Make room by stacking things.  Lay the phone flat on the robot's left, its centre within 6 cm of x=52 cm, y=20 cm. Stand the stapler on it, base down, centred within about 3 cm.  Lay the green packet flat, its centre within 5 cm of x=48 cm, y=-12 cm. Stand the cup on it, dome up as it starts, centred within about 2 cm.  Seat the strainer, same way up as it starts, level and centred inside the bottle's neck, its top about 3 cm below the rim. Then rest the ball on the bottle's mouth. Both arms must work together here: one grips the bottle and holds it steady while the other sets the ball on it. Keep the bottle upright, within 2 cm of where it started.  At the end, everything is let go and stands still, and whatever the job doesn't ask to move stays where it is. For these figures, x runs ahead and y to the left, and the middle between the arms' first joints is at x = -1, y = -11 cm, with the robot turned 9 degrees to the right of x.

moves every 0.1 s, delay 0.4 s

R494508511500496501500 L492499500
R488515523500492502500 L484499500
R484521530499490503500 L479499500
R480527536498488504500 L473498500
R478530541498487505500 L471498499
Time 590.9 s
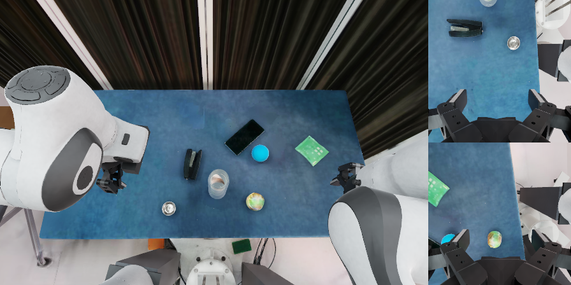C569 R576641265500600497484497401085e557555152 L450643286498600496486496401085e435554172

R477530544498486505500 L470497498
R476530546497486505500 L469497498
R476530547497486505500 L467496497
R476530547497486505500 L467496497
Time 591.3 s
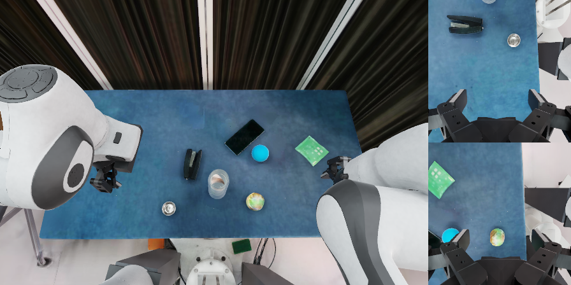C569 R572647272499600498495498400085e559552159 L445643287499600496488496401085e435554172

R476531547498486505500 L466496496
R476531547498486506500 L466496496
R476531547498486506500 L466496496
R476531547498486505500 L467496495
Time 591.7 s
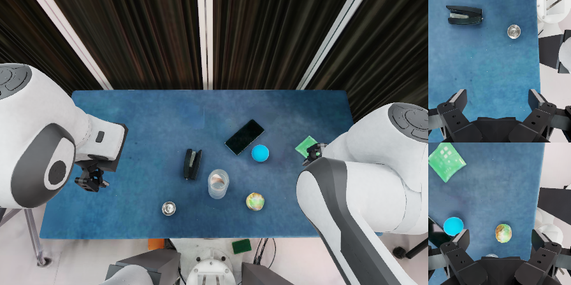C569 R566654283497600496509497400085e562548174 L437642287499600496488496401085e435554171

R476532548498486505500 L467496495
R476532547498486505500 L467497495
R475532547498486505500 L467497495
R476532548498486505500 L466497495
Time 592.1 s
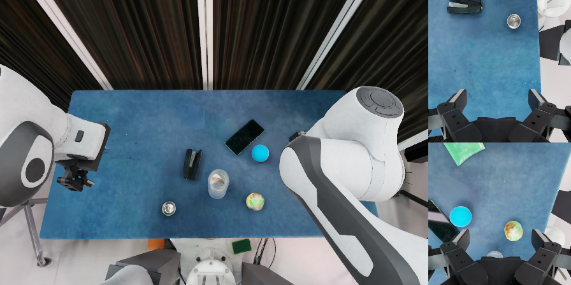C569 R560661294494600495522496403085e563547190 L429642287499600497488497401085e435555171

R476532548499486506500 L467497496
R475532548499486506500 L466498496
R475533549499486506500 L466498497498501501500
R475533548499486505500 L466499497497501501500
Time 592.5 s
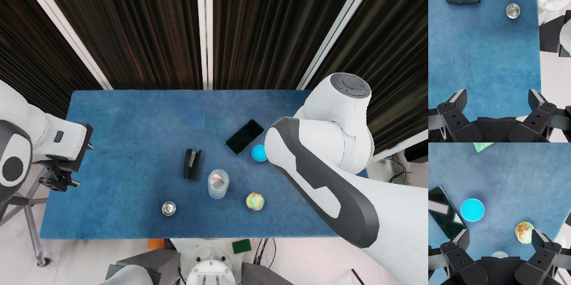C569 R554669304492599492536496407085e562549205 L421641287499600498488498401085e435555171

R475533549499486505500 L467499497497502501500
R475533548499487505500 L469500498497502501500
R477531545499488505500 L471500498497502501500
R481525537499490505500 L477500498497501501500
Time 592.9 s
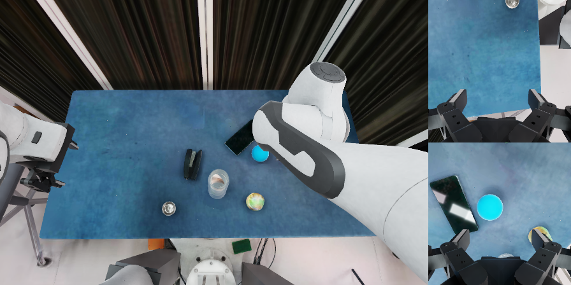C569 R548676315490599490549496413085e561554219 L412640286500600498488498401085e435554171

R483521532499491505500 L479500498497501502500
R485517527499492504500 L481500497497501502500
R487514523499493504500 L482501497497502502500
R488512520498494504500 L483501497497502501500
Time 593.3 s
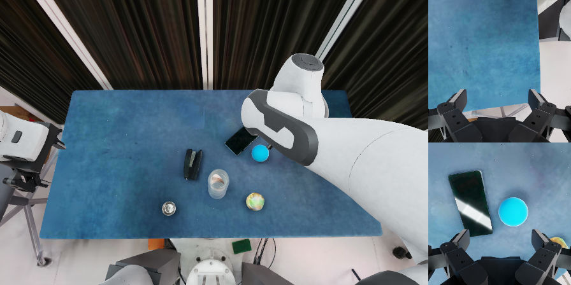C569 R543684326488599489559498419085e561560231 L405639286500600498488498401085e435554173

R489511516498495503500 L485501497498502501500
R490510514497496503500 L486501497
R491509512497496503500 L487501497
R491509512497496503500 L487501497
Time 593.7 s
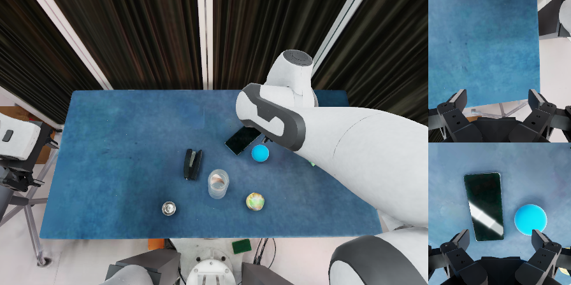C569 R540688332487599489564500423085e560564238 L402639287499600498488498401085e435553174

R492508511498496502500 L487501497
R492508510498497502500 L488501497
R494506507498497502500 L489501498497501501500
R495505505498498502500 L491502498497501501500
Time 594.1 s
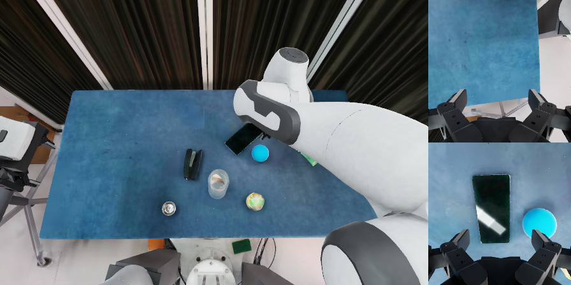C569 R539690335486598488566500425085e560567241 L400639286500600498487498401085e435553174

R496503504498498502500 L492502497497501501500
R496503503498498501500 L492502497498501501500
R496502502498499501500 L493501497
R496503502497499501500 L494501497
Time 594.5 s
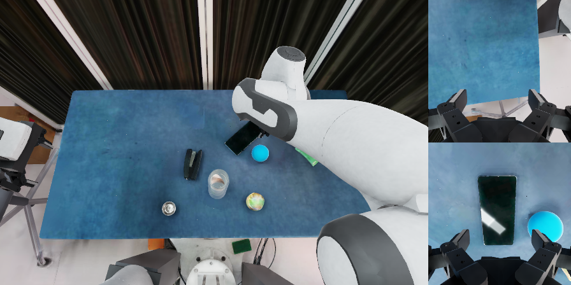C569 R538691337486598488567501426085e560569243 L399639287500600498488498401085e435553175

R497503502 L496500497
R498502502 L498500498
R498502502
hold
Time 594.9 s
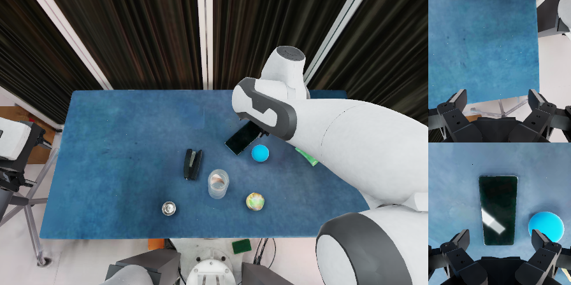C569 R537691337486598487568500427085e560569243 L398639286499600497487497401085e435553175

hold
hold
R500498499
R500498499
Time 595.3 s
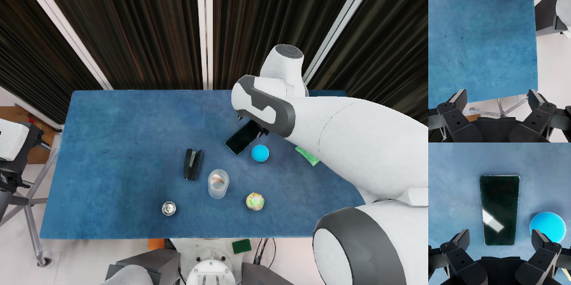C569 R537692338485598485568499427085e560571245 L397639286499600496487496401085e435552176

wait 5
R503512501
R506525503
R506525503
R507532505
R506533509
R505532511503500500500
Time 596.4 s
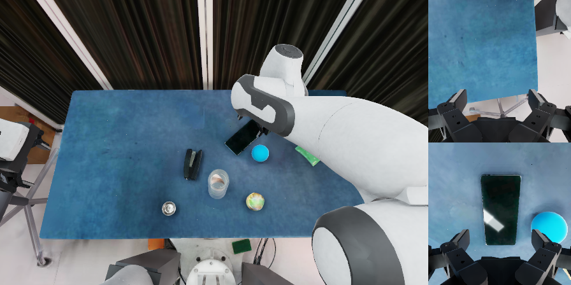C569 R537693338485598485568499427085e560571245 L397639286499600496487496401085e435552176

R505528512503500501500
R504525512503501500500
R504521512503501500500
R503519511504501500500
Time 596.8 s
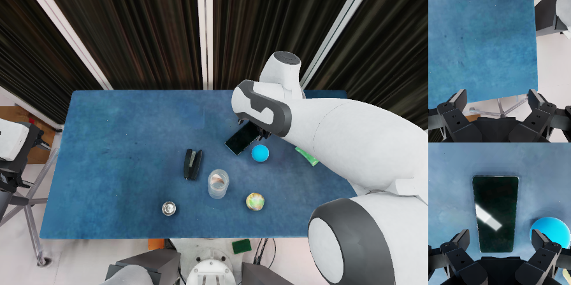C569 R538700337485597483569497427085e560574248 L397639286499600496487496401085e435552176

R502515510504501500500
R502514509503500500500
R501514508
R501515508503500500500
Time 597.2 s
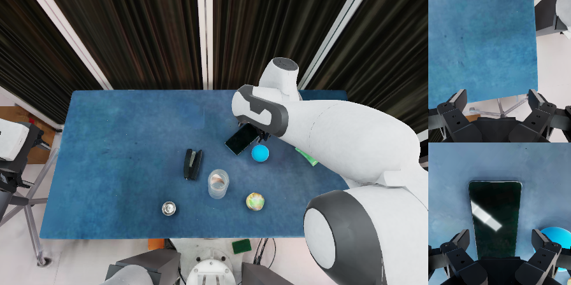C569 R538705337485597483569498427085e560577250 L397639286499600496487496401085e435552176

R501515508503501500500
R501514508503501500500
R501511508503501500500
R501509509503501500500
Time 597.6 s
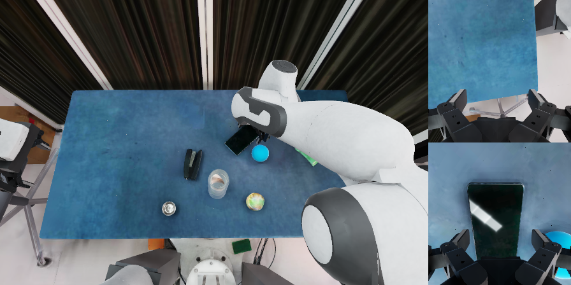C569 R538707337485597483569498428085e560578251 L397639286499600496487496401085e435552176

R501507509503501500500
R501506509504501500500
R501507509503501500500
R501506506
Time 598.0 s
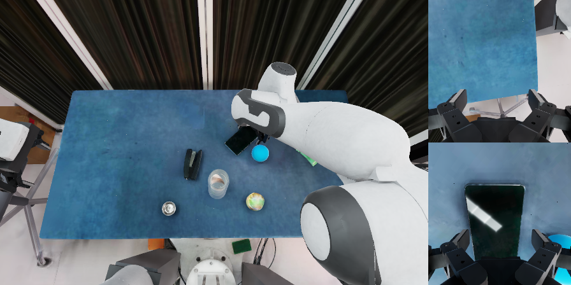C569 R539709337485597482569498427085e560579252 L397639286499600496487496401085e435552176

R500505504
R500503503
hold
hold
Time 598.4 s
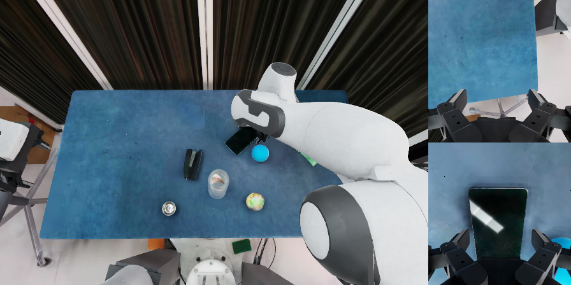C569 R539710339485598485568499427085e560580252 L397639286499600496487496401085e435552176

hold
hold
hold
R500499498
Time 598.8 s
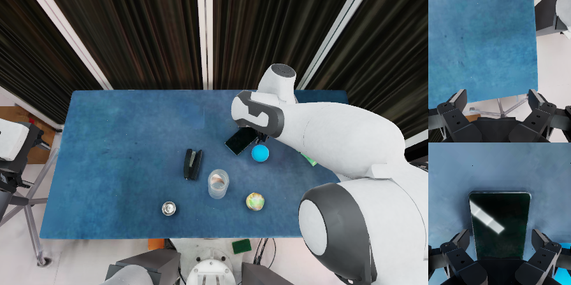C569 R539711340485598485568500427085e560580253 L397639286499600496487496401085e435552176

R500499498
R500499498
R500499498
R501499498
R501499498500500500460
R501499498500500500460
R501499498500500500460
R500499498500500500460
R500500498500499500460
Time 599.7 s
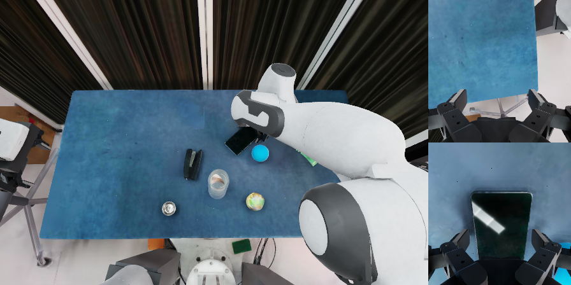C569 R539711340485598486568500427081e560580253 L397639286499600496487496401085e435552176

R500500498500499500460
R500500498500499500460
R500500498
R500500498
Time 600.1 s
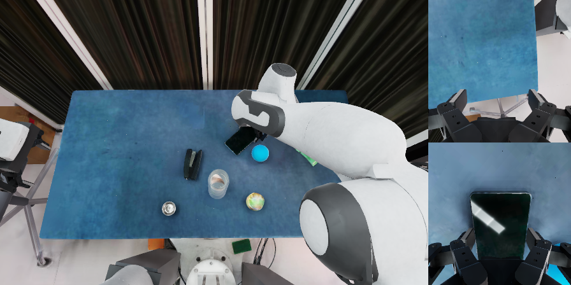C569 R539711340484598486568500427070e560580253 L397639286499600496487496401085e435552176

R500500498
R500500498
R500500498
R500500498
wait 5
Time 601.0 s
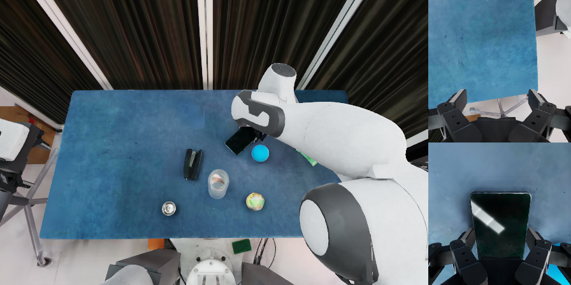C569 R538711340484598485569500427070e560580252 L397639286499600496487496401085e435553176

hold
R500482500500501499490
R499465500500502499490
R486458499500508499490
R473455497500514500490
R468461494499515500490
R459470491498518500490
R454478491498521500490
R457484492498521501490
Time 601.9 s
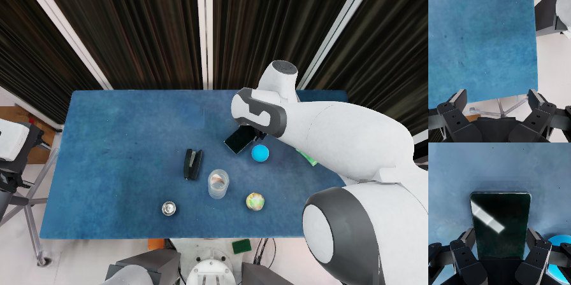C569 R536704340484598488566501424070e559577250 L397639286499600496487496401085e435553176

R455486494499522501490
R454486497500524501490
R459487499501522501490
R456487499501523501490
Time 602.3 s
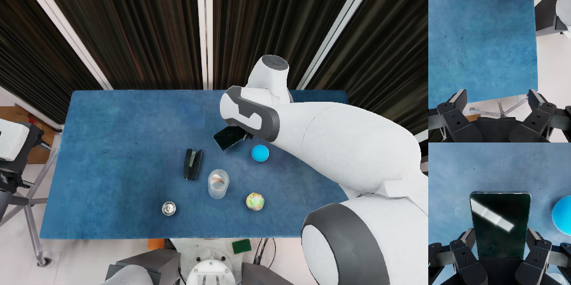C569 R526698338483598489555500416070e557573246 L397639286499600496487496401085e435553176

R455487499501524501490
R459487499501522501490
R457488499501523501490
R455489499501524500490
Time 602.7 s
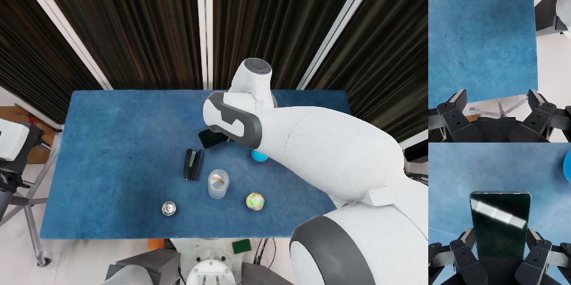C569 R512696335481598492536499407070e551571244 L397639286499600496487496401085e435553176

R460489500501522500490
R457490500501523501490
R455491500501524501490
R459492502501522501490
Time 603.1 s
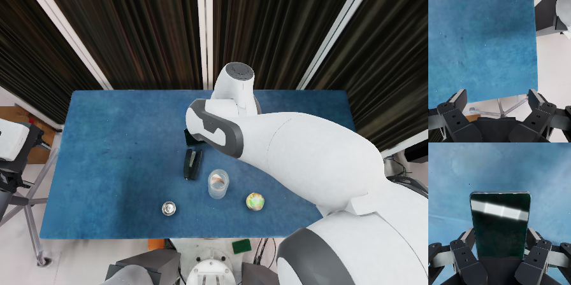C569 R499695333480598496516499401070e547571242 L397639286499600496487496401085e435553176

R457493501501523501490
R454495502501524501490
R457496504501522501490
R454498505501522501490
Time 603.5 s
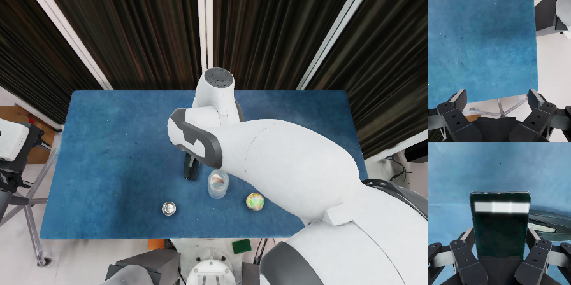C569 R487694331480598500497499400070e541571240 L397639286499600496487496401085e435553176

R451500507501523501490
R454501511501522501490
R451504512501522501490
R448505512502523501490
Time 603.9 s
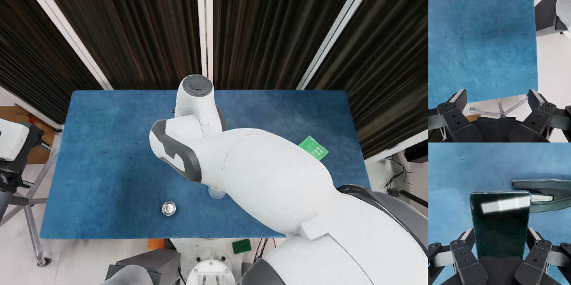C569 R476693328481598504477499403070e535571238 L397639286499600496487496401085e435553176

R452505513502521500490
R449506513502522500490
R447507513502523500490
R452507514503521500490
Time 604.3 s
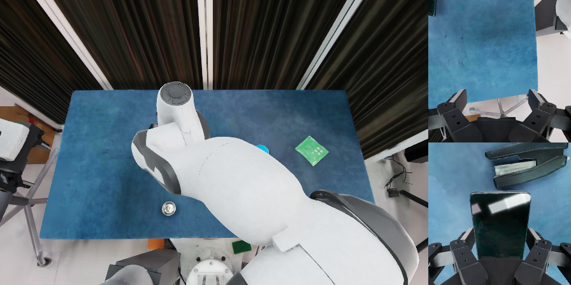C569 R464694326482598507458498409070e529573236 L397639286499600496487496401085e435553176

R450508513503521499490
R448509513503522499490
R451508513503520499490
R449509512503521499490
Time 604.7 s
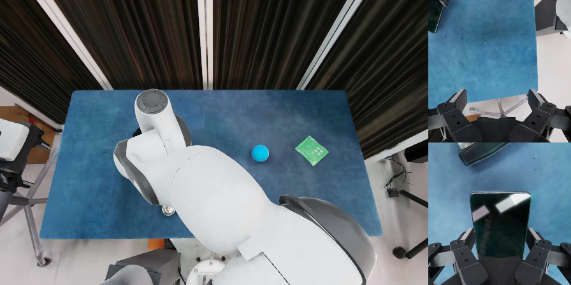C569 R452696324483598510441498420070e521578235 L397639286499600496487496401085e435553176

R450510511502520498490
R453509511502519498490
R464506512502514498490
R472509512502510498490
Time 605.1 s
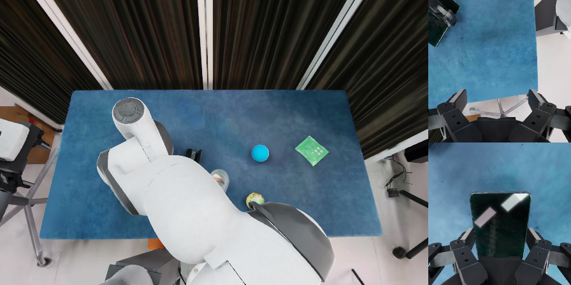C569 R440699323485598514426498433070e513584234 L397639286499600496487496401085e435553176

R479511512502507498490
R483512512502506498490
R484512511502505498490
R484509510502505498490
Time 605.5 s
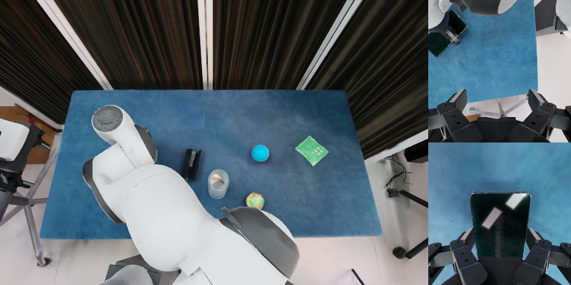C569 R430703323487598516417498444070e507590233 L397639286499600496487496401085e435553176

R484507509502504498490
R485505509502503499490
R487504508
R488501508
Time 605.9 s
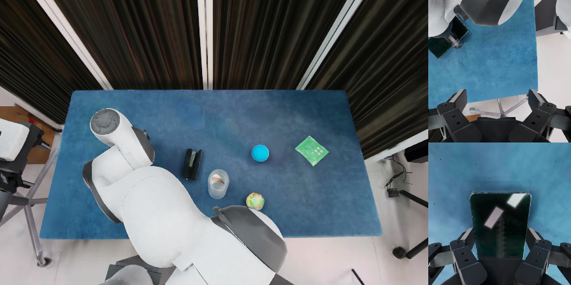C569 R429708323488598516415498448070e505595234 L397639286499600496487496401085e435553176

R488501508
R488503508
R488503508
R488503508
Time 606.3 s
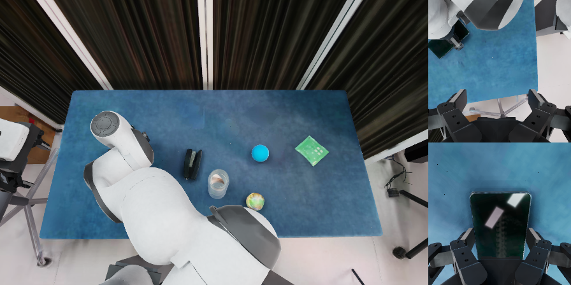C569 R428710323489598516414499448070e504597234 L397639286499600496487496401085e435553176

R489503507
R489503507
R489503507
R489503507
R490502506
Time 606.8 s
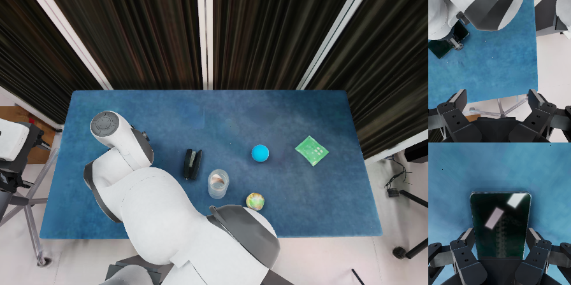C569 R428710324489598516414499449070e504597234 L397639286499600496487496401085e435553176

R491502505
R493501503
R495501502
R498501501
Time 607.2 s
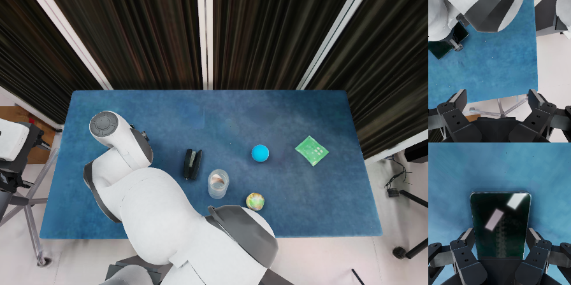C569 R427710325489598517414499450070e503599234 L397639286499600496487496401085e435553176

hold
R501501499
R502501499
R502501499
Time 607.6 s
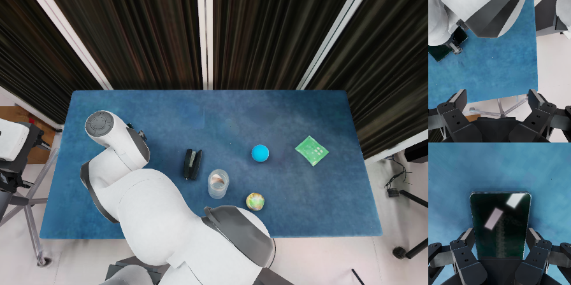C569 R425710326489598518413500450070e503601234 L397639286499600496487496401085e435553176

R502501499
R502501499
R503501499
R503501499
R503501498
R503501498500500499515
R503501498500500499515
R503501498500500499515
R502499499500499500509
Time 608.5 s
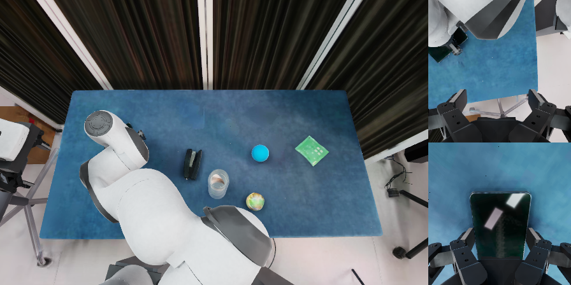C569 R425710326489598518414500450070e502601234 L397639286499600496487496401085e435553176

R501495500
R501495500
R501495500
R501495500
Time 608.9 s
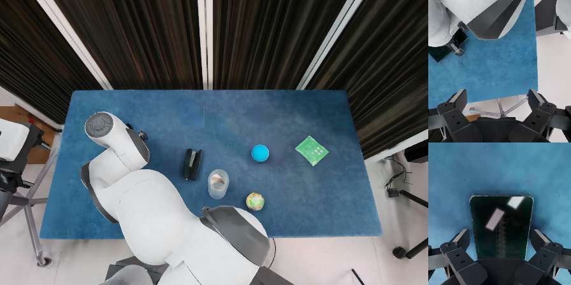C569 R425712326490598518413501450085e502602234 L397639286499600496487496401085e435553176

R501495500
R501495499
R501495499
R501496499
R501496499
R501496499
R501497498
R502499498
R501500498
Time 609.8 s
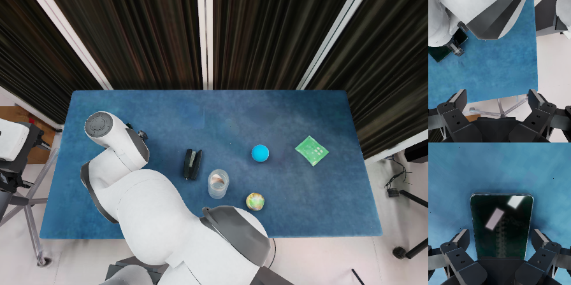C569 R425711326490598518414501449085e502602234 L397639286499600496487496401085e435553176

R501501498
hold
hold
hold
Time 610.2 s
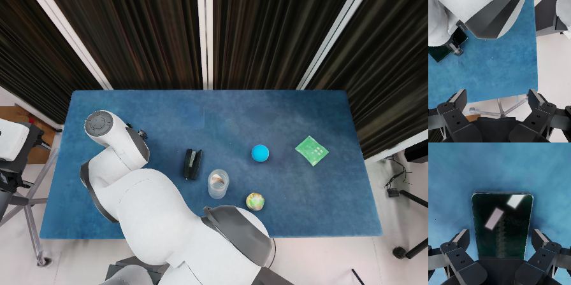C569 R425711326490598518414500449085e502601234 L397639286499600496487496401085e435553176

hold
hold
hold
hold
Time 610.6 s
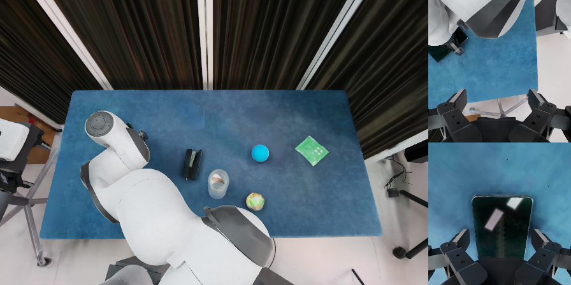C569 R425711325490598518414500449085e503600234 L397639286499600496487496401085e435553176

hold
R504484498500501500500
R508468495
R522463494499504499500
R535463492499507499500
R546469491498509498500
R539481490498508498500
R540486490498510498500
R541489490498511498500
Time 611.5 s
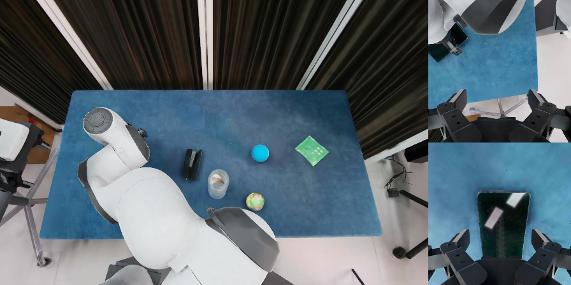C569 R428703326489598518413499450085e505594233 L397639286499600496487496401085e435553176

R546489492498512498500
R538491494499510499500e506479485
R539490494499510499500e507479484
R540489493498511500500
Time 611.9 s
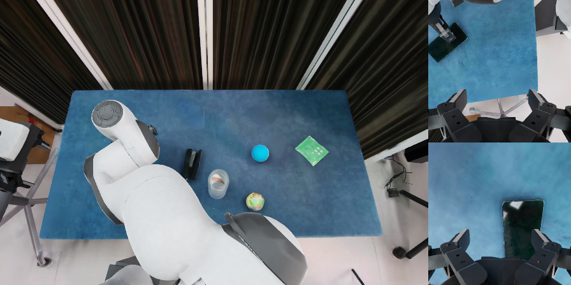C569 R440697324492598517410500456085e509585230 L397639286499600496487496401085e435553176

R542489491498512500500
R533490493498511501500
R535490493498512501500
R537490493498512501500
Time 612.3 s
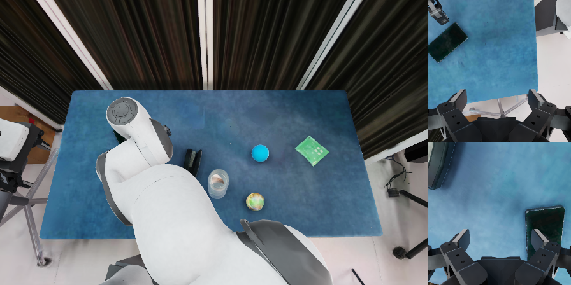C569 R452695324496599516407502463085e513579228 L397639286499600496487496401085e435553176

R542490493498513501500
R533491493499511501500e505486486
R534491493499512501500e505487485
R535491493498512501500
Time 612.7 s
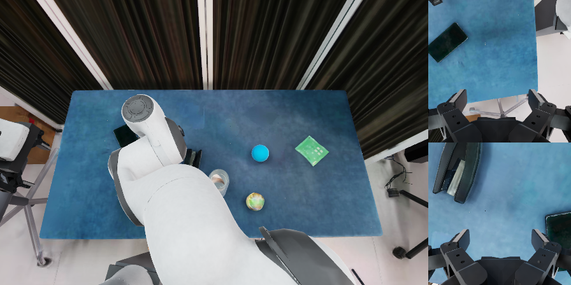C569 R464692323499599515404503471085e516573225 L397639286499600496487496401085e435553176

R539492493498513501500
R531493495498511502500
R533492495498511502500
R535492494498512502500
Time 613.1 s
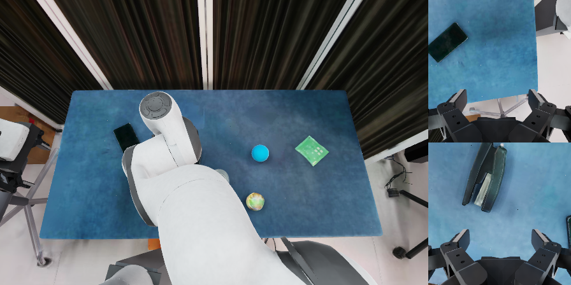C569 R476690323501599514402504479085e520569223 L397639286499600496487496401085e435553176

R540492494498513501500e509489489
R532493495498511501500e504492489
R533493494498512501500
R533494494498512501500
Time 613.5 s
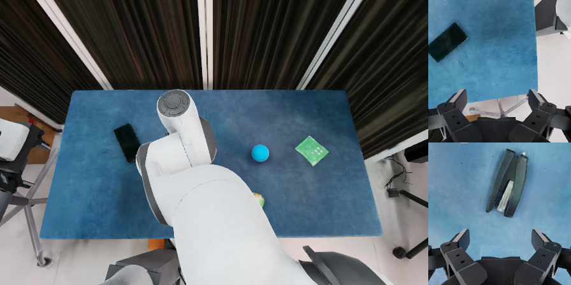C569 R487688322503599512401504487085e523566221 L397639286499600496487496401085e435553176

R538494493497512501500
R530494494498511502500
R532493494498511502500
R534493494498512501500e506494493
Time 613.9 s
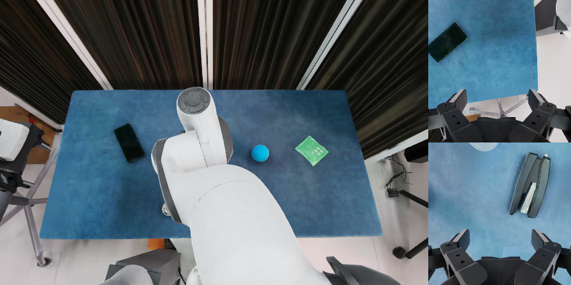C569 R500687322505599511400506496085e526563219 L397639286499600496487496401085e435553176

R539493495497513501500e506494493
R530495496498511501500
R531495495497511501500
R532496494497512501500
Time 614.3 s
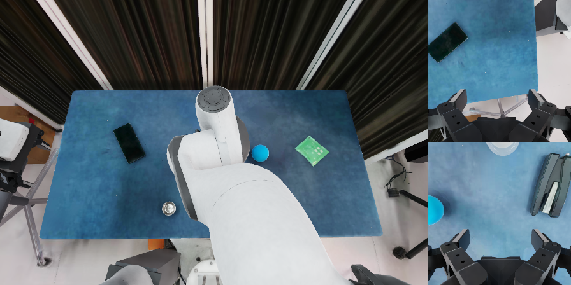C569 R511686321506599509400506504085e529561218 L397639286499600496487496401085e435553176

R538495494496513501500
R529495495497511501500
R531495495497511501500e500499497
R533495495497512501500e499499498
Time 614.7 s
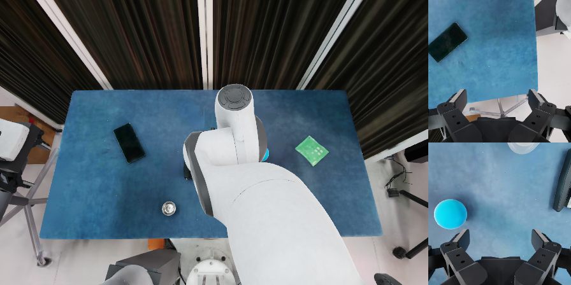C569 R523685321508599508401507512085e532560218 L397639286499600496487496401085e435553176

R539496495496513501500
R530497497497511501500
R531497498497510501500
R533498498497511501500
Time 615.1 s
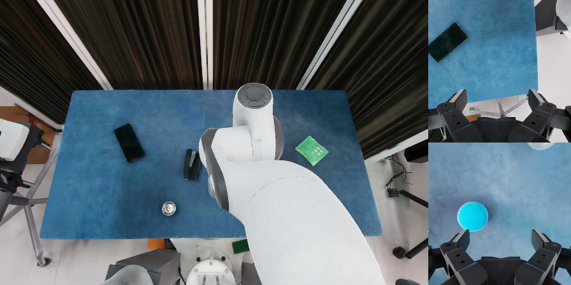C569 R535685319510599506403508521085e534559218 L397639286499600496487496401085e435553176

R539498498497512501500
R532498499497510501500e493505505
R534498500497511501500e492506506
R535499500497511501500
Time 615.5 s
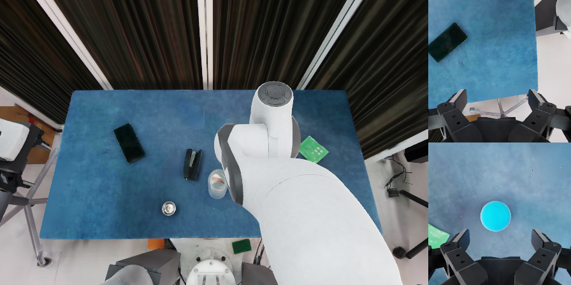C569 R546685318511599504405510529085e535558218 L397639286499600496487496401085e435553176

R541501501497511500500
R534502502497509499500
R537502503497509499500
R538502503497510499500
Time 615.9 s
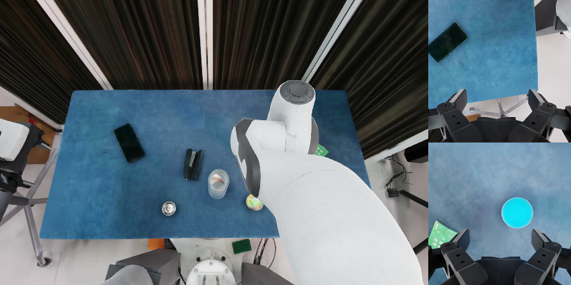C569 R557684317510599501408509538085e537558219 L397639286499600496487496401085e435553176

R543503504497511499500
R535502505497509499500e484515517
R537501506497509498500e484517519
R539501508497510498500
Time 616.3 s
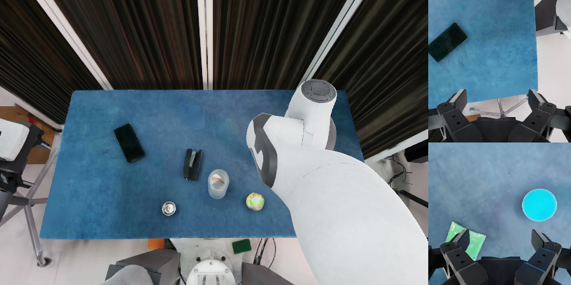C569 R569685316510599498411510545085e538558221 L397639286499600496487496401085e435553176

R543501509497511497500
R535501510497508498500
R537501509497509498500
R538502509497509499500
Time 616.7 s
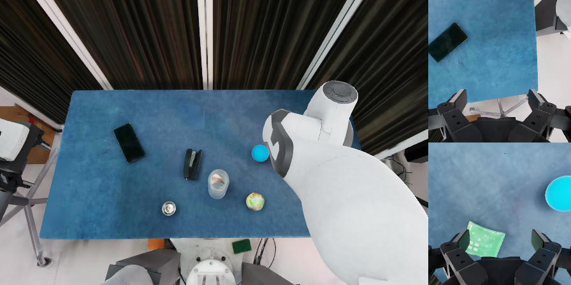C569 R580686314510599496416511553085e539560224 L397639286499600496487496401085e435553176

R543503509497510499500
R534503510498508499500
R536504510497509499500
R535505511497509499500
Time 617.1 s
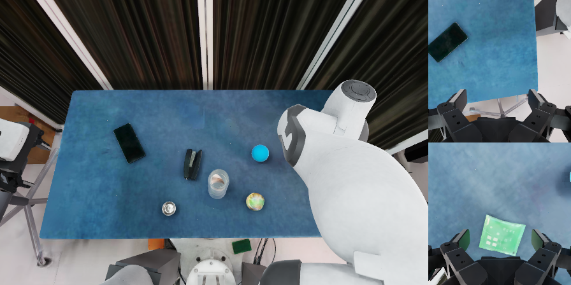C569 R592687313512599493421513559085e540562229 L397639286499600496487496401085e435553176

R536506511497509499500
R533506512497508499500
R529506512497507499500
R523505512498506499500
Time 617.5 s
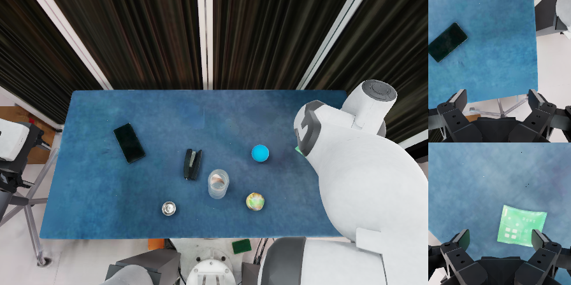C569 R604688313512599491426515566085e542565233 L397639286499600496487496401085e435553176

R518504513498505500500
R515504512498505500500
R512503513498504500500
R511502513499504500500
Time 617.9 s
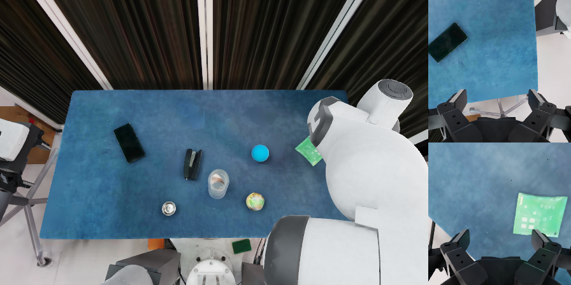C569 R613689312512599489431517570085e544567237 L397639286499600496487496401085e435553176

R509502513499503500500
R509502512499503500500
R509503512499503501500
R506502512499503501500
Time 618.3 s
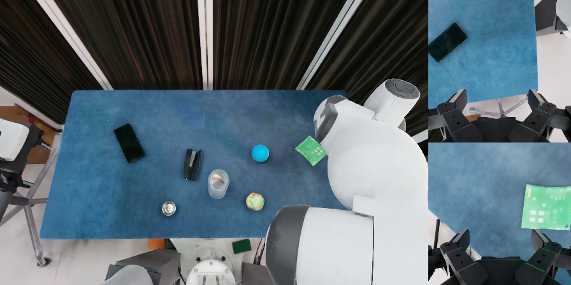C569 R619690312513598487434518573085e545569240 L397639286499600496487496401085e435553176

R504502512
R501501512
R500501512
R499501512
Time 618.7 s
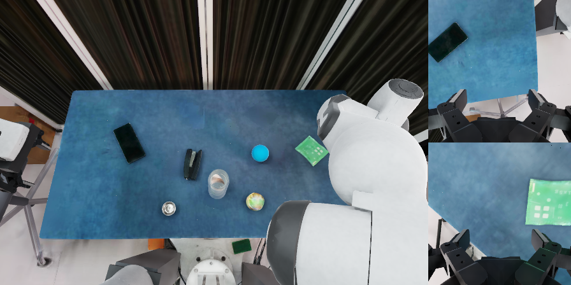C569 R621690312513598487435518574085e545570242 L397639286499600496487496401085e435553176

R499501512
R501500511
R502500508
R503500504
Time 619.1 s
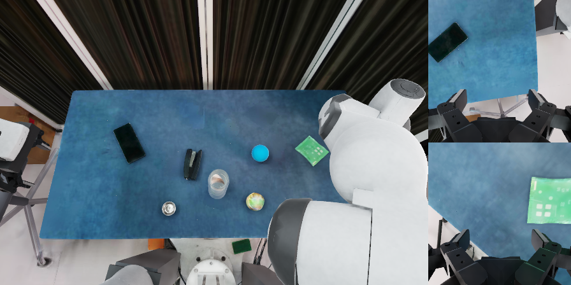C569 R621691312512598487436518574085e546571243 L397639286499600496487496401085e435553176

R503499501
R502498499
R501498498
R500498499
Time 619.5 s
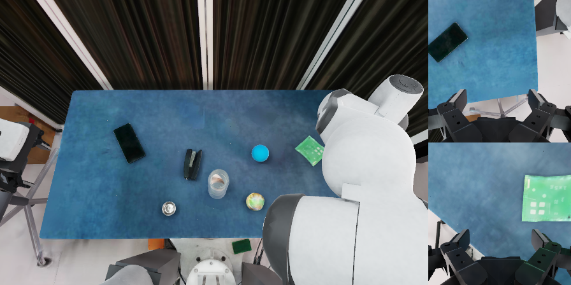C569 R621691315512598486436518575085e545573244 L397639286499600496487496401085e435553176

R498498499
R497499499
R497499499
R497499499
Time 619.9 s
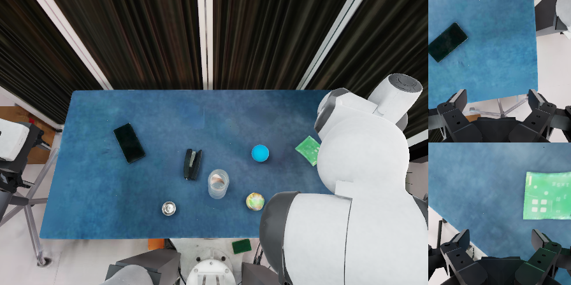C569 R622691315512598485436519575085e544575245 L397639286499600496487496401085e435553176

R497499499
R497499499
R494510490500500501485
R492522480500500501485
R492522481500500500489
R493527478
R495527481
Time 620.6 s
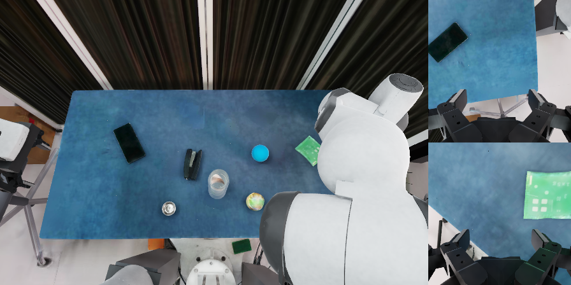C569 R622691315512598485436519575081e544575245 L397639286499600496487496401085e435553176

R496527482503500498500
R498523485502500498500
R500521489502499498500
R502519493502499498500
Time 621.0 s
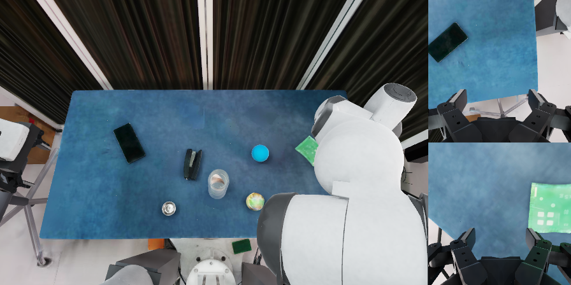C569 R619697309510598484436519575070e543575245 L397639286499600496487496401085e435553176

R503518496502499498500
R504518497502499497500
R506514499502499497500
R507513500502499497500
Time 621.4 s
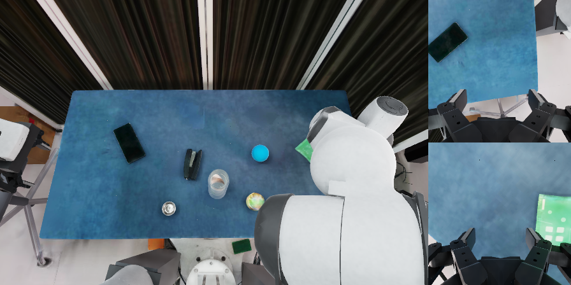C569 R617703305509598484436518575070e543575245 L397639286499600496487496401085e435553176

R507512500501499497500
R507513500501499497500
R507514501501499496500
R508514501501499496500
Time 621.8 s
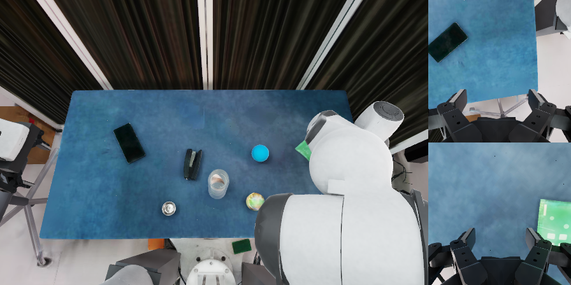C569 R617706304509598485436518575070e543576246 L397639286499600496487496401085e435553176

R508514501501499496500
R508512501501499497500
R508510502501499497500
R508508502502499497500
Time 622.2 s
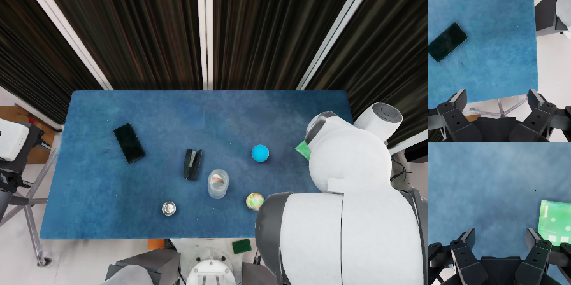C569 R617707304509598485436518575070e543576246 L397639286499600496487496401085e435553176

R508507503502499497500
R507507503502499497500
R507507503501499497500
R506507501501500497500
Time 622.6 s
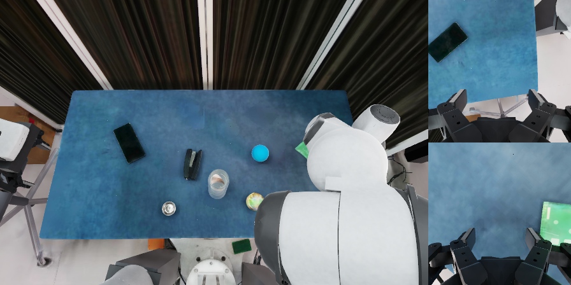C569 R617708304509598484436518575070e543577247 L397639286499600496487496401085e435553176

R504505500
R502503500
hold
hold
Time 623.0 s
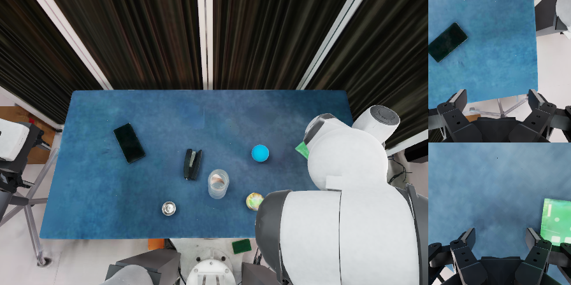C569 R618709304510598486436518575070e544577248 L397639286499600496487496401085e435553176

hold
R496500506
R491500512
R486500520500497499500
R481500528500493500500
R478500533499490500500
R478500533499488499500
R479500530498487499500
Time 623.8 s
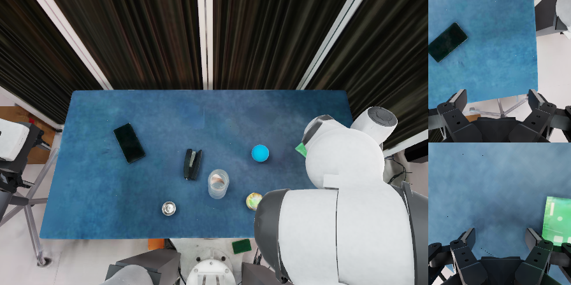C569 R618710305512598486436518574070e543578248 L397639286499600496487496401085e435553176

R480501527497486499500
R480501525497486499500
R479501525496486499500
R478500524496486499500
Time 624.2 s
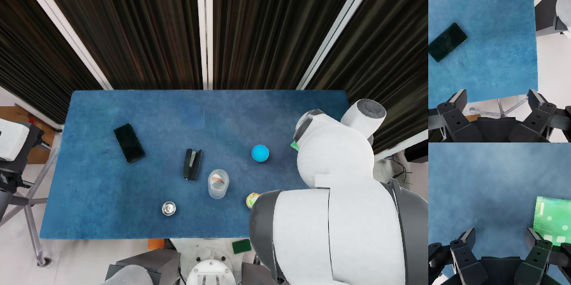C569 R611710315513599490429516569070e541580249 L397639286499600496487496401085e435553176

R477500524496486499500
R477499523496486499500
R476498522497486499500
R476497521497486499500
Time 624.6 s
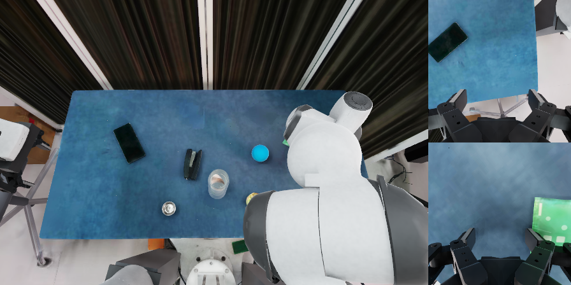C569 R606710322514599492421516559070e540581249 L397639286499600496487496401085e435553176

R475497521497486499500
R475496520497485499500
R475496520497485498500
R474496519497486498500
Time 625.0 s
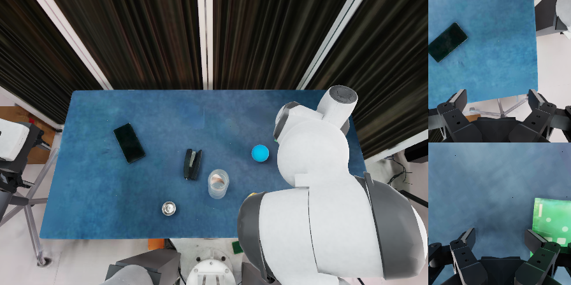C569 R598711328515599494414516549070e538583250 L397639286499600496487496401085e435553176

R474496519497486498500
R473496518497486498500e497502500
R473496517497486498500e498501500
R473495516498486498500
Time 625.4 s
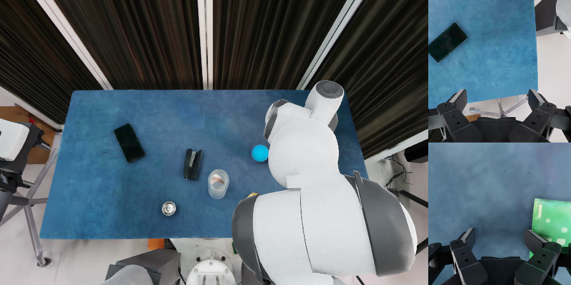C569 R591711333516599495409516537070e536584250 L397639286499600496487496401085e435553176

R473495516498486499500
R473494516499486499500
R473493515499485498500
R472492514499485498500
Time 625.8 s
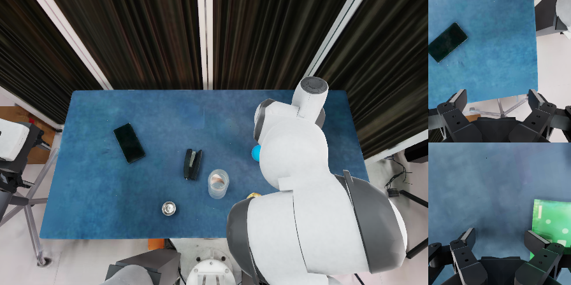C569 R582712338517599496405517525070e534585250 L397639286499600496487496401085e435553176

R471492514499485498500
R471492513499486498500
R471492512499486498500
R472492511499486498500
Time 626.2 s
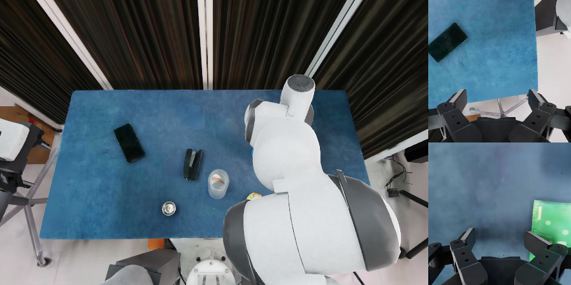C569 R574712341517599498402517513070e533585249 L397639286499600496487496401085e435553176

R471492510500486498500
R471492509500485498500
R471491508500485498500
R470491506499485498500
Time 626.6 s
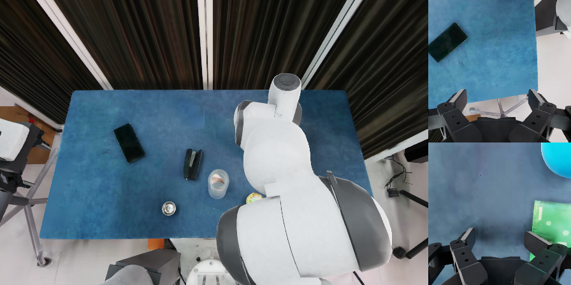C569 R565712343516599500401516502070e531585248 L397639286499600496487496401085e435553176

R470490506500486498500
R470489505500486498500
R469489504500486498500
R468489502500485499500
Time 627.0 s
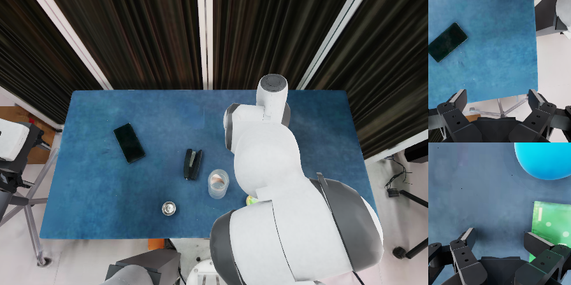C569 R555713344517599502402517487070e528586247 L397639286499600496487496401085e435553176

R466488500500485499500
R465488499500485499500
R464488496499485500500
R463488494499486500500
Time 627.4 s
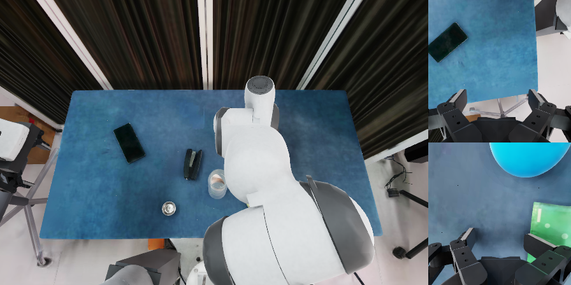C569 R547713345517598505405518476070e526586246 L397639286499600496487496401085e435553176

R464488493499486500500
R473488494500489500500
R476488492500490500500
R479488491500490500500
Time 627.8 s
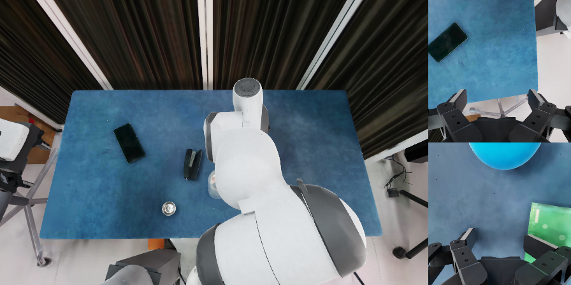C569 R538713344517598507409518463070e523586244 L397639286499600496487496401085e435553176

R480488490499490500500
R483488491499492500500
R484488491499493500500
R485488491500493500500
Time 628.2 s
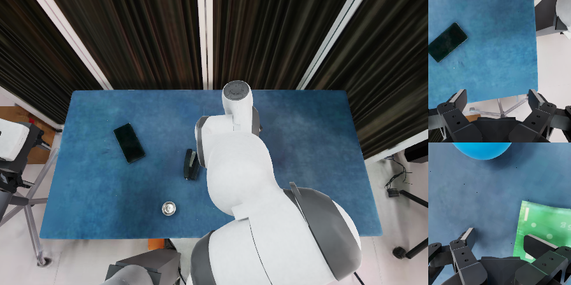C569 R532713343516598509412519455070e522585242 L397639286499600496487496401085e435553176

R486488491500493500500
R485488491500494500500
R485488490499494500500
R485488490499494500500
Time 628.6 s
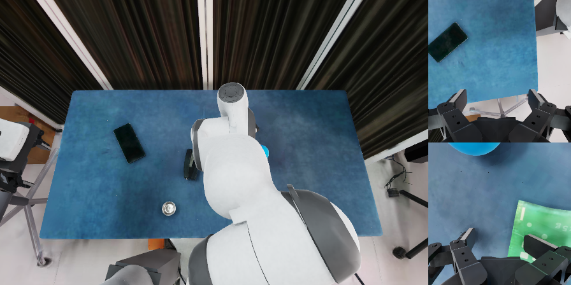C569 R528713342516598509415518451070e521584241 L397639286499600496487496401085e435553176

R488488491499495500500
R491488493499496500500
R493488494499497500500
R495488494500497500500
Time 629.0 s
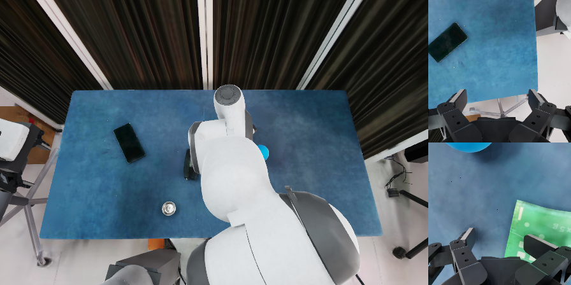C569 R525713341515598510417518447070e521584241 L397639286499600496487496401085e435553176

R495488494
R495488494
R497488495
R499490497
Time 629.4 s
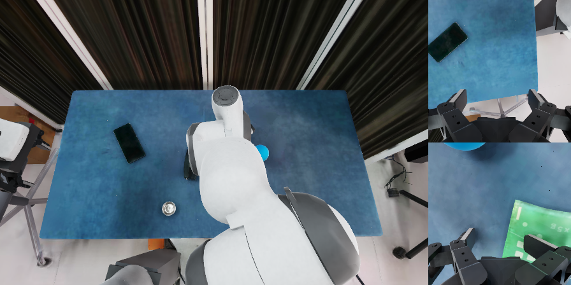C569 R524713341515598510418518446070e521583240 L397639286499600496487496401085e435553176

R502493499
R503497499
R503501500
R503503500
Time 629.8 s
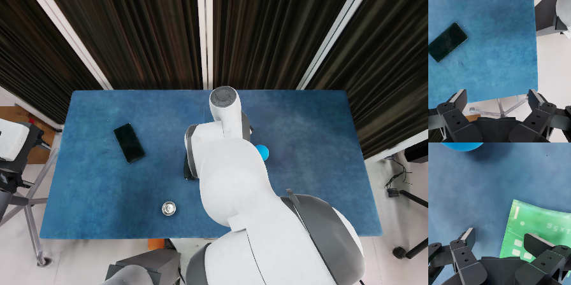C569 R522712340515598510419518444070e521582239 L397639286499600496487496401085e435553176

R503504501
R503504501
R502504501
R502503502
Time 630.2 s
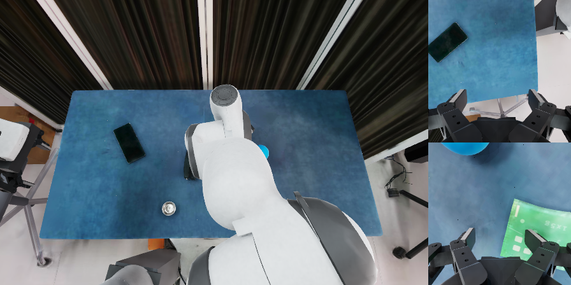C569 R522709339514598511419518444070e522580238 L397639286499600496487496401085e435553176

R502503502
R502503502
R501503502
R501502503
R501501503
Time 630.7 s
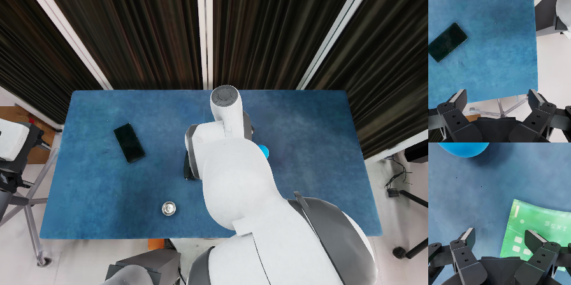C569 R523710339514598510419518444070e522580238 L397639286499600496487496401085e435553176

R500500504
R499499504
R498498504
R498498504
R498498503
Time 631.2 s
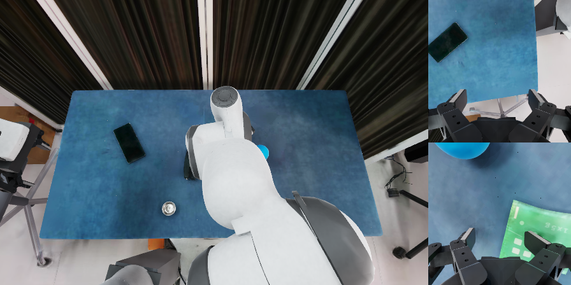C569 R523711338515598510419518444070e522581239 L397639286499600496487496401085e435553176

R498499502
hold
R501485502
R503471503499501500500
R505456511499506500500
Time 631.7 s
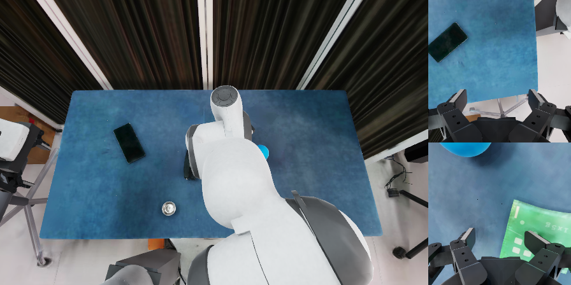C569 R523710339515598511419519444070e522581239 L397639286499600496487496401085e435553176

R505444516498511501500
R502445519498515501500
R500450519498517502500
R498467511499512501500
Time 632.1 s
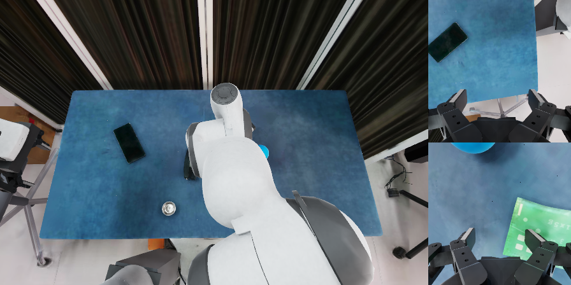C569 R525707342517598511419520445070e522580239 L397639286499600496487496401085e435553176

R498482503498507501500
R498493496498504501500
R499497494498502501500
R500498494
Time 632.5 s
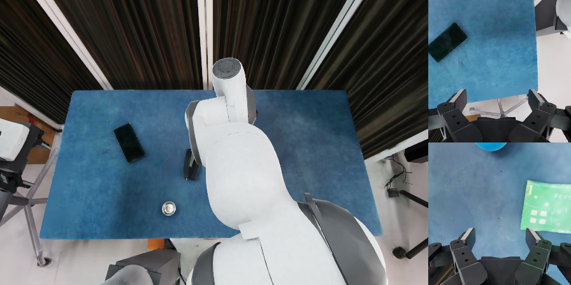C569 R526693350517598509411520458070e523579238 L397639286499600496487496401085e435553176

R500497495
R499497495
R499496496
R499496497
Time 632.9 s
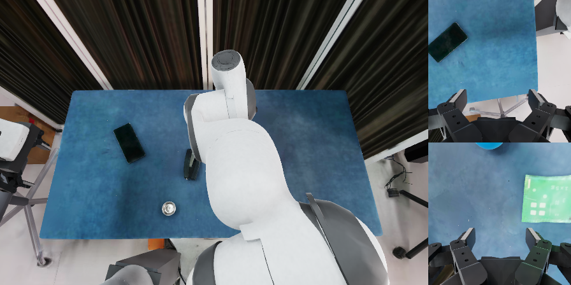C569 R525692350517598509410519460070e523579238 L397639286499600496487496401085e435553176

R499496498
R499496498
R499496498
R499498498
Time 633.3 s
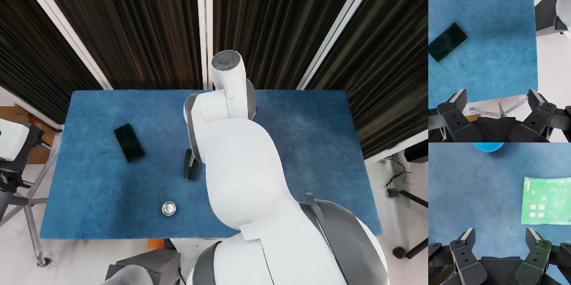C569 R526692349518598507410519460070e524579238 L397639286499600496487496401085e435553176

hold
hold
R500502498
R500502498
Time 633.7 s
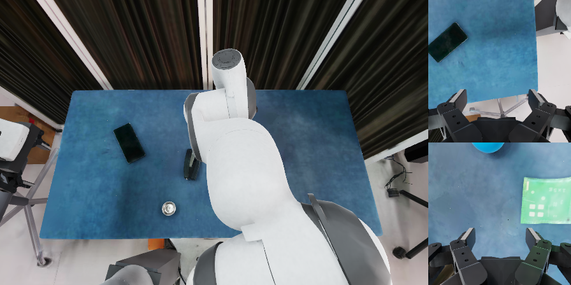C569 R525691349517598507410519460070e524578238 L397639286499600496487496401085e435553176

R500502498
R500502499
hold
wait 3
R508512498
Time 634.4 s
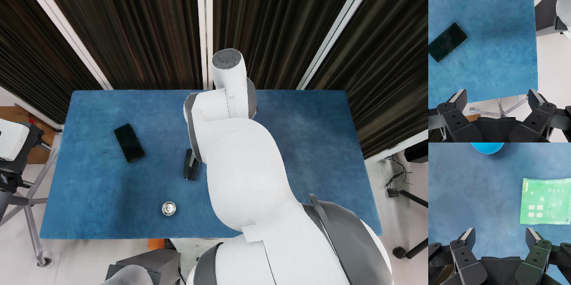C569 R525691349517598507410518460070e524578238 L397639286499600496487496401085e435553176

R516524495
R520530495
R521534497
R518533501
R514531503
R511527505
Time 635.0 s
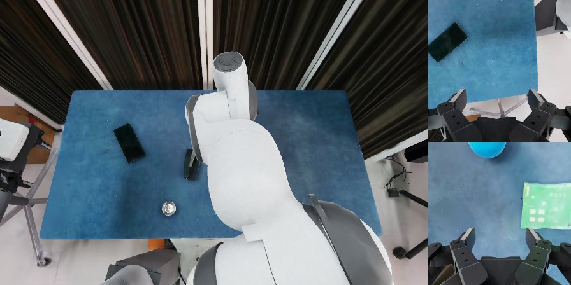C569 R528694346517598506410518461070e524578238 L397639286499600496487496401085e435553176

R507522506
R504519507
R501517508
R500517509
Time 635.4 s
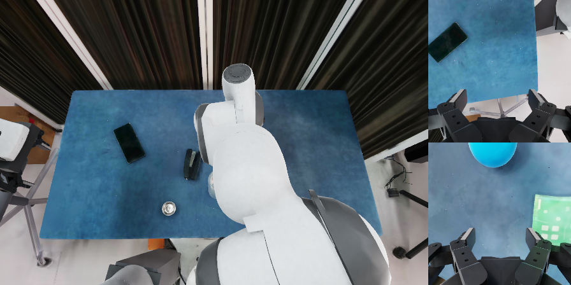C569 R534702344517598505410518461070e524580240 L397639286499600496487496401085e435553176

R500515509
R500515509
R500514509
R500515510
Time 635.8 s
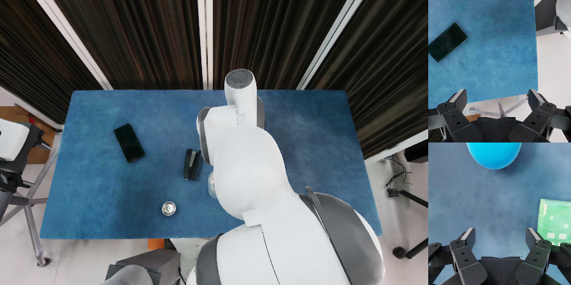C569 R534705344517598505410518461070e524581241 L397639286499600496487496401085e435553176

R500515510
R500513510
R500511510
R500509511
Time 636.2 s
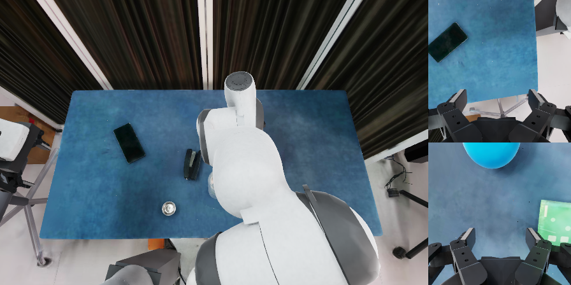C569 R534707344517598505410518461070e524582241 L397639286499600496487496401085e435553176

R500508511
R500507510
R500505508
R499503506
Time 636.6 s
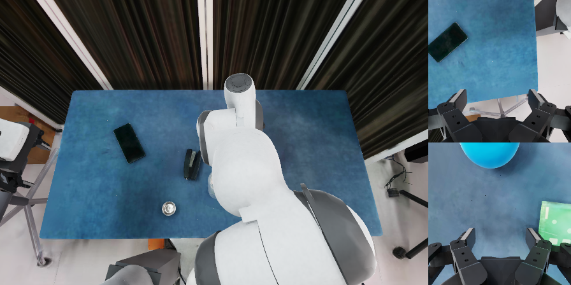C569 R534709344517598506410518461070e524583242 L397639286499600496487496401085e435553176

R499502505
R499503503
R499503502
R499503502
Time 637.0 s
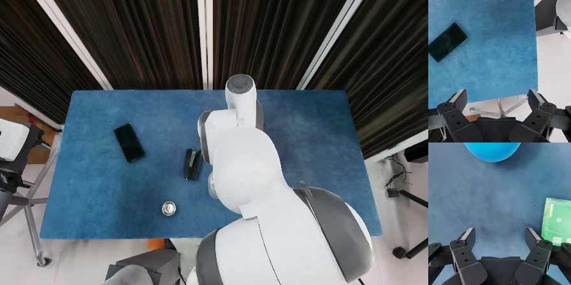C569 R535710345516598507410518460070e524584243 L397639286499600496487496401085e435553176

R500503502
R500502501
hold
hold
hold
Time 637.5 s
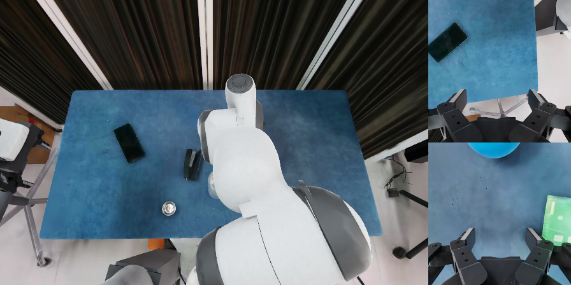C569 R534710346516598507410518460070e524584243 L397639286499600496487496401085e435553176

hold
hold
R493499496
R486499493
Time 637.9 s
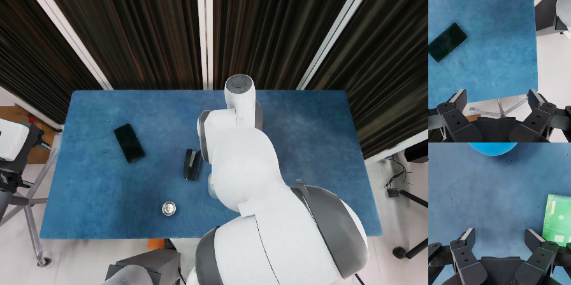C569 R534711346517598507410518460070e523585243 L397639286499600496487496401085e435553176

R480499490
R475499486
R479499487
R481498485
R485499484
R488499484
R491499484
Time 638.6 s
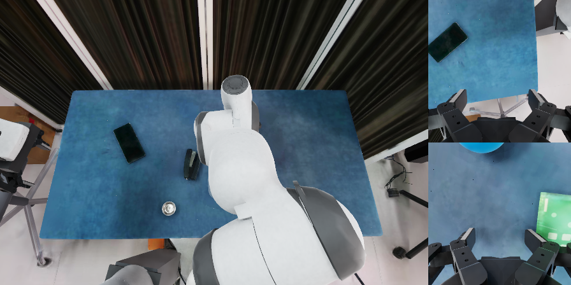C569 R530711345516598508410518460070e522585243 L397639286499600496487496401085e435553176

R492499483
R493498482
R492498481
R492498480
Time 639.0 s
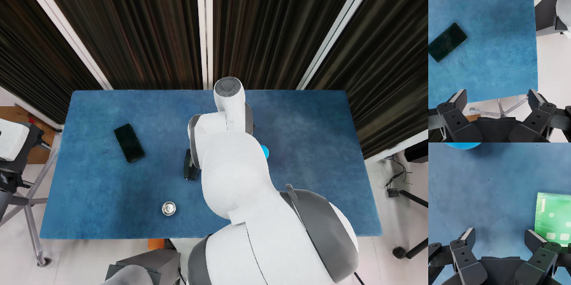C569 R526711345516598508410518460070e521585242 L397639286499600496487496401085e435553176

R494498481
R496498482
R499497484
R500497485
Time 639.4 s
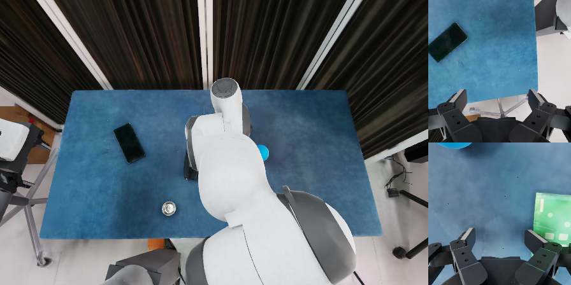C569 R524711344516598508410518460070e520585241 L397639286499600496487496401085e435553176

R501496486
R502495489
R502495493
R502496497
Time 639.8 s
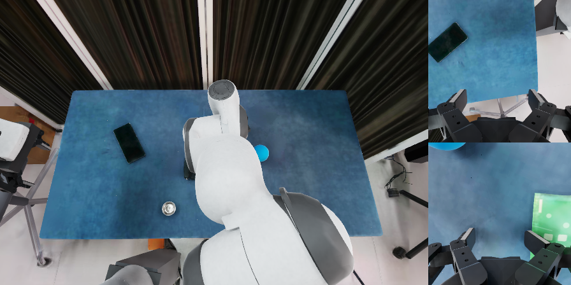C569 R522712342516598508410518460070e519584240 L397639286499600496487496401085e435553176

R502497500
R501500501
hold
R500503501
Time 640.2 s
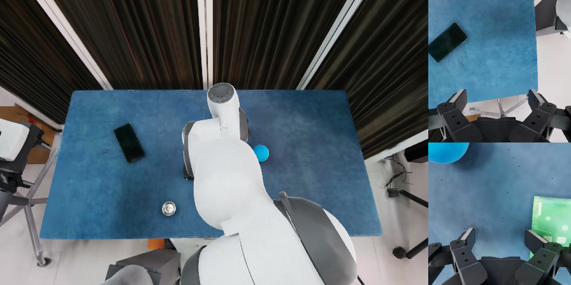C569 R522710339516598507410518461070e519583238 L397639286499600496487496401085e435553176

R500503501
R500503501
R500503501
R500503501
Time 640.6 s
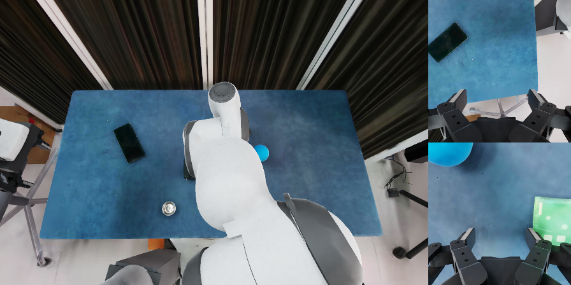C569 R523710339516598508410518461070e520582238 L397639286499600496487496401085e435553176

R500503501
R500503501
R502488501499499500515
R505472502499499500515
R513456492499499501512
R519441482498499503500
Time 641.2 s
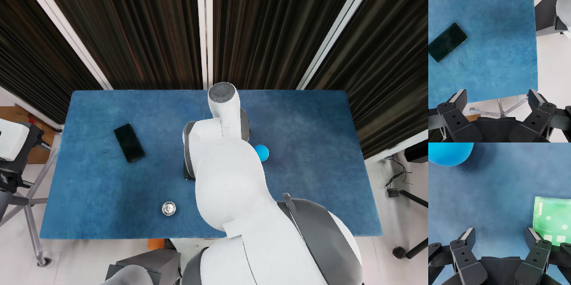C569 R523710339517598508410518460070e520582238 L397639286499600496487496401085e435553176

R521440469498499504500
R521445457497498506500
R519454450496497507500
R518463445496496507500
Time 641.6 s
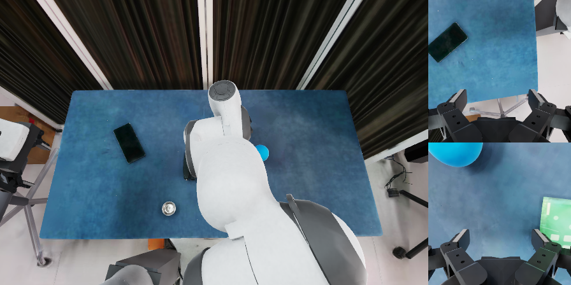C569 R526705340519598508411520459085e521578236 L397639286499600496487496401085e435553176

R517468443496496507500
R515471444497496507500
R513475443498496508500
R512477444498496508500
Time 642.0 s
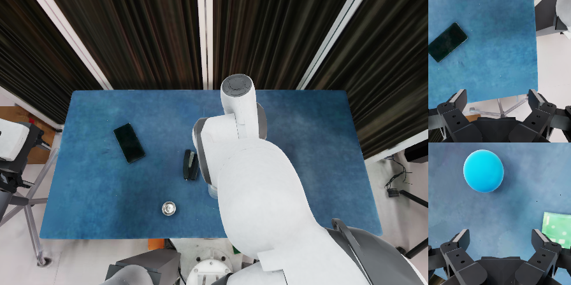C569 R533692331516598507411517458085e528567228 L397639286499600496487496401085e435553176

R510480444499497508500
R508483443499498509500
R505487442499498509500
R502489441499498510500
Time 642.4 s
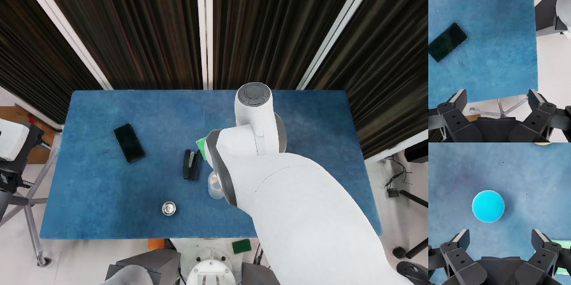C569 R538687317514599503412514455085e538558219 L397639286499600496487496401085e435553176

R498494441500498510500
R494497444500499511500
R492499449500499511500
R493500458500499510500
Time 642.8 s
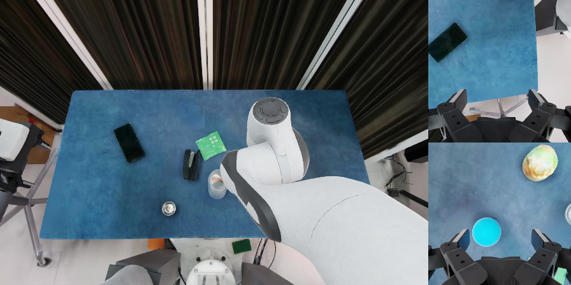C569 R543684303513599501413512452085e552551210 L397639286499600496487496401085e435553176

R491502468500499508500e531498479
R489503476501500507500
R489504482501500505500
R490505486501500504500
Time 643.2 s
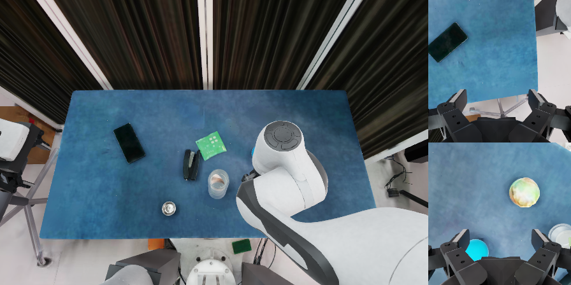C569 R543685289508600500413506450085e566548203 L397639286499600496487496401085e435553176

R491504488501500504500
R492504490501500504500
R493503490501500504500
R492503490501500504500
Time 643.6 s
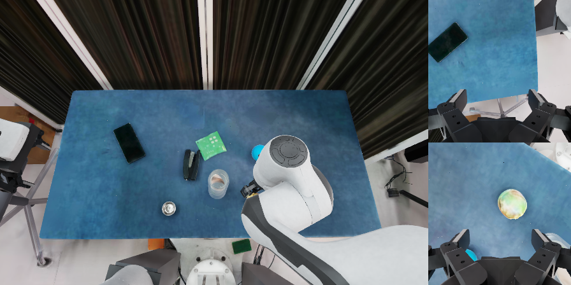C569 R541686283504600499414503450085e570548200 L397639286499600496487496401085e435553176

R493502492500501504500
R493501494500501504500
R494499496501501504500
R494499497501501504500
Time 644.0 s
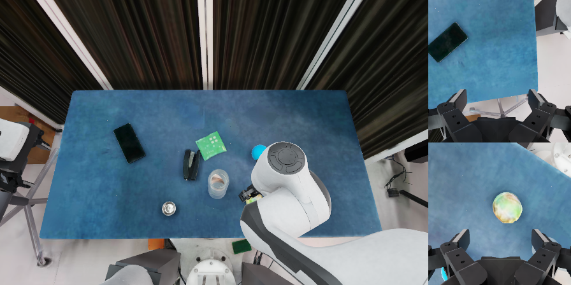C569 R540688280503600499414503449085e570548200 L397639286499600496487496401085e435553176

R494498497501501503500
R494498497500501503500
R495498497500501503500
R496498498
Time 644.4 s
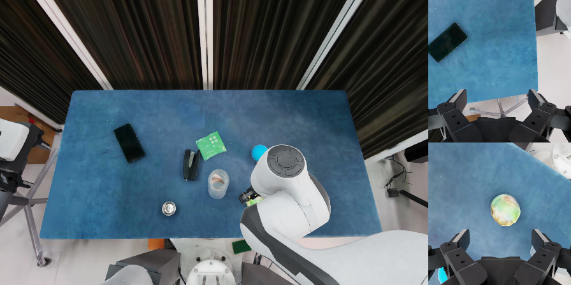C569 R540689279503600499414502449085e570548200 L397639286499600496487496401085e435553176

R497499498
R498499499
hold
hold
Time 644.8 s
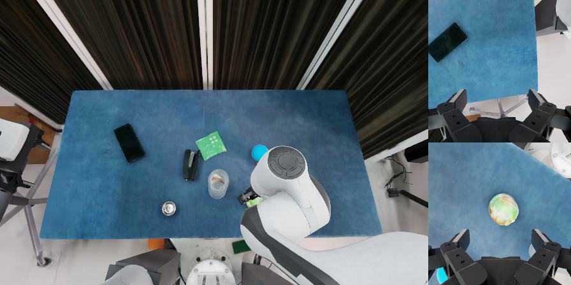C569 R539689279501600500414501449085e571548200 L397639286499600496487496401085e435553176

hold
hold
R504513494
R507524488
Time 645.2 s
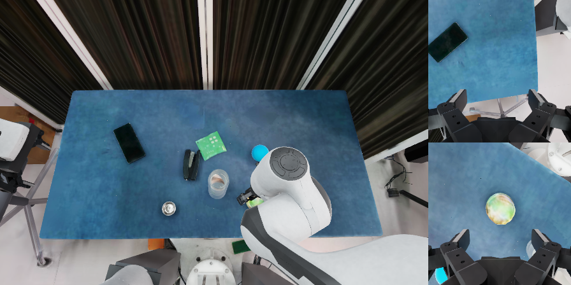C569 R538688279500600500413500450085e572548199 L397639286499600496487496401085e435553176

R508524489
R509529490
R509530494
R507526497501499497500
R508525499501498496500
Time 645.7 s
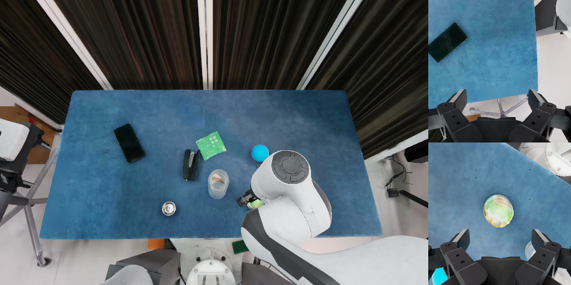C569 R539691276498600500413498450085e571548200 L397639286499600496487496401085e435553176

R508523501501498496500
R507521502500498496500
R507517503500498496500
R506515504500498496500
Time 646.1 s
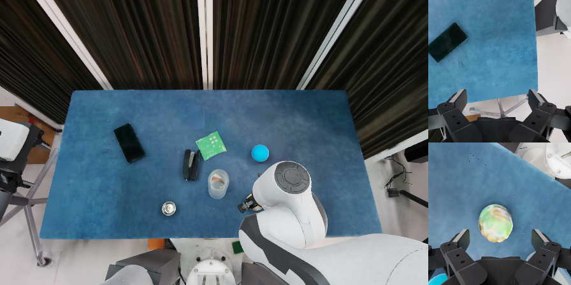C569 R539698273497600500413497451085e565548204 L397639286499600496487496401085e435553176

R504514505501498496500
R503513505501498496500
R503514506501498496500
R504514506500498496500
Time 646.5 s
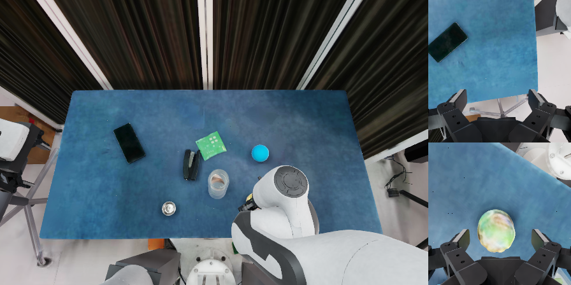C569 R540702272497600499413497451085e557549207 L397639286499600496487496401085e435553176

R505512507500498496500
R505509508500498496500
R504506508500498497500
R503504508500498497500
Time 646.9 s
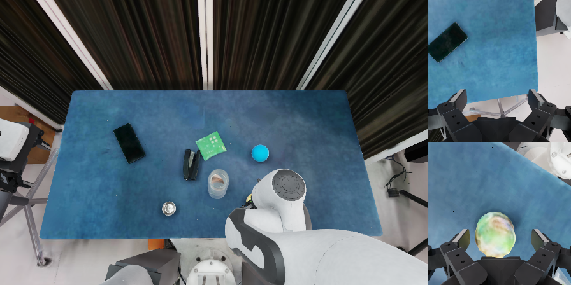C569 R540705272497600500413497451085e553550208 L397639286499600496487496401085e435553176

R502503508500498498500
R501503508
R501503507
R501503504
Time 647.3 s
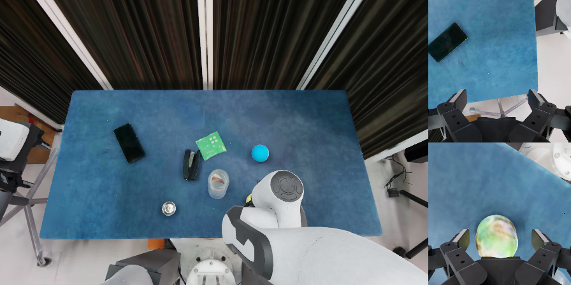C569 R541706272498600500413499451085e549551210 L397639286499600496487496401085e435553176

R501503502
hold
hold
hold
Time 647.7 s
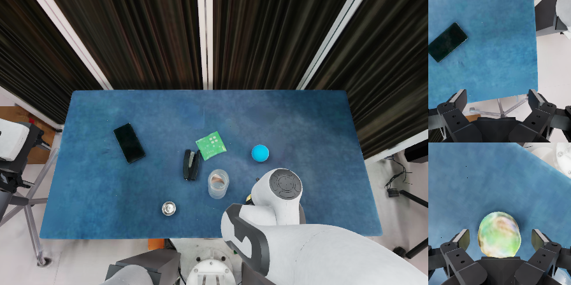C569 R541707274500600501414500450085e547552211 L397639286499600496487496401085e435553176

R499498499
R499498499
R499498498
R499498498
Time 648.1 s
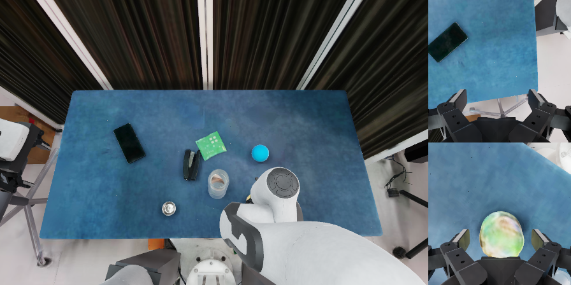C569 R542708274501600500414501449085e546552212 L397639286499600496487496401085e435553176

R499498498
R499498498
R499498498499500501460
R499498498499500501460
R499498498499500501460
R499498499500500500460
R499499499500500500460
R499500499500499500460
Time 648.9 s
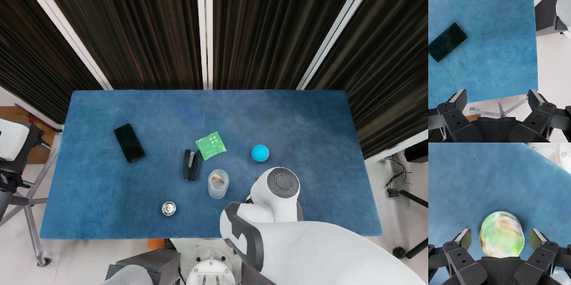C569 R542708274501600500414501449071e546552212 L397639286499600496487496401085e435553176

R499501498500500499460
R499501498500500499460
hold
hold
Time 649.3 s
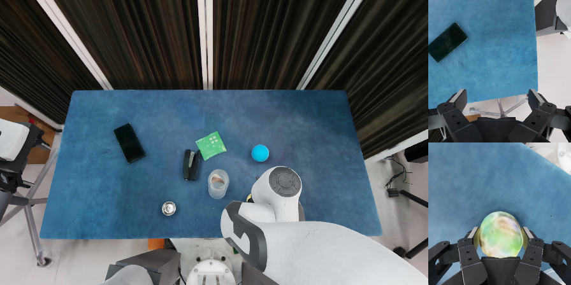C569 R541707274500600500414500450056e547552211 L397639286499600496487496401085e435553176

hold
hold
hold
hold
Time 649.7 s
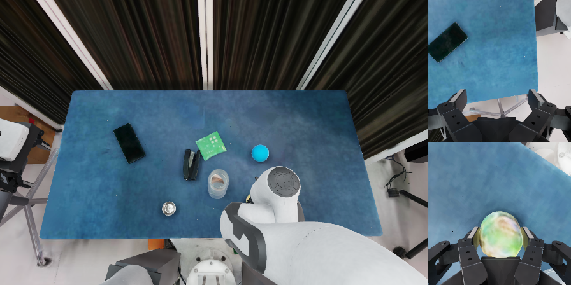C569 R541707274500600500414500449056e547552211 L397639286499600496487496401085e435553176

hold
hold
R500483503
R501466504
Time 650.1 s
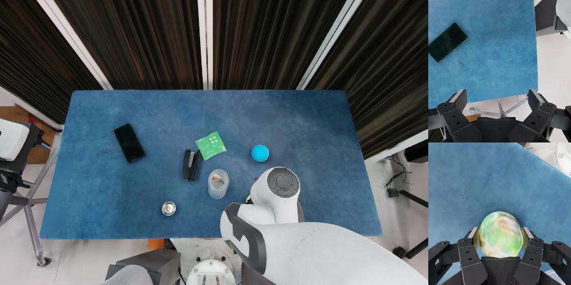C569 R541707273500600499414500450056e547552211 L397639286499600496487496401085e435553176

R501450518500504501490e578486470
R499439530500508504490e580488469
R498440541500511506490
R499447549500511505490
R500459549500510503490
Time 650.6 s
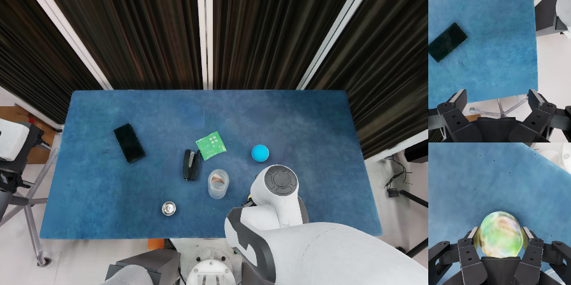C569 R543703275505600500414505449056e553551208 L397639286499600496487496401085e435553176

R500474537499508500490
R495482537499508499490
R491485540498508499490
R489486546498509498490
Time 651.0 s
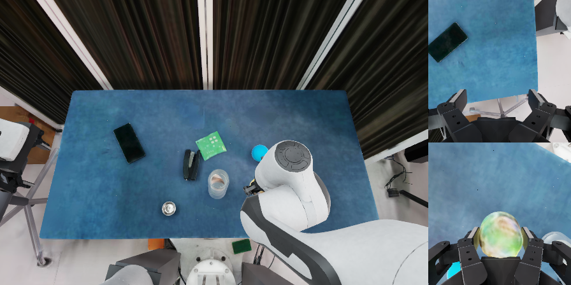C569 R542688287500600501409500458056e567548204 L397639286499600496487496401085e435553176

R491490542499506497490
R487494543499505497490
R481499544499505497490
R476501547498506498490
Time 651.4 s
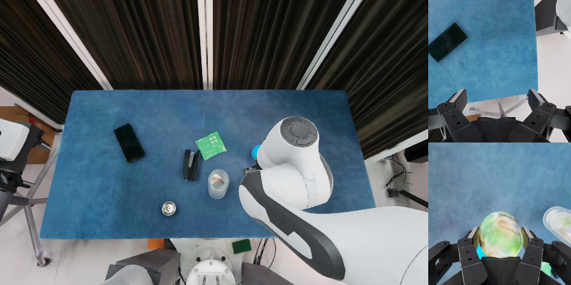C569 R541682296498600501406498467056e564549205 L397639286499600496487496401085e435553176

R479503540498504498490
R475509538498505497490
R472515536498505498490
R467519537498507499490
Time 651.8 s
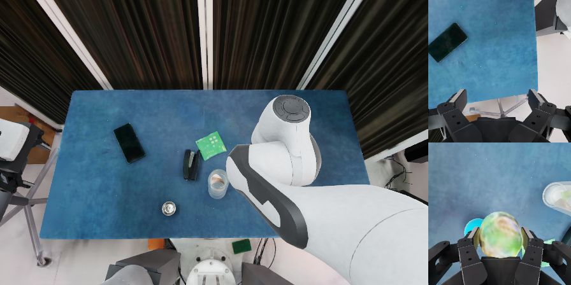C569 R536679307498600501403498475056e553551209 L397639286499600496487496401085e435553176

R472517532498506499490
R469521530498507499490
R466525528498508500490e466528528
R460528527498509501490e466531528
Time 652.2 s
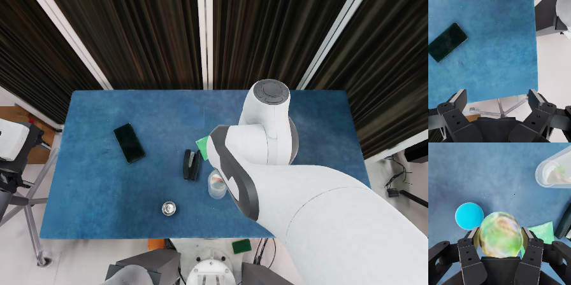C569 R528680315500600501402500480056e541555215 L397639286499600496487496401085e435553176

R466524523498507501490
R466527521498507501490
R465529520499508501490
R464530519499508502490
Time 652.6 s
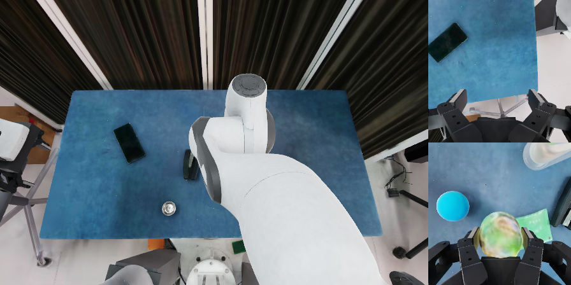C569 R519685321501600501401501487056e532561220 L397639286499600496487496401085e435553176

R467528518499507502490
R475528516499505502490
R482527515499504502490
R487526514499503502490
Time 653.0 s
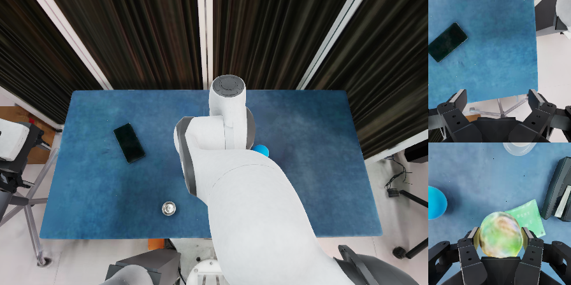C569 R511691324502600501400502494056e525566224 L397639286499600496487496401085e435553176

R489523513499503503490
R489520512500503503490
R490518511500502503490
R491516511500501503490
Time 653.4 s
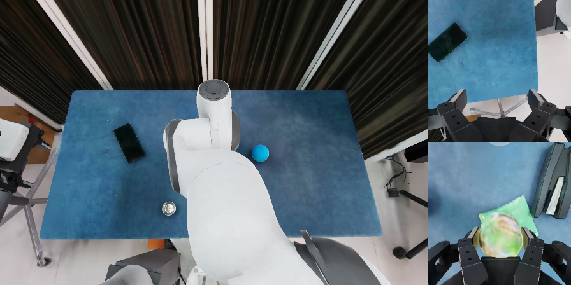C569 R505698325503600500400503497056e520572227 L397639286499600496487496401085e435553176

R492516511501501503490
R492515511501501503490
R493515511501501504490
R492513512501501504490
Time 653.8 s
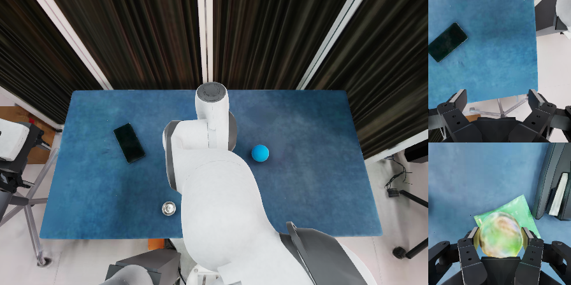C569 R505701326503600499400503498056e518574228 L397639286499600496487496401085e435553176

R493510512502501504490
R493508512502500503490
R492507511502500503490
R492507511502500503490
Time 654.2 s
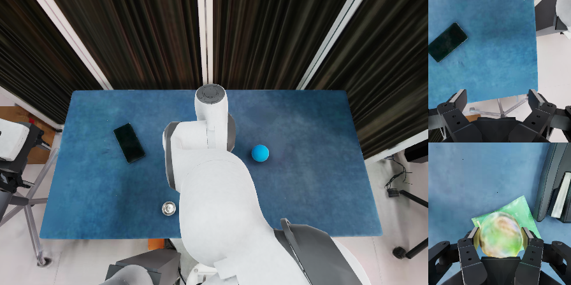C569 R505704325503600498400503499056e517575229 L397639286499600496487496401085e435553176

R492507511502500503490
R494507509501500503490
R497506507
R500503505
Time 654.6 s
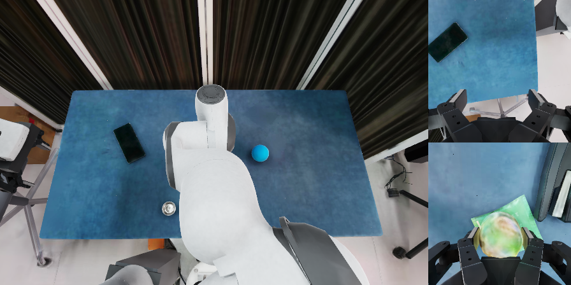C569 R504704326503600499400503499056e517576230 L397639286499600496487496401085e435553176

R500501502
hold
R500501498
R500501498
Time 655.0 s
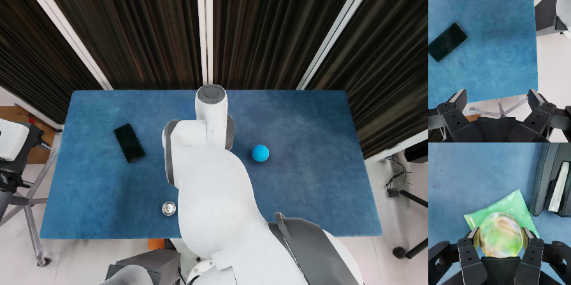C569 R503706328500600500400500500056e517578231 L397639286499600496487496401085e435553176

R500501498
R500501498
R500501498
R500501498
R500501498
R500501498
R500501498500500500524
R500501498500500500524
R500501498500500500524
R501499499500500500516
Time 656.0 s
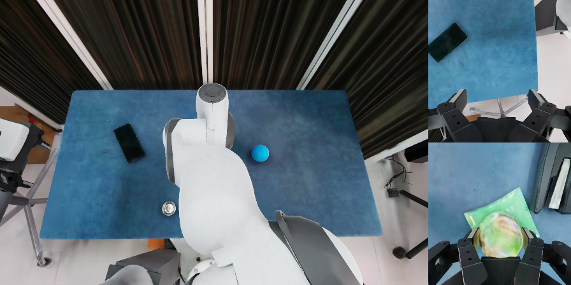C569 R503706329500600500400500500056e517578232 L397639286499600496487496401085e435553176

R501496501500500500508
R501494502
R501494502
R501494502
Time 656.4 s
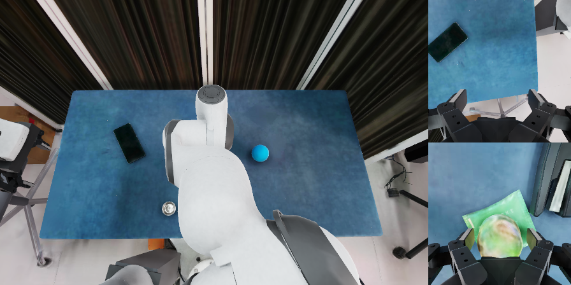C569 R503707328500600499400500499080e517579232 L397639286499600496487496401085e435553176

R500494501
R500495500
R499496499
R499498498
R500499498
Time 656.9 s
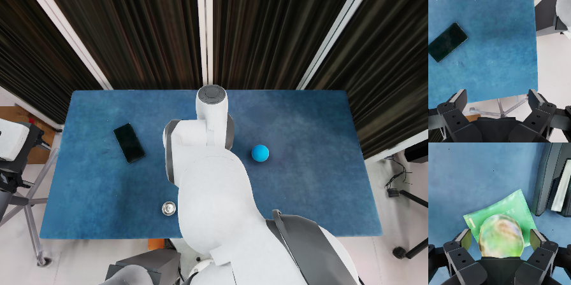C569 R503707329501600500400501500080e517579232 L397639286499600496487496401085e435553176

R501500497
R501501497
R501501497
R501501497
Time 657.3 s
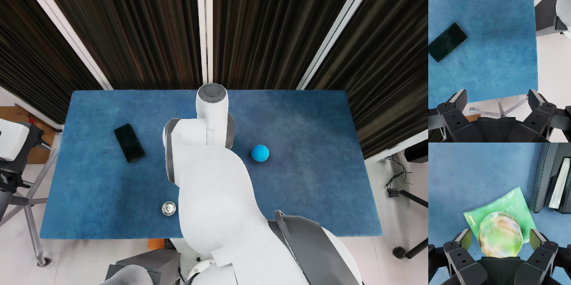C569 R503706329500600500400500500080e517578232 L397639286499600496487496401085e435553176

R501501497
R501501497
R501500498
R501500498
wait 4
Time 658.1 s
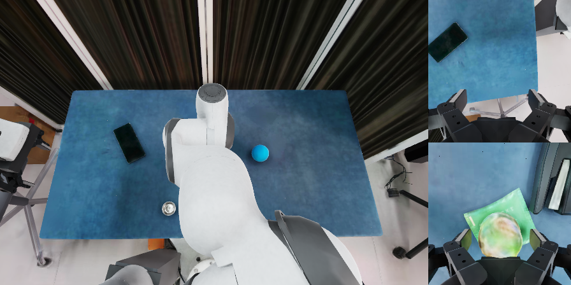C569 R503706328500600499400500499080e517577231 L397639286499600496487496401085e435553176

hold
R499482500
R498464499
R481455490501506500500
R464452481501512501500
R460466477500513501500
R466481478500511500500
R478494484500509499500
R489500491500508499500
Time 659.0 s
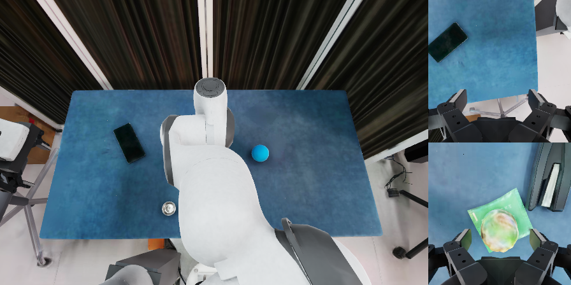C569 R500696328500600500400500502080e518574228 L397639286499600496487496401085e435553176

R494501495500507499500
R495500497500506499500e489505493
R494499497500505499500e487506491
R491499497500505499500
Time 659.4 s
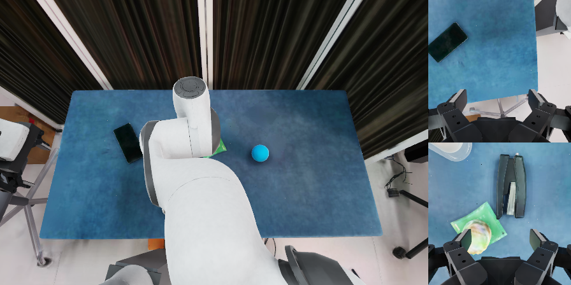C569 R489691321499600500400499509080e517570221 L397639286499600496487496401085e435553176

R488502498501506500500
R490505501501506500500
R493506503501505500500
R496506504500504500500e487511498
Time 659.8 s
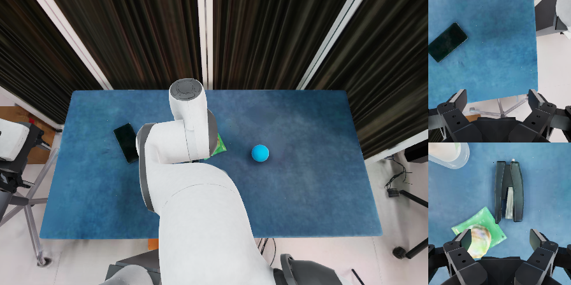C569 R488689319501600499401501512080e516570219 L397639286499600496487496401085e435553176

R497507505500504500500e487511499
R497507506501503500500
R496507506
R496506506
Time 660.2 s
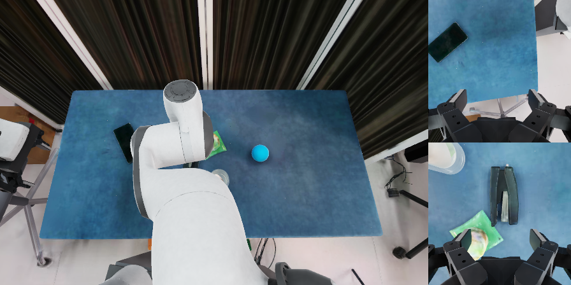C569 R487689318501600499401501513080e515570218 L397639286499600496487496401085e435553176

R497504507
R497502507
R498500506
R499499503
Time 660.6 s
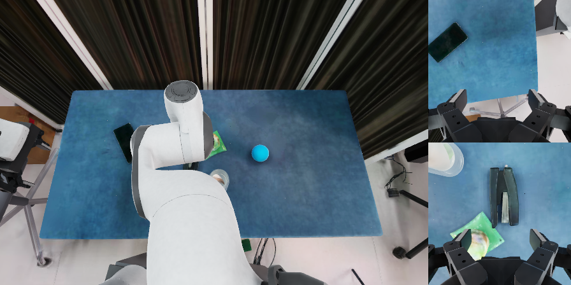C569 R487690318501600499401501516080e513571217 L397639286499600496487496401085e435553176

hold
hold
hold
hold
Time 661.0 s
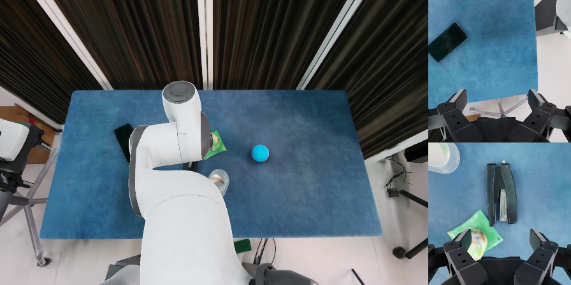C569 R486691320501600500401501516080e512573218 L397639286499600496487496401085e435553176

hold
R498511492500499501500
R496522485500498501500
R496523486
R497529486500498500500
R498529488e487511497
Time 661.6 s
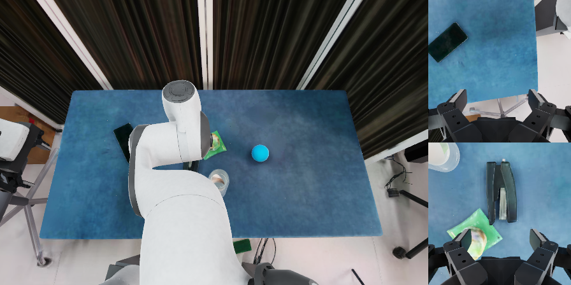C569 R486690320501600500401501516080e511573218 L397639286499600496487496401085e435553176

R499524491e488511497
R500522494501498499500
R501520496
R502518498
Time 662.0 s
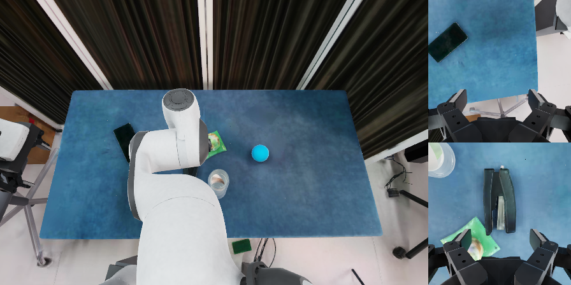C569 R484697316500600499401500514080e510575217 L397639286499600496487496401085e435553176

R501513498
R501512499
R500512499
R499512499e494507499
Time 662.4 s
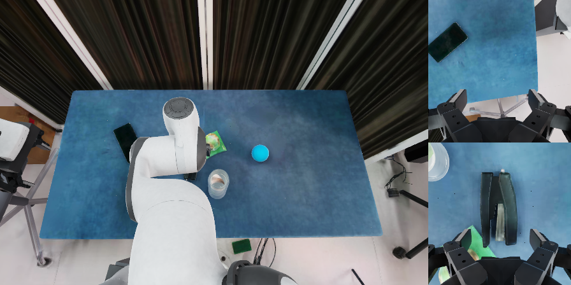C569 R484703314500600498401501512080e507578217 L397639286499600496487496401085e435553176

R499514499e493508500
R500514499
R500511500
R499508501
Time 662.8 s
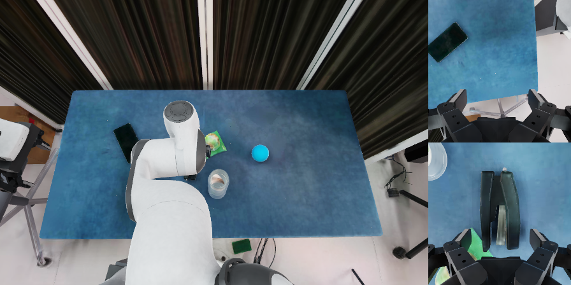C569 R484705314501600499401501512080e505579218 L397639286499600496487496401085e435553176

R498505501
R497503501
R497503501
R497503501
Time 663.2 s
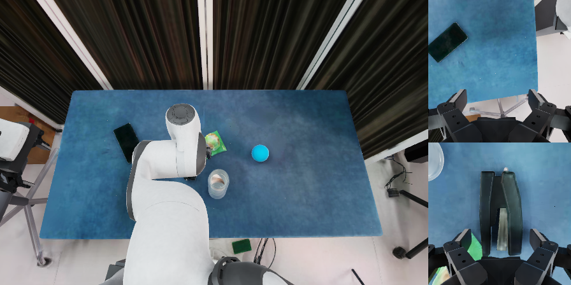C569 R484708314501600498401501512080e504581218 L397639286499600496487496401085e435553176

R498503501
R499503500
hold
hold
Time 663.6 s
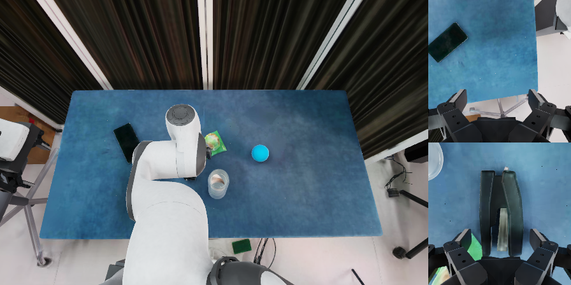C569 R484708314501600499401501512080e504581218 L397639286499600496487496401085e435553176

hold
hold
hold
R500499500500501501460
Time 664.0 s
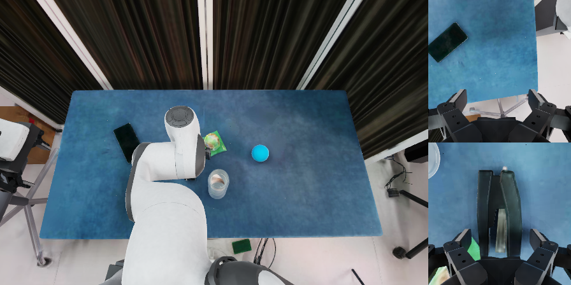C569 R484709314501600500401501512080e504581218 L397639286499600496487496401085e435553176

R500499500500501501460
R500499500500500500460
R501499500500500500460
R501499500500500500460
R501500499500500500460
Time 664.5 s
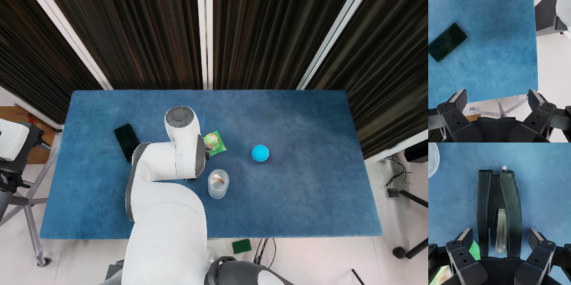C569 R484709314501600500401501512071e504582218 L397639286499600496487496401085e435553176

R501500499500500500460
R500488499500500501460 L504504509497494498475
R499477500 L509507517494488495475
R494467503501501504490 L514510526491481493478
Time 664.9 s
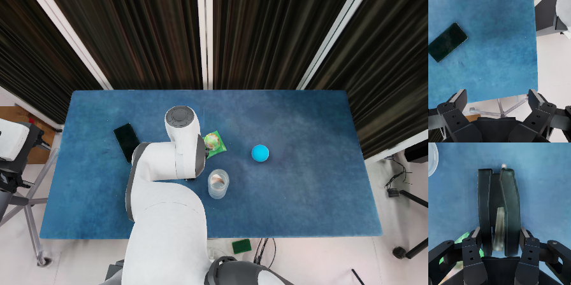C569 R484709314500600500401500512049e504581218 L397639286499600496487496401085e435552176

R489458506502502506490 L517512532488477492487
R482455508503503510490 L518512536486476492500
R477456509504504513490 L518512537486475491500
R473462511505505516490 L518511537486475491500
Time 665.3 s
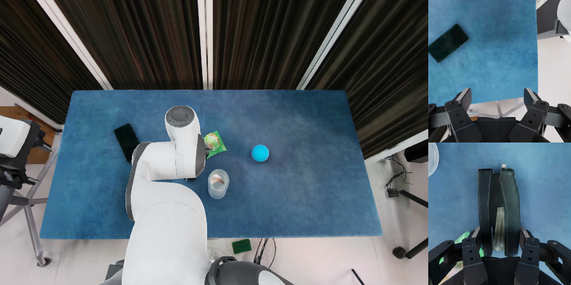C569 R484708315500600501401500513049e504581218 L399640287502600495491495400069e435551179

R471468513506505517490 L517511537486474492500
R471473514506505518490 L517510536486474492500
R471476515506504518490 L518510536486474492500
R470476516506504519490 L518509536486475491500
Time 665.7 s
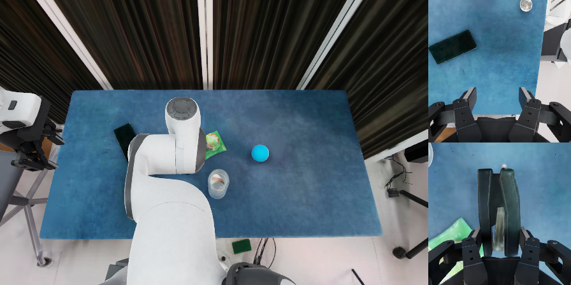C569 R478697319490599506402489516049e508576217 L404645297515598486515484402060e433548197

R469475518506504519490 L518509536486475491500
R468473519506504519490 L517509536486475491500
R467472519507504519490 L517510536486475491500
R466471520507504519490 L516510535486475491500
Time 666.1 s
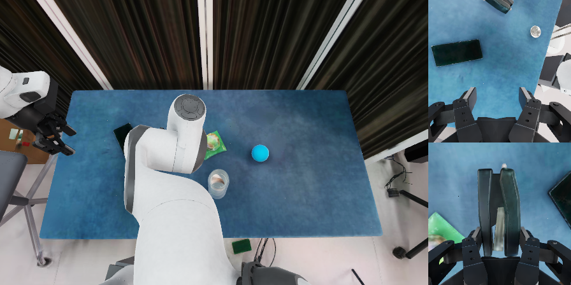C569 R470692324474596513406472520049e511574218 L409648307528594480535471411060e432547214

R466471520508504519490 L516509535486475491500
R466470520508504519490 L516509535486475491500
R466470520508504519490 L516509535486475491500
R469471520507503517490 L517510533487476492500
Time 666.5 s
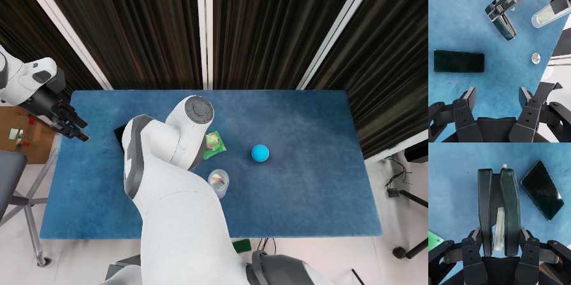C569 R462688329459589521414455523049e513574221 L415652316542588479551457425060e432550228

R472473519507503515490 L516510528488479493500
R475475517506502513490 L515509523489482493500
R481480513505501509490 L511505515492488495500
R484483512505501507490 L510504510494492497500
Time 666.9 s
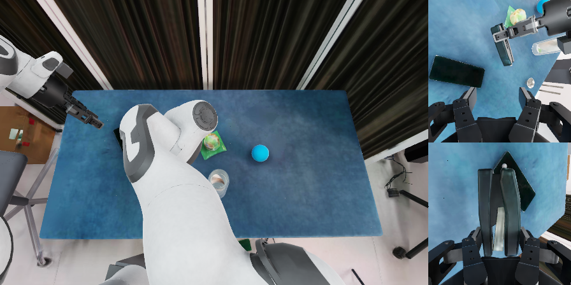C569 R454683334446579529424439524049e514574223 L420656326555581481562445444060e431554238

R485485511504501506490 L510503506495494498500
R485486511504501506490 L511503504496495498500
R486487511504501505490 L512503504497496498500
R486487511504501505490 L512504503497496498500
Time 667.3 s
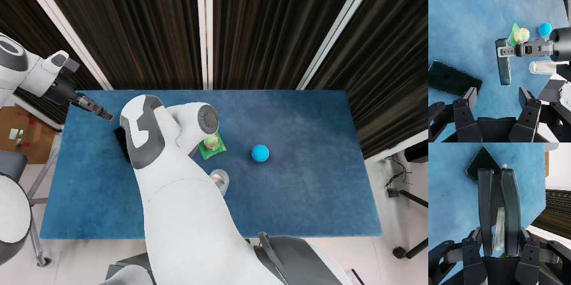C569 R450679337439572533431431524049e515575225 L423660331561578483566439456060e431557244

R486488511504500505490 L512505503497496499500
R486488511504500505490 L512506502497495499500
R487488510504500504490 L511505502497496499500
R489489509503500503490 L509504502498496500500
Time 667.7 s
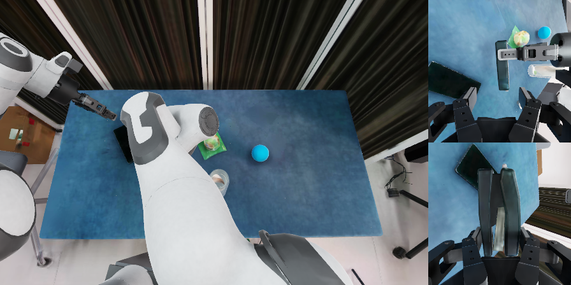C569 R448678338437569535435428524049e515575225 L425661332562576483565437458060e431557246

R490490508503500503490 L507502501498496500500
R491490508502500502490 L506501501499496500500
R492490507 L506500501499497500500
R492490507 L506500501499497500500
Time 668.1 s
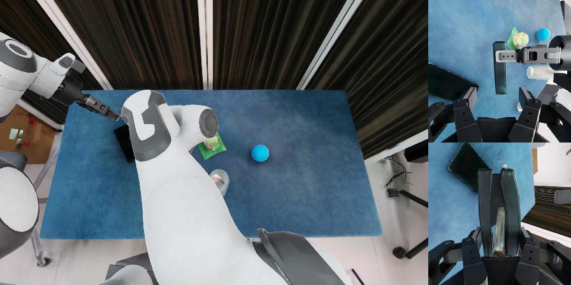C569 R446677339435567537437426523049e515575226 L427663332564575483565436459060e431558247

R493491506 L505500500
R495494504 L504500500
R498498502 L503500499
L502499499
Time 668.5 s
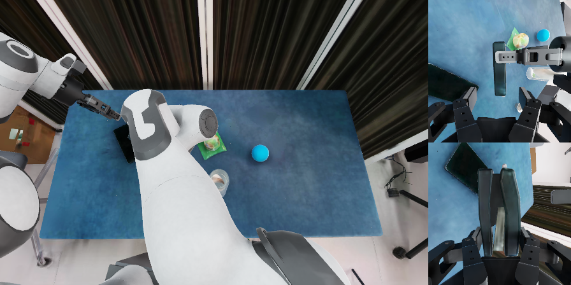C569 R445676339434566537438425522049e514576226 L427663332564575483565435461060e431558247

L501498499
L500497499
L500497499
L500498499
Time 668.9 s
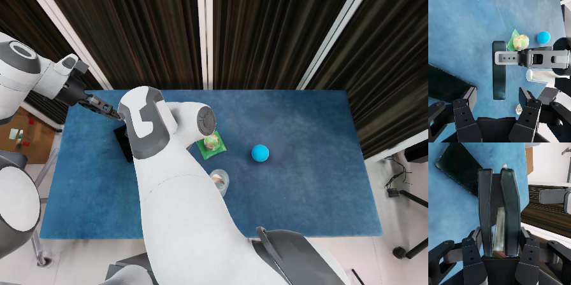C569 R444674341434565538438424521049e514576226 L428663333564575484566435462060e431558247

L500498499
hold
hold
hold
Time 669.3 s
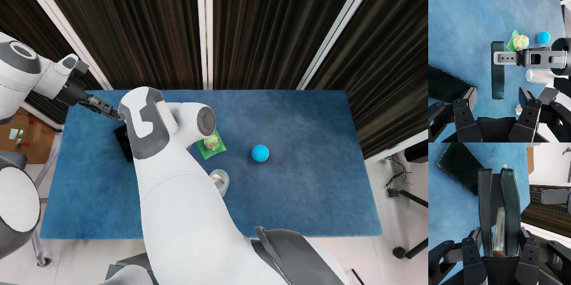C569 R444675341434565538438424521049e514576226 L428663333564575484566435462060e431558247

hold
hold
L506509498
L513518496
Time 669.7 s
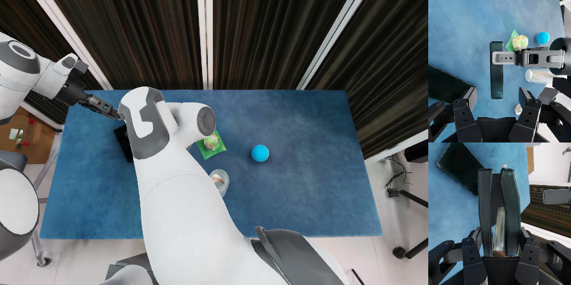C569 R444675341434565538438424521049e514576226 L428663332564575484566435462060e431558246

L518524494
L521525494
L516519496
L512516498
L509513499
L508513500
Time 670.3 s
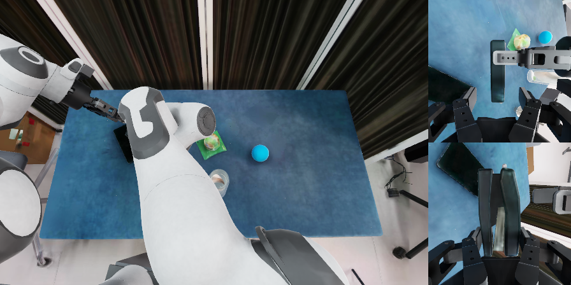C569 R444675341434565538438424521049e514576226 L432668331564575484567435463060e432558247

L506510500
L506509500
L505509501
L506510501
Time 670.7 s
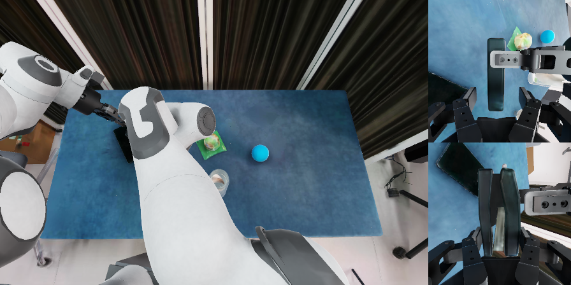C569 R444675341434565538438424521049e514576226 L436672330564575484567435464060e433558247

L506510501
L506511501
L505509502
L503507502
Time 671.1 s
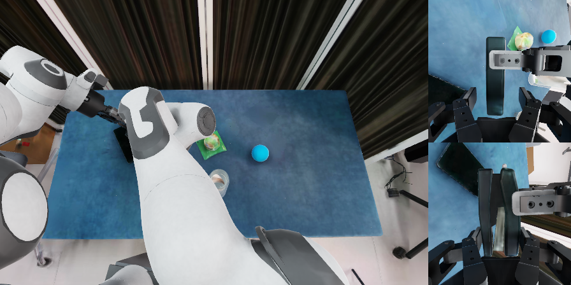C569 R444675341434565538438424521049e514576226 L438674329564575484567435464060e433558247

L501506503
L500505503
L499505503
L499504503
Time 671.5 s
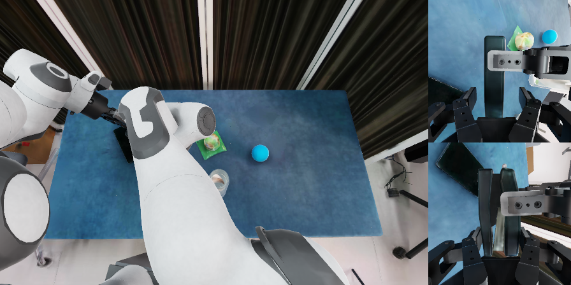C569 R444675341434565538438424522049e514576226 L439675328564575484567435464060e434558247

L499504503
L499504503
L499503503
L499502503
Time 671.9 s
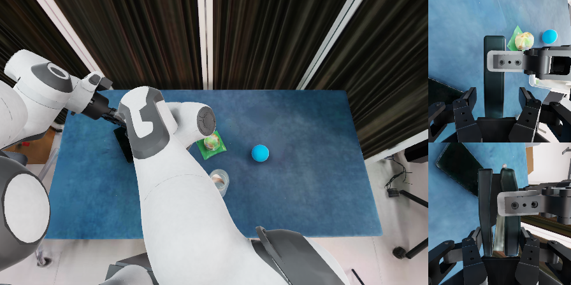C569 R444675341434565538438424522049e514576226 L439675328564575484567435463060e434558247

L498500503
L498499503
L499498503
L499498502
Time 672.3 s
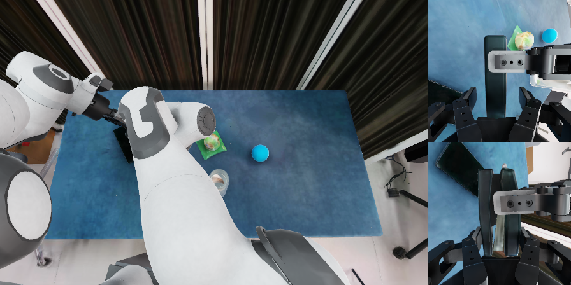C569 R444675341434565538438424522049e514576226 L440677328564575484566435462060e434558248

hold
hold
hold
L500500498
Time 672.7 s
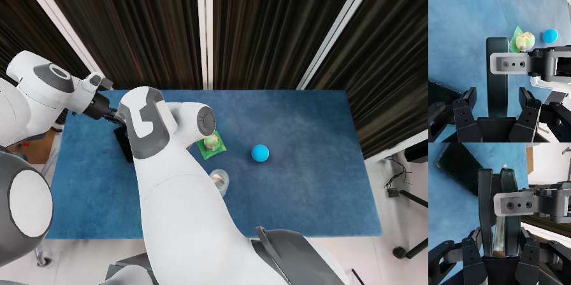C569 R444675341434565538438424522049e514576226 L439677329564575484566436461060e434559248

L500499498
L500499498
L501499498
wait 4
L500499500499500500460
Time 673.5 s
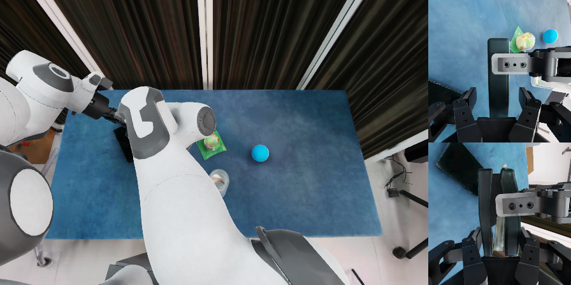C569 R444675341434565538438424522049e514576226 L439677329564575484566435462060e434559249

L500499500499500500460
L500499500499500500460
L499500500500500500460
L499500500500500501461
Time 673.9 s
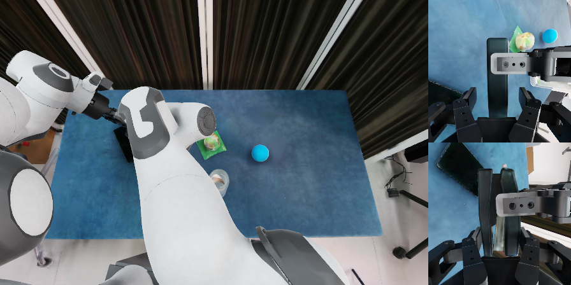C569 R444675341434565538438424522049e514576226 L439677329564575484566435462056e434559249

L499500500500500501470
L500500500500500501476
L500500500500500501476
R500500500500500500526 L500500500500500501476
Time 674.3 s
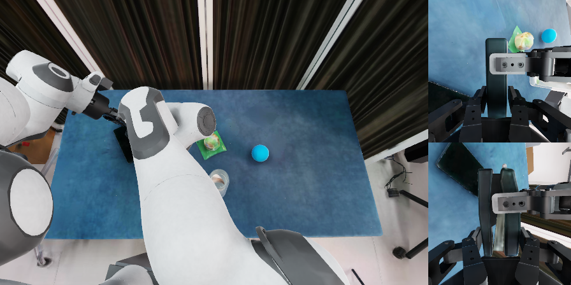C569 R444675340434565538438424522049e514576226 L439676329564575484566435462024e434559249

R500500500500500500526
R500500500500500500526
R499498501501500500519
R500500501500500500510
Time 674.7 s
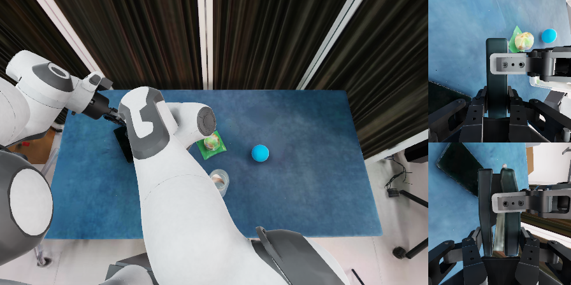C569 R444675340434565538438424522049e514576226 L439676329564575484566435462024e434559249

R501504500
R501506500 L498504498500494505490
R501506500 L496507496500488509490
R506501498 L496509491500483513490
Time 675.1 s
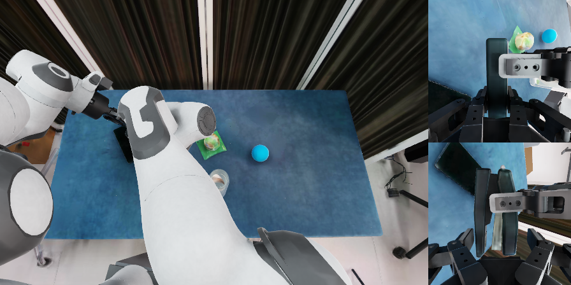C569 R444673340433564538439424521075e515575226 L439676329564575483566435462024e434559249

R510495495 L497507485501480514490
R514489493 L497503482501479515490
R517483490 L496501480502478515490
R520479488 L496500479502478515490
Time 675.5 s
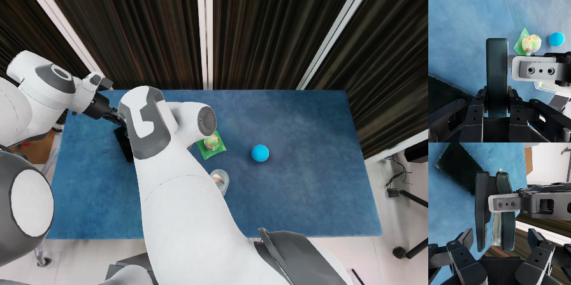C569 R444674340434564538439424522075e515575226 L438679331561578487572439467024e434558248

R523478486 L495501479502478515490
R524479484501497499500 L495502478501478515490
R525480484501497499500 L495503479501478515490
R529483485501497498500 L495503480501478515490
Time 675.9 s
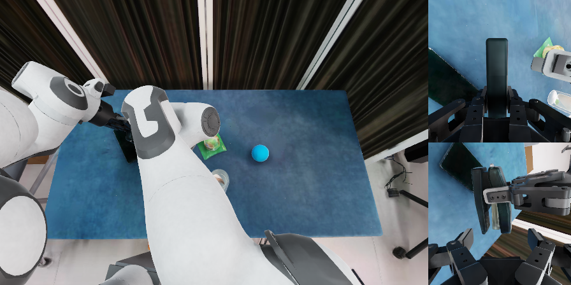C569 R448672339434564539440424524075e517572224 L436684329547588500588454486024e436554241

R532487487501497498500 L495503481502478515490
R535490488501497499500 L495504482502478515490
R534492489501496499500 L495503483502479514490
R525494490501496499500 L497501485502484510490
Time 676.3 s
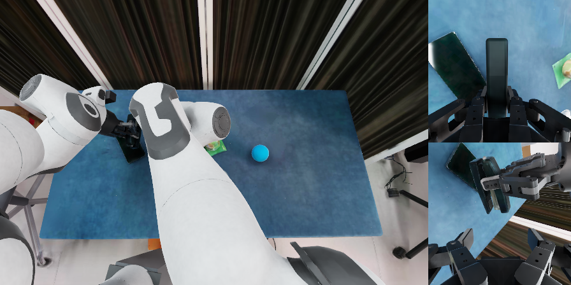C569 R454666337434564539440424524075e522567222 L433686325530595508595469506024e438551234

R520495491500495500500 L497501486502485509490
R516495492500495501500 L496500487502485509490
R515496493500495501500 L496501488502486509490
R511497495500495501500 L498499490502490506490
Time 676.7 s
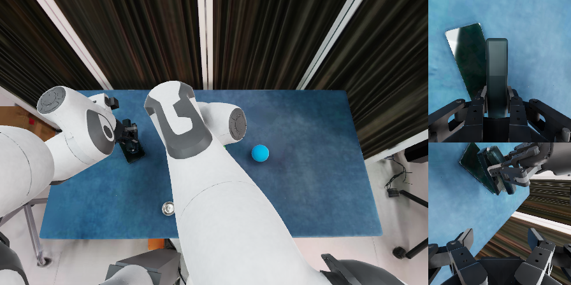C569 R463665336435565541439424524075e526563220 L432689322514598513596483524024e439550231

R509497495500495501500 L499499491502491504490
R508497495500495501500 L498498491502492504490
R509497496500495501500 L497498491502492505490
R510496496500495501500 L496499491502491505490
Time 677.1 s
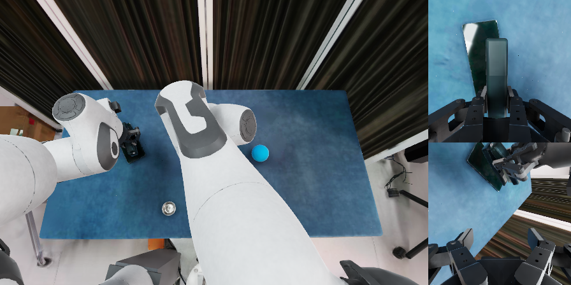C569 R469664335436565541439425524075e529561219 L431691320501599514592494538024e439550230

R510496496500495501500 L495499491502491505490
R508496496500495501500 L496498492502493503490
R504496496500494501500 L496498493502496501490
R502496496501494501500 L497497494
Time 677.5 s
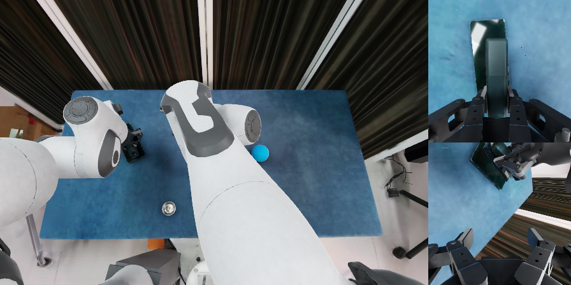C569 R471664335436565541439425524075e530561219 L431692319494599514590499545024e439550230

R500497496501495501500 L497497495
R500497496500495501500 L498497495
R500497496500495501500 L498496495
R501497497500496501500 L499497495
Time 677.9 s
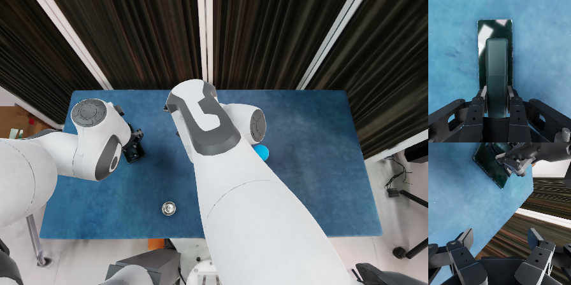C569 R473664335436565540439425524075e531560219 L430692318491599514587501549024e439550230

R501497498 L500497496
R501498499 L500497498
L501498499
hold
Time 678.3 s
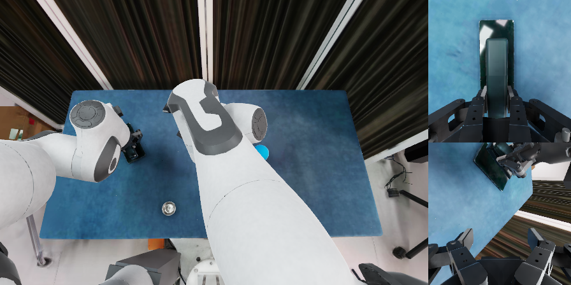C569 R473664334434565538438424522075e532560219 L429692318491598515587501550024e438550229

hold
hold
hold
hold
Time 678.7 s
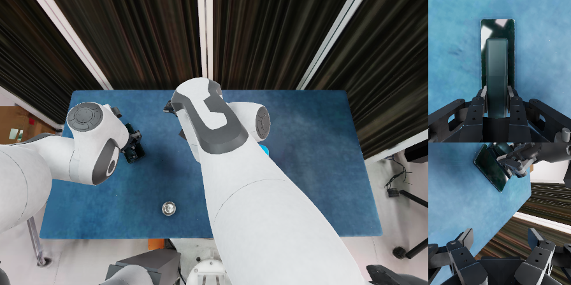C569 R473663334433564538439424521075e533559218 L430691317491598516587500550024e438549228

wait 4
L495508510
L492513518
L489517524
L490516523
L491519521
L492519518
L494519516
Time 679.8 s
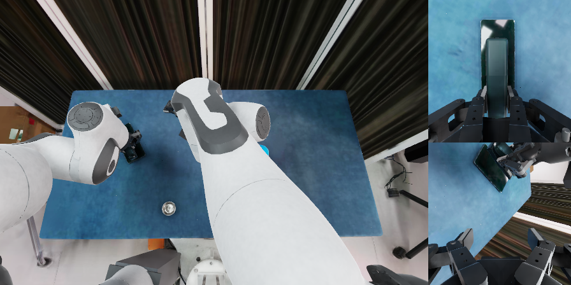C569 R473663334433564538439424521075e533559218 L429692318491598516586500550024e438550230

L495517515
L496516514
L497512512
L498511510
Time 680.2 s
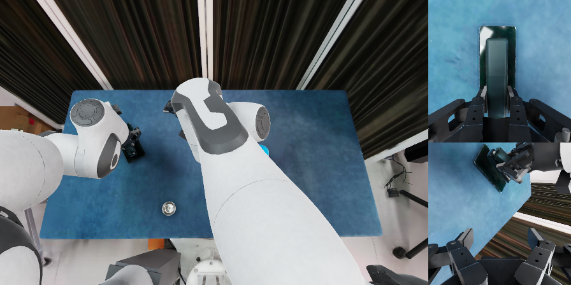C569 R473663334433564537439424521075e533559218 L427695322490598515586500551024e439552235

L498511509
L499511508
L499511508
L499510507
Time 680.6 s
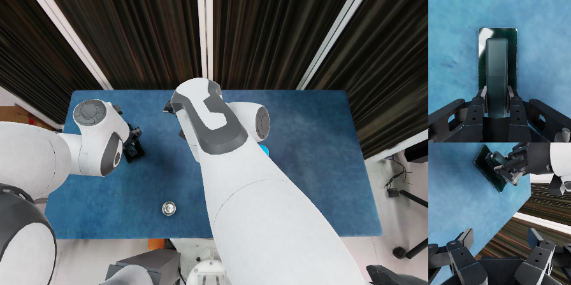C569 R473663334433564537439424521075e533559218 L426699323490598515586501551024e440554240

L499508507
L498506507
L498504507
L499504508
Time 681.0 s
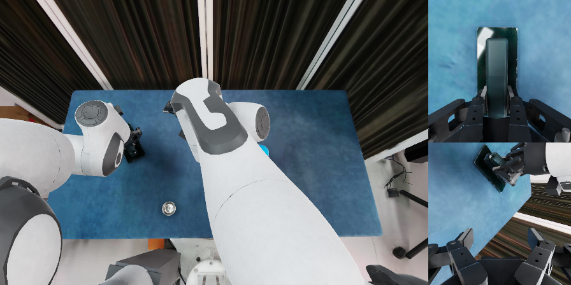C569 R473663334433564537438424521075e533559218 L426701324490598515586501551024e441555242

L499504507
L499503504
L500502502
hold
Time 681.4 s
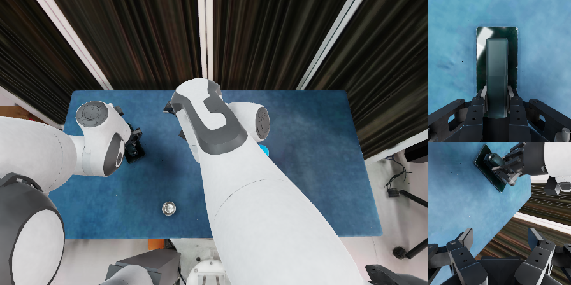C569 R473663334433564537438424521075e533559219 L426701324491598515586500551024e441555243

hold
hold
hold
L500499499500499500536
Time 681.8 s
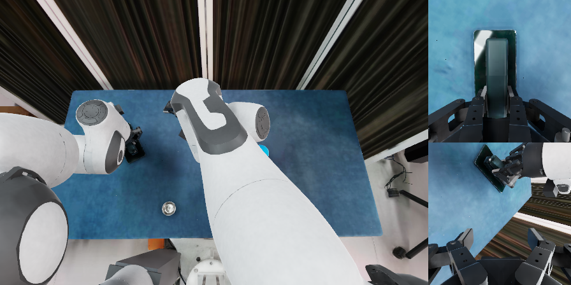C569 R473663334433564537438424521075e533559219 L426703326491598515587500549024e441556244

L500499499500499500536
L500499499500499500536
L500499498500499500528
L500500497500499500520
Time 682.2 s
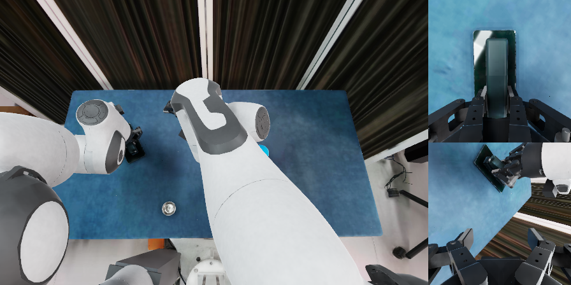C569 R473663334433564537439424521075e533559219 L426703326491598515587500549024e441556245

L500500497500499500512
L500500497
L500500497
L501500497
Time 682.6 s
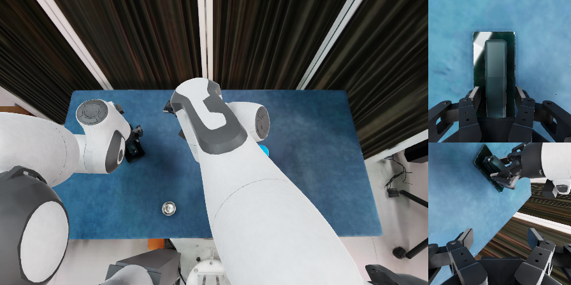C569 R473663334433564537439424521075e533559219 L426702326491598516587500549057e441556245

L501500497
L502500497
L502500498
L501499499
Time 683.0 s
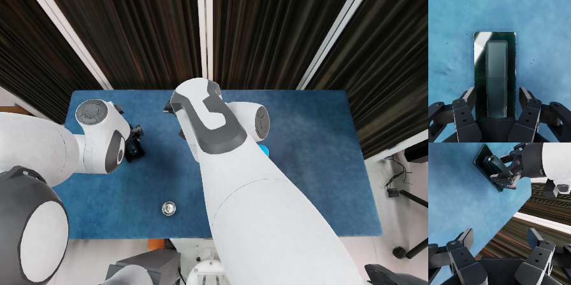C569 R473663334433564538438424521075e532560219 L425702326491598516587500550060e441556245

hold
hold
hold
hold
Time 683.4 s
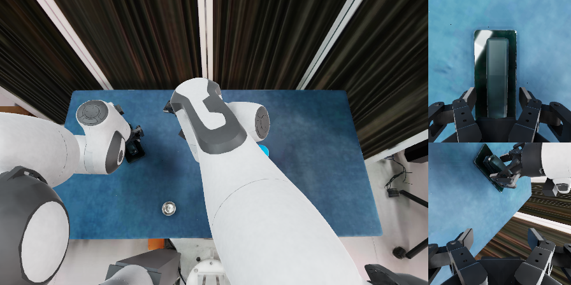C569 R473663334433565538438424521075e532560219 L426703325491598515586500550060e441556244

hold
hold
hold
R497505487499495494475 L501495499
R495510475497490489475 L501489498
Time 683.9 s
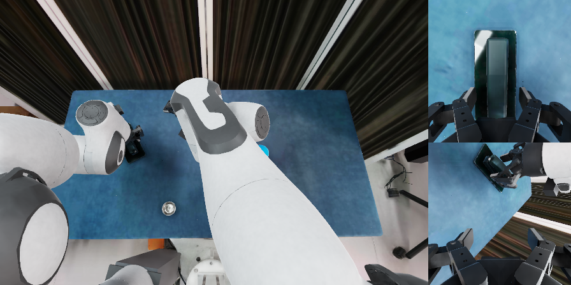C569 R473663334434565538438424521075e532560219 L426702325491598516586500550060e441556244

R493514462496486484479 L501484497
R493516454494483482489 L502481496
R495517449494482482500 L500479494
R497515446494482482500 L499478493
R499513445493482482500 L497477493
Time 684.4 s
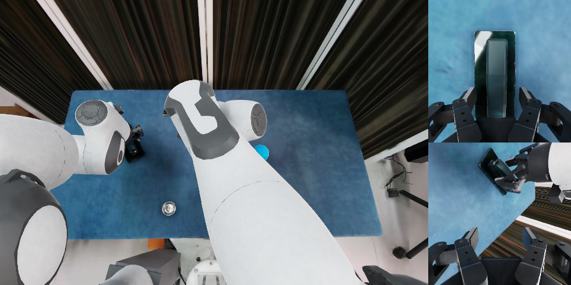C569 R471665331437571532431430518052e532559218 L426700326491598517587499550060e441555242

R500512443493482482500 L496477492
R500512442492482483500 L492479493
R501513440491481483500 L489482493
R502514440490481483500 L483486494
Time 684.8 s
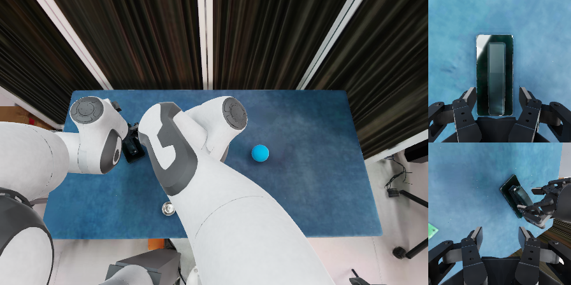C569 R468671319449584518415447507050e530559214 L426695325491598517587499550060e440553237

R503514441490481482500 L478490494
R503514442490481482500 L474492495497502501500
R504514443490482481500e503496492 L472494495497502501500
R506510457492487486500e505496496 L479496496497502500500
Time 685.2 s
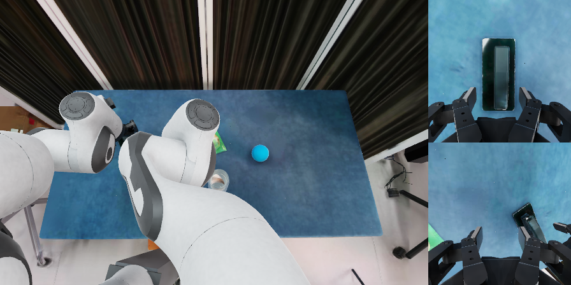C569 R465676306465593507407465493050e528558211 L424689324491598518586499551060e438551232

R506509462493488487500 L482497498498502500500
R506507466493489489500 L486497499498502500500
R506506467493489488500 L488498500498502500500
R505504473493491491500 L490498501498502499500
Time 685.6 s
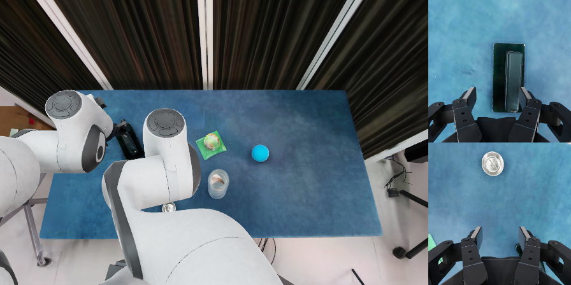C569 R463680293480598497404480479050e527558208 L418687323490598517586499552060e437550230

R504504476494492491500 L490498501498502499500
R505505480494493492500 L490498501
R506505482495494492500 L490498502
R505506483495494492500 L491498502
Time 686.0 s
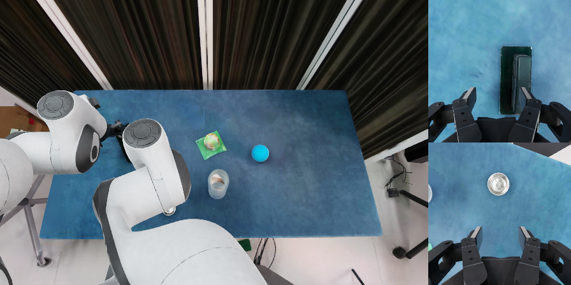C569 R462682284492599492405490469050e526558207 L414687323490598517586500552060e436550229

R505505484495494492500 L491498503
R505505484495495493500 L492498503
R505504485495495493500 L491498503
R506504487496495494500 L492498503
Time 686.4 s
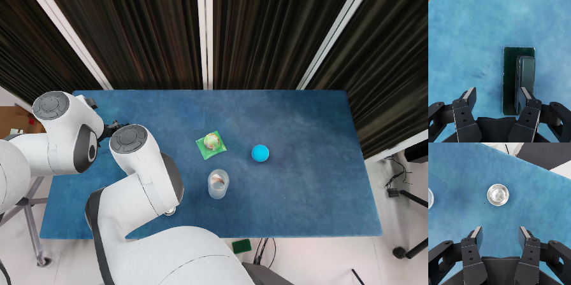C569 R462683280498599490407495464050e525559206 L412687322490598517586500551060e436550229

R507502490496496495500 L493498503
R507502492496498495500 L494498504
R508501493496498496500 L495498504
R508500494496499496500 L496499504
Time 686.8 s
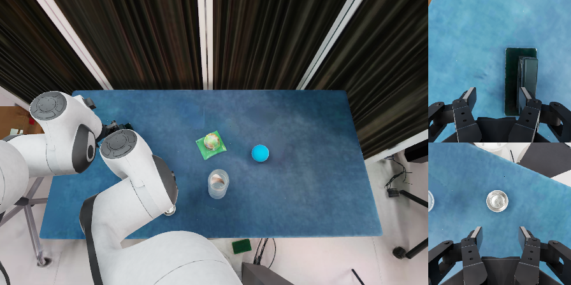C569 R461684277503599489408498461050e523559205 L411687322491598517586499551060e435550229

R508500494497498497500 L498500503
R508500494497499497500 L500501502
R507500495497499498500 L501502501
R505500496 L501503500
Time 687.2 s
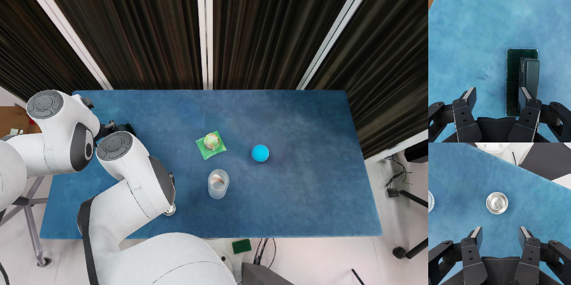C569 R461685277504599488408499460050e522560205 L410686323491598516586499551060e435550229

R503499499 L500503500
L500503500
L499502500
hold
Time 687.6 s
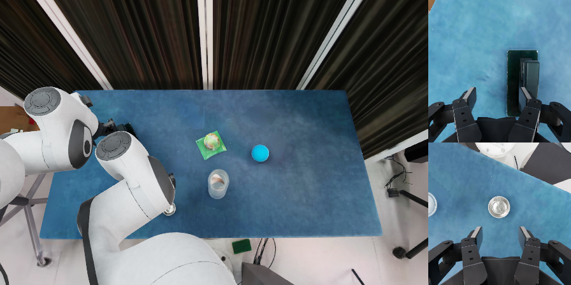C569 R462685275506599486409500459050e522560205 L410686323491598516587500550060e435550229

hold
hold
hold
hold
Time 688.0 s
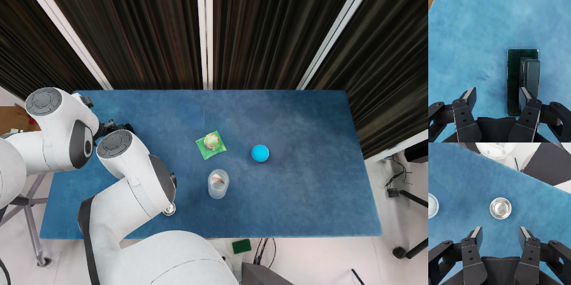C569 R463685275507599486409500459050e523560206 L410687323491598515587500550060e435550230

hold
R503512493500496500469
R505523487500494500469
R507531483500493500473
R508536485501494500482
R507535489502495501491
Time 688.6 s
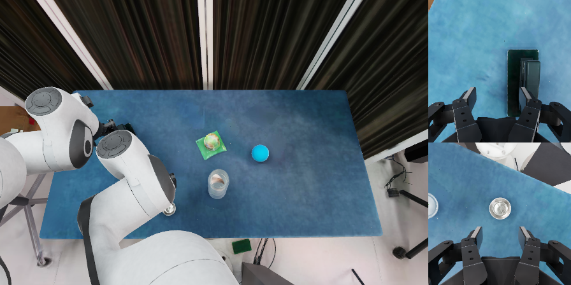C569 R463685275507599485409500458046e522560206 L410686323491598515587500550060e435550230

R505530492502496502500
R503525495502498502500
R501519497502499503500
R500517498502500503500
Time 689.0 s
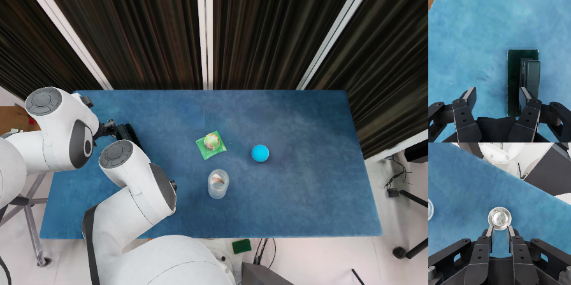C569 R465692270510598484412501452019e521561206 L410686323491598515587500550060e435550230

R499516499501501503500
R499517499501501503500
R499517500501501503500
R499517500502501503500
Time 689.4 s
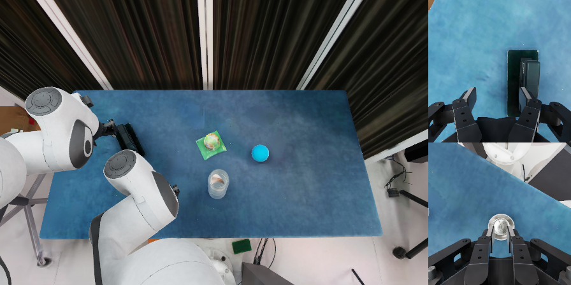C569 R466697268511598485414502449019e519562206 L410686323491598515587500550060e435550230

R499516500502502503500
R499514500502502503500
R499511500502502503500
R499509501502502503500
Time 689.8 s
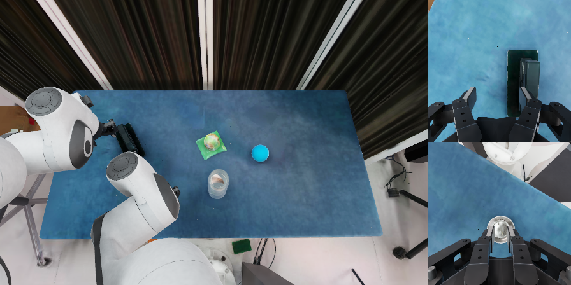C569 R466699268511598485415502448019e518563206 L410686323491598515587500550060e435550230

R498508501501502503500
R498508501501502503500
R498508501501502503500
R499508500501501502500
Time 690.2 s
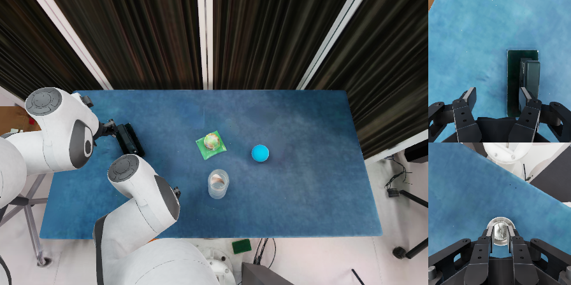C569 R466700268511598485415502448019e517563206 L410686323491598515587500550060e435550230

R500506500
R500503499
hold
hold
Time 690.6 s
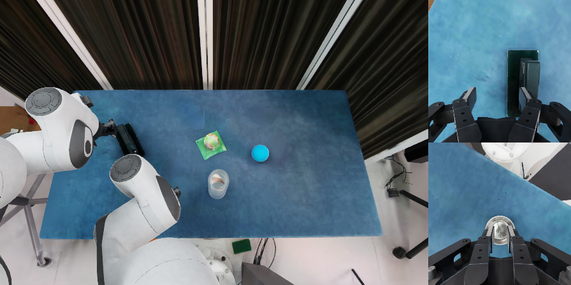C569 R466702268509599486414501449019e517564206 L410686323491598515587500550060e435550230

hold
R500500499500500500481
R500500499500500500481
R500500499500500500485
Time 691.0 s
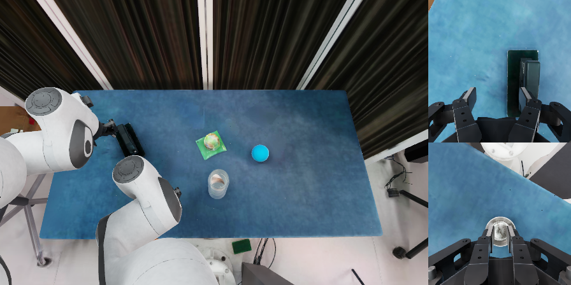C569 R466702268509599486414500449019e517564206 L410686323491598515587500550060e435550230

R500499500501500500495
hold
hold
hold
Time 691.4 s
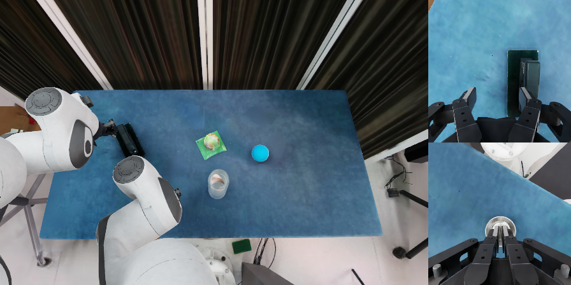C569 R466703268509599486414500449002e517564206 L410686323491598515587500550060e435550230

hold
hold
R501484500
R502468501
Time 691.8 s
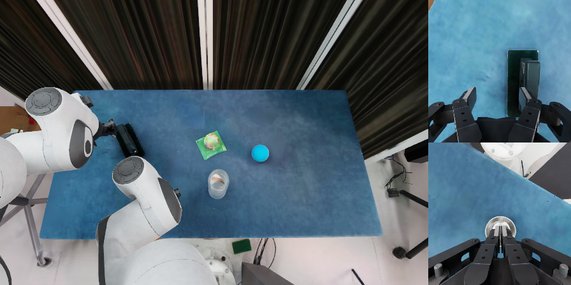C569 R466703268508599486414500449002e517564206 L410686323491598515587500550060e435550230

R506449503
R511434503
R519424504
R526420506497501499498
R533422509497501499498
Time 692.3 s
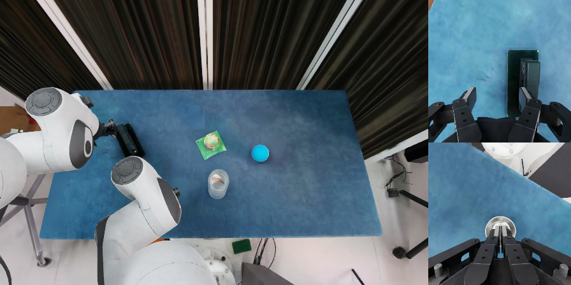C569 R465699269508599488414501449002e520562205 L410687323491598515587500550060e435550230

R537424511498501499498
R541429513498501498498
R544432515498501497498
R548437520498502497498
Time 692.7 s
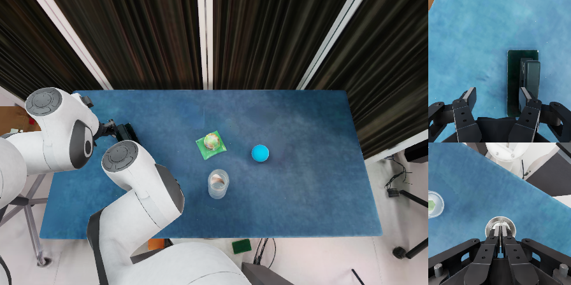C569 R469679273507599488414500448002e531555203 L410687323491598515586500550060e435550230

R552439525499502497498
R552449527500502497498
R549458524500501497498
R543468520499500496498
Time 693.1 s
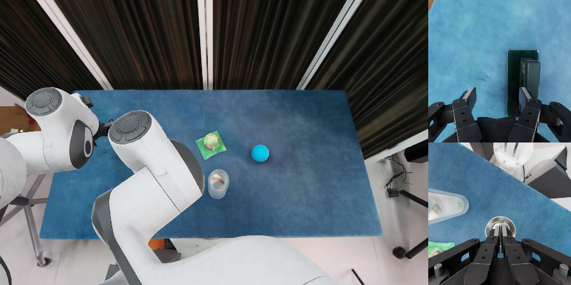C569 R479661278506599487415498448002e546550203 L410687323491598515586500550060e435550230

R536475516499499496498
R531480514499499496498
R528484513499499495498
R526485511499499495498
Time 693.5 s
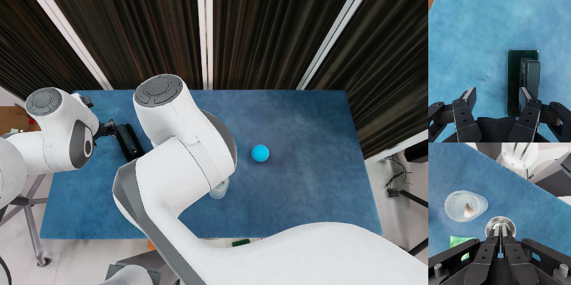C569 R489650284504599487413497450002e555548202 L410687323491598515586500550060e435550230

R524486510499499495498
R523487509500499496498
R522487509500499496498
R522487509499499496498
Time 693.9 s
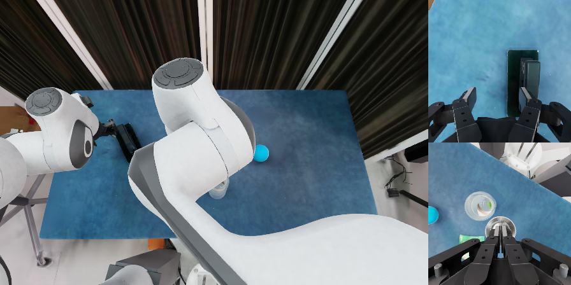C569 R496647288504599487413497450002e559548202 L410687323491598515586500550060e435550230

R522486509499499496498
R521487507499499496498
R518487506499500496498
R516488504499500496498
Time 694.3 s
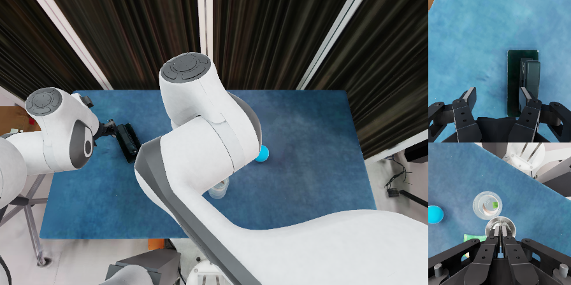C569 R498647290505599487414498450002e559548203 L410687323491598515586500550060e435550230

R515488503499499496498
R514489503499499496498
R514489503499499496498
R512490502499500497498
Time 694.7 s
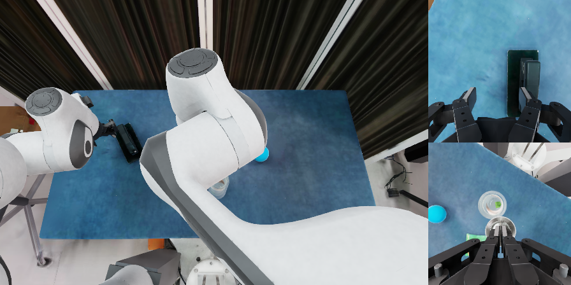C569 R500646291504599487413497450002e560548203 L410687323491598515586500550060e435550230

R508493501
R504496500
hold
R499501498
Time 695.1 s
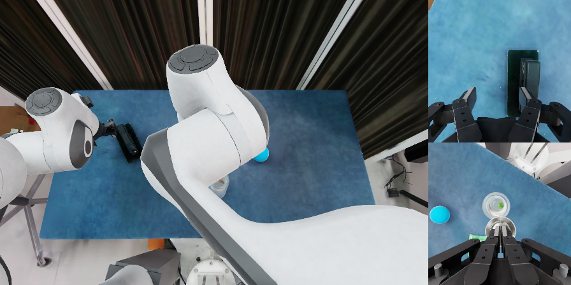C569 R503644292507599486414499450002e560548203 L410687323491598515586500550060e435550230

R498502499
R499502499
R500502500
R501502500
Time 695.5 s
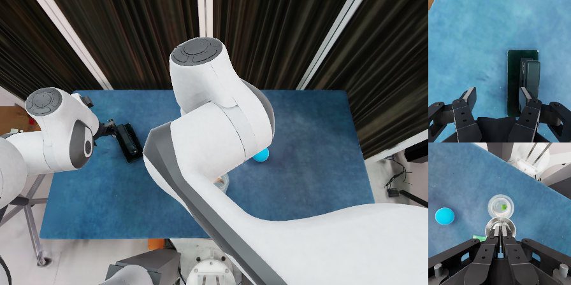C569 R504643292508599486414500450002e560548203 L410687323491598515586500550060e435550230

R501502500
R500502500
R500502500
R500502500
R506508489
R512514478
R512519475
R509520477
R503519485502501503498
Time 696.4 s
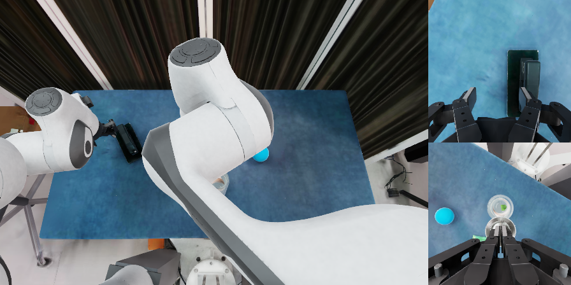C569 R504643292508599486414500449002e561548202 L410687323491598515587500550060e435550230

R500518492503501504498
R498519497503501503498
R497519499503501503498
R496518500503501503498
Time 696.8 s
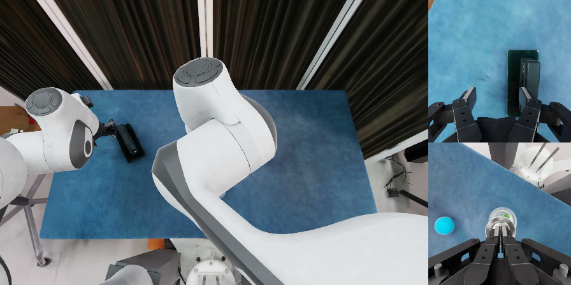C569 R508649285511598484414501449002e564548201 L410687323491598515587500550060e435550230

R496518502503501502498
R496516503502502502498
R497515504502502502498
R497515505502502502498
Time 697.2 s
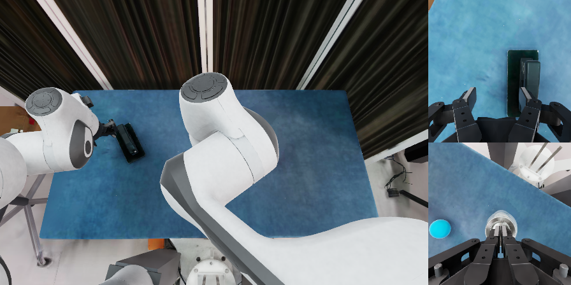C569 R508654284510598485414501448002e565548201 L410687323491598515587500550060e435550230

R496515505502502502498
R496515504501502502498
R495515504
R495514504501501503498
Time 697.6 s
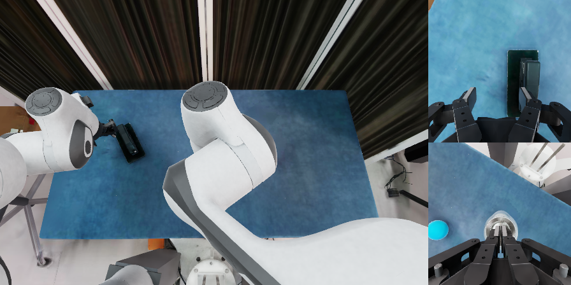C569 R509657284510598485414501448002e564548201 L410686323491598515587500550060e435550230

R495517503501501503498
R495520503501501503498
R495521503501501503498
R496521503
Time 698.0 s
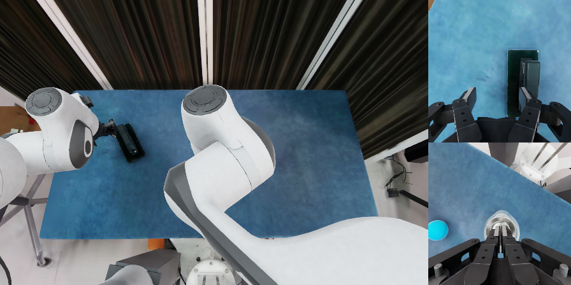C569 R509659284511598486414502448002e563548202 L410686323491598515587500550060e435550230

R496519502
R495512502
R494507503500501503498
R494505503500501504498
R495504503
R497503502
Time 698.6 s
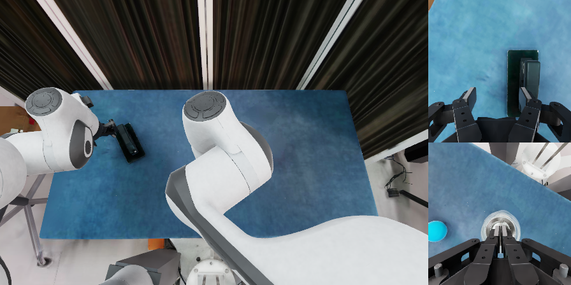C569 R509663284511598487414503449002e561548202 L410687323491598515587500550060e435550230

R498502500
R498501499
R498500499
hold
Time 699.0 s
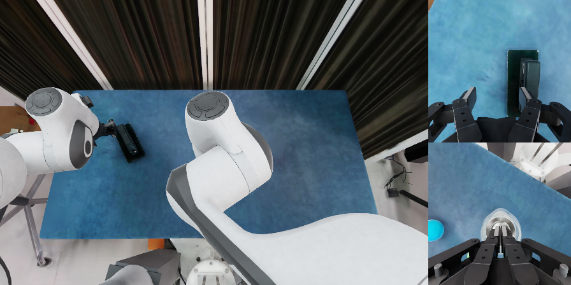C569 R508664285508599486414500449002e561548203 L410686323491598515587500550060e435550230

hold
hold
hold
R500500500500500500514
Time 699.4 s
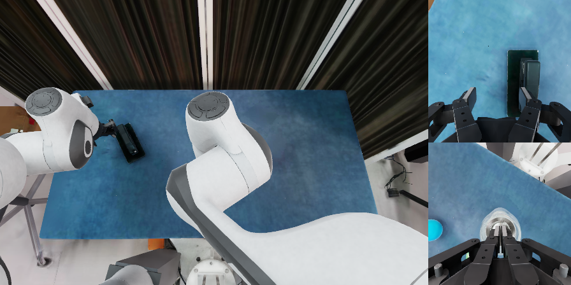C569 R508664284508599486414500449002e560548203 L410686323491598515587500550060e435550230

R500499500500500500509
R500499500500500500506
hold
hold
hold
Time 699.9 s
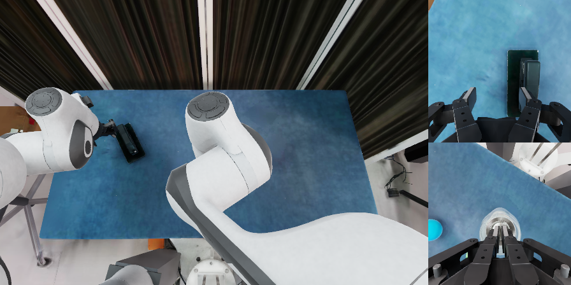C569 R508664285508599486414500449007e560548203 L410686323491598515587500550060e435550230

R500488500
R500477500
R500466500
R501457499
R503463498
R505473497
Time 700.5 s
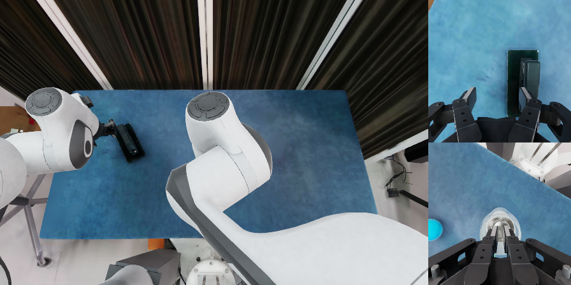C569 R507664285507599487414500449011e561548202 L410686323491598515587500550060e435550230

R507484497500501496500
R508490496500501495500
R508492497500501495500
R507493498500501495500
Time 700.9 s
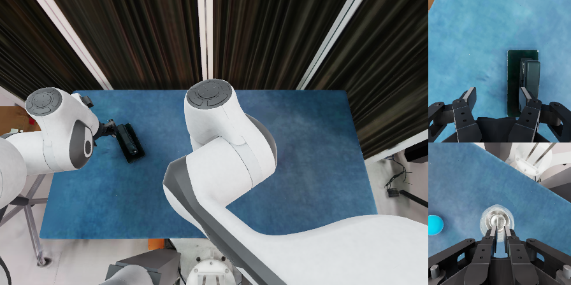C569 R506655285504599486414497449011e564548202 L410686323491598515587500550060e435550230

R506493499500501497500
R504494500
R503496500
R502498500
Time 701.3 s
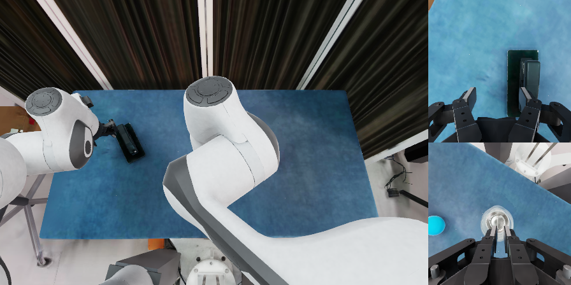C569 R507655285507599486414499449011e565548201 L410686323491598515587500550060e435550230

hold
hold
hold
hold
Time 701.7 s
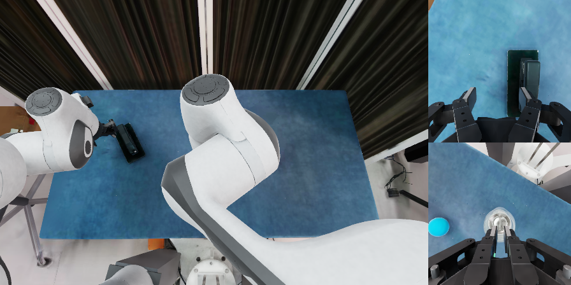C569 R507653285508599486414500450011e566548201 L410686323491598515587500550060e435550230

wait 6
R507502507501500500540 L513499494497496495525
R514502514501500501540 L527497487493492489525
R521502520502499501540 L540496481490488483522
R524503525502499501540 L548493480489487480513
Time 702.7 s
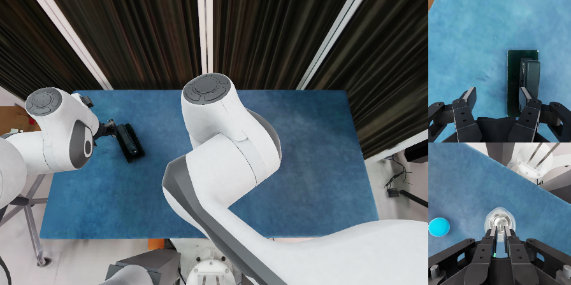C569 R507653285508599486414500450011e566548201 L410686323491598515587500550060e435550229

R526505530503498502540 L550491481489487479505
R525506534504498502540 L549491482490488479500
R525508537505498502535 L548491483490488478500
R525509538505498501527 L548491483490487478500
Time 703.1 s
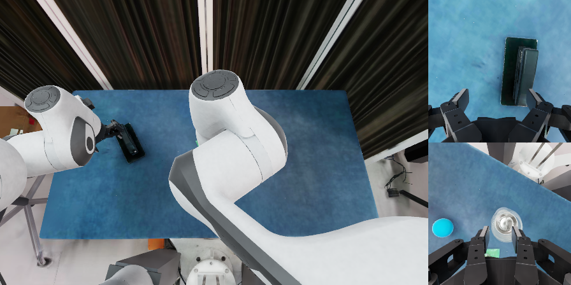C569 R512653287508599486413500451041e567548201 L418687318502600507580495560085e436549227

R524512538505498501518 L548491484490487478500
R523516537504498501509 L549491485490487478500
R522519537504499501500 L550491485490487478500
R521520537504499502500 L550491485490487478500
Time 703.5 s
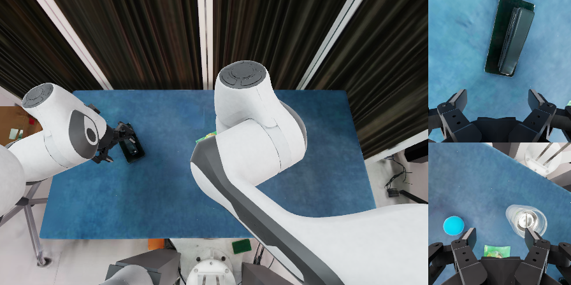C569 R521654294506599488413499451076e567548202 L431685310521598497568487572085e436548224

R519524536504499502500 L551491484490486478500
R518526535504499502500 L551491483490486479500
R518529534504499501500 L551491482489485479500
R518530534505499501500 L551490482489485479500
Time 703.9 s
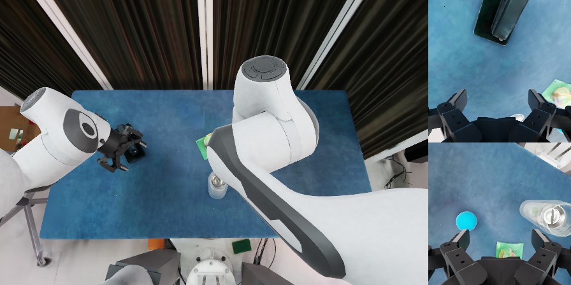C569 R529659302505599491413500450085e563548204 L444683304542590491555483582085e436548222

R518532533505499500500 L550490483490484479500
R517533532505499500500 L550489483490484479500
R517534532505499500500 L549489483490484479500
R516535532505499500500 L549489483490484478500
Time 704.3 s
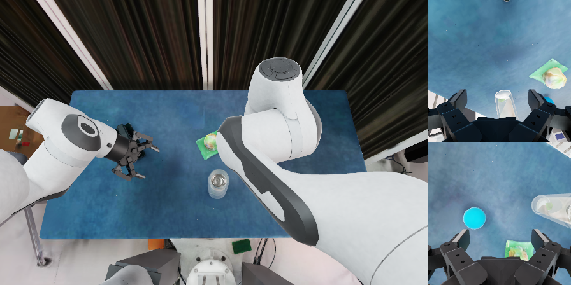C569 R535666308502600492413498450085e555550208 L458681298561578488539484591085e436548222

R511525527504499500500 L536491490493488484500
R509522524504499500500e479514521 L532492492494489486500
R506518523504499500500e484512519 L530492495495490487500
R504516522505499501500 L530491496495490487500
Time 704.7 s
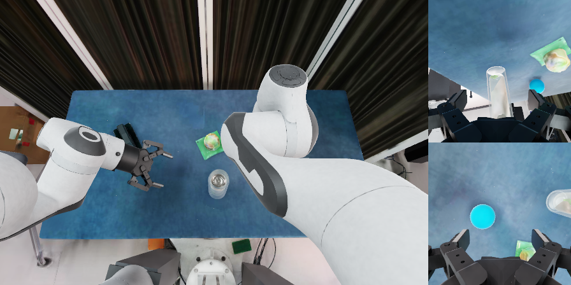C569 R540675313501600495413498450085e547553214 L472679291577563490522489597085e436548222

R503512519504499501500 L523493498497492490500
R503510518504499501500 L520494499497493491500
R502509518504499500500 L518495501498493492500
R502509518504499500500 L518495502498493492500
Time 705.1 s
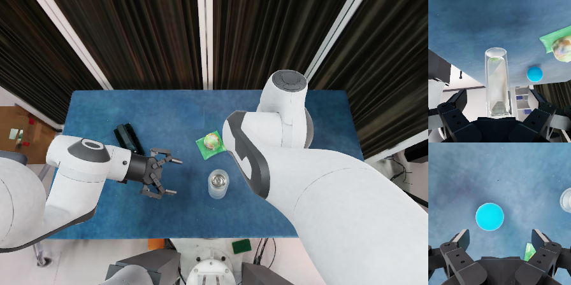C569 R543682316501600495413499450085e543556218 L480678287585552493512494599085e437548222

R502508518504499500500 L516496503499494493500
R502508517504500501500 L515496503499495493500
R502507517504500501500 L514496504500495493500
R502507517504499501500 L513497504500495494500
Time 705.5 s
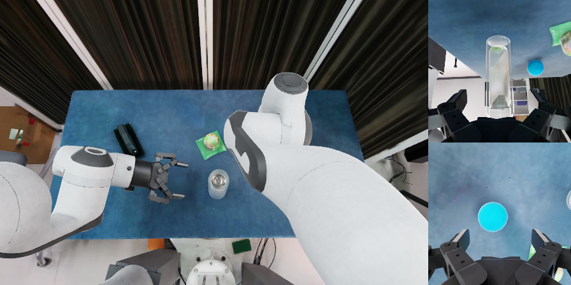C569 R544684317501600496414499450085e542557221 L485677285589546496506498600085e437548222

R502506517504499500500 L513498504500495494500
R501505516504499500500 L510499505501496495500
R500503515504499500500 L508499507501497496500
R499502515504499501500 L505500508502498497500
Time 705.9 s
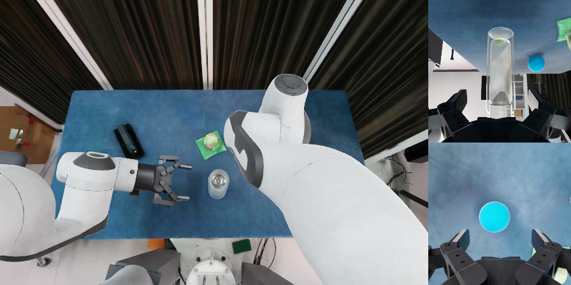C569 R545686318501600496413498450085e541558222 L488676283591541497503501600085e437548222

R499501515504500501500 L505500509502498498500
R499501515504500501500 L504500509502498498500
R500501512503500500500 L504500509502498498500
R500501508 L503501508502498498500
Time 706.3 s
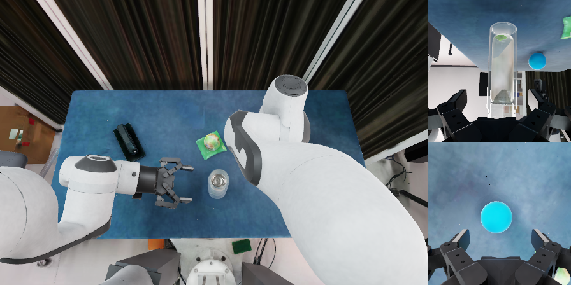C569 R545687318501600496414499450085e540559223 L489676282592539498501502600085e438548222

R500501504 L502502507
L500502505
L499502504
L499501503
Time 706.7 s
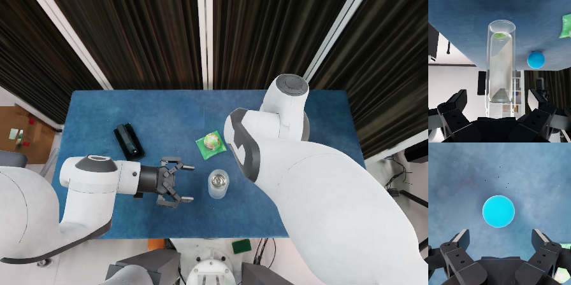C569 R545687321500600499414499450085e539559224 L490675283592538500500502600085e438548223

L499500502
hold
hold
hold
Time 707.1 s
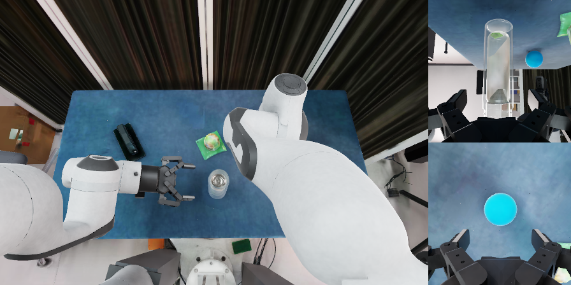C569 R545688322501600500414500450085e538560224 L491676284593538501499500600085e438549224

hold
hold
hold
R503511493 L512504499
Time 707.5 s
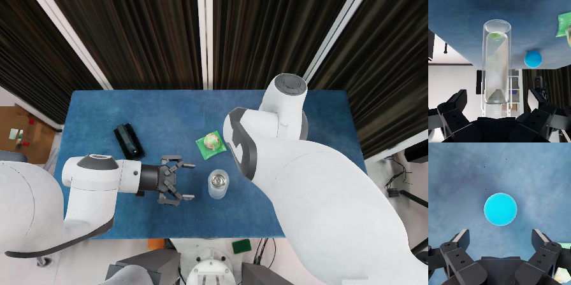C569 R545688322501600500414500450085e538560225 L490676285593537501499500600085e439549225

R507523487 L524509498
R508532484 L531513497
R510538484 L532517496
R508531488 L522517497
R506526493 L518516499500501503500
R504522496 L516515502500501503500
R503520497 L516514502501500503500
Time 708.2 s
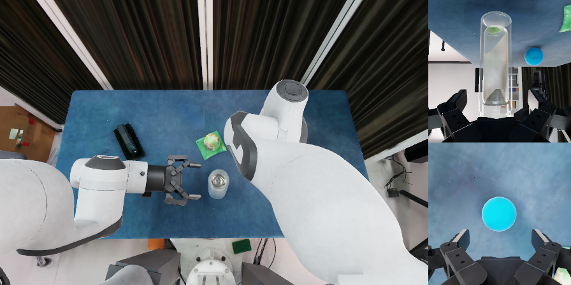C569 R546693319499600500413499450085e538561226 L498677284594535502498500600085e440549227

R503515498 L512512502500501503500
R503514498 L510511501500501504500
R502513498 L509511501500501504500
R502513499 L509510502500500503500
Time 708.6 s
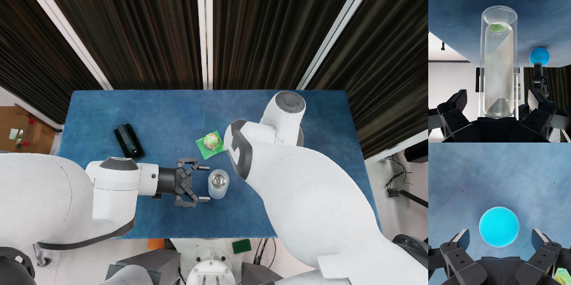C569 R547699318500600500413499450085e536563228 L503679284594535501499500600085e443550230

R502513499 L510510501500500503500
R502513499 L510511501500500503500
R502513499 L509511501501500503500
R502511500 L507510501501501504500
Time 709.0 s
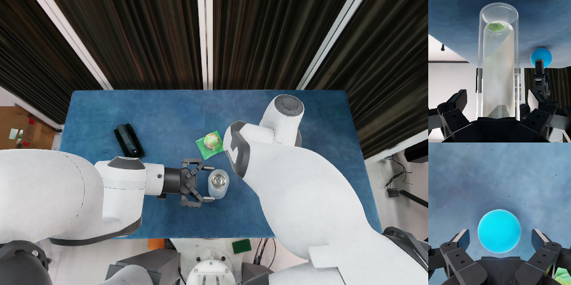C569 R547702317500600500413500450085e535564229 L506681284594535501499501600085e445551232

R502509500 L504508501500501504500
R501506501 L502507501500501503500
R501505501 L501506501500500503500
R501504501 L500506500500500503500
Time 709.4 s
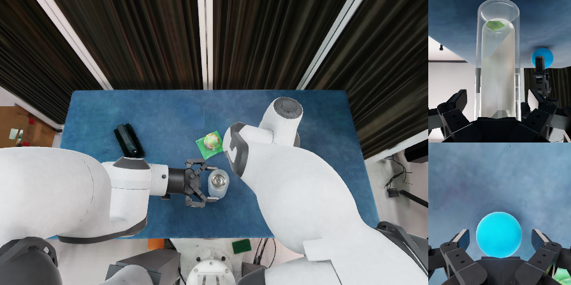C569 R547705317500600500413500450085e535565231 L509682284594535501499500600085e446551233

R501504501 L500506500500500503500
R501504501 L501505500
R501503501 L501503500
R500502501
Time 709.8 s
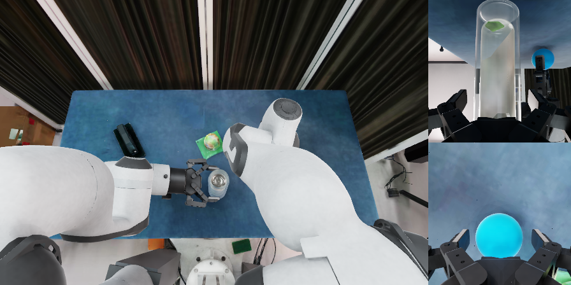C569 R547705317500600500413500450085e534566231 L509682284593536501499500600085e447552234

hold
L498500501
L498499501
hold
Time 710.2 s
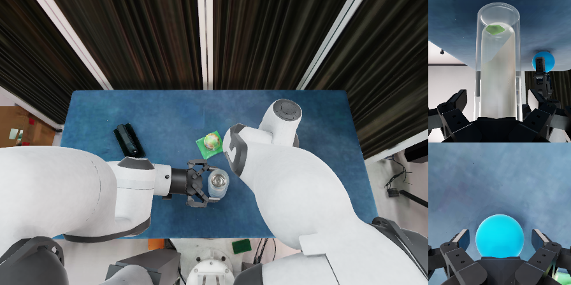C569 R548706317500600500414500450085e534566232 L510684284593538500500500600085e447552234

hold
hold
hold
hold
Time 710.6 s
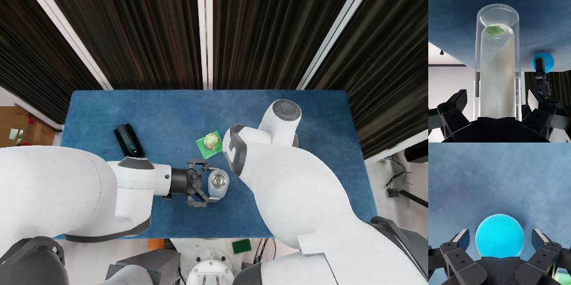C569 R548706317500600500414500450085e534567232 L509684284593538501499500600085e447552234

R500500499500500500460 L500499499500500500460
R500500499500500500460 L500499500500500500460
R500500499500500500460 L500499500500500500460
R500500499500500500460 L500499500500500500460
R500500499500500500460 L500499500500500500460
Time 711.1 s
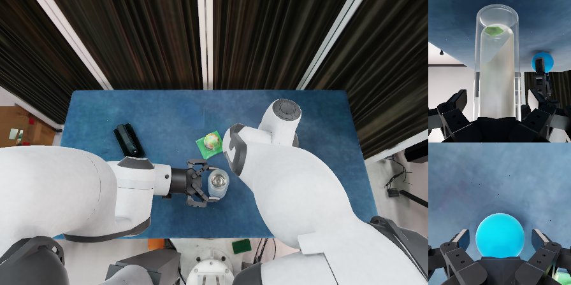C569 R548706317500600500414500450083e534567232 L509684284593538501499500600083e447552234

R500500499500500500460 L500499500500500500460
R500500500500500500460 L500499500500500500460
R499484499500500500460 L500499500500500500460
R499468498
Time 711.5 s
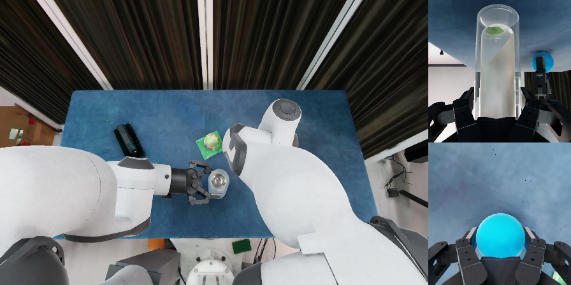C569 R548706317500600500414500450060e534567232 L509684284593538501499500600059e447552234

R490451491
R479438481
R465435466
R457438453497501503490
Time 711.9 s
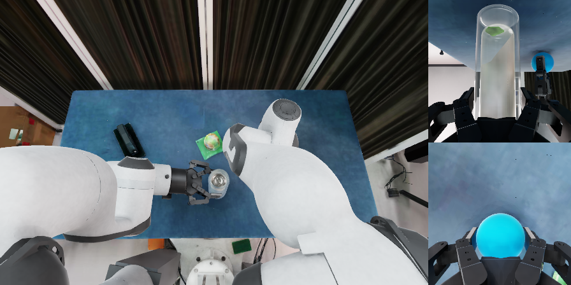C569 R548706318500600500414501450060e534566231 L509684284593538501499500600059e447552234

R454443444497501503490
R454447440496501503490
R456449440496501503490
R457449440496502504490
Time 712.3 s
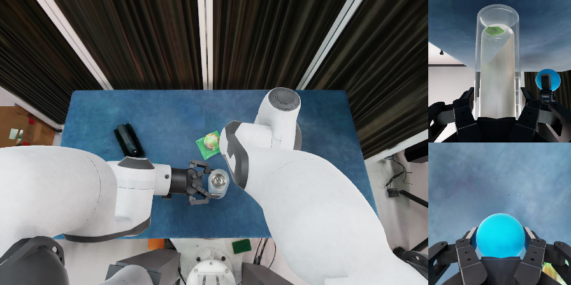C569 R541689317503600503414504449060e539558221 L509684284593538501499500600059e447552234

R459449442497502504490
R460449444498502503490
R461450445498501502490
R462451447
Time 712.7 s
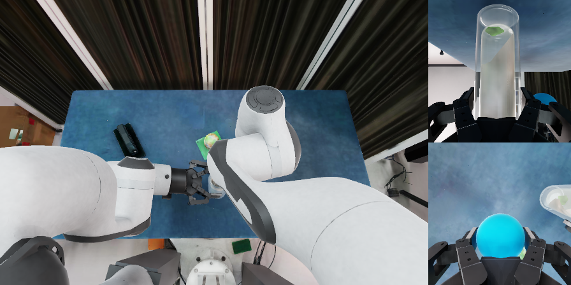C569 R526674306503600502415504448060e554550208 L509684284593538501499500600059e447552234

R471470452e534500477
R477483456497500501490e524500482 L500500506
R490496468 L500500506
R500506477498502499490 L501500505
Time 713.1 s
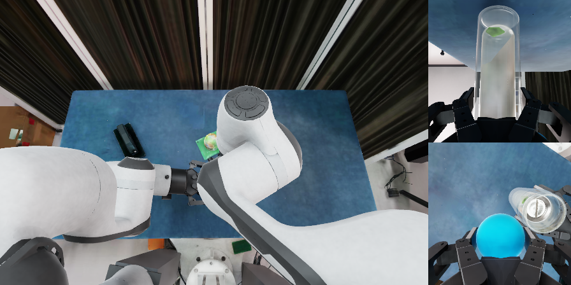C569 R514660296501600503414502449060e568548200 L509683283593538500500499600060e447552234

R506510484498502499490 L501500504
R507510488498502499490 L501500502
R506509491
R505509492
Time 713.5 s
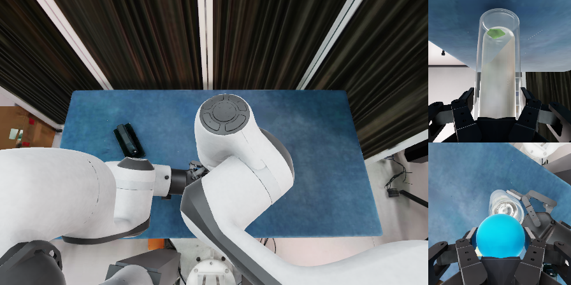C569 R506655288499600502415500448060e572548197 L509684283592538500500500600060e447551233

R505509493
R505509493
R505509493
R505509493
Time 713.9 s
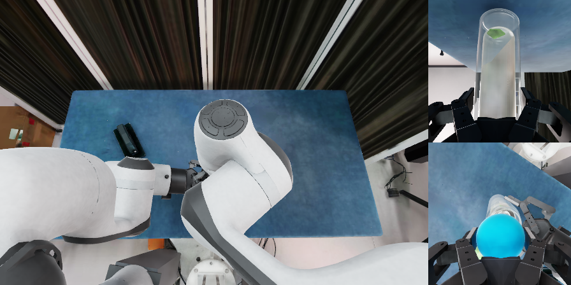C569 R507657286500600501415500448060e572548197 L509684284592538501499500600060e447552233

R505509493
R505508493
R505508493
R505508493
R505508493
R504508492
R504508492
R504508492
R504508492
R503508492499501500525
R503507492499501500525
R503507492499501500525
R502504495500501500518
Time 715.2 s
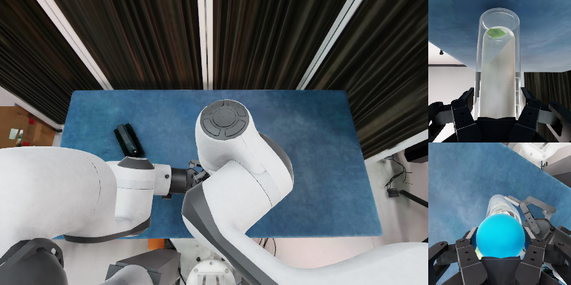C569 R507657286500600501414500449060e572548197 L509684284592538501499500600060e447552234

R500499499501501500509 L498500501
R499496502 L498500502
R499495503 L498500502
R500495502 L498500501
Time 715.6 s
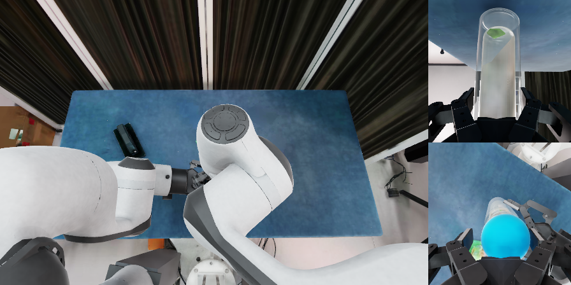C569 R508660284501600499414500449085e572548197 L510684284593537501499501600060e447552234

R500495501
R500496501
R501497501
R502499501
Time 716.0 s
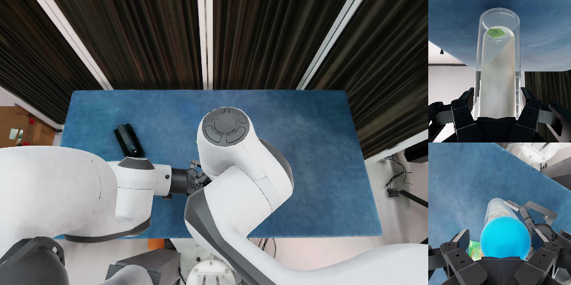C569 R508660284500600499413500450085e572548197 L510684284593537501499500600060e447552234

R502500501
R502500501
hold
hold
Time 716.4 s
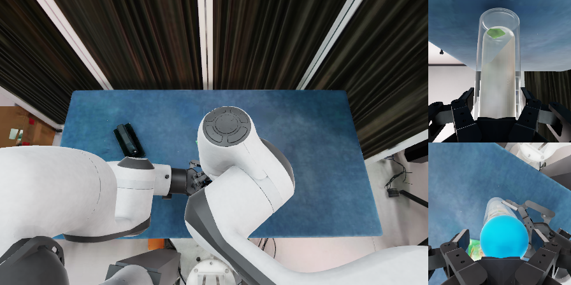C569 R507659284499600500414500450085e573548196 L509684284593537501499500600060e447552234

R501492500 L500500500500500500525
R501485500 L499500500500500500525
R501477500 L499500500500500500525
R501472499 L499500500500500500519
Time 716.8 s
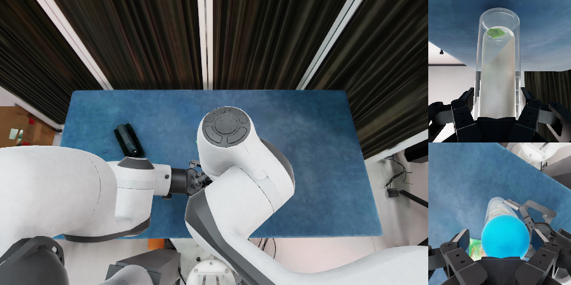C569 R508659284500600501414500450085e573548196 L509684284593537501499500600060e447552234

R501469498 L487495499500500500511
R501469498 L474490499
R501472497 L466485498
R501476497 L465482496
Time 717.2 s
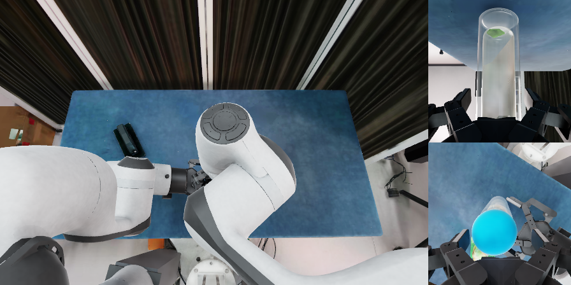C569 R508654285501600501414501450085e574548195 L510683284593537501499500600082e447552234

R501480497 L470481493
R501486498 L480484491497500500500
R502484498 L479481490496501500500
R502481498 L476477490496501500500
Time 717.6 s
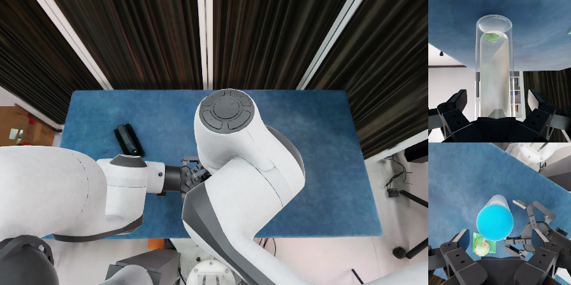C569 R507646285500600501414501450085e578548194 L502681286593538502499497600085e444551232

R502484498e500500494 L480481491497501500500
R501488498e499499495 L486486492
R501494497 L494492491497500499500
R500498497 L498496489496500499500
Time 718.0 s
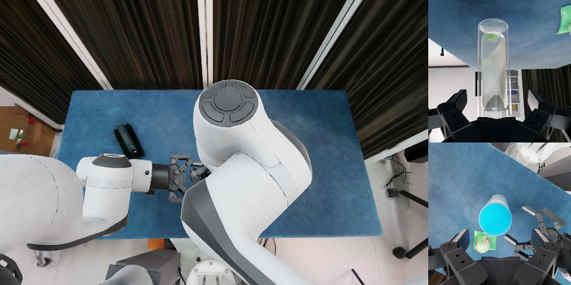C569 R508642285500600501414501450085e579548193 L496677286592538501500498600085e440549227

R499500496 L499498490496500500500
R499500497 L499499493
R499500497 L499498496
R498499498 L499498499
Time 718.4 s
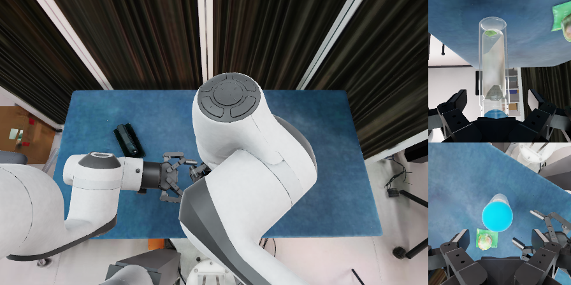C569 R508639285501600502413502450085e579548191 L492674286593538502499498600085e438548222

R498499498
R498499499
hold
hold
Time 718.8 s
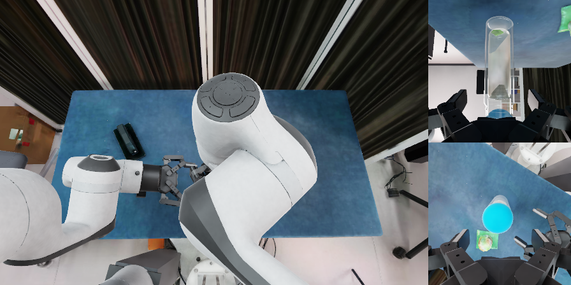C569 R508639284502600501413502450085e579548191 L492673284593538501499500600085e438548221

L500502500
L500502500
L500502500
L500502500
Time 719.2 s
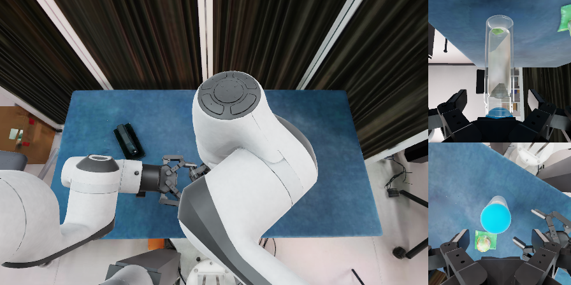C569 R508638284501600500414501450085e579548191 L492673284593538501499500600085e438548220

hold
hold
hold
hold
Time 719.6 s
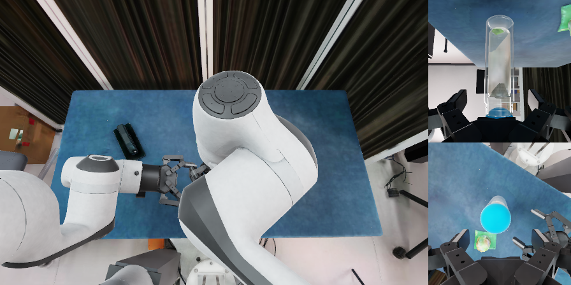C569 R508638284501600500414500450085e579548191 L492673284593538501499500600085e438548220

hold
hold
hold
hold
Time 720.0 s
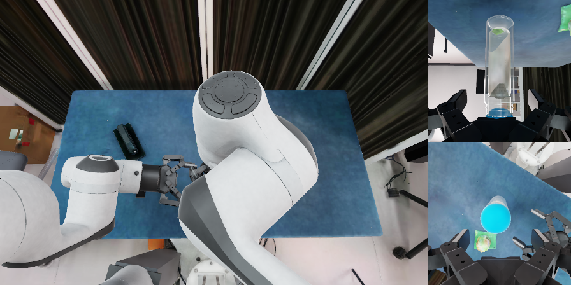C569 R508638284501600500414500450085e579548191 L492673284593538501499500600085e438548220

hold
hold
hold
hold
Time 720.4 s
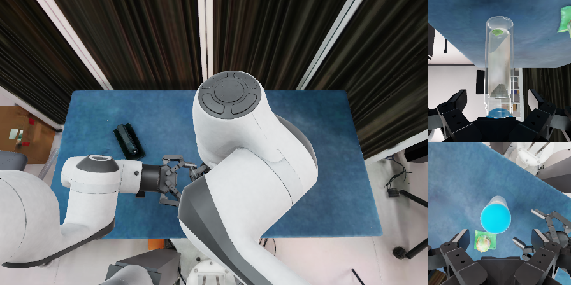C569 R508638284501600500414501450085e579548191 L492673284593538501499500600085e438548220

done
